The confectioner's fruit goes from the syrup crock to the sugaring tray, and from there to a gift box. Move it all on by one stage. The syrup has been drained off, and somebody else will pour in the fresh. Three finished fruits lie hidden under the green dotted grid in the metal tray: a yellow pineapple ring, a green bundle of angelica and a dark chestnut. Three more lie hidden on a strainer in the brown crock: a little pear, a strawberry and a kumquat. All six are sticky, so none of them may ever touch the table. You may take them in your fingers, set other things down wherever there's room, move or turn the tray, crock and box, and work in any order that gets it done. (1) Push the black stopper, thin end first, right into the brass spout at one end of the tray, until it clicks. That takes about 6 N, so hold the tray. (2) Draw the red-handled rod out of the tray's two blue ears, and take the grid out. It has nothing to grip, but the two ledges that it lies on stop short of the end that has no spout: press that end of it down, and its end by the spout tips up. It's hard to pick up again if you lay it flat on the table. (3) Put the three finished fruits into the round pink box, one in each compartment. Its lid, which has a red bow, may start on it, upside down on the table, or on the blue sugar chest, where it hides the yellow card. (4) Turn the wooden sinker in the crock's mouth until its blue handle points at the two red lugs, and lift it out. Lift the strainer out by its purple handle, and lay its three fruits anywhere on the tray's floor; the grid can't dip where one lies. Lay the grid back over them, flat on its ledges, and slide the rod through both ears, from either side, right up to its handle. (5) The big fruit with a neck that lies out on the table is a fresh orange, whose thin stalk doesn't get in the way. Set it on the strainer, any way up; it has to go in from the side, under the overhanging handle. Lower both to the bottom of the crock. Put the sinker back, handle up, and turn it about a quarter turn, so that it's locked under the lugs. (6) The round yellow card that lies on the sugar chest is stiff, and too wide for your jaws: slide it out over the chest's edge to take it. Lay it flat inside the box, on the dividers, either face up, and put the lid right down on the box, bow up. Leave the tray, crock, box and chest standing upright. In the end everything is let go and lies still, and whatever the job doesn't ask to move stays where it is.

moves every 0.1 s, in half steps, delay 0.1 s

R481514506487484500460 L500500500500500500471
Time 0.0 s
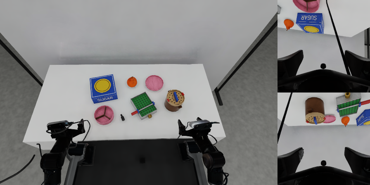C559 R564689323484543589401493486099 L412689321495553585401510488099

R462526511470470500460 L500500500500500500471
R438544519450458496460 L500500500500500500484
R424554523437454491478
R413556524431454481491
R404558523427456475500
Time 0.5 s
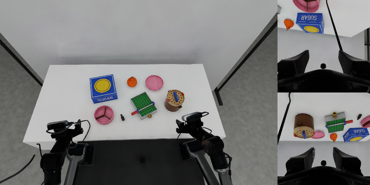C559 R554698326467568565407488466043 L412689321495553585401510488071

R390568532430466465500
R384574542436472459500
R373582546447482458500
R368584547459486462500
R364586550471494469500
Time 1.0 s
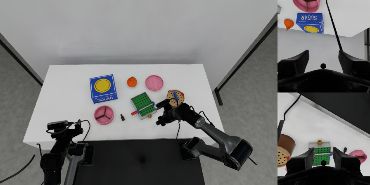C559 R531714332481597514414490450043 L412689321495553585401510488071

R364586550482498474500
R362586551492502482500
R362588551497504485500
R362588551502506492500
R362588551505508496500
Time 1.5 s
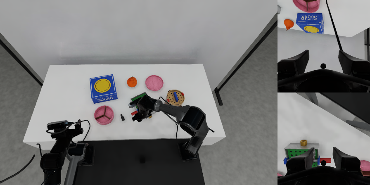C559 R502734342498600501413499451043 L412689321495553585401510488071

R362586551508510502500
R362586551511512506500
R390586541511510506500
R419586532509508505500
R456570519505504503500
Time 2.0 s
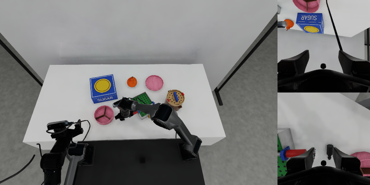C559 R475755352498600506410500457043 L412689321495553585401510488071

R477554513
R490534510
R491524509
R494512508
R494504506
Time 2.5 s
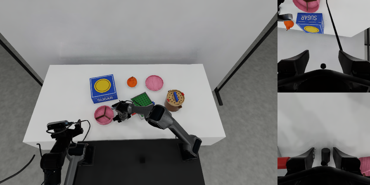C559 R473764353497600506409500458043 L412689321495553585401510488071

R494500506
R495500504
R495500504
R495500504
R495500504
R495500504
R498500504
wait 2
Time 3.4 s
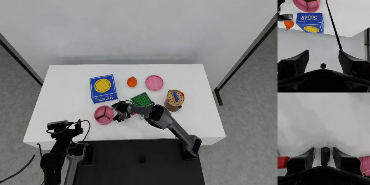C559 R472764354497600507409500458043 L412689321495553585401510488071

hold
hold
R498500499500500500460
R500500500500500500460
R500500500500500500474
R500500500500500500482
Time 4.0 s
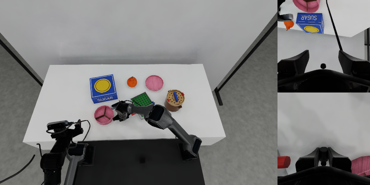C559 R472764354497600507409500458019 L412689321495553585401510488071

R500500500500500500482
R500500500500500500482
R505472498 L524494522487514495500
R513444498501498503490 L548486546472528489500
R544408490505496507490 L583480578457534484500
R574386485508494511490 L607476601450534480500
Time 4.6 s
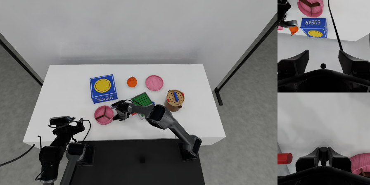C559 R473757353495600508410499457019 L418689327506565575401512497071

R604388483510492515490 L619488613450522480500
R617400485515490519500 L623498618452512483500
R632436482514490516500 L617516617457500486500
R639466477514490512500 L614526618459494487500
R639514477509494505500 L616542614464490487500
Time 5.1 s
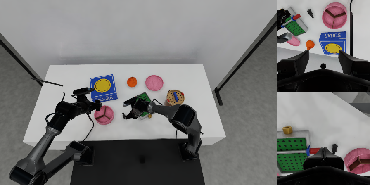C559 R495739349485598515412494452000 L439690348520586548402522502071

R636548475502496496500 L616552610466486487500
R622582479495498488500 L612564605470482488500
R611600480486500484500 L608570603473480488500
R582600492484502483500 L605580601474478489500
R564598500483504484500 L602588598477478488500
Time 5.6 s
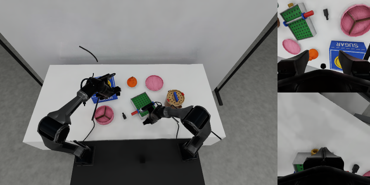C559 R521751344490599513413498450000 L462705371521594526404525485071

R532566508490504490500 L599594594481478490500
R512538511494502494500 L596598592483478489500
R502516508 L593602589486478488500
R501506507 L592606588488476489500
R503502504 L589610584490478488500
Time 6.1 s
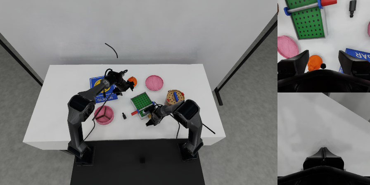C559 R527762345497600507413500452000 L480727390523596515409527467071

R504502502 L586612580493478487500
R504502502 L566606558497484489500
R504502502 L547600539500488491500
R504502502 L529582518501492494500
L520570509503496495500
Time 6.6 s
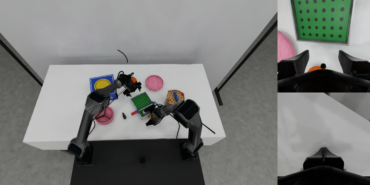C559 R527762345497600507413500451000 L492752402526596513415529455071

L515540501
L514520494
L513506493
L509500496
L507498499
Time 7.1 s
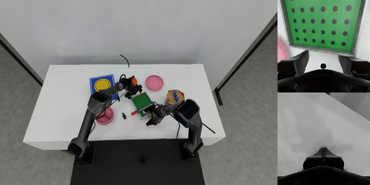C559 R527762345497600507413500451000 L494759402527595515417531454071

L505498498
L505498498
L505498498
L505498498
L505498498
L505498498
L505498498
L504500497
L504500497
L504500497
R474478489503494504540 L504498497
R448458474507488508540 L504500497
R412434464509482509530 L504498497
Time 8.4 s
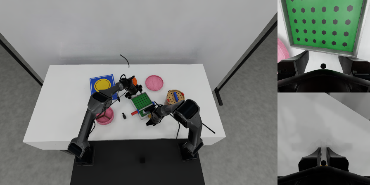C559 R525761345495600508413500450022 L495759402527595515417531454071

R391422458510482512510 L504500497
R375426467507488508500 L504500497
R368436479503496506500 L504498497
R366464508500508500500
R369492528498516495500 L504500497
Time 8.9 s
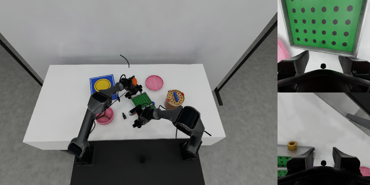C559 R499748341486598513418496443042 L495759402527595515417531454071

R390522548497524489500 L504500497
R406540561495528488500 L504498497
R439542554497524489500 L504498497
R463536544498518490500 L504500497
R489520526499510493500 L504500497
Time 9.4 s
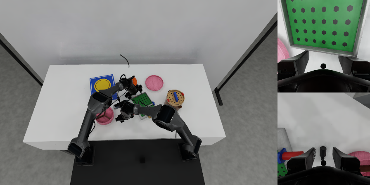C559 R476754351491599512410497456042 L495759402527595515417531454071

R502506513500506496500 L504498497
R509498505 L504498497
R508496502 L504500497
R508496502
R508496502 L504498497
R506496501 L504500497
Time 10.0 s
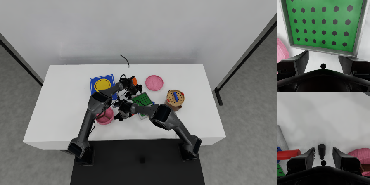C559 R474756353492599512409498459042 L495759402527595515417531454071

R506496501 L504500497
R504498502 L504500497
L504498497
L504498497
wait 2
L504500497
hold
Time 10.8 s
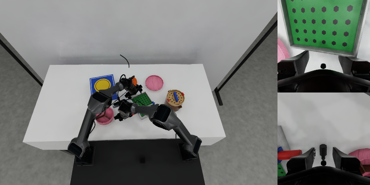C559 R475756354493599513409499460042 L495759402527595515417531454071

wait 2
R497512505
R496526512499500497500
R494536515
R494542515
R493534512
R494524511
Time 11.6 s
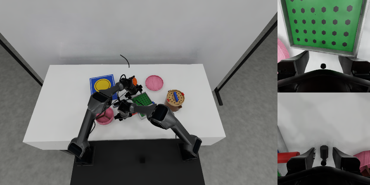C559 R475761356496599512408501461042 L495759402527595515416531455071

R494514506
R494508503
R494504503
R494504503
R495504502
R495504502
R495504502
R495504502
R495504502
R495504502
R495502502
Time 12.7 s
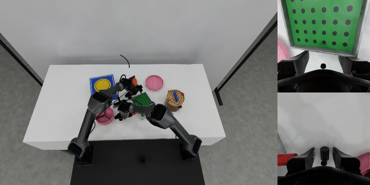C559 R475763357496599512408501461042 L495759402527595515416531455071

hold
hold
hold
R498502499501498503460
R498502499501498503460
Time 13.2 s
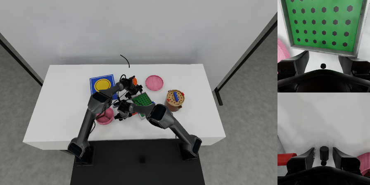C559 R474763357495599512408500460026 L495759402527595515416531455071

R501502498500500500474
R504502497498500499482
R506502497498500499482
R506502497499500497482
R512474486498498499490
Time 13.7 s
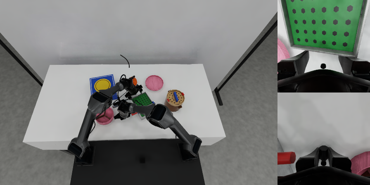C559 R473763357494599513409500459019 L495759402527595515416531455071

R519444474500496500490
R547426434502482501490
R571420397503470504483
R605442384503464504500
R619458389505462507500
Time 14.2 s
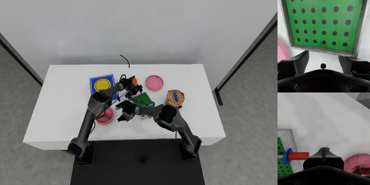C559 R483751347492599513413499450000 L495759402527595515416531455071

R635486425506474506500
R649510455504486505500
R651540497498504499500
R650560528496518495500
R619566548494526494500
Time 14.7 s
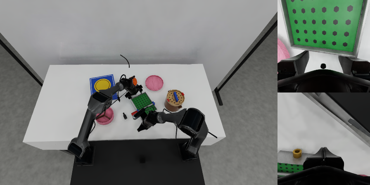C559 R516752337490599513419500441000 L495759402527595515416531455071

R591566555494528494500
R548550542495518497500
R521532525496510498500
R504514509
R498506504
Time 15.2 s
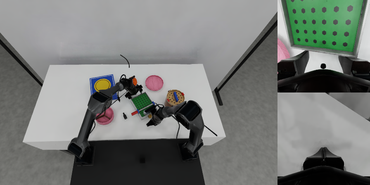C559 R527761345494599512413500451000 L495759402528595515416531455071

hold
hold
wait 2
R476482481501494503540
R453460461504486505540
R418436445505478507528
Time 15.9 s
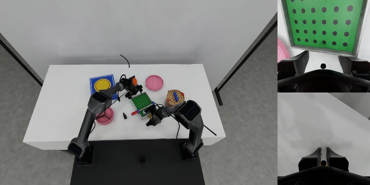C559 R523760344492599513415500448032 L495759402528595515416531455071

R398422436506476510508
R381426447503484506500
R370436462500492504500
R368464502496508500500
R372494531492520494500
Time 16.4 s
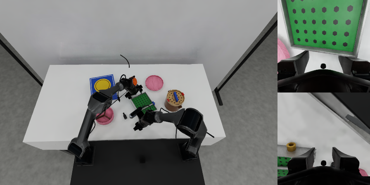C559 R497746337484598515421497439040 L495759402528595515416531455071

R392528562490532488500
R406546579490536488500
R434560576492530489500
R460566571495524493500
R482556547497514494500
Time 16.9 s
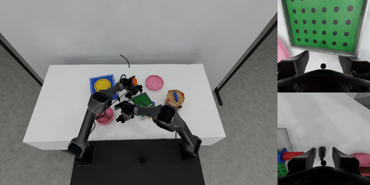C559 R477755351491599513411498455040 L495759402528595515416531455071

R495544527497508496500
R500528513
R501518507
R499506506
R498500504
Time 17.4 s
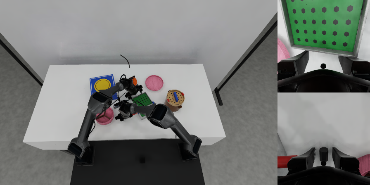C559 R475764356494599512409500459040 L495759402528595515416531455071

R498496504
R498496504
R499496502
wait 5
R499498502500500500460
R499498502500500500460
R499498502500500500476
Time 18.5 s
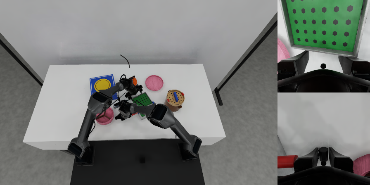C559 R475764356494599512409499459022 L495759402528595515416531455071

R500498500501500498482
R500498500501500498481
R502498501500500500482
R503500499
hold
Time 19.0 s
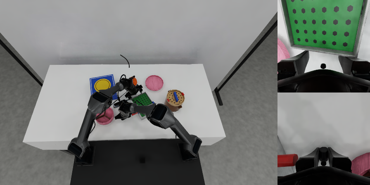C559 R475763357493599512409499460019 L495759402528595515416531455071

R504494497
R506486497
R506478494
R506472492
R509474491
R510480490
R509490491
R509494491
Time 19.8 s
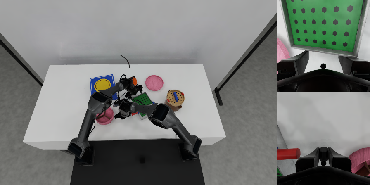C559 R474759357492599513409498460019 L495759402528595515416531455071

R506496492
R506496492
R506496492
R506496492
R506496492
R506496492
R506496494
R506498494
R503498495
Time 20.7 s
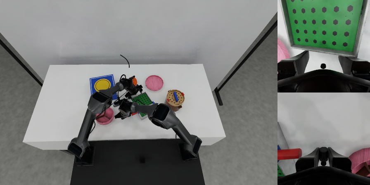C559 R475758356493599513408499460019 L495759402528595515416531455071

R502500496
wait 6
R515482476502492501490
R533464454504484502490
R560450435506476506490
R574446426509472509490
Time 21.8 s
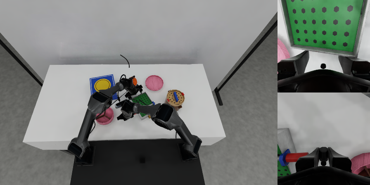C559 R481755352494599512410500456019 L495759402528595515416531455071

R594460435510472512490
R609476445510476510490
R619504468508484506490
R626524490505494503490
R623546511501504498490
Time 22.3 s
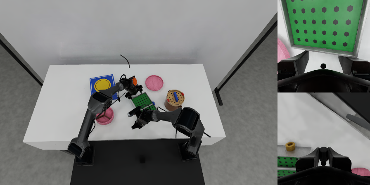C559 R504749338488598514418498443019 L495759402528595515416531455071

R619558523497512496490
R594562537496516495490
R573562546496518495490
R536548539497512496490
R511532531
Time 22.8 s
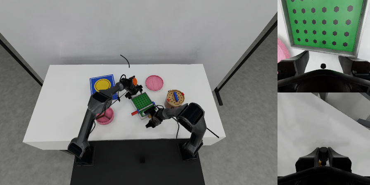C559 R526759343493599512413500451019 L495759402528595515416531455071

R498518517
R494508515
R493504512
R496504512
R496504512
R494504511
R495504509
R495504509
R495506509
R495506509
R495504509
R495504509
R495504509
R495504509
R495504509
R491504518503498504490
R485504524504498505490
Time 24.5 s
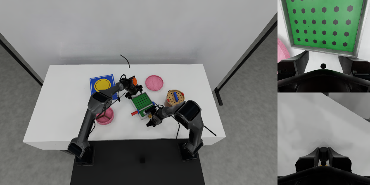C559 R527762345494599511412500452019 L495759402528595515416531455071

R482502529
R481502531
R483500532
R480498533
R479498534
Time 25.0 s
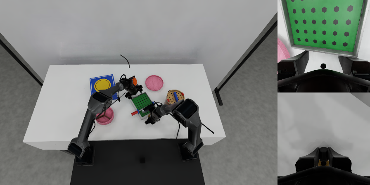C559 R524763350494599511413500450019 L495759402528595515416531455071

R474498540
R476498537503502506490
R482498525504502505490
R486498518505502507490
R490500510505502507490
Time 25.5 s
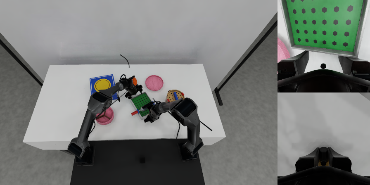C559 R523762352495599509413501451020 L495759402528595515416532455071

R492500507506502506490
R494500503506502506490
R493500505506502506490
R493500505504502505490
R494500503
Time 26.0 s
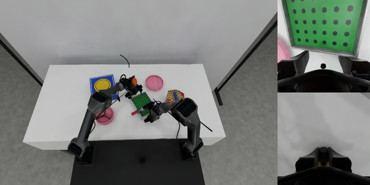C559 R523762352494599511413500451020 L495759402528595515416532455071

R494500503
R494500503
R494500503
R494498503
R494498503
R494500503
R495498504
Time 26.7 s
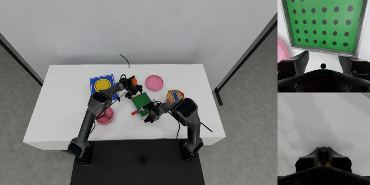C559 R523763352494599511412500452019 L495759402528595515416532455071

R495498504
R495498504
R494498503
R494498503503498504523 L500500500500500500472
R495500504504500502523 L500500500500500500472
R495500504502500501518 L498500499500500500485
L496500503
R506502494 L495500502
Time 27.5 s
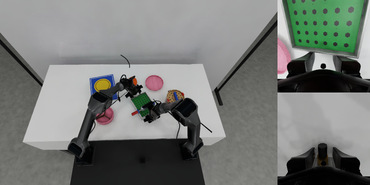C559 R522762353491599514412499452042 L496759401528595515417532455043

R506500494 L494500503
R504502493 L494500503
R504502493 L495500502
R506502494 L494500503
R514462487 L489472512
R520424479496500495500 L485446519
R547388498500508500500 L481416497504522509500
R573374516504516502500 L479396475510546515500
R598380546509526505500 L479412455516570520500
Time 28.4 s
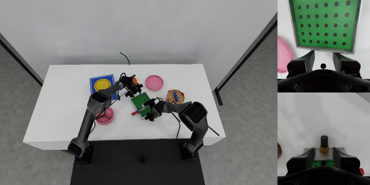C559 R526746355490598518411499454042 L496750398527596511413529461043

R612390562512530504500 L476440439519584524500
R622410577506530501500 L473468431518588526500
R627424584501530498500 L472480430515590526500
R627454584491526495500 L473484436514592525500
R625478580482524495500 L475486437515592524500
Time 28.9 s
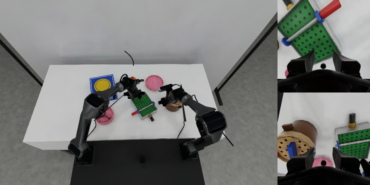C559 R548728372493596528404500473042 L495742383519598505403518513043

R598506559478516495500 L474494438511592522500
R572518539479510498500 L475500437509592521500
R538516514484504500500 L477506442507590522500
R514510499488502501500 L476510447505586521500
R503504490490500502500 L479508464503570515500
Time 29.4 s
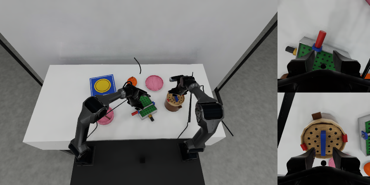C559 R565728384498598521401501483042 L495743366507600499428505569043

R499502488492500502500 L480506478502554513500
R501502489493500501500 L483500498503532506500
R501504489493500501500 L485496510505516503500
R501504489493502501500 L486494518504508500500
R501502489495502502500 L487492520504504500500
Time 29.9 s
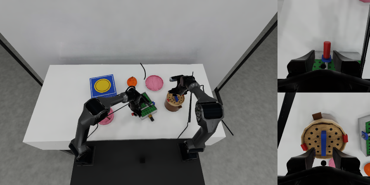C559 R565728384498598520401501483042 L494745359501600497450503586043

R501502489495500502500 L489492521504504500500
R501504489493500501500 L489492521504504500500
R501504489493500501500 L489492521504504500500
R501502489495502502500 L489492521506504501500
R501502489493502501500 L488492523506504501500
R501504489493500501500 L488492523504502500500
R501504489495500502500 L489492521
R501502489495500502500 L489492521
R501502489493500501500 L490492522505502498500
R500504491493500501500 L491510525507504499500
R501504489495502502500 L492528528509504500500
R501502489495502502500 L491542525507504499500
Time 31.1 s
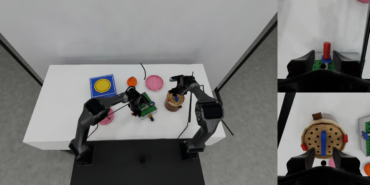C559 R565728384498598520401501483042 L494745359500600497450503587043

R501502489495502502500 L491550525506504501500
R501502489495500502500 L490540522506504501500
R501502489495500502500 L490530522504504500500
R501502489495500502500 L492516523505504498500
R501502489493502501500 L492508523505504498500
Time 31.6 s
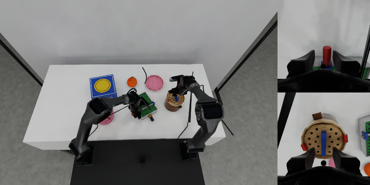C559 R565728384498598520401501483042 L494753359499600498451502587043

R501504489493502501500 L490504522505502498500
R501502489495502502500 L490502522
R500502491495500502500 L490502522
R500502491495500502500 L490502522
R501502489495500502500 L490502522
R501502489495502502500 L490502522
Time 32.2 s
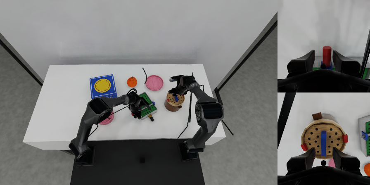C559 R565728384498598520401501483042 L494753359500600498451502587043

R501504489495502502500 L490502519
R501504489495502502500 L492502514
R501502489495502502500 L496502507
R500502491495500502500
R501502489495500502500
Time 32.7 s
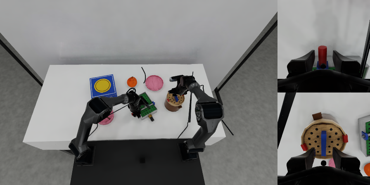C559 R565728384498598520401501483042 L493753361500600500451500587043

R501502489495502502500
R500502491495502502500
R501504489495502502500 L499500502500500500460
R501502489495500502500 L499500502500500500460
R500502491495500502500 L499498502500500500474
R500502491495502502500 L499498502500500500482
R500502491495502502500 L499498502500500500482
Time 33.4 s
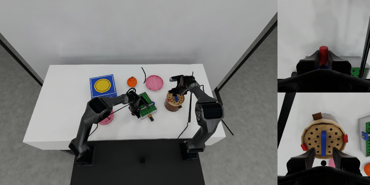C559 R565728384498598520401501483042 L493754361500600500452500588019

R501504489495502502500 L499498502500500500483
R501502489495500502500
R500502491495500502500
R500504491495502502500 L482500491
R501504489495502502500 L465500481
R501502489495502502500 L429502460
R500502491495500502500 L401502443
R501502489495500502500 L386502432
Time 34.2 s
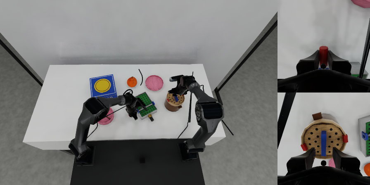C559 R565728384498598520401501483042 L483754356500600500452500588019

R501502489495502502500 L385502431
R500502491495502502500 L386502434500500500490
R500502491495502502500 L387500435
R501502489495502502500 L420512432
R501502489495500502500 L455526428
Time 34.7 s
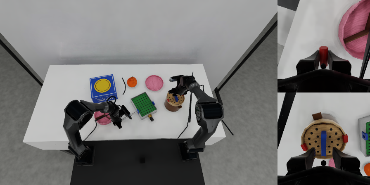C559 R565728384498598520401501483042 L461754343499600498451501587019

R501502489495500502500 L486536454
R500504491495502502500 L501538480
R500502491495502502500 L505532498
R501502489495502502500 L504528500
R501504489495500502500 L502516496
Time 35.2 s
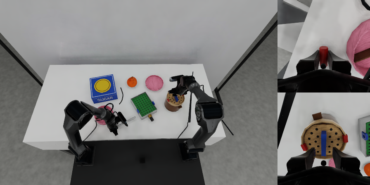C559 R565728384498598520401501483042 L457761336500600499452500588019

R500502491495500502500 L500508496
R500502491495502502500 L500504496
R501502489495502502500 L498502495
R501502489495502502500 L498502495
R500504491495500502500 L498502495
R501502489495500502500 L498502495
R501502489495502502500 L500502496
R500502491495502502500 L500502496
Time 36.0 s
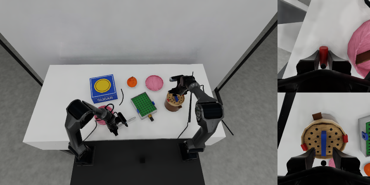C559 R565728384498598520401501483042 L457762336500600500452500588019

R500502491495502502500
R501502489495500502500
R501502489495500502500
R500504491495502502500
R500502491495502502500
R501502489495502502500
R501502489495500502500
R501504489495500502500
R500502491495502502500 L500500500500500500524
R500502491495502502500 L500500500500500500524
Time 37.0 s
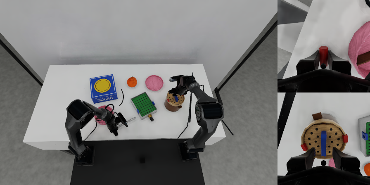C559 R565728384498598520402501483042 L457763335500600500452500588024

R501502489495502502500 L500500500500500500518
R501502489495500502500
R500502491495500502500
R501504489495502502500
R501502489495502502500
R500502491495502502500
R500502491495502502500
R498524490492502502500 L500466500500498500500
R498548490490502502500 L498432499500496500500
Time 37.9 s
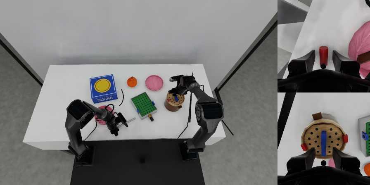C559 R565728384498598520402501483042 L457762336500600500452500588041

R499552493490502502500 L461414509499476502500
R498548495492502502500 L424412518497458501500
R498530495495502502500 L389438529497436501500
R499516493 L369462529498426499500
R498508490 L358484528496422498500
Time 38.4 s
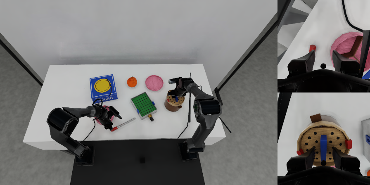C559 R565736385498598518402501483042 L441748341500600501429499570041

R498508490 L358494528496422498500
R498508490495502502500 L364506529498426499500
R499506488495502502500 L372514531500430500500
R499506488495502502500 L403520528501446498500
R499508488495502502500 L429522526503462499500
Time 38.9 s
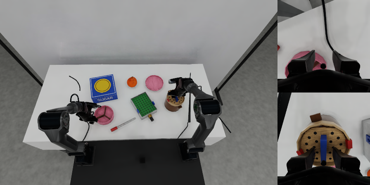C559 R565736385498598518401501483042 L415749345500600498404500528041

R499506488495502502500 L462512520503480499500
R498506490495502502500 L483504516503490499500
R498506490495502502500 L494498511
R498506490495502502500 L497498510
R498506490 L497498510
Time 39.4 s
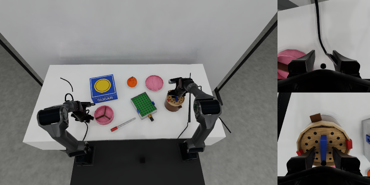C559 R565736385498598518401501483042 L408752346500600498401500517041

R498506490 L497498510
R498506490 L497498510
R500504491 L497496510
R500504491 L498498508
R501502494 L499498506
R501502494 L499498506
R501502494 L499498506
R501502494 L499498506
R502502496 L499498506
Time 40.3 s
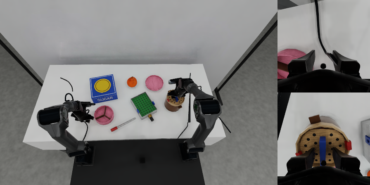C559 R565736384497599516401500483042 L408752347500600499401500516041

L499498506
L500498504
hold
hold
hold
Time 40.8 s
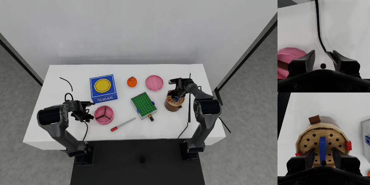C559 R565737384497599516401500484042 L408751348500600499401500516041

hold
hold
hold
hold
R500498500500498500460
R500498500500500500460
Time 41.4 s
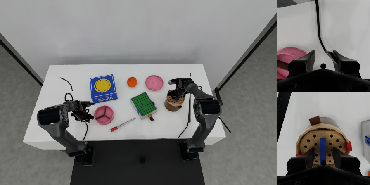C559 R565737383497599516401500484034 L408751348500600499401500515041

R500498500500500500474
R497500501500500500488
R497498501500498500488
R497498501500498500488
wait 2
R497498501502520501490
R497500501502540501490
R497500501499566502490
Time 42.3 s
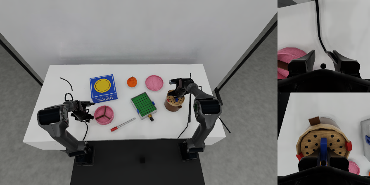C559 R565737384498599516400499493013 L408751348500600499401500515041

R498500499499580502490
R498500499499588502490
R497500501500590500490
R497500501500592500490
R498500504500592500490
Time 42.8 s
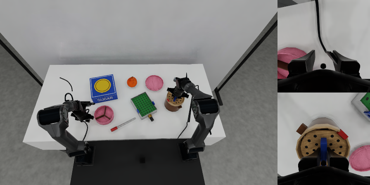C559 R565737384505599514411498545013 L408751348500600499401500515041

R498500504500588500490
R498500504500586500490
R496500503500568500490
R498500504500552500490
R498500504503528499490
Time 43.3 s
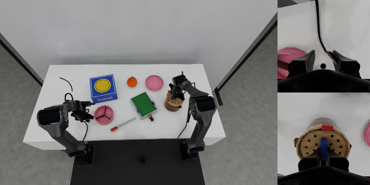C559 R565737384512599508451499587013 L408751348500600499401500515041

R497500501501512498490
hold
hold
hold
hold
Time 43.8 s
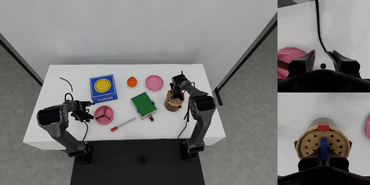C559 R565737384512599507458499591013 L408751348500600499401500515041

hold
hold
hold
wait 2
R501486503
R505474503501500498490
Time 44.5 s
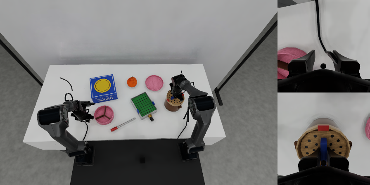C559 R565737384513599507458499591013 L408751348500600499401500515041

R510432503
R513396505
R537366515516496500490
R555356525528494503490
R592400540522496501490
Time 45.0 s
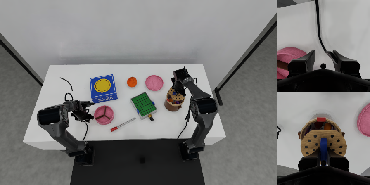C559 R567721386514598511457496590013 L408751348500600499401500515041

R619446553513500498490
R621516553496502498490
R615568548483502498490
R595608539479502500490
R580624534481500501490
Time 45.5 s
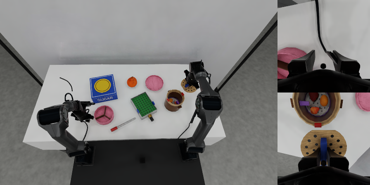C559 R588719397515598513458495591013 L408751348500600499401500515041

R565632530491500500490
R555634534
R543626530
R535620519
R527594510
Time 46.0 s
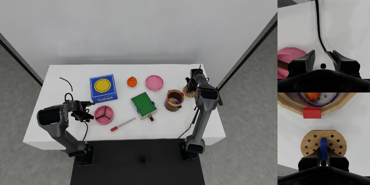C559 R598748402514599505458501591013 L408751348500600499401500515041

R520570506
R516542504
R516524504
R515510501
R513502500
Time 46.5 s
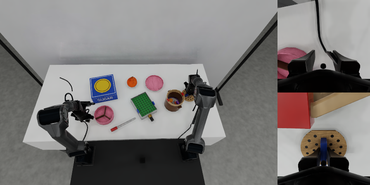C559 R600762403514599506457501591013 L408751348500600499401500515041

R513498500
R513498498
R513498498
R513498498
R513498498
R513498498
R513498498
R513498498
R510498498
R506498497
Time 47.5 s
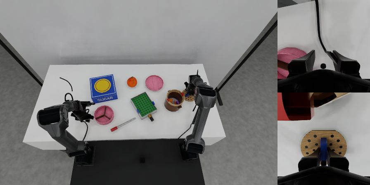C559 R601762403515599507458500591013 L408751348500600499401500515041

R504498497
hold
hold
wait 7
R500500500500500500520
R500500500502500501520
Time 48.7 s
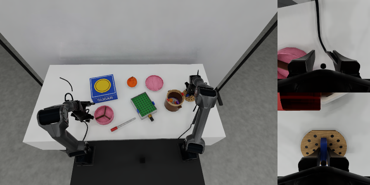C559 R601762403515599507458500591017 L408751348500600499401500515041

R499498502502500501515
R498498504
R497496505
R497496505
R497496505
R497498505
R497498505
R495462502502496501500
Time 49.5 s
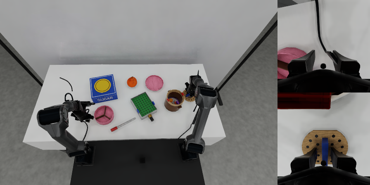C559 R602762402515599506458500591032 L408751348500600499401500515041

R490426497502490501500
R472390480505466503500
R452374463507444504500
R436382450511426501500
R431394447512418499500
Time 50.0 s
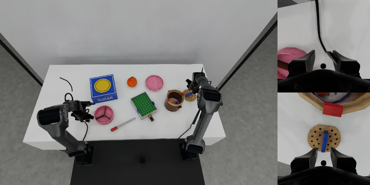C559 R598740398512598516437495577032 L408751348500600499401500515041

R425418446511414497500
R424432455514412494500
R425452458513412493500
R425466458512412490500
R425488458507412490500
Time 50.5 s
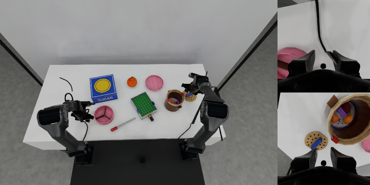C559 R585726386502596527404495527032 L408751348500600499401500515041

R426504456505412491500
R429522460502414492500
R432534461499418493500
R444534472498436495500
R456530481497450496500
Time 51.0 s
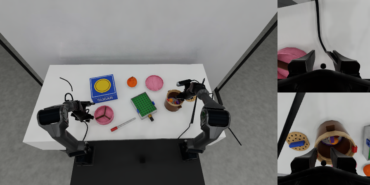C559 R573731376492597524405500469032 L408751348500600499401500515041

R472516494500472500500
R481510501501486503500
R486506504
R489506503
R489506503
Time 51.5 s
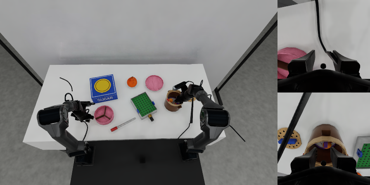C559 R570732375490597524409501458032 L408751348500600499401500515041

R491506504
R491504504
R491504504
R491504504
R491504504
R491504504
R494504503
R494502503
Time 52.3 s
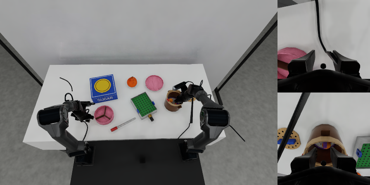C559 R570733375489597523409500458032 L408751348500600499401500515041

R495500504
R496500503
R496500503
R496500503
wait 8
R497518505500508500500
R495536509500514500500
R494546511500512500500
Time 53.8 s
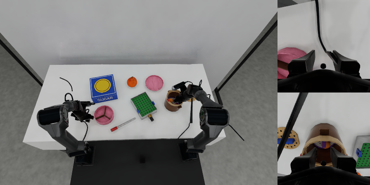C559 R568735376489596524408500460032 L408751348500600499401500515041

R497550510498506499500
R499538506
R500528504
R499516502
R498508499
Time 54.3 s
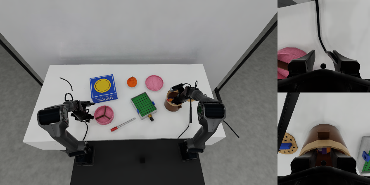C559 R568742378490597524407500463032 L408751348500600499401500515041

R499504497
R500502496
R500502496
R500502496
R500502496
R500502496
R500502496
R502502496
hold
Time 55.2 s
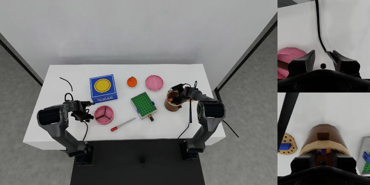C559 R568743378490597524407500463032 L408751348500600499401500515041

hold
hold
R500500500500500500468
R500500500500500500468
R500500500500500500484
R500500500500500500490
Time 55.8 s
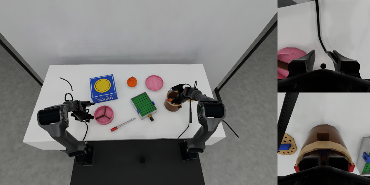C559 R568743378490597523407500463011 L408751348500600499401500515041

R500500500500500500490
R500500500500500500490
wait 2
R500484500
R500470500
R501436498
R501404503
R503384504
R504380502
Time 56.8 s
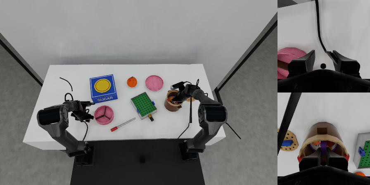C559 R567732378489597523407498463011 L408751348500600499401500515041

R503384499
R503388499
R503410499
R503430499
R504458497
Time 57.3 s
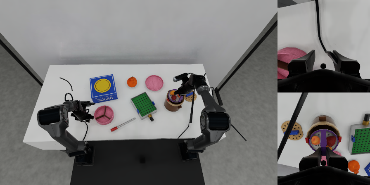C559 R567714378489597523407498463011 L408751348500600499401500515041

R504474497
R503482499
R504484502
R504484502
R504484502
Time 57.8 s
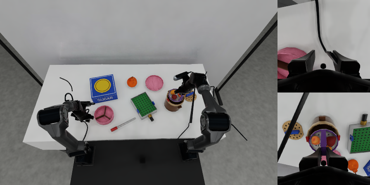C559 R567712378489597522407498463011 L408751348500600499401500515041

R504484502
R504484502
R504484502
R504486502
R502492501
R502496501
hold
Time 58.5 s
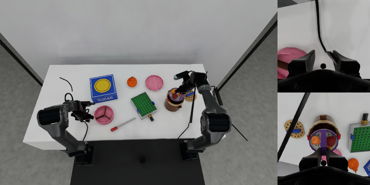C559 R567710378490597523407499463011 L408751348500600499401500515041

hold
R472496497501490498490
R445492493501478498490
R412494491500464500490
R392498490500456500490
R381506489500452500490
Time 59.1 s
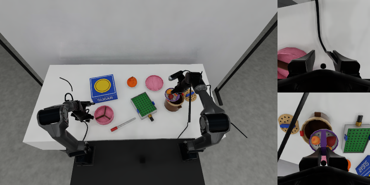C559 R558709377488597522413501451011 L408751348500600499401500515041

R375514488499452502490
R375522488498452504490
R375524488498452504490
R375524492499452502490
R374524494501452503490
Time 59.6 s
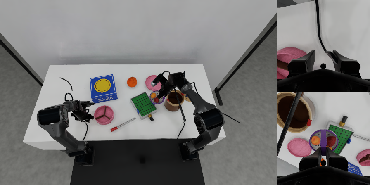C559 R533711374482597516435500424011 L408751348500600499401500515041

R374526494501452503490
R375528492501452503490
R375530492501452503490
R376532490501454503490
R377536489500454504490
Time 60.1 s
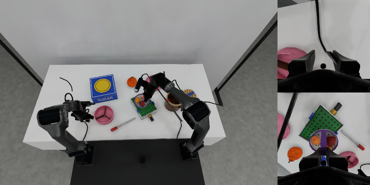C559 R505716372477597509469501405011 L408751348500600499401500515041

R378538487498454504490
R385548486499454502490
R390554484497456501490
R425570487497470501490
R459584492496484500490
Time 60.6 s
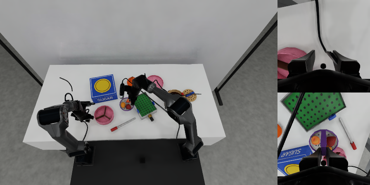C559 R482726370475597502499501400011 L408751348500600499401500515041

R482588495497494501490
R494588503
R495572502
R496558500
R496538498
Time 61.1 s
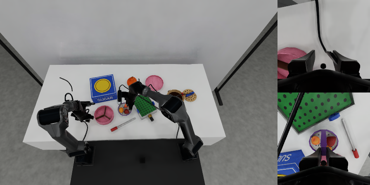C559 R481740370475597500502501400011 L408751348500600499401500515041

R496528498
R496520498
R497516496
R497514496
R497512496
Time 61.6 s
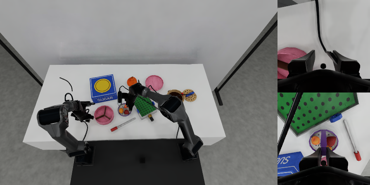C559 R480742370475597501502501400011 L408751348500600499401500515041

R499512497
R500512496
R497512496
R498512495
R497510496
R499510497
R499512497
R497512496
R497510496
R497510496497500501526 L500500500500500500460
R497512496497500501526 L500500500500500500460
R497510496497500501519 L500500500500500500474
R497510496 L500500500500500500494
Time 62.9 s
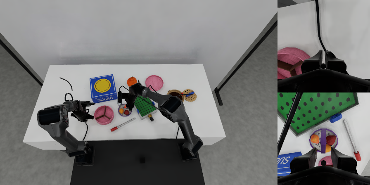C559 R480743370475597501502501400035 L408751348500600499401500515000

R497510496
R499512497
R500512496
R499510497
R499510497
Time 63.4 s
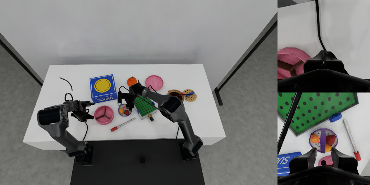C559 R480743370474597500502501400036 L408751348500600499401500515000

R507486495496506503500
R517462493495512504500
R528458490491540513500
R537462490487564520500
R539478491484580526500 L538492518502510501500
R536486497485586528500 L573482537502522501500
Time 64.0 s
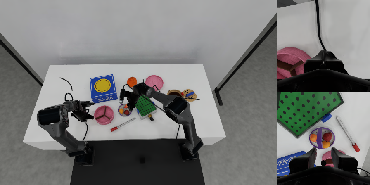C559 R485735367467594504475495403036 L409751348500600500401500517000

R534488500486586531500 L615474557503530499500
R534488500486586531500 L638472565502532501500
R534488500486586531500 L653476566501526503500
R536490501485588533500 L657480566501520503500
R538492502485586533500 L655486567502512501500
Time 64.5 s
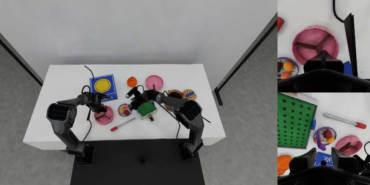C559 R490733366456588517432479430036 L434746362500600504407499536000

R540494501487586534500 L652490568504508502500
R540494501487586536500 L651494570504500502500
R539496498487584536500 L654498569504496500500
R546500495486594543500 L653502570507492499500
R555502491484606551500 L651506570508488498500
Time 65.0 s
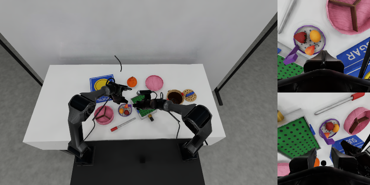C559 R498731365452580537412456482036 L468744379502600508408499539000

R551504493488590544500 L646512567509486496500
R542504498493570535500 L638514565510484494500
R540506497496564532500 L608514549509486496500
R544510494496570537500 L579512535506488497500
R552514492499576540500 L541508517503492499500
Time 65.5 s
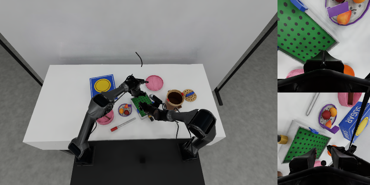C559 R507732362460570560435433536036 L498747393506599516405501530000

R556516494502574539500 L515504506
R550516495503560529500
R542518498502546522500
R530516498502528510500
R522512498501514503500
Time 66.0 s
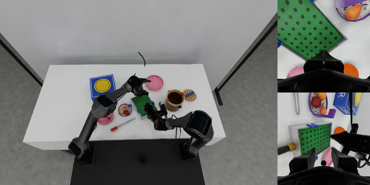C559 R513733361472561574470421554036 L500747394506599516404501528000

R516510500502506496500
R516510500
R516510500
R514512499
R514512499
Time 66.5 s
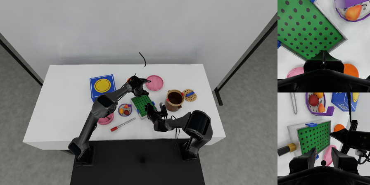C559 R514733361473561575471421554036 L500747394505599516404500528000

R514512499
R514510499
R516510500
R512508499
R510508498
R510508498
R510508498
R509506500
R509506500
R509506500
R509506500
R509506500
R509506500
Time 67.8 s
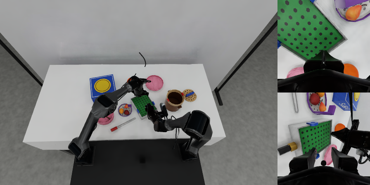C559 R515734361474561575471421554036 L500747394505599516404500528000

R507504499
hold
hold
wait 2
L502518501
L503536499
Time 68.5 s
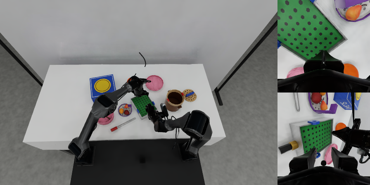C559 R515735361475561575470421554036 L500748394505599516404500528000

L504546500
L504548500
L503544499
L503542499
L503534499
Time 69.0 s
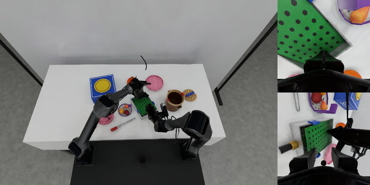C559 R516735361475561575470421554036 L500755394505599516404500528000

L503528499
L501518498
L501514498
L500512496
L500512496
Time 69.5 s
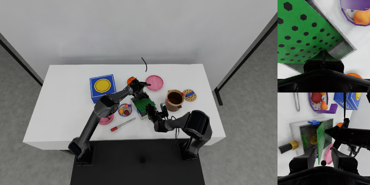C559 R516735361475561575470421554036 L501758394505599516404500528000

L499510497
L499510497
L499510497
L499510497
L500510496
L499508497
L499506497
L501504498
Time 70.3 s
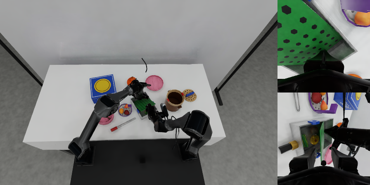C559 R516735361475561575470421554036 L501759394505599516404500528000

L501504498
hold
hold
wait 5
R494514515
R488528530501500503500
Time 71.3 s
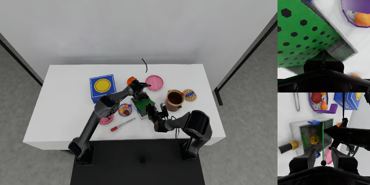C559 R516735361475561575469422554036 L501759394505599516404500528000

R483530541
R478524545503500506500
R479514539504500505500
R483508532503500506500
R489500521
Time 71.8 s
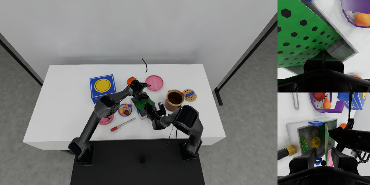C559 R514742367475561575468422554036 L501759394505599516404500528000

R492496514
R495494509
R495494509
R495494509
R495494509
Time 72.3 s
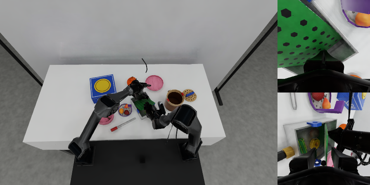C559 R513743368474561575469421553036 L501759394505599516404500528000

R495494509
R495494509
R495492509
R495492509
R496492507
R495492509
R495492509
R495492509501502503464
R494492508501502503464
R494492506501502503480
R498498504
hold
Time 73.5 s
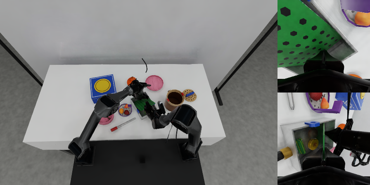C559 R513742369474560576470421553003 L501759394505599516404500528000

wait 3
L499470502501500498500
L498440504
R503486490 L496392503504500497500
R507474479 L501352503505500496500
R510440469 L504324502513502489500
R514412465 L504316500517504484500
R521392466505500498498 L504316502525504479500
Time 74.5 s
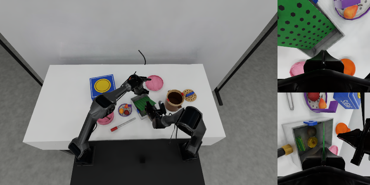C559 R514736366474561575471421554003 L501737394507598520404502528000

R531388467505504498498 L500320500528504477500
R570394479518518500498 L498330499528504477500
R603400489529530502498 L498336499529504475500
R632404500539542503498 L499368502527504480500
R647406506543546500498 L501396503523504483500
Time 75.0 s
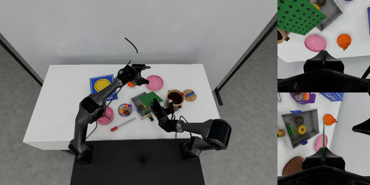C559 R528712362484550585480414547003 L501700394524589538406512530000

R644408507545546501498 L501440503515504490500
R639410504543544500498 L500468504507502495500
R612426503536536501498 L500482504
R586442501529528502498 L500484504
R552466501518516500498 L500484504
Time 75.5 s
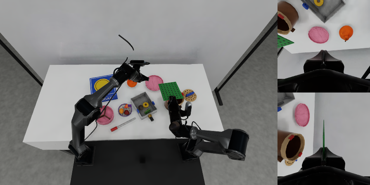C559 R550698363506529596491405529003 L501695394527587542406514532000

R529480502512508499498 L500484504
R513488500508504498498 L500484504
R509488500505502498498 L500484504
R507488499505502498498 L500484504
R507490499506502497498 L500484504
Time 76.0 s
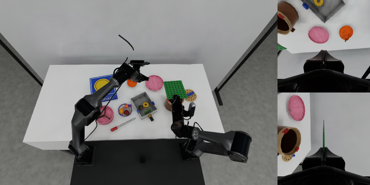C559 R554696363511525596493404526003 L501694394528586542406514532000

R507490499505502498498 L498488504
R507490499505502498498 L499492502
R506490501505502498498 L497494501
R506490501505502498498 L497494501
R507492499505500498498 L497494501
R506490501505500498498 L497494501
R506492501 L497494501
R504492500 L497494501
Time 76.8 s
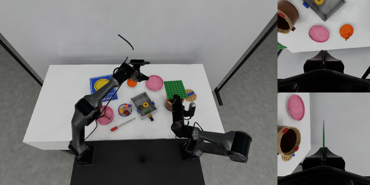C559 R554696363511525596493404526003 L502693394528586543406514532000

R503492499 L497494501
R503492499 L497494501
R503492499 L497494501
R504492500 L497496501
R504492500
R503492499
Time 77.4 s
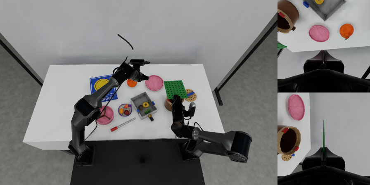C559 R554696363511525596493404526003 L501693394528586543407515533000

R503492499
R503492499
R504492500 L501540489495514509540
R504492500 L502580479488528518540
R504494500 L506630463480546528540
R503494499 L509666453475558534522
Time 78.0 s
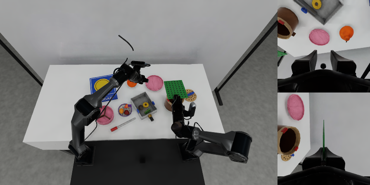C559 R555695363511524596492404525003 L501701391527589536411509544046

R503494499 L510686447472564539508
R504494500 L510690447471566541500
R504494500 L509680446472564539500
R503496499 L509672441473562538500
R503496499 L509634450478550529500
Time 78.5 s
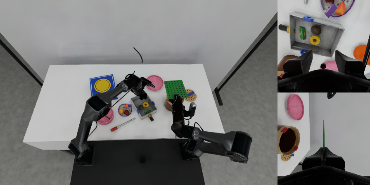C559 R555695363511524596493403525003 L503734383512599511434500575053

R503496499 L506598463483538523500
R504496500 L502554479491522513500
R504496500 L501526489496510507500
R503496499 L499512493498504504500
R502496501 L498510495
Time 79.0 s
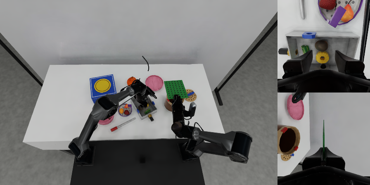C559 R555695363511524596492403525003 L505749378504600501450501587053

R502494501 L499510493
R502494501 L499510493
R502496501 L499510493
R502496501 L498510495
R502496501 L498510495
R502496501 L498510495
R503496499 L498510495
L498510495
L498508495
L497504496
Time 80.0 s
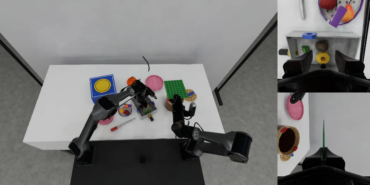C559 R555695363511524597492403524003 L505749377503600501451501587053

hold
hold
hold
hold
hold
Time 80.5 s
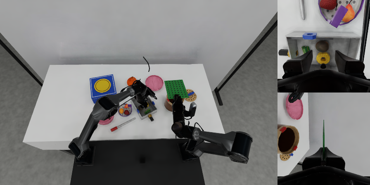C559 R555695363512523597492403524003 L505750377503600501451501587053

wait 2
L498516499
L496530498498500504500
L498544499
L500550500
L504546505
L506542506
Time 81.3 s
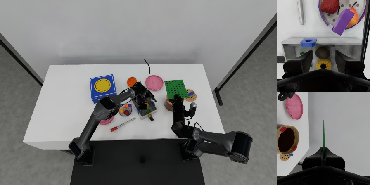C559 R555695363512523597492403524003 L503756376499600498451501587053

L508530506
L506524506
L505512507
L505506507
L505504507
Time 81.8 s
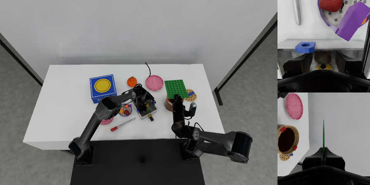C559 R555695363512523597492403524003 L503761375499600498451501587053

L506502506
L505502507
L505502507
L505502507
L505502507
L505502507
L505502507
L504500505
L503500504
L503500504
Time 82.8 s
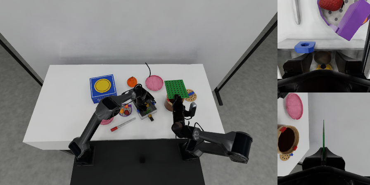C559 R555695363512523597492403524003 L504762376500600499451501587053

hold
hold
hold
hold
L500500500500500500495
L500500500500500500495
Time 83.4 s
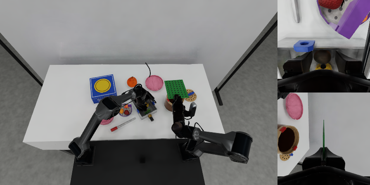C559 R555695363512523597492403524003 L504762376501600499451501587052

L500500500500500500490
L500500500500500500490
L500500500500500500490
L500500500500500500490
L500500500500500500490
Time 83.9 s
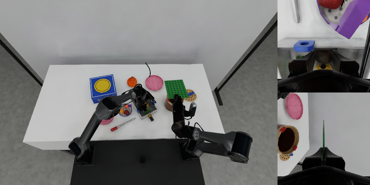C559 R555695363512523597492403524003 L504762376501600499451501587039

L500500500500500500495
L500500500500500500495
L500500500500500500495
L500500500500500500505
L498474499
L498448499
L498430499
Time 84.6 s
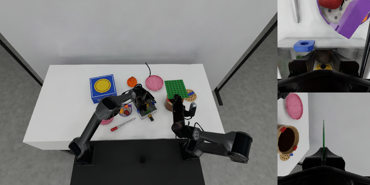C559 R555695363512523597492403524003 L504760376501600500451501587039

L498418499
L500438500
L503462499
L501480498
L501486498
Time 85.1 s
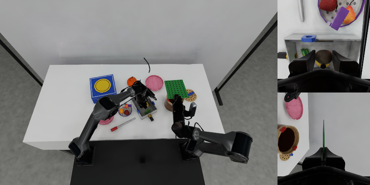C559 R555695363512523597492403524003 L504752377501600500451501587039

L503486499
L503486499
L501486498
L503486499
L503486499
L503486499
L503486499
L503486499
L503488499
L503492499
L503494499
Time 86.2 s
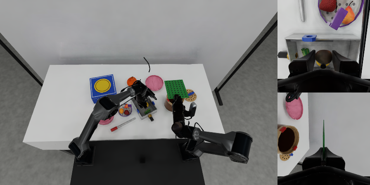C559 R555695363512523597492403524003 L504751377501600500451501587039

hold
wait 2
L478470495504502497500
L457442491506504494500
L425416487512508490500
L405406490518510487500
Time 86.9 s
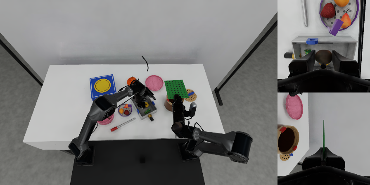C559 R555695363512523597492403524003 L500744374502600500453500588039

L381420489520510488500
L369436486521508491500
L357480483515506497500
L354516481509504500500
L363560481499502506500
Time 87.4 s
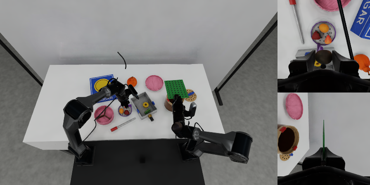C559 R555695363512523597492403524003 L471729369508599512457493590039

L372588481493502510500
L389610483485498510500
L401622486479498509500
L433618489483498507500
L459610492488498505500
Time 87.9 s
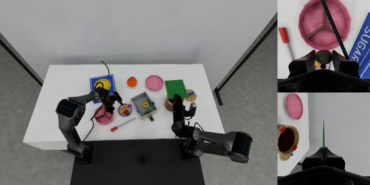C559 R555695363512523597492403524003 L448749365501600501457500590039

L482584495
L492564498
L495544497
L494534494
L495524493
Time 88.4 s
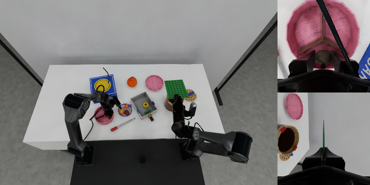C559 R555695363512523597492403524003 L447759366501600500457500590039

L493518492
L493516492
L493514492
L493514492
L493514492
L493514492
L493514492
L495512493
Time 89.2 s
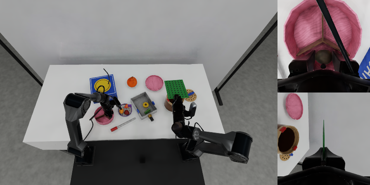C559 R555695363512523597492403524003 L447761365501600500457501590039

L496506495
hold
hold
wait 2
L500502500500500500514
L500502500500500500510
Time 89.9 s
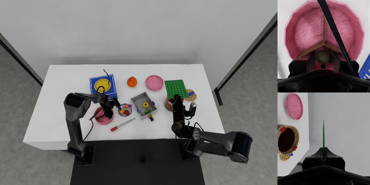C559 R555695363512523597492403524003 L446762365500600499456501590041

hold
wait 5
L500474500
L500448500
L526406503505516498500
L553376503509534496500
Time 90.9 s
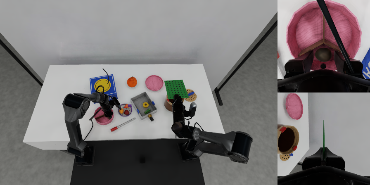C559 R555695363512523597492403524003 L446756365500600500457500590049

L594376507514560494500
L622390506517576493500
L641416503514584496500
L648432502511588497500
L653458502506588501500
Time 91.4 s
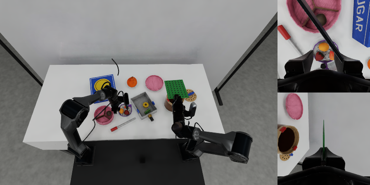C559 R555695363512523597492403524003 L467737367505599509500491600049

L656484502502590505500
L655514499498586508500
L653534498497582510500
L641554496494574511500
L629564496495566509500
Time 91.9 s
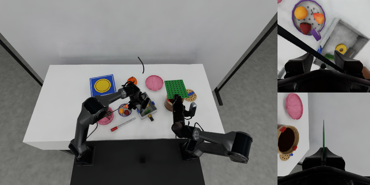C559 R555695363512523597492403524003 L503741369506600506561492579049

L596554495496550507500
L569542494498536504500
L538516493499520502500
L519500494499510502500
L509490496
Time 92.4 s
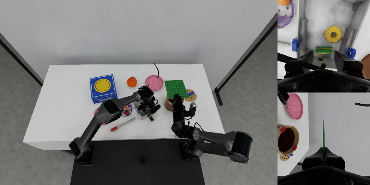C559 R555695363512523597492403524003 L516751368504600503577495564049

L506488497
L505488496
L504490493
L506490494
L506490494
L505490496
L505490496
L506490494
L506490494
L504490493
L504504493497506501516
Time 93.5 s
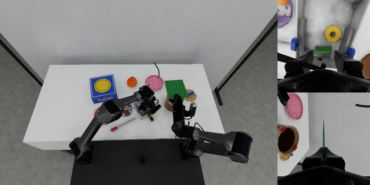C559 R555695363512523597492403524003 L516751368503600503577496563049

L504518493496508503516
L504532493496506503508
L506538494496504503500
L510534498
L511528501497504501500
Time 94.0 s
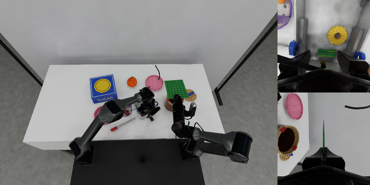C559 R555695363512523597492403524003 L515758367500600500578500562064

L509520500
L509512500
L507500499
L507498499
L507498499
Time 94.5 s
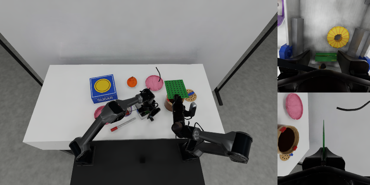C559 R555695363512523597492403524003 L516762367499600500579501561065

L507498499
L505498498
L505498498
L505498498
L505498498
L505498498
L505498498
L505498498
L505498498
L505498498
L505498498500500500495
L505498498500500500495
L504498497498500499490
L502498496498500499490
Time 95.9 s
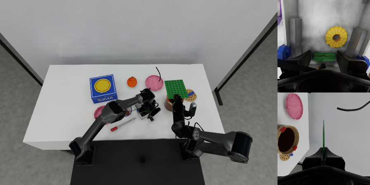C559 R555695363512523597492403524003 L516762368500600500579500561059

L502498496500500500490
L502500496500500500490
L504498497498500499490
L502498496498500499490
L502498496500500500495
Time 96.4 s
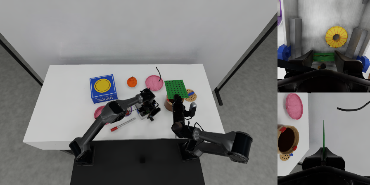C559 R555695363512523597492403524003 L516762368500600500579500561049

L502500496500500500495
L502500496498500499495
L502500496498500499505
L502472496501500498500
L502446496
L500428496503498495500
L501418494505498491500
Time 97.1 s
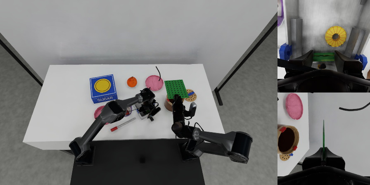C559 R555695363512523597492403524003 L516758368500600501579499561049

L501440494504500493500
L501464494
L504482493
L504488493
L503488495
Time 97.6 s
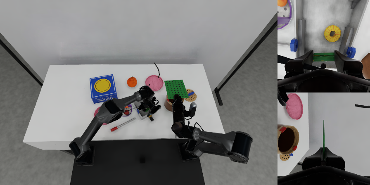C559 R555695363512523597492403524003 L516751368503600503579496561049

L504488493
L504488493
L504488493
L504488493
L504488493
L503488495
L502490496
L499494497
L498498499
L496498498
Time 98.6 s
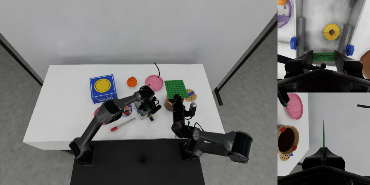C559 R555695363512523597492403524003 L517750368504600503579495561049

hold
hold
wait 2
L473472499501496503500
L448446499501492503500
L404432501503488504500
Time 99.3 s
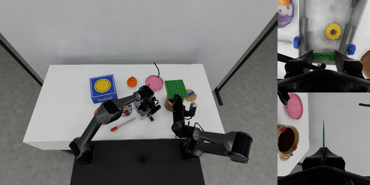C559 R555695363512523597492403524003 L515748366503600502579496561049

L370430505504484505500
L347448511505482507500
L340464514508482506500
L339482513510482507500
L337494512510482507500
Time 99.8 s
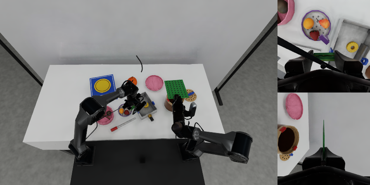C559 R555695363512523597492403524003 L483735365498600502570500571049

L338508511509484509500
L338516511509486509500
L340532510509486509500
L340542510507488508500
L351566511508488506500
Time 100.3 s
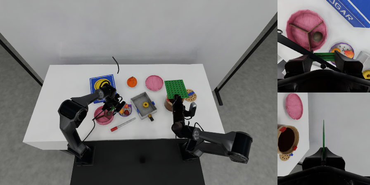C559 R555695363512523597492403524003 L449738364491600504560502580049

L360582511508490506500
L405594513509494505500
L444602511505500503500
L479584509
L493564510
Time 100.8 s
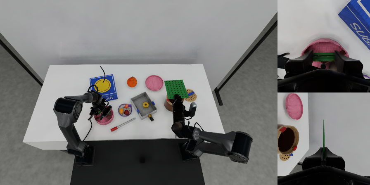C559 R555695363512523597492403524003 L430756365489599506556501583049

L498542508
L495532504
L496522503
L495514502
L496510500
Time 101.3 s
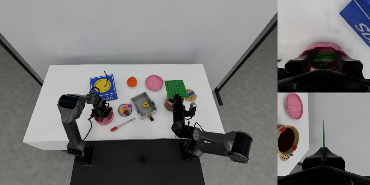C559 R555695363512523597492403524003 L430760365488599507556501583049

L496510500
L497510501
L497510501
L497510501
L497510501
L497510501
L497510501
L497508501
L497504501
hold
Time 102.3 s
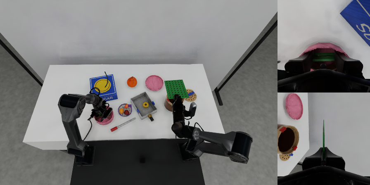C559 R555695363512523597492403524003 L430761365488599507556501583049

hold
hold
L500500500500500500514
L500500500500500500511
L498500499500500500505
hold
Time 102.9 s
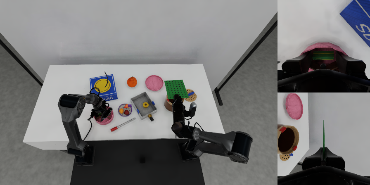C559 R555695363512523597492403524003 L430761365488599507556500583056

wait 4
L502476496
L505452496
L527416517506488497500
L551392536511476492500
L589398563517460484500
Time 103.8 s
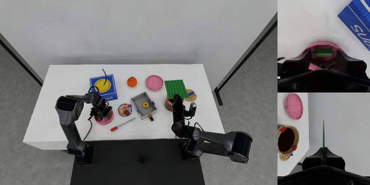C559 R555695363512523597492403524003 L432752368489599509553498585059

L613414577520448479500
L635436574516442474500
L646450567510440473500
L653468550503440472500
L659478538499440472500
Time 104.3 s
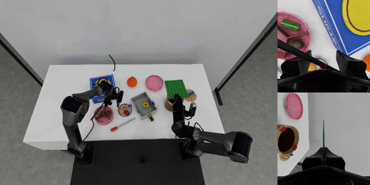C559 R555695363512523597492403524003 L458740384498598519517482597059

L663492522494440474500
L664500511489442474500
L664512495485444476500
L663518483483446477500
L655528469481450481500
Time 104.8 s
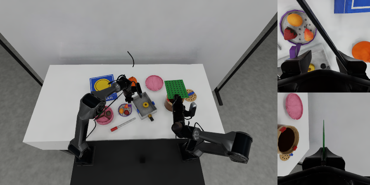C559 R555695363512523597492403524003 L490743388506599514476488596059

L646532460479454484500
L613526463483464489500
L584516466487472491500
L548500478492484494500
L528490490497492494500
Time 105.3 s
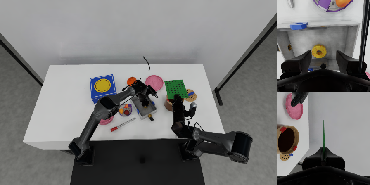C559 R555695363512523597492403524003 L510752382509599506454499589059

L516484495498496495500
L514482496
L514482496
L514484496
L514484496
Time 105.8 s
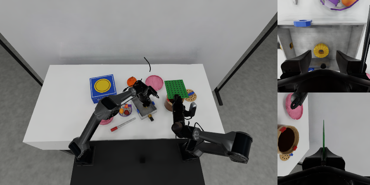C559 R555695363512523597492403524003 L510752382509599506452499588059

L513484498
L514484496
L514484496
L513482498
L514484496
L514484496
L515498497
L518512496
L520526497
L522532501
L522530501
L522524501
L522514501
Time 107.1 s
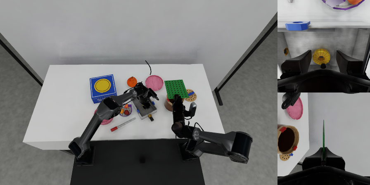C559 R555695363512523597492403524003 L511761381508600505452500588059

L522504501501500494500
L522498501501500494500
L519498499
L517498498
L515498497
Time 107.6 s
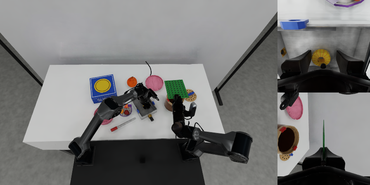C559 R555695363512523597492403524003 L512761382509599505452500588059

L515498497
L515498497
L515500497
L515498497
L515498497
L513498498
L513498498
L511498497
L511500497
L511498497
L512498495
L511498497
L511500497
L512498495
L511498497
L511498497
L511500497
L511500497
L511498497
L511498497
L511500497
L512500495
L511498497
L511498497
L511498497
L511500497
L511500497
L509498496
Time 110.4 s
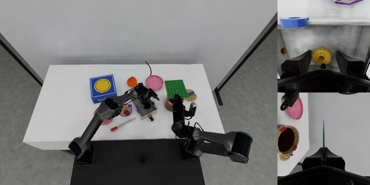C559 R555695363512523597492403524003 L512761382510599505452500588059

L509498496
L509498496
L509500496
L509498496
L509498496
L509498496
L509500496
L509498496
L506500497
L506500497
L505500496
L504500497
L504500497
L504498497
L504498497
L504500497
L504500497
L504500497
L504498497
L504500497498500499495
L504498497498500499495
L504498497500500500490
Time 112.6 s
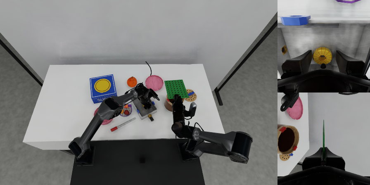C559 R555695363512523597492403524003 L513762382511599505452501588054

L500498500500500500490
L500498500500500500490
L496498503500500500490
L495498504500500500490
L495500504500500500495
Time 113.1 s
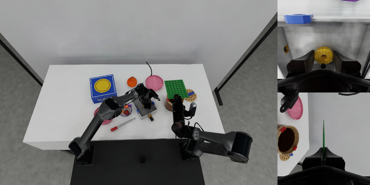C559 R555695363512523597492403524003 L514762381511599505452501588044

L495498504500500500495
L495498504500498500495
L495500504500498500505
L492472502
L489446499
L488428498
L488414501
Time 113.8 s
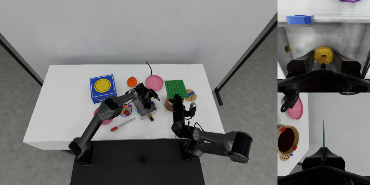C559 R555695363512523597492403524003 L514759381511599505452501588044

L488434501
L492458502
L494472503
L494478503
L495478504
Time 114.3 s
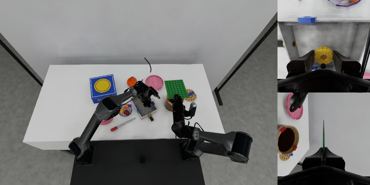C559 R555695363512523597492403524003 L513753380511599504452501588044

L495478504
L495478504
L495478504
L495478504
L495478504
L495478504
L495478504
L495480504
L495482504
L495482504
L495484504
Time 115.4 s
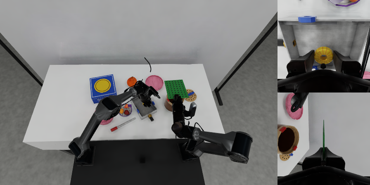C559 R555695363512523597492403524003 L513752381511599505452501588044

L495486504
L495486504
L495486504
L495486504
L495486504
L497486505
L498488504
L498488504
L498488504
L498488504
L498488504
L498490504
L498490504
L498492504
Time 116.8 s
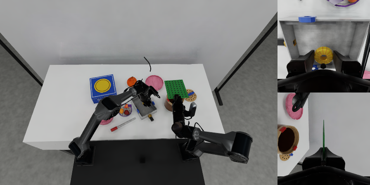C559 R555695363512523597492403524003 L513751381511599505452501588044

L498492504
L498492504
L498492504
L498492504
L498494504
L498494504
L499494502
L499496502
L499496502
L499496502
L471474507503490499500
L441452514504480497500
L401434515506466494500
L377426518508456493500
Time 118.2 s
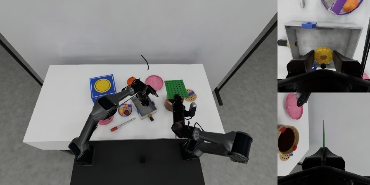C559 R555695363512523597492403524003 L504744380511599505445502583044

L360436507509450491500
L354446497506448492500
L353470478506446494500
L352486466502446496500
L356512450498446499500
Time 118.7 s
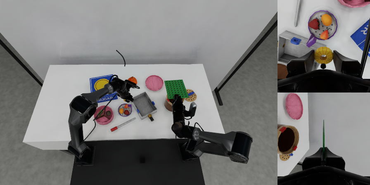C559 R555695363512523597492403524003 L473733377512599512417503556044

L361528442497448501500
L370548428492450502500
L380560420488452505500
L394576414482456508500
L404584412476458510500
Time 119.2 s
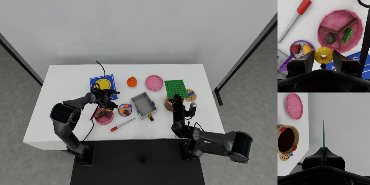C559 R555695363512523597492403524003 L447740362506600507403504525044

L434590437482470508500
L458594459488482505500
L482578483496492503500
L492560494
L498540499
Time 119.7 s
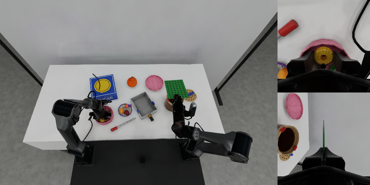C559 R555695363512523597492403524003 L436757352501600498400501506044

L498530499
L497520496
L496514495
L496512495
L497512494
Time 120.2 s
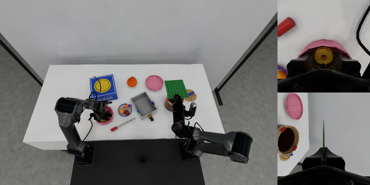C559 R555695363512523597492403524003 L436760352501600499400501506044

L497510494
L497510494
L497510494
L497510494
L497510494
L497510494
L497510494
L498508495
L499504497
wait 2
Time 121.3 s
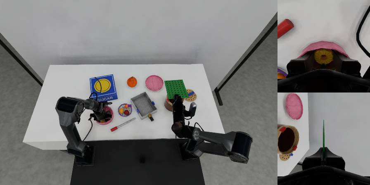C559 R555695363512523597492403524003 L436761351501600498400501507044

hold
L500500500500500500514
L500500500500500500510
hold
hold
hold
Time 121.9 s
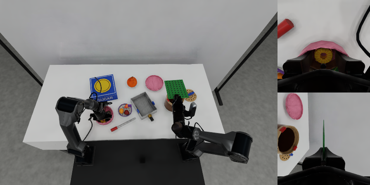C559 R555695363512523597492403524003 L436761352501600498400501507054

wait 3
L498472499
L498442499
L515414510498524495500
L532402521497546489500
L548422533499572481500
L561448535499584477500
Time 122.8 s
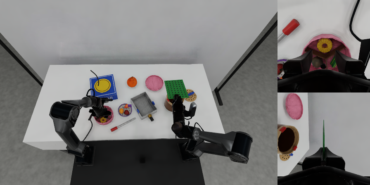C559 R555695363512523597492403524003 L438749354503600498402504521054

L564470537498592474500
L566480538496594473500
L565488535496594473500
L565492535496594473500
L565496535496594473500
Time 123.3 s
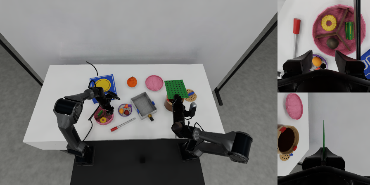C559 R555695363512523597492403524003 L451745364517598489441519578054

L568498534496594473500
L565504530496592473500
L564508530496588473500
L550512520496570478500
L541512513498554483500
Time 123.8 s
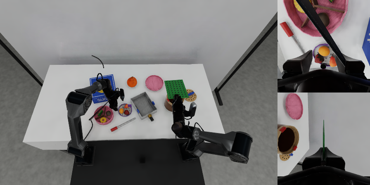C559 R555695363512523597492403524003 L462747372522595476494526597054

L526504503497532489500
L517496498498516492500
L511492497498506495500
L511490497
L511490497
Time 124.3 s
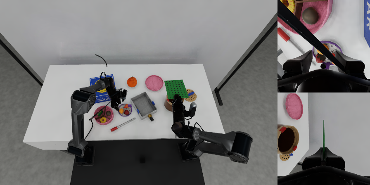C559 R555695363512523597492403524003 L465750373522594472512526596054

L508490498
L511490497
L511490497
L511490497
L511490497
L511490497
L508492498
L504494500
L502496501
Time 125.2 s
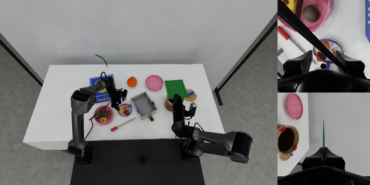C559 R555695363512523597492403524003 L466749373523593471513526596054

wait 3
L503512495
L507526490497502501500
L510538485
L511548483496500500500
L510548485
L508546486
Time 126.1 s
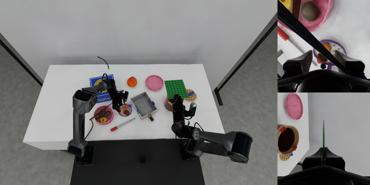C559 R555695363512523597492403524003 L468754370523592469514529595054

L506536489
L505528491499500502500
L503518495
L502514496
L500510500
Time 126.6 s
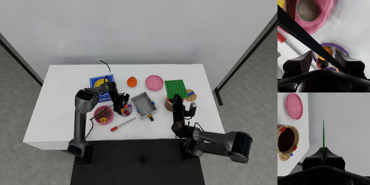C559 R555695363512523597492403524003 L469758369523592468515530594054

L499508502
L499506502
L499506502
L499506502
L499506502
L499506502
L499506502
L498506499
L498504499
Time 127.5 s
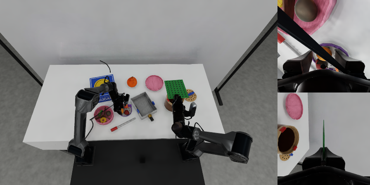C559 R555695363512523597492403524003 L469759369523592468515529595054

hold
L499502497
L499502497
L497502496
L499502497
hold
L499502497
hold
L499502497500500500495
L499502497500500500495
L499502497500500500490
L499502497500500500490
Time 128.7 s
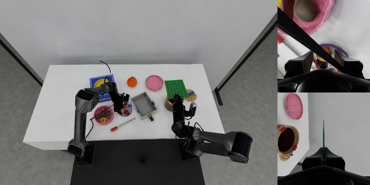C559 R555695363512523597492403524003 L469759369523592468514529595045

L499500497500500500490
L499500497500500500490
L499500497500500500490
L498500499500500500490
L498500499500500500490
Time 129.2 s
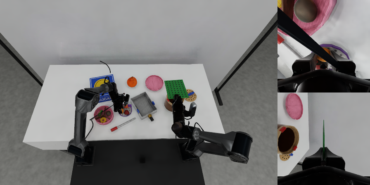C559 R555695363512523597492403524003 L469760369523592469514529595029

L498498499500500500490
L498498499500500500495
L498500499500500500495
L499498497500500500495
L498498499500500500505
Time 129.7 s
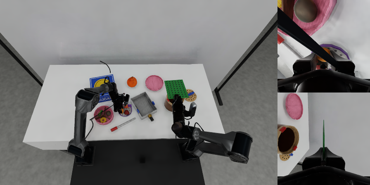C559 R555695363512523597492403524003 L469759369523592468514529595028

L494474508
L487450516
L484434521503500499500
L480426525507498499500
L482446517
L485468510
L491484504
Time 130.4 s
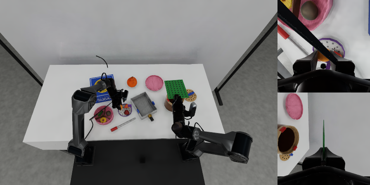C559 R555695363512523597492403524003 L467750372524593471514526595028

L493490505
L493490505
L493488505
L492490502
L492490502
L492490502
L492490502
L492490502
L494490503
L496494503
L498496504
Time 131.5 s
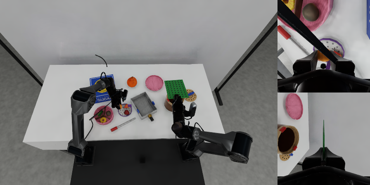C559 R555695363512523597492403524003 L466749372523593471514527595028

hold
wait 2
L516464504504492500500
L532430504508482498500
L579408506507462495500
L616404508504446493500
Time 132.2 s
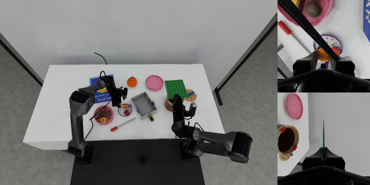C559 R555695363512523597492403524003 L469742373525594475508524597028

L650446508492434494500
L664486506484428496500
L648550507484434496500
L630600508488440496500
L586618512497460496500
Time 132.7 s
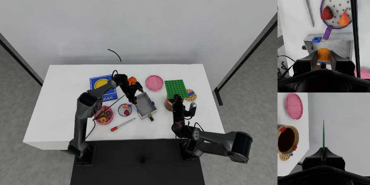C559 R555695363512523597492403524003 L496737375534593483467528590028

L552616512499474497500
L527586510502488496500
L513564505502494496500
L508542502
L508530502
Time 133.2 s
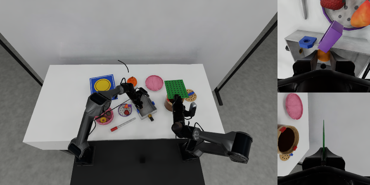C559 R555695363512523597492403524003 L504756376536592487455529584028

L507520499
L504514500
L504512500
L505512498
L505512498
L504510500
L505510498
L505510498
L504510500
L505510498
L505510498
L505510498
L504510500
L505510498500498500520
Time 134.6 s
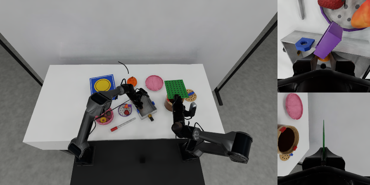C559 R555695363512523597492403524003 L504757376537592488455529584028

L504510497500498500520
L503508499500498500511
L504508497
L504508497
L504508497
L504508497
L504508497
L497484501
L490460502
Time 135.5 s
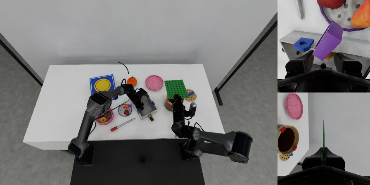C559 R555695363512523597492403524003 L504758377537592488454529584047

L476416494505484496500
L464378490508470493500
L449380484514448487500
L446396482520432484500
L439432479520422479500
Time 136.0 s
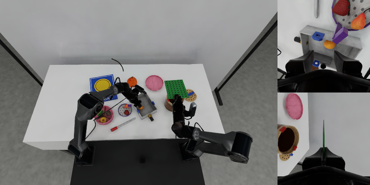C559 R555695363512523597492403524003 L497738373542591503437527573047

L440454477519420478500
L437490473518418480500
L434516471514416482500
L431556472510422490500
L433580473507428495500
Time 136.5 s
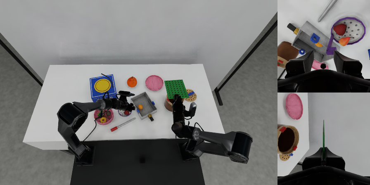C559 R555695363512523597492403524003 L483737365541585533411528536047

L449574482506448501500
L463562489504464505500
L482532500504482502500
L492512502504490502500
L498502504
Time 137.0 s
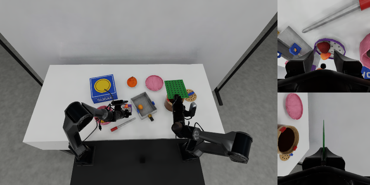C559 R555695363512523597492403524003 L474750361527584546404527507047

hold
hold
hold
hold
hold
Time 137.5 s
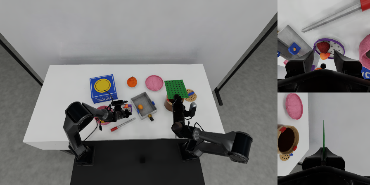C559 R555695363512523597492403524003 L474750361526584547404526507047

hold
hold
hold
L504512509499502497500
L509524514
L513534523
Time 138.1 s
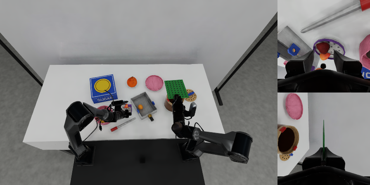C559 R555694363512523597492403524003 L474751361527585546404526508047

L514534528
L514530528
L513526527
L511518522
L508512518
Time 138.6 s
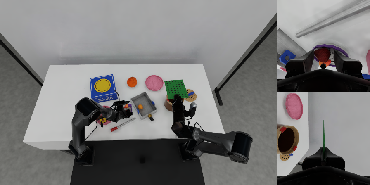C559 R555694363512523597492403524003 L477759365527585546404526508047

L505504512
L503500511
L501498507
L501498507
L501498507
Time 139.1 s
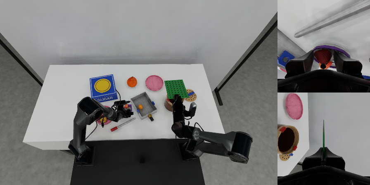C559 R555694363512523597492403524003 L477760366527584546404526508047

L501498507
L502498505
L500498504
L500498504
L500498504
L500498504
L500498504
L500498504
L500498504
L501498503
L501500503
hold
L501498503500500500495
L501498503500500500495
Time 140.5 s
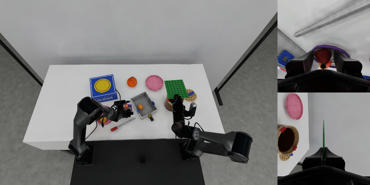C559 R555694363512523597492403524003 L477760366527584546404527508045

L501500503500500500490
L501500503500500500490
L501500503500500500490
L501498503500500500490
L501498503500500500490
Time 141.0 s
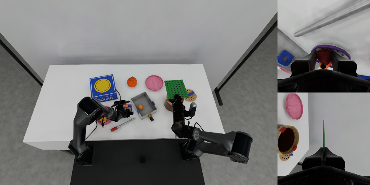C559 R555694363512523597492403524003 L477760366527584546404527508033

L501498503500500500490
L501498503500500500490
L501498503500500500495
L500500500500500500495
L500500500500500500495
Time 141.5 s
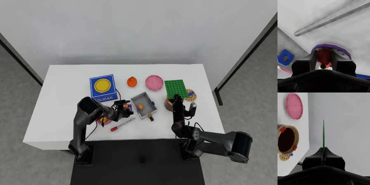C559 R555694363512523597492403524003 L477760367528584547404527508031

L498500499500500500505
L498480499
L498460499500502500500
L499446497
L499444497
L499464497
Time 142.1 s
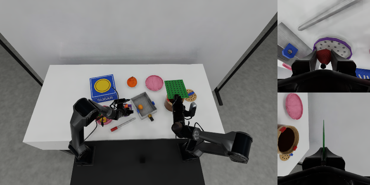C559 R555694363512523597492403524003 L477753367528584547404526509031

L500480496
L502492496
L502494496
L502494496
L504494497
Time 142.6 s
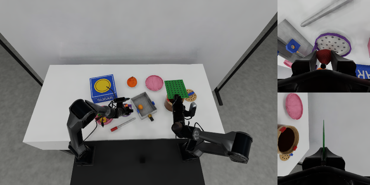C559 R555694363512523597492403524003 L477751367527584547404526509031

L504494497
L502496496
L504494497
L504494497
L504494497
L504494497
L504494497
L526476485503514499500
L549456472504528497500
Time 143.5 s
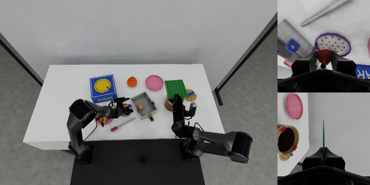C559 R555694363512523597492403524003 L477751366528584547404526510031

L584436461508548498500
L607426457511562497500
L623436477513570505500
L630450499513572514500
L615490539515564526500
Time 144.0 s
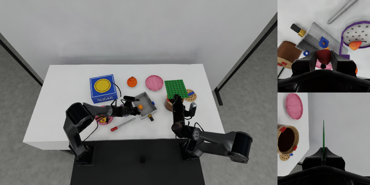C559 R555694363512523597492403524003 L496739363544581539414526544031

L594528566515552535500
L564560584511538538500
L543574589509526534500
L520580565506514523500
L505580541503508515500
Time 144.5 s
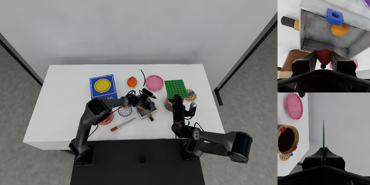C559 R555694363512523597492403524003 L515746378539586533430505571032

L498564517502504508500
L503546506
L506524506
L507514504
L505504503
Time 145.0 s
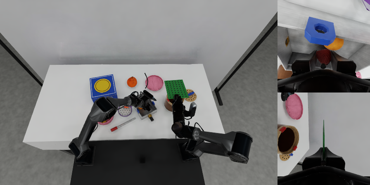C559 R555694363512523597492403524003 L514759381535588532432500573032

L505500503
L504498502
L504498502
L504498502
L504498502
L504496502
L504496502
L504496502
L504496502
L504498502
L504496500
L504496500
L502498501501500498514
L504496500501500498511
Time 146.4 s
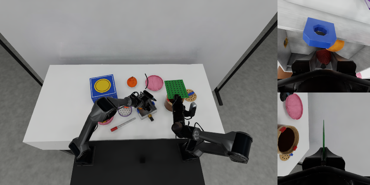C559 R555694363512523597492403524003 L515759381535588533432500573036

L503498499501500498505
hold
hold
hold
hold
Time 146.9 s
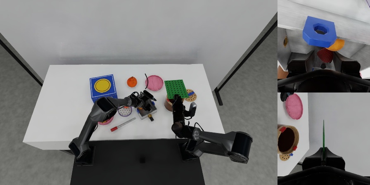C559 R555694363512523597492403524003 L515759382535587533432500573042

hold
L493476492
L485454485
L486406484
L488368484
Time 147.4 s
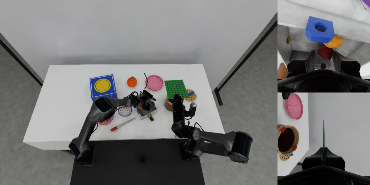C559 R555694363512523597492403524003 L514755381536587534432500573042

L486390441499510502500
L485428397501522503500
L477482361504534505500
L471516346507540504500
L451532354518542496500
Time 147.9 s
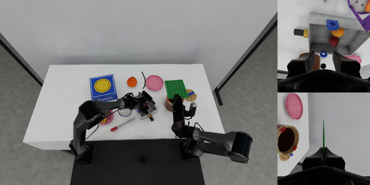C559 R555694363512523597492403524003 L510739364539587530441498581042

L434536365524544488500
L414536431528528486500
L404532494532512483500
L405524563531490485500
L406518604531474485500
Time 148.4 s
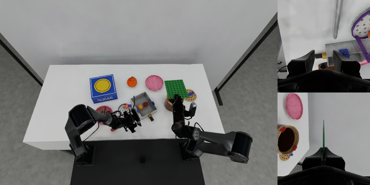C559 R555694363512523597492403524003 L493748346550580534459487590042

L415516620527466487500
L421516623524466490500
L438512598517472493500
L457508577514480496500
L481502544511490497500
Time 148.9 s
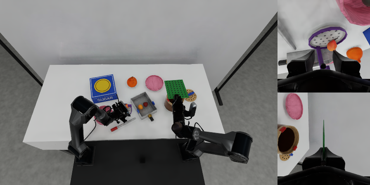C559 R555694363512523597492403524003 L476751368545569557439477576042

L492500523505496498500
L497500510
L499502506
L500502504
L500502504
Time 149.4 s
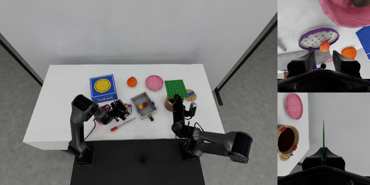C559 R555694363512523597492403524003 L474751371544566560437475574042

L500502504
L500502504
L500500504
L500500504
L500500504
L500500504
L500500504
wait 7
L509510509
L516518517
L521526525
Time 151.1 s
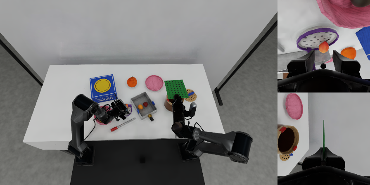C559 R555694363512523597492403524003 L475753373544566560437475573042

L523528526
L522526523
L520522522
L517516516
L514512512
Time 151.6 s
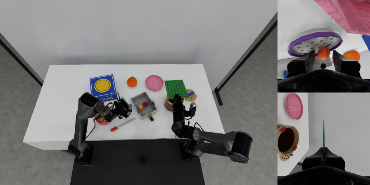C559 R555694363512523597492403524003 L478758378544566560437475573042

L509506505
L506502501
L504500497
L504502497
L503502495
L502500496
L503500495
L503500495
L503500495
L503500495
L502500496
L502500496
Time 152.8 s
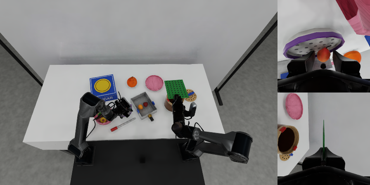C559 R555694363512523597492403524003 L480759379545566560437475574042

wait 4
L498500499500500500495
L498502499500500500495
L498502499500500500490
L498500499500500500490
L498500499500500500490
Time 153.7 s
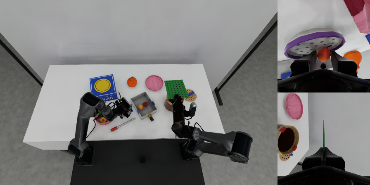C559 R555694363512523597492403524003 L480759379545566560437475574032

L498500499500500500490
L498500499500500500490
L498500499500500500490
L498502499500500500495
L498502499500500500495
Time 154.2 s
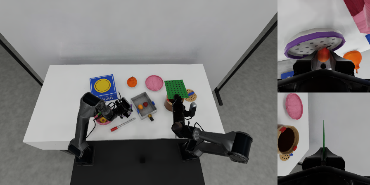C559 R555694363512523597492403524003 L480759379545566560437475574027

L500500500500500500495
L500500500500500500505
L493482492
L488462484
L484452480
L485452478
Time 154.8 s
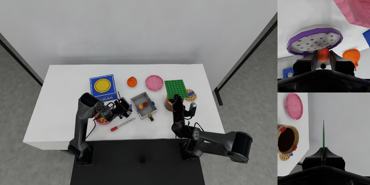C559 R555694363512523597492403524003 L478754377545565561437475573027

L490470485
L494486490
L498496495
L498500495
hold
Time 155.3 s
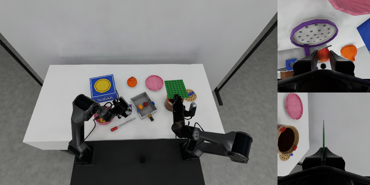C559 R555694363512523597492403524003 L477751376545566561437475573027

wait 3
L499470497
L499440497
L510410512503500506500
L518396526507502513500
L538418527502508517500
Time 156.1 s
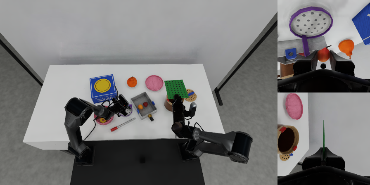C559 R555694363512523597492403524003 L478738377543566562438472573027

L550446520493512517500
L598500491474528515500
L631536471458542514500
L607542469464536508500
L598552462468534501500
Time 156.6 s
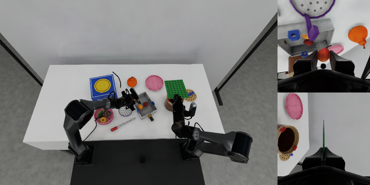C559 R555694363512523597492403524003 L497736377545578543456478587027

L598556462468532496500
L602564462472534494500
L601568459471534491500
L572572468481524492500
L544572481488516493500
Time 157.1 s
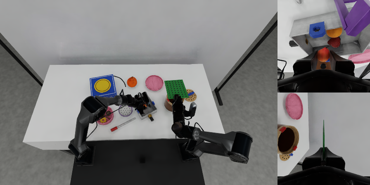C559 R555694363512523597492403524003 L513748371553582519472496596027

L523558492496508495500
L513544500
L509526505
L507518508
L504510509
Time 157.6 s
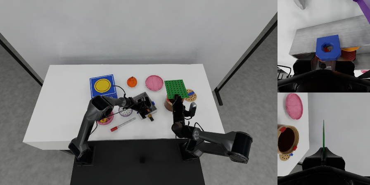C559 R555694363512523597492403524003 L517758368556582512477501597027

L504506509
L505502507
L503502506
L503502506
L503502506
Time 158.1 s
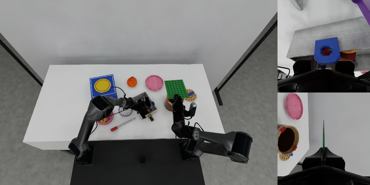C559 R555694363512523597492403524003 L517759368556582513477500597027

L503502506
L503502506
L503502506
L503502506
L503502506
L503502506
L503502506
L503502506500500500514
L503502506500500500511
L503502506500500500505
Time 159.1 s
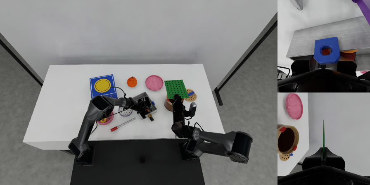C559 R555694363512523597492403524003 L517759368556582513477500597036

L502504505
L502504505
L503504504
L503502504
L503502504
L492482502
L482460500
L463438530499488502500
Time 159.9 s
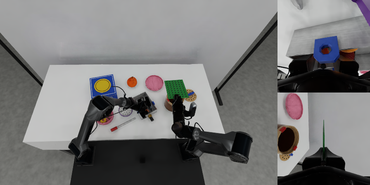C559 R555694363512523597492403524003 L517758368556582514476500597038

L450426559496474503500
L438442598494458506500
L431462629494446506500
L426476642494440508500
L425484644492438507500
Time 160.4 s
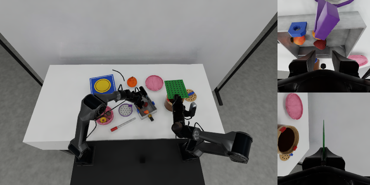C559 R555694363512523597492403524003 L506746384549584525454501589038

L422490642491438509500
L423492640490438510500
L426492635490438510500
L424492629491440509500
L437496600494454508500
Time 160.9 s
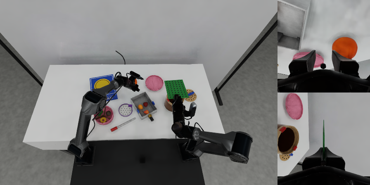C559 R555694363512523597492403524003 L490743417528588538418501557038

L451498574494464506500
L472502539495480504500
L486504518496492503500
L492504507
L493502505
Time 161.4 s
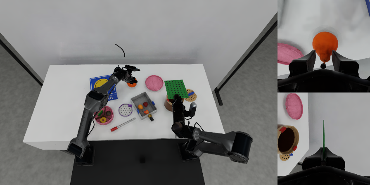C559 R555694363512523597492403524003 L485742425521590539411501545038

L494502506
L494502508
L494500508
L494500506
L494500506
L494500506
L494500506
L494500506
L494502506
R472522505494492503498 L494500506502498501540
R442546510487482507498 L494500506502498501540
R408572514477468513498 L497502505502500501540
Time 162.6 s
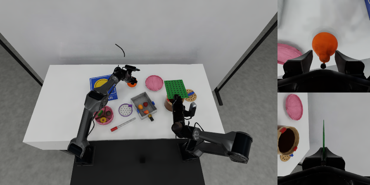C559 R554696363510524597493403524003 L485743425520590539410501544063

R384592517471460516498 L497502505502500501527
R374600519468456517498 L497500505502500501514
R371598520467456519498 L497500505
R374592519469458520498 L497500505
R380588517470460518498 L497500505
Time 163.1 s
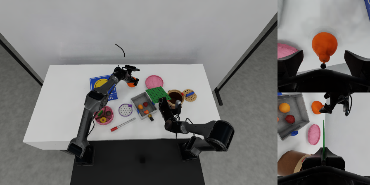C559 R531715367481543589492410542003 L484743425520590539410501544099

R405570513476468515498 L497500505
R429552510482476513498 L497502505
R460526506489488508498 L498500504
R483510507494496506498 L498500504
R494502506 L498498504
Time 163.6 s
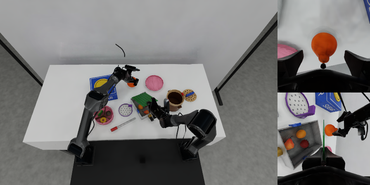C559 R515727368461552576490416552003 L484743425520590539410500544099

R499502506
R499500506
R499500506
R501498507
R501498507
R499498506
R500498504
R500498504
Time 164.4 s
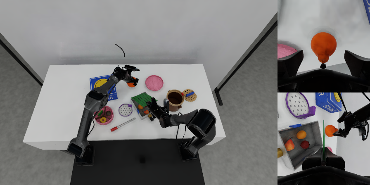C559 R515728368461552576490416553003 L484743426520590539410500544099

R499498506
R499498506
R500498504
R500498504
R500514504
R499530506501502503498
R502540508504504502498
R505544507505504503498
R511530508506502501498
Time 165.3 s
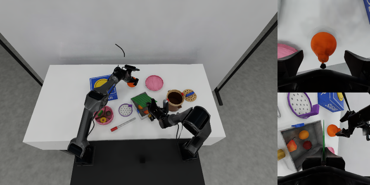C559 R515734369462552576490416553003 L484743426520590540410500544099

R515514510
R511508508506502497498
R509510505508504493498
R502514501509504487498
R501518498510504485498
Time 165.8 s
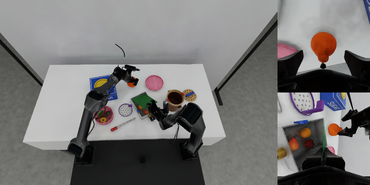C559 R516737370462550578488414549003 L484743426520590540410500544099

R500520500511506483498
R497518501512506482498
R495518502512506486498
R496518500512506490498
R496520500511506497498
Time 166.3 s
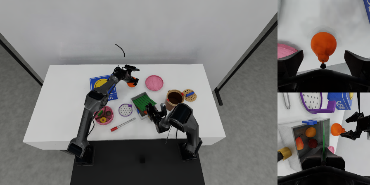C559 R514741368468549581477413544003 L484743426520590540410500544099

R496518500511504501498
R497514501509504505498
R498508504508504506498
R500504504504504505498
hold
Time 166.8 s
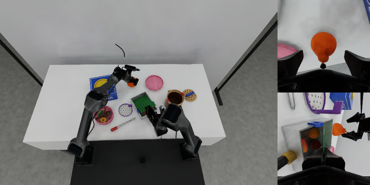C559 R514745367469545584477411539003 L484743426520590540410500544099

hold
hold
R501500503502502501540
R501500503502502501540
R502500501502502501528
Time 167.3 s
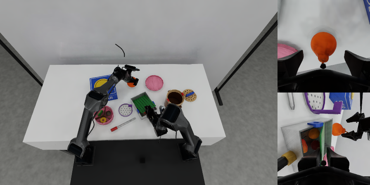C559 R513745368469544584478410539034 L484743426520590540410500544099

R502500501500502500508
hold
hold
hold
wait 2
R505496487 L504518509
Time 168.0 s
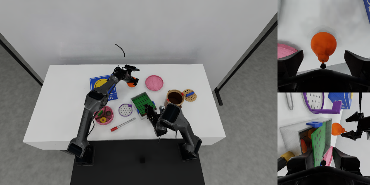C559 R514745368469544585479410538042 L484743426520590540410500544099

R509492475 L509536516
R517478459 L513552523
R524468447 L514562525
R525468450 L512558524
R523474460 L509550521
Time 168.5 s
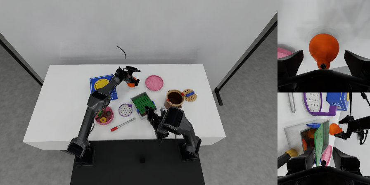C559 R514740362468542585479410538042 L486750429520589540410500544099

R518488475 L506538514
R514496487 L504528509
R508502493 L501518503
R507504495 L498512499
R507504495 L499508497
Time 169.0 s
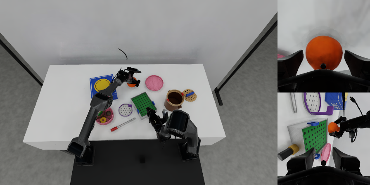C559 R516737358469542585480410538042 L487756433520589541410500544099

R507504495 L497506496
R507504495 L497506496
R509504496 L497508496
R509504496 L497508496
R506504497 L498508495
R506504497 L498508495
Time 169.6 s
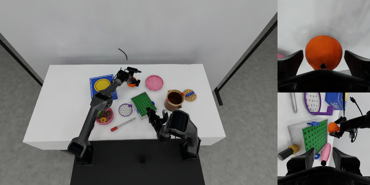C559 R516738358469542585480410538042 L487756433520589541410500544099

R507504495 L498508495
R507504495 L498508495
R507504495 L498508495
R506504497 L498508495
R508504498 L498506495
R509504496 L499504497
R507504495
R507504495
R506504497
R508504498
R509504496497500496488 L500500500500500500460
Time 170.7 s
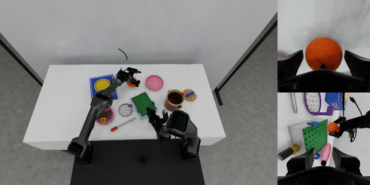C559 R516738358469542585480410538042 L487757432520590540410500544099

R507504495497500496488 L500500500500500500460
R507504495497498496494 L500500500500500500460
R508504498 L500500500500500500460
R506504497 L500500500500500500460
R505504496 L500500500500500500460
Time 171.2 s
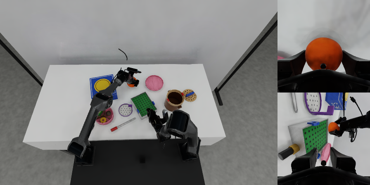C559 R516738358469543585479410538030 L487757432520590540410500544080

R505504496
R506504497
R506500506492488482500 L498474495497502501490
R503494515486478467500 L497446489497504501490
R504492522484462449500 L485420451499524502490
R499490527486450438500 L478400422503542499490
R498490529489438435500 L471410394504558497490
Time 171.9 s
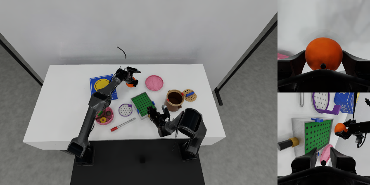C559 R518736362469557576454421541030 L484748425521592534416500554080

R497490528492432434500 L470426382505566496490
R498490524495428438500 L467448371505572496490
R499490522496426439500 L465462366504576497490
R502488522498424444500 L465476361504576497490
R500488521499424447500 L464486360504578497490
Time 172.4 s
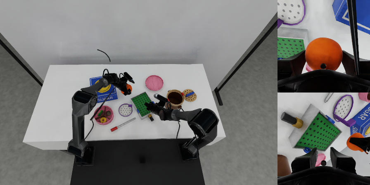C559 R517734367464576555413452510030 L477738397537591518453501588080

R503488520500424450500 L465504361502574496490
R505490521500422450500 L466520364501572498490
R508494518500420450500 L475530394499554497490
R509496516498420453500 L483532425499538497490
R509498516497420455500 L492520460499518497490
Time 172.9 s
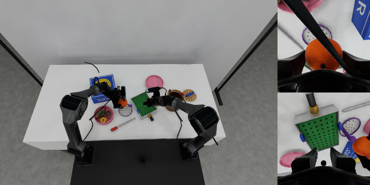C559 R516731371465586537409478465030 L471741375542591502495500600080

R511498517496420457500 L498506483501508498490
R511496517495420459500 L500498496
R514496516492418460500
R515496515491422461500
R516496513492424464500
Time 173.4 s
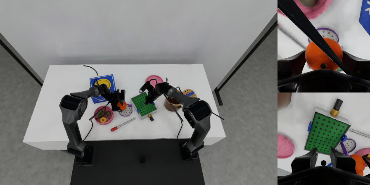C559 R516730376476596514445498416030 L470742372542591499502500600080

R515498510493440471500
R514498508493454478500
R510500503496474486500
R509502500498488492500
R506502501498496495500
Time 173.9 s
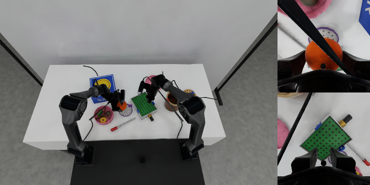C559 R517729377484599505472500404030 L470742371543590499501500600080

R504502500
R504502502
R504502500
R504502500
R504502500
R504502500
R506502501
R504500502
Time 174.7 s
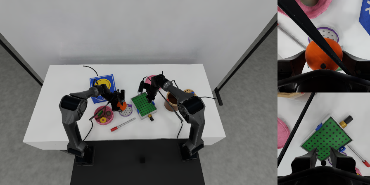C559 R517729378486599505473501404030 L470742371543590499501500600080

hold
hold
hold
hold
L504516500
L507530499499500497490
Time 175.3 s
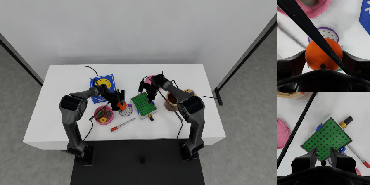C559 R517729378486599505473501404030 L470742371543590500501500600080

L510550498
L511566497
L514564499
L520558497
L527542496
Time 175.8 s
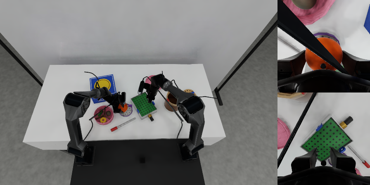C559 R518729378486599505473501404030 L472751372544590500500500600080

L530532495
L527520496
L521514500
L515508501
L511506501
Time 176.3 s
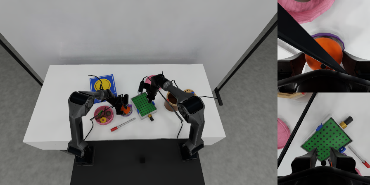C559 R518729378486599505473501404030 L476756371544590500500500600080

L508504502
L506504501
L506506501
L506506501
L506504501
L506504501
L506504501
L506504501
L506504501
L504504500
L504504497
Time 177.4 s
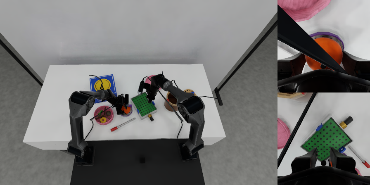C559 R518729378486599505473501404030 L476757372544590500501500600080

hold
hold
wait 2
L500502500500502500520
L500500500500502500520
L500500500500500500516
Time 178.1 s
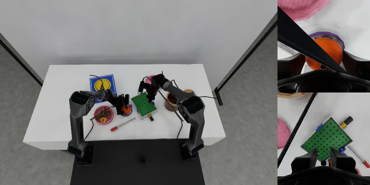C559 R518729378486599505473501404030 L477757371544590499501500600097

hold
hold
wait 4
L489478499
L479458498
L459420487498498504500
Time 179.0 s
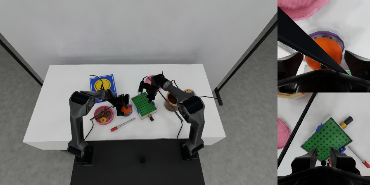C559 R518729378486599505473501404030 L476755372544590500501499600099

L443394474496496507500
L446404428492484523500
L454428387489474537500
R470504493498492499500 L466450357487466545500
R438508485498484499500 L467458351487464550500
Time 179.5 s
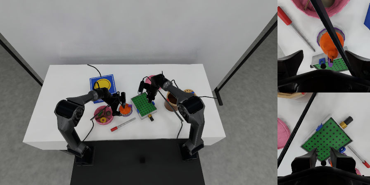C559 R517729378486599504474501404030 L469736358530595502490501599099

R401512477498476499500 L466460359488462548500
R377514471498470499500 L465460366490462549500
R373514470498470499500 L468468394493468539500
R376514470500472500500 L472476421495474531500
R404510476501480503500 L477488458499484520500
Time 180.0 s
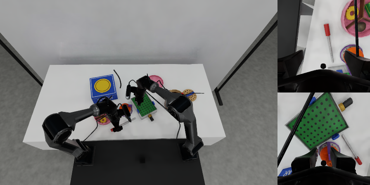C559 R495732374487599501491500400030 L466729334503600498469503595099

R430508483501486503500 L483494482501492512500
R462504491499494502500 L486498497502498505500
R486500497 L489498499
R496498498 L489500499
L489500499
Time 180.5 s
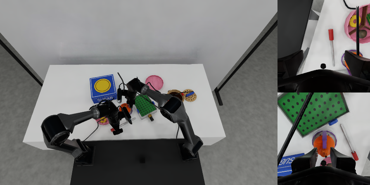C559 R484734371486599500500500400030 L465727330499600498464501593099

L489500499
L491500500
L491500500
L491500500
L493500501
L493500501
L493500501
L493500501
L493500501
L494500499
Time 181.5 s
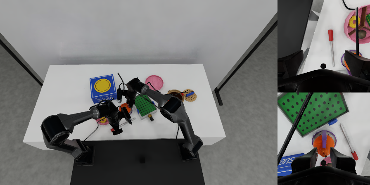C559 R484734371486599500500500400030 L464727330498600498465501594099

L496500500
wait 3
R497520501
R493538501
R494550499
R493558501
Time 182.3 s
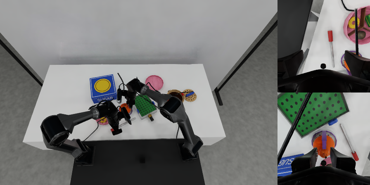C559 R484737371486599500499500400030 L464727330498600498465501594099

R493548501
R493536501
R496522500
R497512501
R500508500
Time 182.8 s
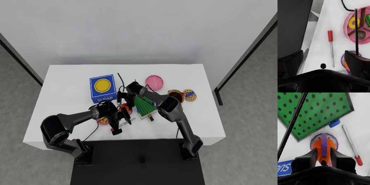C559 R483743371486599500499499400030 L464727330498600498465501594099

R500508500
R500508500
R500508500
R500508500
R500508500
R500506500
R498504499
hold
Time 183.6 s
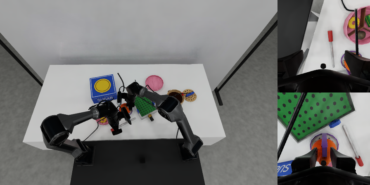C559 R483744371486599500499500400030 L464727330498600498465501594099

hold
hold
hold
R500500500501500498470
R500500500500500500470
R500500500500500500486
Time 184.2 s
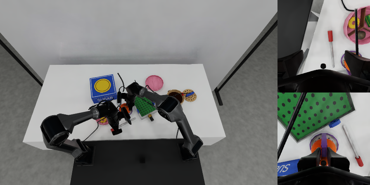C559 R483744371486599500499500400013 L464727330498600498465501594099

R501500503500500500490
R501500503500500500490
R501500503500500500490
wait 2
R500484500
R500466500
R505430498
R510396498502504501490
R538382502504518502490
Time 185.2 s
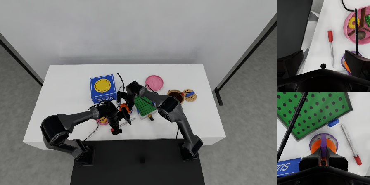C559 R483740370487599499499499400011 L464727330498600498465501594099

R567384506505534503490
R598404512505550503490
R620424514504558502490
R628438514504562502490
R628444516507562504490
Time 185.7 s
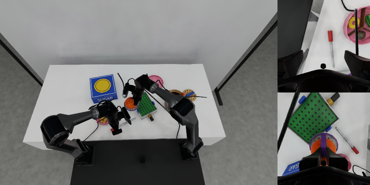C559 R500720370485599504469499405011 L464727330498600498465501594099

R626450515509564505490
R625452517509566505490
R628458516509566505490
R629460517509566505490
R632466516509566505490
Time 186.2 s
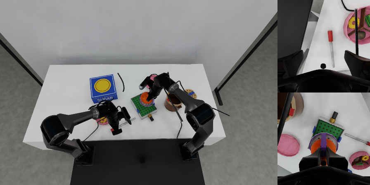C559 R525712371487598513431500428011 L464727330498600498465501594099

R632470516510568503490
R633478514510568503490
R636484514510568503490
R629494513510564503490
R625502512510562503490
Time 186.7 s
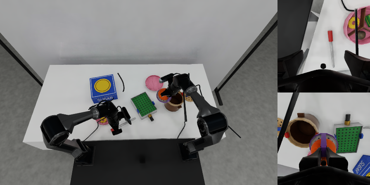C559 R549710373492598520407500463011 L464727330498600498465501594099

R596508511508548502490
R572512509509534500490
R541504508507518499490
R523496508507510499490
R514490508506504497490
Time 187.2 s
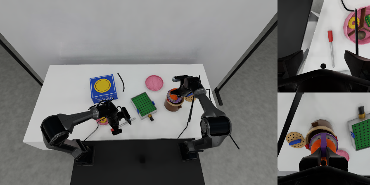C559 R564713374496597523401498489011 L464727330498600498465501594099

R511490506506504497490
R511490506505502498490
R509490505
R509490505
R509490505
R509490505
R509490505
R507492504
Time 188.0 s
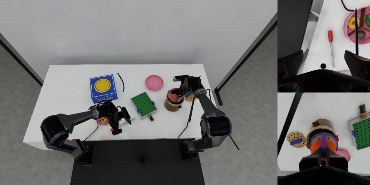C559 R564713374496597524400499490011 L464727330498600498465501594099

R505494503
R504496500
R504498500
R504498500
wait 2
R504504500499502497490
R506510501
R504518500
R502524501
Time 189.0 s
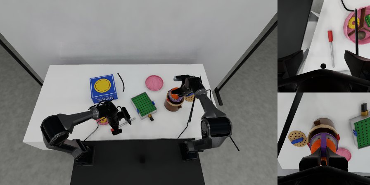C559 R565713374497597526400500491011 L464727330498600498465501594099

R502532501
R501538503
R502540501
R502538496494502499490
R502540501488502498490
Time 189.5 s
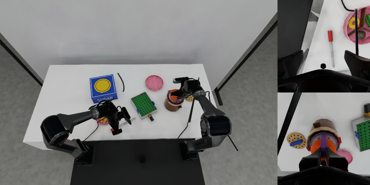C559 R565719374497597526400500491011 L464727330498600498465501594099

R502544505481502497490
R500554509480502499490
R499562511482500500490
R499574506488500498490
R500584504494502499490
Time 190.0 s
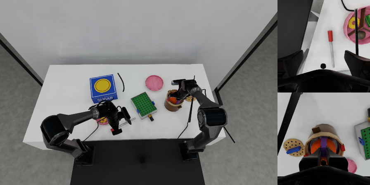C559 R566729375499599516400500491011 L464727330498600498465501594099

R499578502
R500570500
R500548500
R500532500
R500518500
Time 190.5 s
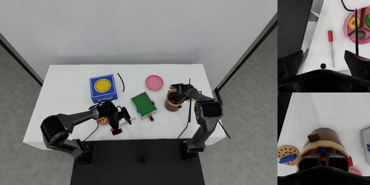C559 R566742376499599515400500492011 L464727330498600498465501594099

R501510498
R500508496
R500508496
R500508496
R500508496
R500508496
R500508496
R500506496
R499504497
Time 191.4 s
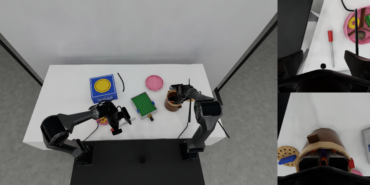C559 R566743376499599514400500492011 L464727330498600498465501594099

hold
hold
R498502499498498499530
R498502499498498499530
R498500499498500499521
R498502495
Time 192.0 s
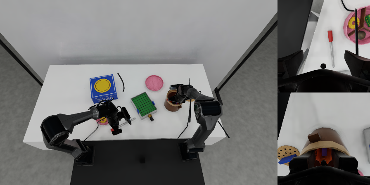C559 R566743376499599515400500492038 L464727330498600498465501594099

R501504494
R499504493
R499502493
R499502493
R501504494
R500480496
R499456497496498500500
R511428517500514504500
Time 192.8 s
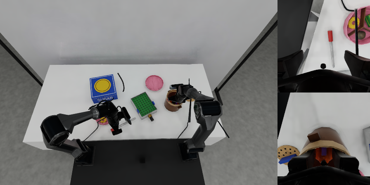C559 R566742377499599515400500492039 L464727330498600498465501594099

R521410536505530507500
R544426558506556510500
R562448570505576512500
R576484570499586515500
R580512566492588516500
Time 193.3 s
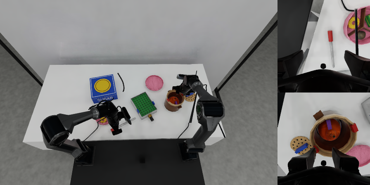C559 R574729388501598520403496523039 L464727330498600498465501594099

R587542558485588515500
R588562552481588515500
R591588542479586514500
R592604536476584512500
R575606522479566509500
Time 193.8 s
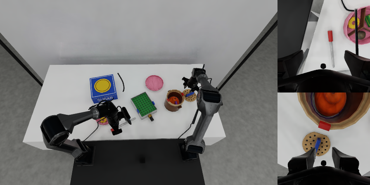C559 R594743402501600509440494579039 L464727330498600498465501594099

R553602510483548507500
R529578502489526503500
R511556501495512502500
R504532502
R503518506
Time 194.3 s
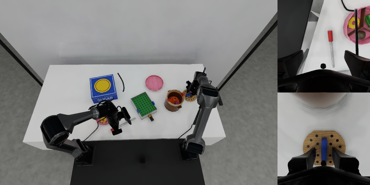C559 R601760403499600499458501591039 L464727330498600498465501594099

R504508505
R504502502
hold
hold
hold
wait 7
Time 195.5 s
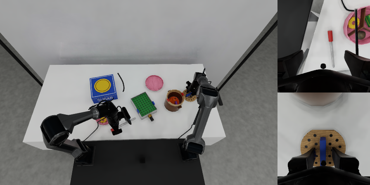C559 R601761403500600500458500591039 L464727330498600498465501594099

R500500500500500500461
R500500500500500500461
R500500500500500500477
R500500500500500500488
R500500500500500500488
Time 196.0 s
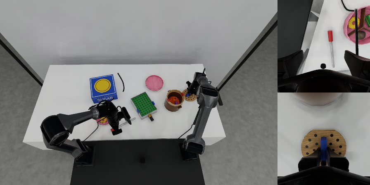C559 R601761403500600500458500591013 L464727330498600498465501594099

R500500500500500500488
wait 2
R496470498503500499490
R494440494504500500490
R478390486516500500490
R464352478525500500490
R448336474533500502490
R436334475539500503490
R420342471545498506490
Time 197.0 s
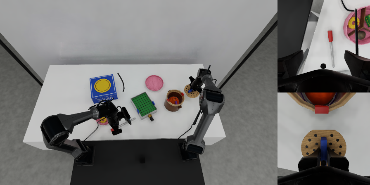C559 R598737399502599514459488590013 L464727330498600498465501594099

R411348466548498508490
R389390454542496515490
R369432444534496521490
R374512446513494523490
R388572451493496521490
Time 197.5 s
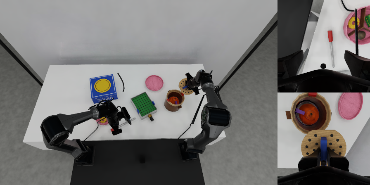C559 R578713390495592539459462583013 L464727330498600498465501594099

R422584467485496515490
R445572480485498510490
R470542493492500507490
R482518500
R487506502
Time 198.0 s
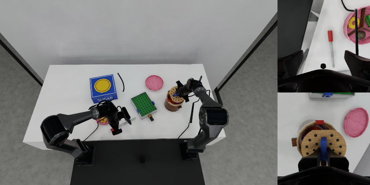C559 R566726384487594531460467586013 L464727330498600498465501594099

R488502501
R488502501
R488502501
R488502501
R490502502
R493502501
R496502500
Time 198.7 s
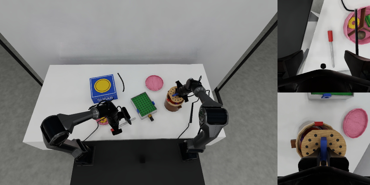C559 R565726384486594531461466586013 L464727330498600498465501594099

R496502500
R496502500
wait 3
R498512499
R498522499502498501490
R500526496
R502524492
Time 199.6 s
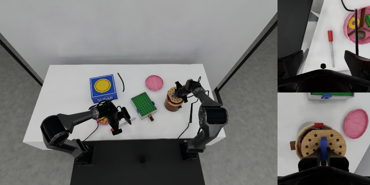C559 R565729383485594531461465585013 L464727330498600498465501594099

R508514486
R511506483
R509506487491498495490
R508512486481498490490
R506518489467500485490
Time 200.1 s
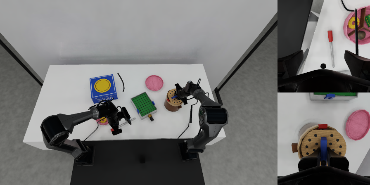C559 R565731382486594530461467586013 L464727330498600498465501594099

R504524493460498481490
R503526495457498479490
R503526495455500478490
R502520496466500484490
R502514496476500489490
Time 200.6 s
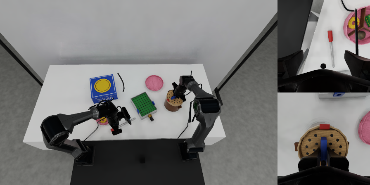C559 R565735383497600507458492590013 L464727330498600498465501594099

R502510496485500494490
R501508498491500495490
R501506498495500497490
R501504498
R502504496
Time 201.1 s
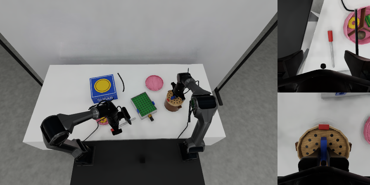C559 R565736383500600500458499591013 L464727330498600498465501594099

R502504496
R502504496
R502504496
R502504496
R501504498
R501504498
R501504498
R501504498
R501504498
R501504498
R501504498498478499490
R503502499500460500490
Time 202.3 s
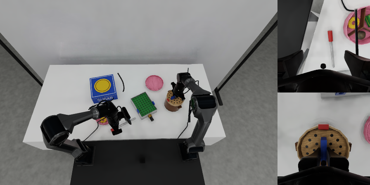C559 R565736384500600500457500590013 L464727330498600498465501594099

R503502499503434499490
R502502496503418499490
R500502496500410500490
R502502496500406500490
R503502495501406498490
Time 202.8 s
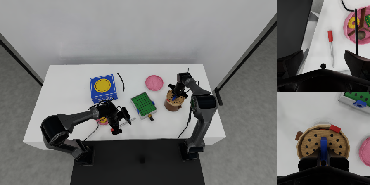C559 R565736384500600500421500561013 L464727330498600498465501594099

R503502495501408498490
R503502495500408500490
R505502496500408500490
R505502496498410499490
R503502495499414497490
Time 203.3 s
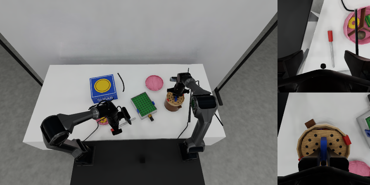C559 R565736384500600501400500500013 L464727330498600498465501594099

R503502495500432500490
R503502495498448499490
R504502493498470499490
R504502493500484500490
R504502493499494502490
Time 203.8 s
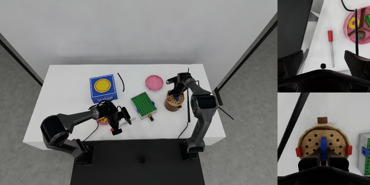C559 R565736384500600500407500463013 L464727330498600498465501594099

R504502493
R503502495
R503502495
R504502493
R504502493
R503502495
R504502493
R504502493
R501502494
R503502495
R504502493500498500540 L500500500500500500460
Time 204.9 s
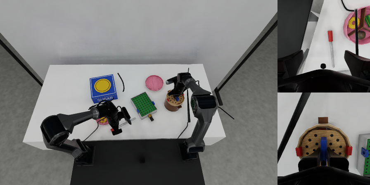C559 R565736384500600500408500461013 L464727330497600498465501594099

R504502493500498500540 L500500500500500500460
R503500495500498500538 L500500500500500500460
R502496501502500501518 L500500500500500500478
R501494503 L500500500500500500491
R504492502
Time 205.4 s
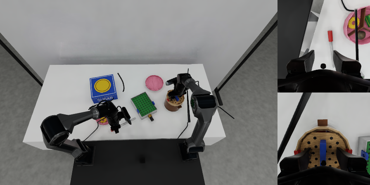C559 R565738383500600498408499460060 L464727330497600498465501594043

R503490504
R503492504
R503492504
R503490504
R503490504
R501454503 L494536508500494500500
R499416502504504500500 L484572517500488500500
R483390502512528499500 L476616528500482500500
R466378500520552497500 L474642536501478498500
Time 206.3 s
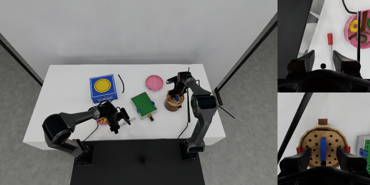C559 R564732383500600499408499462060 L461734331496600497461501592043

R451410499521572495500 L481632531504484497500
R445444500520582493500 L490614522504490497500
R445478500517588493500 L500582513504496497500
R445496500517590493500 L502560508
R446514503515592492500 L502540505
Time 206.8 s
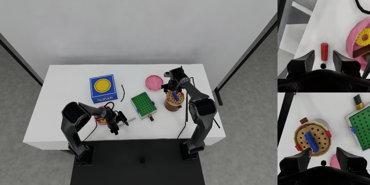C559 R552721383509599509402507517060 L457759335497600497452501588043

R445528505515592492500 L501530503
R445546505514590491500 L499518502
R445558505515590490500 L500512500
R448578504513586489500 L498508499
R452592504511582488500 L498506499
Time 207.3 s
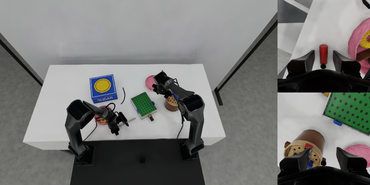C559 R539735384522597506431512571060 L457762336497600497452501588043

R469580504509560491500 L498506499
R481562506510542494500 L498506499
R491528509508520498500 L498506499
R495502513508510502500 L498506499
R498488512508504502500 L498506499
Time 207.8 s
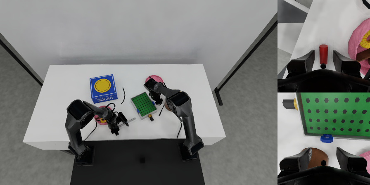C559 R534749382530596500454514588060 L457762336497600497452501588043

R499484511506502501500 L500504500
R499486511 L500502500
R502486510
R502486508
R502486508
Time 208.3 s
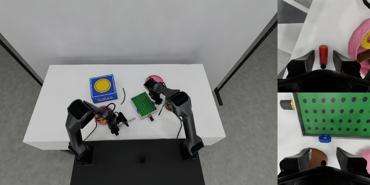C559 R534749383529596501454513588060 L457762336497600497452501588043

R502486508
R502486508
R503486506
R503488506
R504488505
R503488504
R502488505
R503488504
R503488504
R503488504
R503488504
R503488504
R503490504
R501492503
R502494501
R502496501
R502496501
R500496500
R502496501
R502496501
R502496501
R502496501
R500496500
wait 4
R502498501500500500510 L500500500500500500460
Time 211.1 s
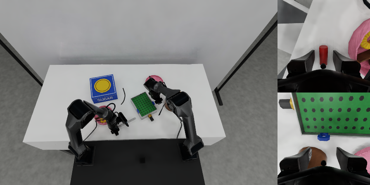C559 R534748384529596503454511588060 L457762336497600497452501588043

R502498501500500500510 L500500500500500500460
R500500500500500500505 L500500500500500500473
L500500500500500500483
L500500500500500500483
L500500500500500500482
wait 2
R500520500 L497468514501500498490
R500542500496502498500 L494438528502500496490
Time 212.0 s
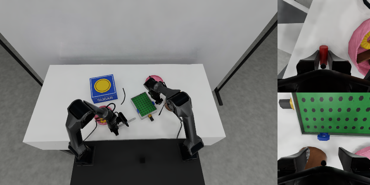C559 R534748384529596503454511588070 L457762336498600498452501588019

R498564499 L498436538503500495490
R495582497493502496500 L503452538
R490562497 L506474523
R487538495 L506484510
R488516498 L505488503
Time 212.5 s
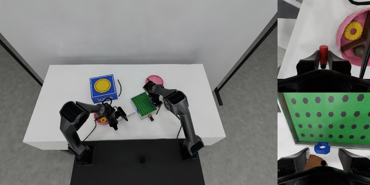C559 R535758383531595499457516589070 L457754342499600499452500588019

R488508501 L504490502
R492508502 L504490502
R492508502 L505490503
R493508501 L505490503
R495510502 L505490503
R495510502 L505490503
R493510501 L505490503
R493510501 L504492502
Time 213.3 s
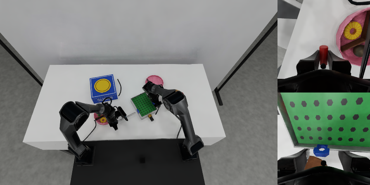C559 R534758383531595499457515589070 L457753342499600499452500588019

R495510502 L502496501
R496510500
R494510499
R493510501
R496510500 L504500505
R496510500 L508500506
R496510500 L515500510
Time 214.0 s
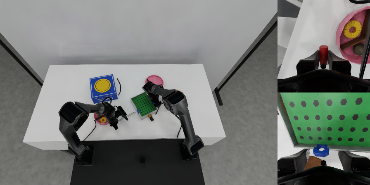C559 R534758383531595499457515589070 L458753343500600500452500588019

R496510500 L518502509
R496510500 L521504507
R496508500 L524506506499502502490
R496506498 L528506508
R496502498 L528506511
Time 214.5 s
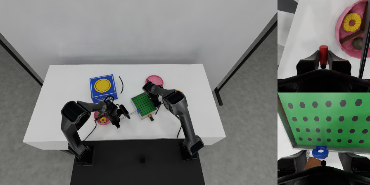C559 R533759383531595500457515589070 L462752345500600499453500588019

L524504511
R496502498 L520504509
R498502499 L513504505
L510504503
L506504501
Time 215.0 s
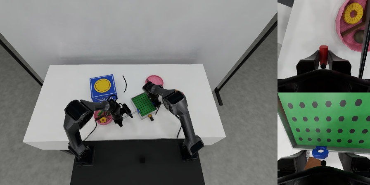C559 R533759383531595500457515589070 L465752347500600500454500589019

L504504500
L504504500
L504502500
L504504500
L504504500
L504504500
L504504500
L504504500
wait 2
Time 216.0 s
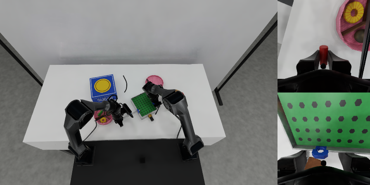C559 R533759383531595500457515589070 L465753347500600500453500588019

hold
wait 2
L518500509
L539500521
L563498534
L577496539
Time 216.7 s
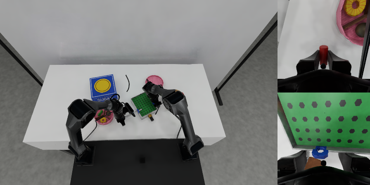C559 R533759383531595500457515589070 L470753350500600500453500589019

L584496543
L584496543
L568496534498496499490
L549496526
L534496518
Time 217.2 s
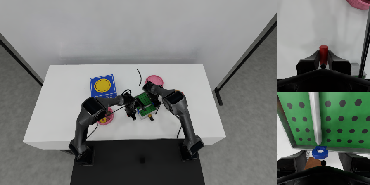C559 R533759383531595500457514589070 L488753359500600500453500588019

L528496515
L525496513
L523496512
L518498509
L513498509
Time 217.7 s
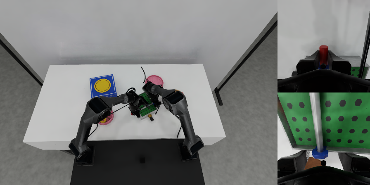C559 R533759383531595500457514589070 L493753362500600499452500588019

L508498506
L507498504
L507498504
L507500504
L506500506
L506498506
L507498504
L507500504
L506500506
L507498504
L507500504
L506500506
L506500506
R498500499500498500462 L507500504501500498524
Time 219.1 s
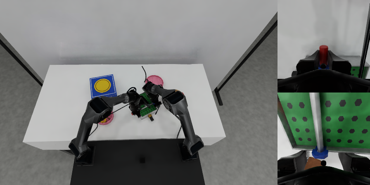C559 R533759383531595500457514589070 L493753362499600498452501588019

R498500499500498500462 L506500506501500498524
R501500498500500500477 L507498504501500498519
L504498502
L504498502
hold
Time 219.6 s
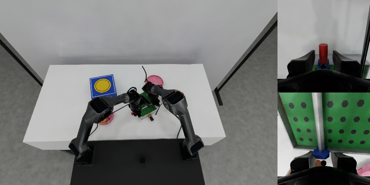C559 R533759383531595500455515588033 L494753362499600499452501588042

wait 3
R511474506
R519446510504500502500
R529402488510498507500 L494460506504498497500
R538366463517496511500 L489424512504494497500
R545356438523496517500 L451422553509476491500
R545362424528494520500 L412436592516458488500
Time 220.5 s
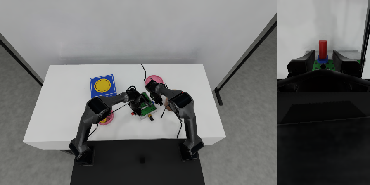C559 R537741377525596508452505588032 L493745365502600501450500587042

R547368416529492522500 L382460618519444485500
R546370414531492523500 L375474628522440485500
R541374415532492521500 L377478627523440483500
R540378417530492521500 L380476626526442482500
R536404433521494516500 L385476622525444484500
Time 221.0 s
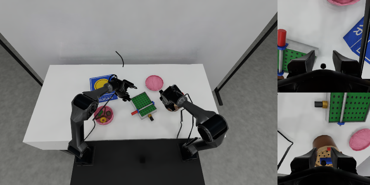C559 R545714360507595531449477583032 L469739390510598517418498558042

R528428447515494510500 L388476619523446483500
R520462467507498504500 L412476596519456485500
R514482482 L435484574515466490500
R508494493 L468494539508482493500
R507496495 L486498518504492497500
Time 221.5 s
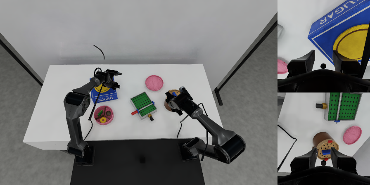C559 R548705353502593538448469580032 L452735407511595531406500533042

R506496497 L495500509
R506494497 L496498507
R508494498 L497498505
R508494498 L495500504
R508494498 L496500503
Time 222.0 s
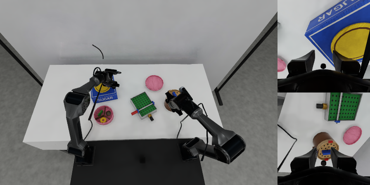C559 R548706353502593537448469580032 L451735408511594532405500531042

R508494498 L496500503
R508494498 L496500503
R505494498 L496500503
R503496499 L496500503
R502496501 L496500503
R501496503 L496500503
R501496503 L496500503
R501496503 L496500503
R501496503
R501496503
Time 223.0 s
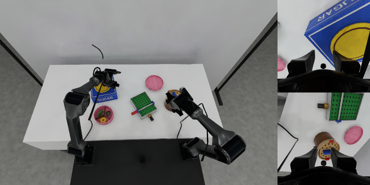C559 R548706352503593537448470580032 L451735409511594532405500531042

R501496503
R499496502
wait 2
L500500500500500500460
L500500500500500500460
L500500500500500500474
L500500500500500500494
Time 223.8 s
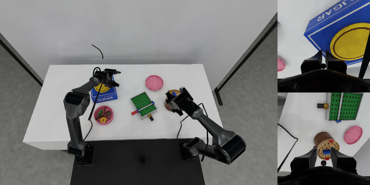C559 R548705353503593537448470580032 L451735409511594532405500530000

hold
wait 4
L500512500
L501524503
L500534500
L499538497
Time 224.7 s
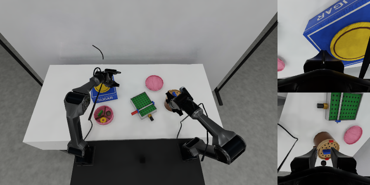C559 R548705353503593537448470580032 L451737410511594533405500530000

L498532495
L498524495
L498514495
L498510495
L499510493
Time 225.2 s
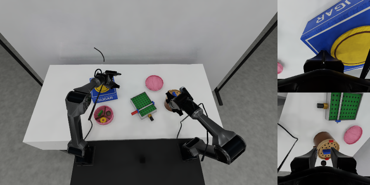C559 R548705353503593537448470580032 L451741410511594533405500530000

L499510493
L499510493
L499510493
L499510493
L499508493
L498508495
L498508495
L498508495
L499508493
L498508495
L491508495
L484508496
L470508502
L459508505
L442508510
L432508513
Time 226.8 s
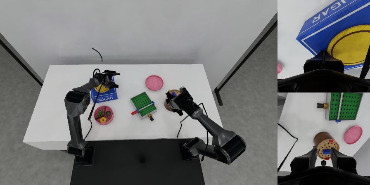C559 R548705353503593537448470580032 L447741411512593534405500531000

L429508514
L500500500500500500500
L500500500
L512502495
L510500494
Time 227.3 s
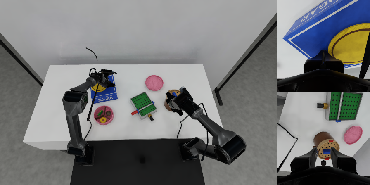C559 R548705353503593537448470580032 L443741413511593535405500531000

L507502495
L509502496
L505504496
L499506497
L487504500
L476504503
L468504505496500500500
L458504507
L454504505
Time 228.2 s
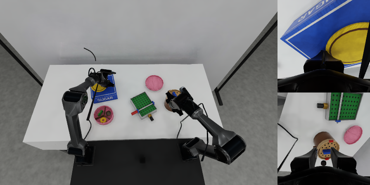C559 R548705353503593537448470580032 L441741414512593535405500532000

L455506503493498501500
L458506502493498501500
L459506501493500501500
L466504500493500501500
L473506499493500501500
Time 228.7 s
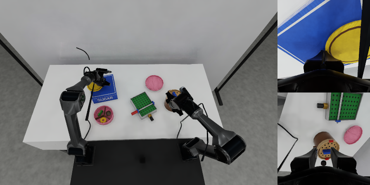C559 R548705353503593537448470580032 L434741415511593535405500531000

L484504496
L489504494
L492506494
L492506494
L492506494
L492506494
L492504494
L494504494
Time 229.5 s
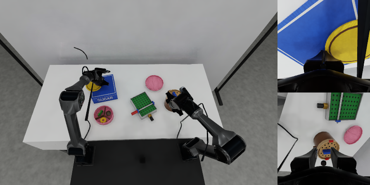C559 R548705353503593537448470580032 L432741416511594534405500531000

L496504495
L497504496
L497504496
L497504496
L497504496
L497504496
L497504496
L497504496
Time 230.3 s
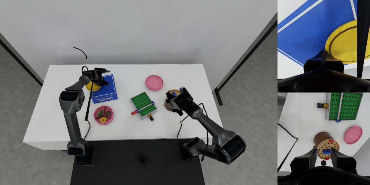C559 R548705353503593537448470580032 L431741416511594533405500531000

L496504498
L496504498
L496504498
L507488495
L518472492
L516428491500498496500
L509384491502494492500
L485388494506478467500
L461410497511462445500
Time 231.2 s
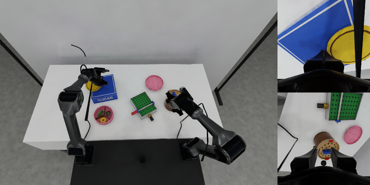C559 R548705353503593537448470580032 L431735412513595527404505529000

L443450492511452429500
L440474486509450423500
L442482489511450424500
L444482495513450425500
L441486496512450427500
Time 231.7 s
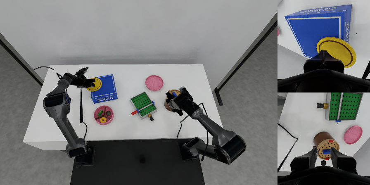C559 R548705353503593537448470580032 L414732407547578541417555490000

L440496493510452426500
L442508489509454428500
L444512490507456431500
L457510495509464446500
L470508500508474459500
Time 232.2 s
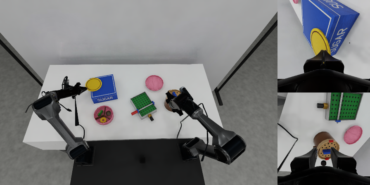C559 R548705353503593537448470580032 L400739402561550562462587468000

L488496505509488480500
L501486507508496493500
L506480510507500499500
L507478508506502501500
L507480508506502501500
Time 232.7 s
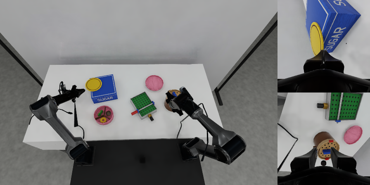C559 R548705353503593537448470580032 L398741401561543566472590467000

L507480508
L507480508
L507480508
L507480508
L507482508
L505484507
L504488505
L501494503
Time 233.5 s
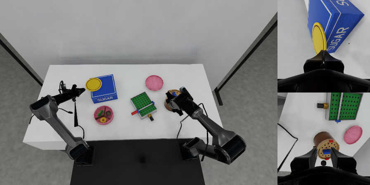C559 R548705353503593537448470580032 L399739402562542567472591469000

L499496502
L499496502
hold
L499496502
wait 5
L500500500500500500540
L500500500500500500540
L500500500500500500532
L500500500500500500512
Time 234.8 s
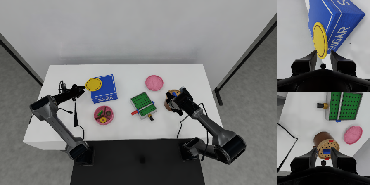C559 R548705353503593537448470580032 L399739402562542567472591469037

hold
hold
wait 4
L507508517
L513516534503498499500
L521524541
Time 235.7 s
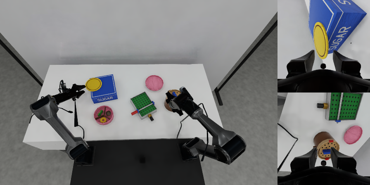C559 R548705353503593537448470580032 L400738404562541567471591470044

L525532538499498497500
L519532528
L514526521
L503520511
L499518506
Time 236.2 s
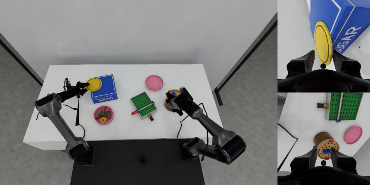C559 R548705353503593537448470580032 L405741410563539567473592472044

L495516502
L496516500
L496516500
L496516500
L496516500
L496516500
L496516500
L496512500
L497508501
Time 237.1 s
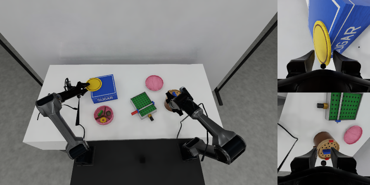C559 R548705353503593537448470580032 L405742410562540567473592471044

L498504499
hold
hold
L500494500500500500460
L500486500499500497460
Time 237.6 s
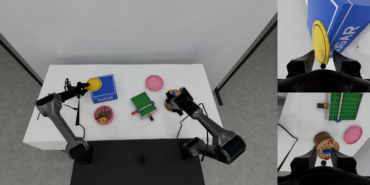C559 R548705353503593537448470580032 L404743410562540567472592471036

L500476500499500497472
L500466500498500499489
L497478496495498502493
L495490493491498504500
L495470484493500505500
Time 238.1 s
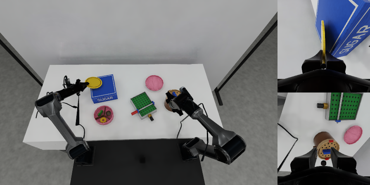C559 R548705353503593537448470580032 L405734412563536568475593474004

L498446478494500506500
L518438432502508517497
L538434391512516524497
L553458358518524530497
L561482344519528533497
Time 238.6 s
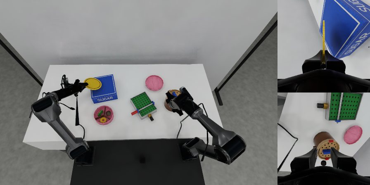C559 R548705353503593537448470580032 L409724401562541566464591477004

L563514341514528525497
L564534342508528518497
L560554353498522504497
L557564365490518493497
L544556397490512485497
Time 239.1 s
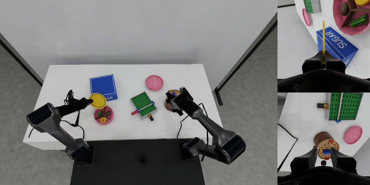C559 R548705353503593537448470580032 L421729370567547558450586488004

L536546424489508483497
L524522456494506486497
L515506476497504489497
L512496486499504493497
L513494489499502493497
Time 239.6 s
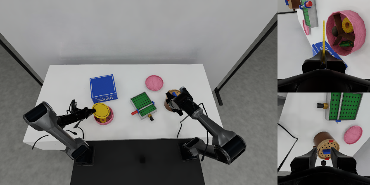C559 R548705353503593537448470580032 L425737359571546553454588484004

L513494489499502493497
L512494490499502493497
L510494490500502496497
L510494490498502495497
L510494490499502493497
L509494491499502493497
L510494490499502493497
L512494490499502493497
L513494489499502493497
L513498489499504493497
L515502490501504494497
L515508490502502492497
L515512490502502492497
L513516493499500493497
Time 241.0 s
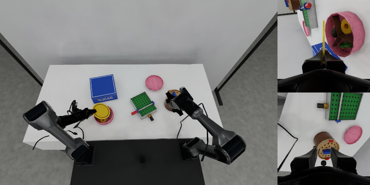C559 R548705353503593537448470580032 L425739358572545552454588486004

L510518494499500493497
L512520495
L512520495
L515516497
L519510499
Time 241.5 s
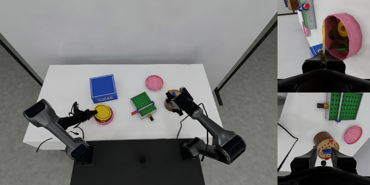C559 R548705353503593537448470580032 L426744359573544553456589486004

L520506497
L518502496
L513502493
L511500492
L509500491
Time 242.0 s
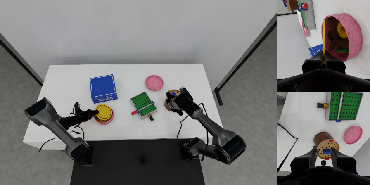C559 R548705353503593537448470580032 L428744359573544553456589487004

L509500491
L509500491
L509500491
L509500491
L509500491
L508498493
L506498497
hold
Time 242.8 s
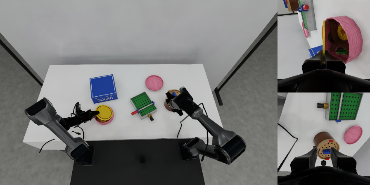C559 R548705353503593537448470580032 L429745359573544552457589486004

hold
hold
L501498498501500498537
L501498498500500500537
L501498498500500500526
L500498500500500500506
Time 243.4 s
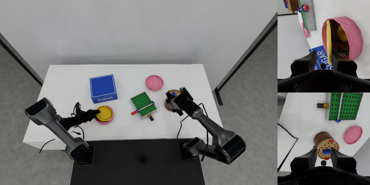C559 R548705353503593537448470580032 L429745358573544552457589486039

hold
hold
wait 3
R486520531504486493500 L489494492
R470540564510474485500 L477488483
R451566605517458477500 L453478470499498502500
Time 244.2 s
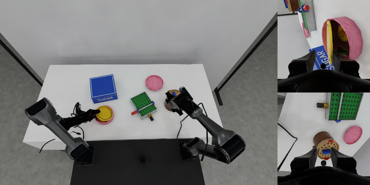C559 R548706355503593538446470579032 L428744358573544552457589486040

R436582629521448473500 L438468460499496502500
R429590641523442469500 L409474463494478506500
R424588646526440469500 L387482469491460509500
R422584646526440469500 L394492482490456510500
R421584644525440470500 L415498489493462510500
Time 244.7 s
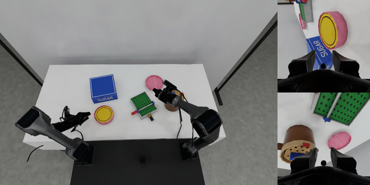C559 R537724381507586551417476551032 L412740351563548561457587476040

R422584642525442470500 L452502492494480506500
R423586640525442470500 L475504496497490505500
R428584634522444471500 L488502498
R435580631521448473500 L492502498
R451562603516460479500 L492502498
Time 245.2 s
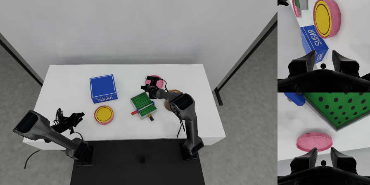C559 R520743410500575566401491509032 L405739350554551567458585469040

R466548577513470484500 L494502499
R483526541507484490500 L494502499
R492514519502492496500 L494502499
R499506506 L494502499
R501504503 L494504499
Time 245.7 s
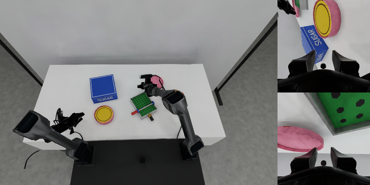C559 R514750422494570571400500492032 L405739350553551567458585469040

R504506500 L496502500
R504506500 L496502500
R504506500 L496502500
R504506500 L496502500
R503506499 L496502500
R503506499 L496502500
R504506500 L496502500
R504506500
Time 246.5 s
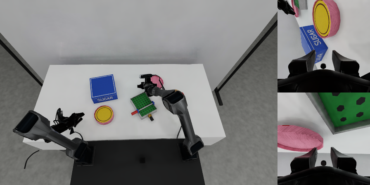C559 R514750422494570571400500492032 L404740350553552567458585468040

R503506499
R503506499
R502520513
R502532526
R503538533
R503540533
R502532526
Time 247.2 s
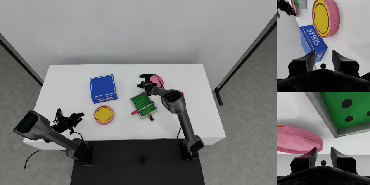C559 R514755427494570571400500492032 L404740350553552567458585468040

R501526519
R502518510
R503510504
R504508502
R504506502
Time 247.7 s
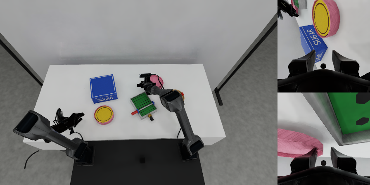C559 R514757429494570571400500492032 L404740350553552567458585468040

R504506502
R503506499
R503508499
R504508500
R503508499
R503508499
R504508500
R504506500
R503508499
R503508499499502502468 L500500500500500500506
R503506499499502502468 L500500500500500500506
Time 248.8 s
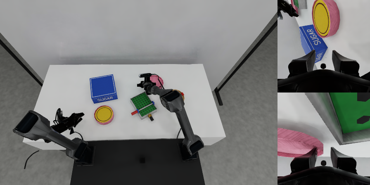C559 R514757429494570571400500492017 L404740350553552567457585468042

R503506499499500502484
R503508499
R503508499
R504508497
R505508498
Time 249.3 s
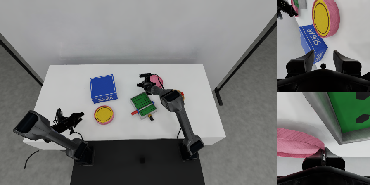C559 R514757430494570571400500492003 L404740350553552567457585468045

R504508497
R504494497
R506480497
R502442492494500503498
R498406490494500508498
R488396476482502525498
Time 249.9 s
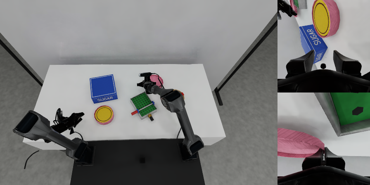C559 R513751429493572569400498492003 L404740350553552567457585468045

R485420476483502527498
R479428468476504537498
R482450474479504530498
R471436462472502544498
R459418449464504558498
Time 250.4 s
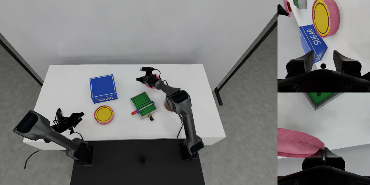C559 R509737422480579558403477498003 L404740350553552567457585468045

R449400439456504569498
R442392435454504577498
R440390434454504577498
R443392433454504577498
R443392433452506577498
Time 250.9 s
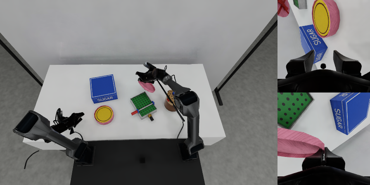C559 R498718409443575533426435519003 L404740350553552567457585468045

R444390431452506577498
R445394430450506577498
R446394428450506577498
R449396434452506577498
R453396436454504573498
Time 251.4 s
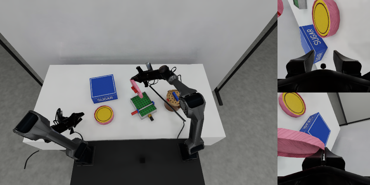C559 R487698395412545517468419549003 L404740350553552567457585468045

R463412451466504559498
R471428462473504547498
R481454476485502528498
R490472485493500517498
R495484493498500508498
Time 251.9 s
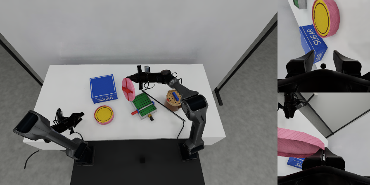C559 R482687390404523515492423564003 L404740350553552567457585468045

R498488495499500506498
R498488495
R498488495
R498486495
R498486495
R498490495
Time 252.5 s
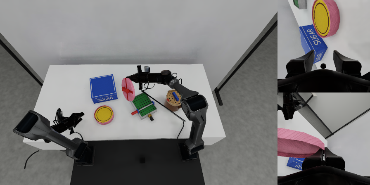C559 R482687390404522516493424564003 L404740350553552567457585468045

R498492495
R497492496
R497492496
R497492496
R497492496
R497492496
R497492496
R497492496
R497494496
hold
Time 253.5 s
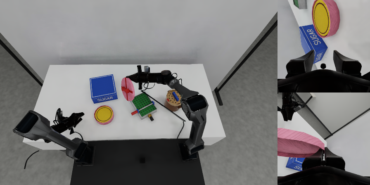C559 R482686389403520515494424564003 L404740350553552567457585468045

hold
hold
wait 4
L523484508505510503540
L546468516512520507540
L574446524520530509532
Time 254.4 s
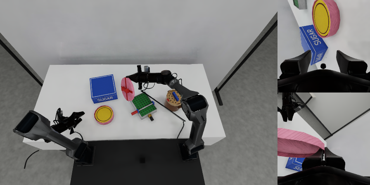C559 R481685389403520515494424564003 L405739350553552567455584470070

L594430528525536509513
L607422530528540508500
L609422529528540508500
L607422530525540509500
L607422530523538508500
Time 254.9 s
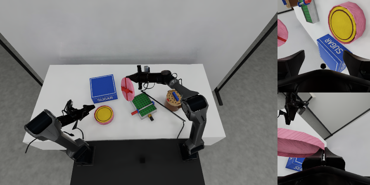C559 R481686389403520515494424564003 L426725358567547558442582501092

L603422532525538509500
L600420533525538509500
L598422532525538509500
L597424534526536511500
L596424533526536511500
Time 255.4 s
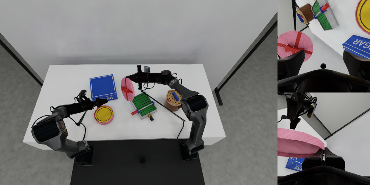C559 R481686389403520515494424564003 L447709364579543543441574533092

L596424533526534511500
L592426531524534511500
L590432528523534512500
L570450522517526511500
L552468517510520510500
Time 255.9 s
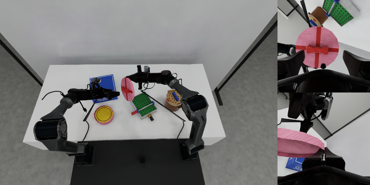C559 R481686389403520515494424564003 L466694371585542530448561560092

L527486510503510506500
L512496504
L504502502
hold
hold
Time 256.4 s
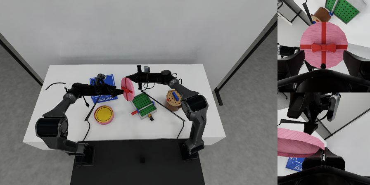C559 R481686389403520515494424564003 L470692372586543527450559564092

hold
hold
hold
hold
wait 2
L511506506
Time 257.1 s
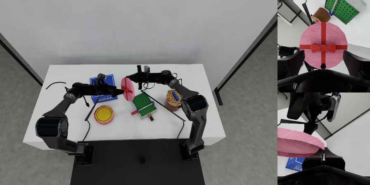C559 R481686389403520515494424564003 L470692373585544527450559563092

L520510509503498499500
L530514512
L534514513
L531516510
L527514510
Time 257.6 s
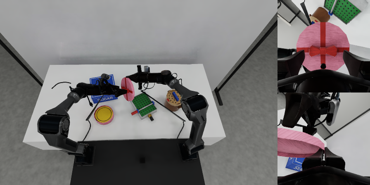C559 R481686389403520515494424564003 L475695374585545528449558564092

L520510506
L515506506
L510500503
L505498503
L502496501
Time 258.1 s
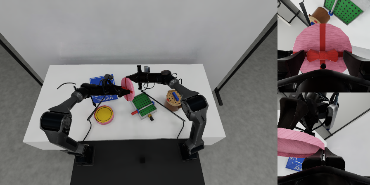C559 R481686389403520515494424564003 L478697375585545528449558563092

L501496503
L501496503
L501496503
L501496503
L502496501
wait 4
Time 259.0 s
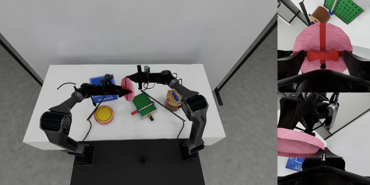C559 R481686389403520515494423564003 L478697376585544528449557564092

L500498500500498500460
L500500500500498500460
L498500499500500500460
L497502501500500500460
L497502501500498500460
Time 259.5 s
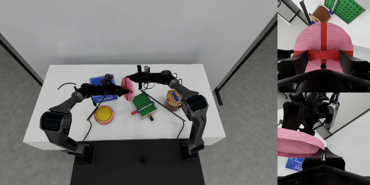C559 R481686389403520515494423564003 L479696376585544528449558564070

L497502501500498500460
hold
hold
hold
hold
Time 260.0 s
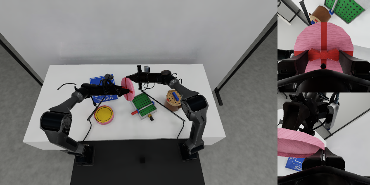C559 R481686389403520515494423564003 L479696376585543529449558564070

hold
hold
R500500500500498500528
R500500500500498500528
R502500501503500499518
R502502505 L501496498
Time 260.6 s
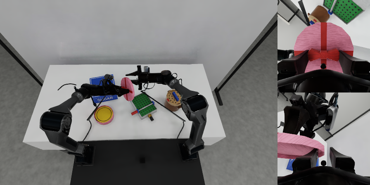C559 R481685388403519514494424565029 L478697376585544530448558563070

R502502505 L502496496
R501504507 L502496496
R502504508 L502496496
R502506508 L502496496
R502506508 L502496496
R524502506 L502496496
R544498503 L502496496
R576492493 L502496496
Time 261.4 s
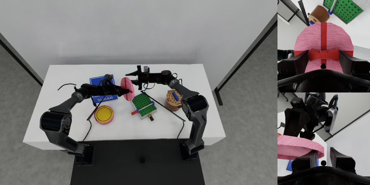C559 R482684387403519513494424565030 L478697376585544530448558563070

R605492490503506495500 L502496496
R607490473505510491500 L477524488493500517490
R598490457506514489500 L454554480484498534490
R584488441507518488500 L425590471474496557490
R574486433507520488500 L403614469470494573490
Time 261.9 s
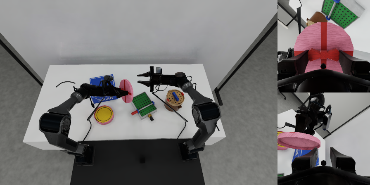C559 R501678379404520520498423564030 L474703372578557525441555559070

R572486434505522487500 L390622468471492580490
R571490440503524486500 L385622470470490581490
R570492445502524488500 L387618469473492581490
R569494448502524488500 L388620467471494580490
R557500462502520488500 L393618467472494578490
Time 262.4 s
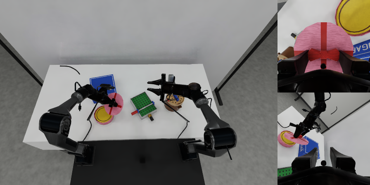C559 R514670362408523532502422562030 L452726363535593508416528546070

R545504476501518489500 L396614469473494576490
R529510493500512491500 L417590476480496559490
R519512503501508494500 L437568482484498546490
R512514511501506494500 L464538492493500526490
R511516513501504494500 L483520498498502512490
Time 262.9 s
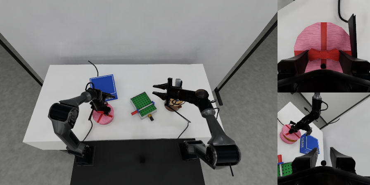C559 R518669358410525537504421561030 L437742358497600493409500541070

R511514513501504494500 L495512502
R511514513501504494500 L499510502
R510514512500504496500 L499510502
R510514512500504496500 L499510502
R510514512501504494500 L499510502
R510514512500504496500 L499510502
R510514512500504496500 L499510502
R510514512501504494500 L499508502
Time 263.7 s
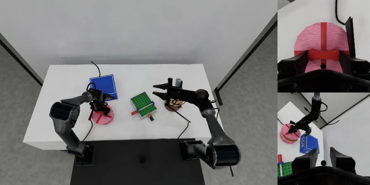C559 R519669358410525537504421561030 L436743358496600493409499541070

R510514512501504494500 L499504502
R510514512500504496500
R510514512500504496500
R510514512500504496500
R510514512500504496500 L501508503
R510514512500504496500 L502516505504500500490
R508512511500504496500 L503524506
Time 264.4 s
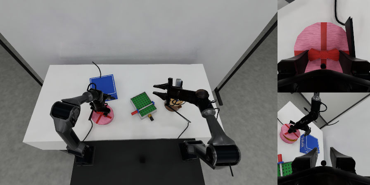C559 R519669358411525537504421561030 L436744358495600493409499542070

R504510509 L504528505
R503508506 L504522509
R502508508 L504516514
R504508509 L506508519
R502506508 L506502526
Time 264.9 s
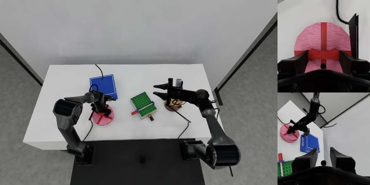C559 R519670358411526538503421561030 L437749358495600493409498542070

R502506508 L506504523497500501490
R502506508 L503510515489500503490
R502506508 L502514510484500505490
R502506508 L502514505484500505490
R502506508 L501512503486500504490
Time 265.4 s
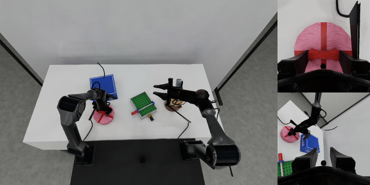C559 R519670358411526538503421561030 L438751361492599486409499541070

R503506506 L499512502489500503490
R501504503 L500510500493500501490
L500508500
L500506500
L499506502
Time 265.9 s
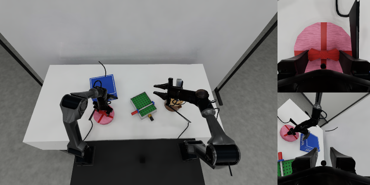C559 R520670359412526539503421561030 L438752362491598483409499542070

L499506502
L499506502
L500506500
L500506500
L498506499
L497506501
L497506501
L498506499
L498506499
L498506499498498499524
L497506501498498499524
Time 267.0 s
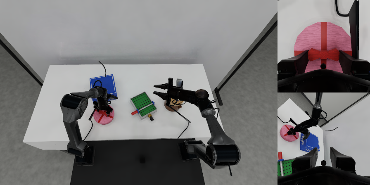C559 R520671359412526539503421561030 L438752362491598482409499542073

L497504501498498499519
L501504498
L504504497
L504504497
L504504497
L504504497
L504504497
L504478497
L505452496
L505436496
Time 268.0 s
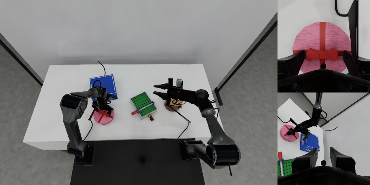C559 R520671359412526539503421561030 L437751362491598481409500541092

L501426498
L500444500
L500464500
L500480500
L502484501
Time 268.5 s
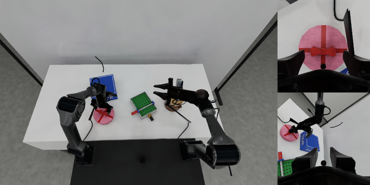C559 R520671359412526539503421561030 L437744361491598481409500541092

L502484501
L502484501
L501484503
L501484503
L501484503
L501484503
L501484503
L502486501
L500492500
L500496500
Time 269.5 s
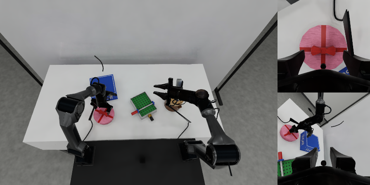C559 R520671359412526539503421561030 L437742362491598482409500541092

hold
hold
hold
hold
hold
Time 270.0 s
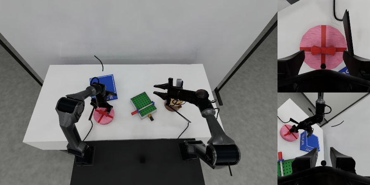C559 R520671359412526539503421561030 L437742362492598482409500541092

hold
hold
hold
hold
hold
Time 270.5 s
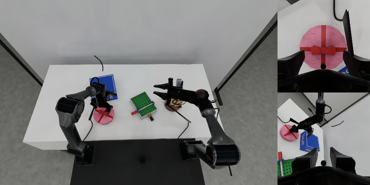C559 R520671359412526539503421561030 L437742362492598482409500541092

hold
hold
hold
hold
hold
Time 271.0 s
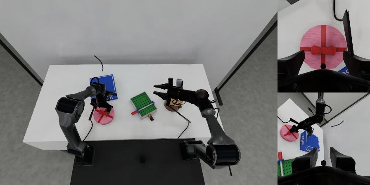C559 R520671359412526539503421561030 L437742362492598482409500541092

done
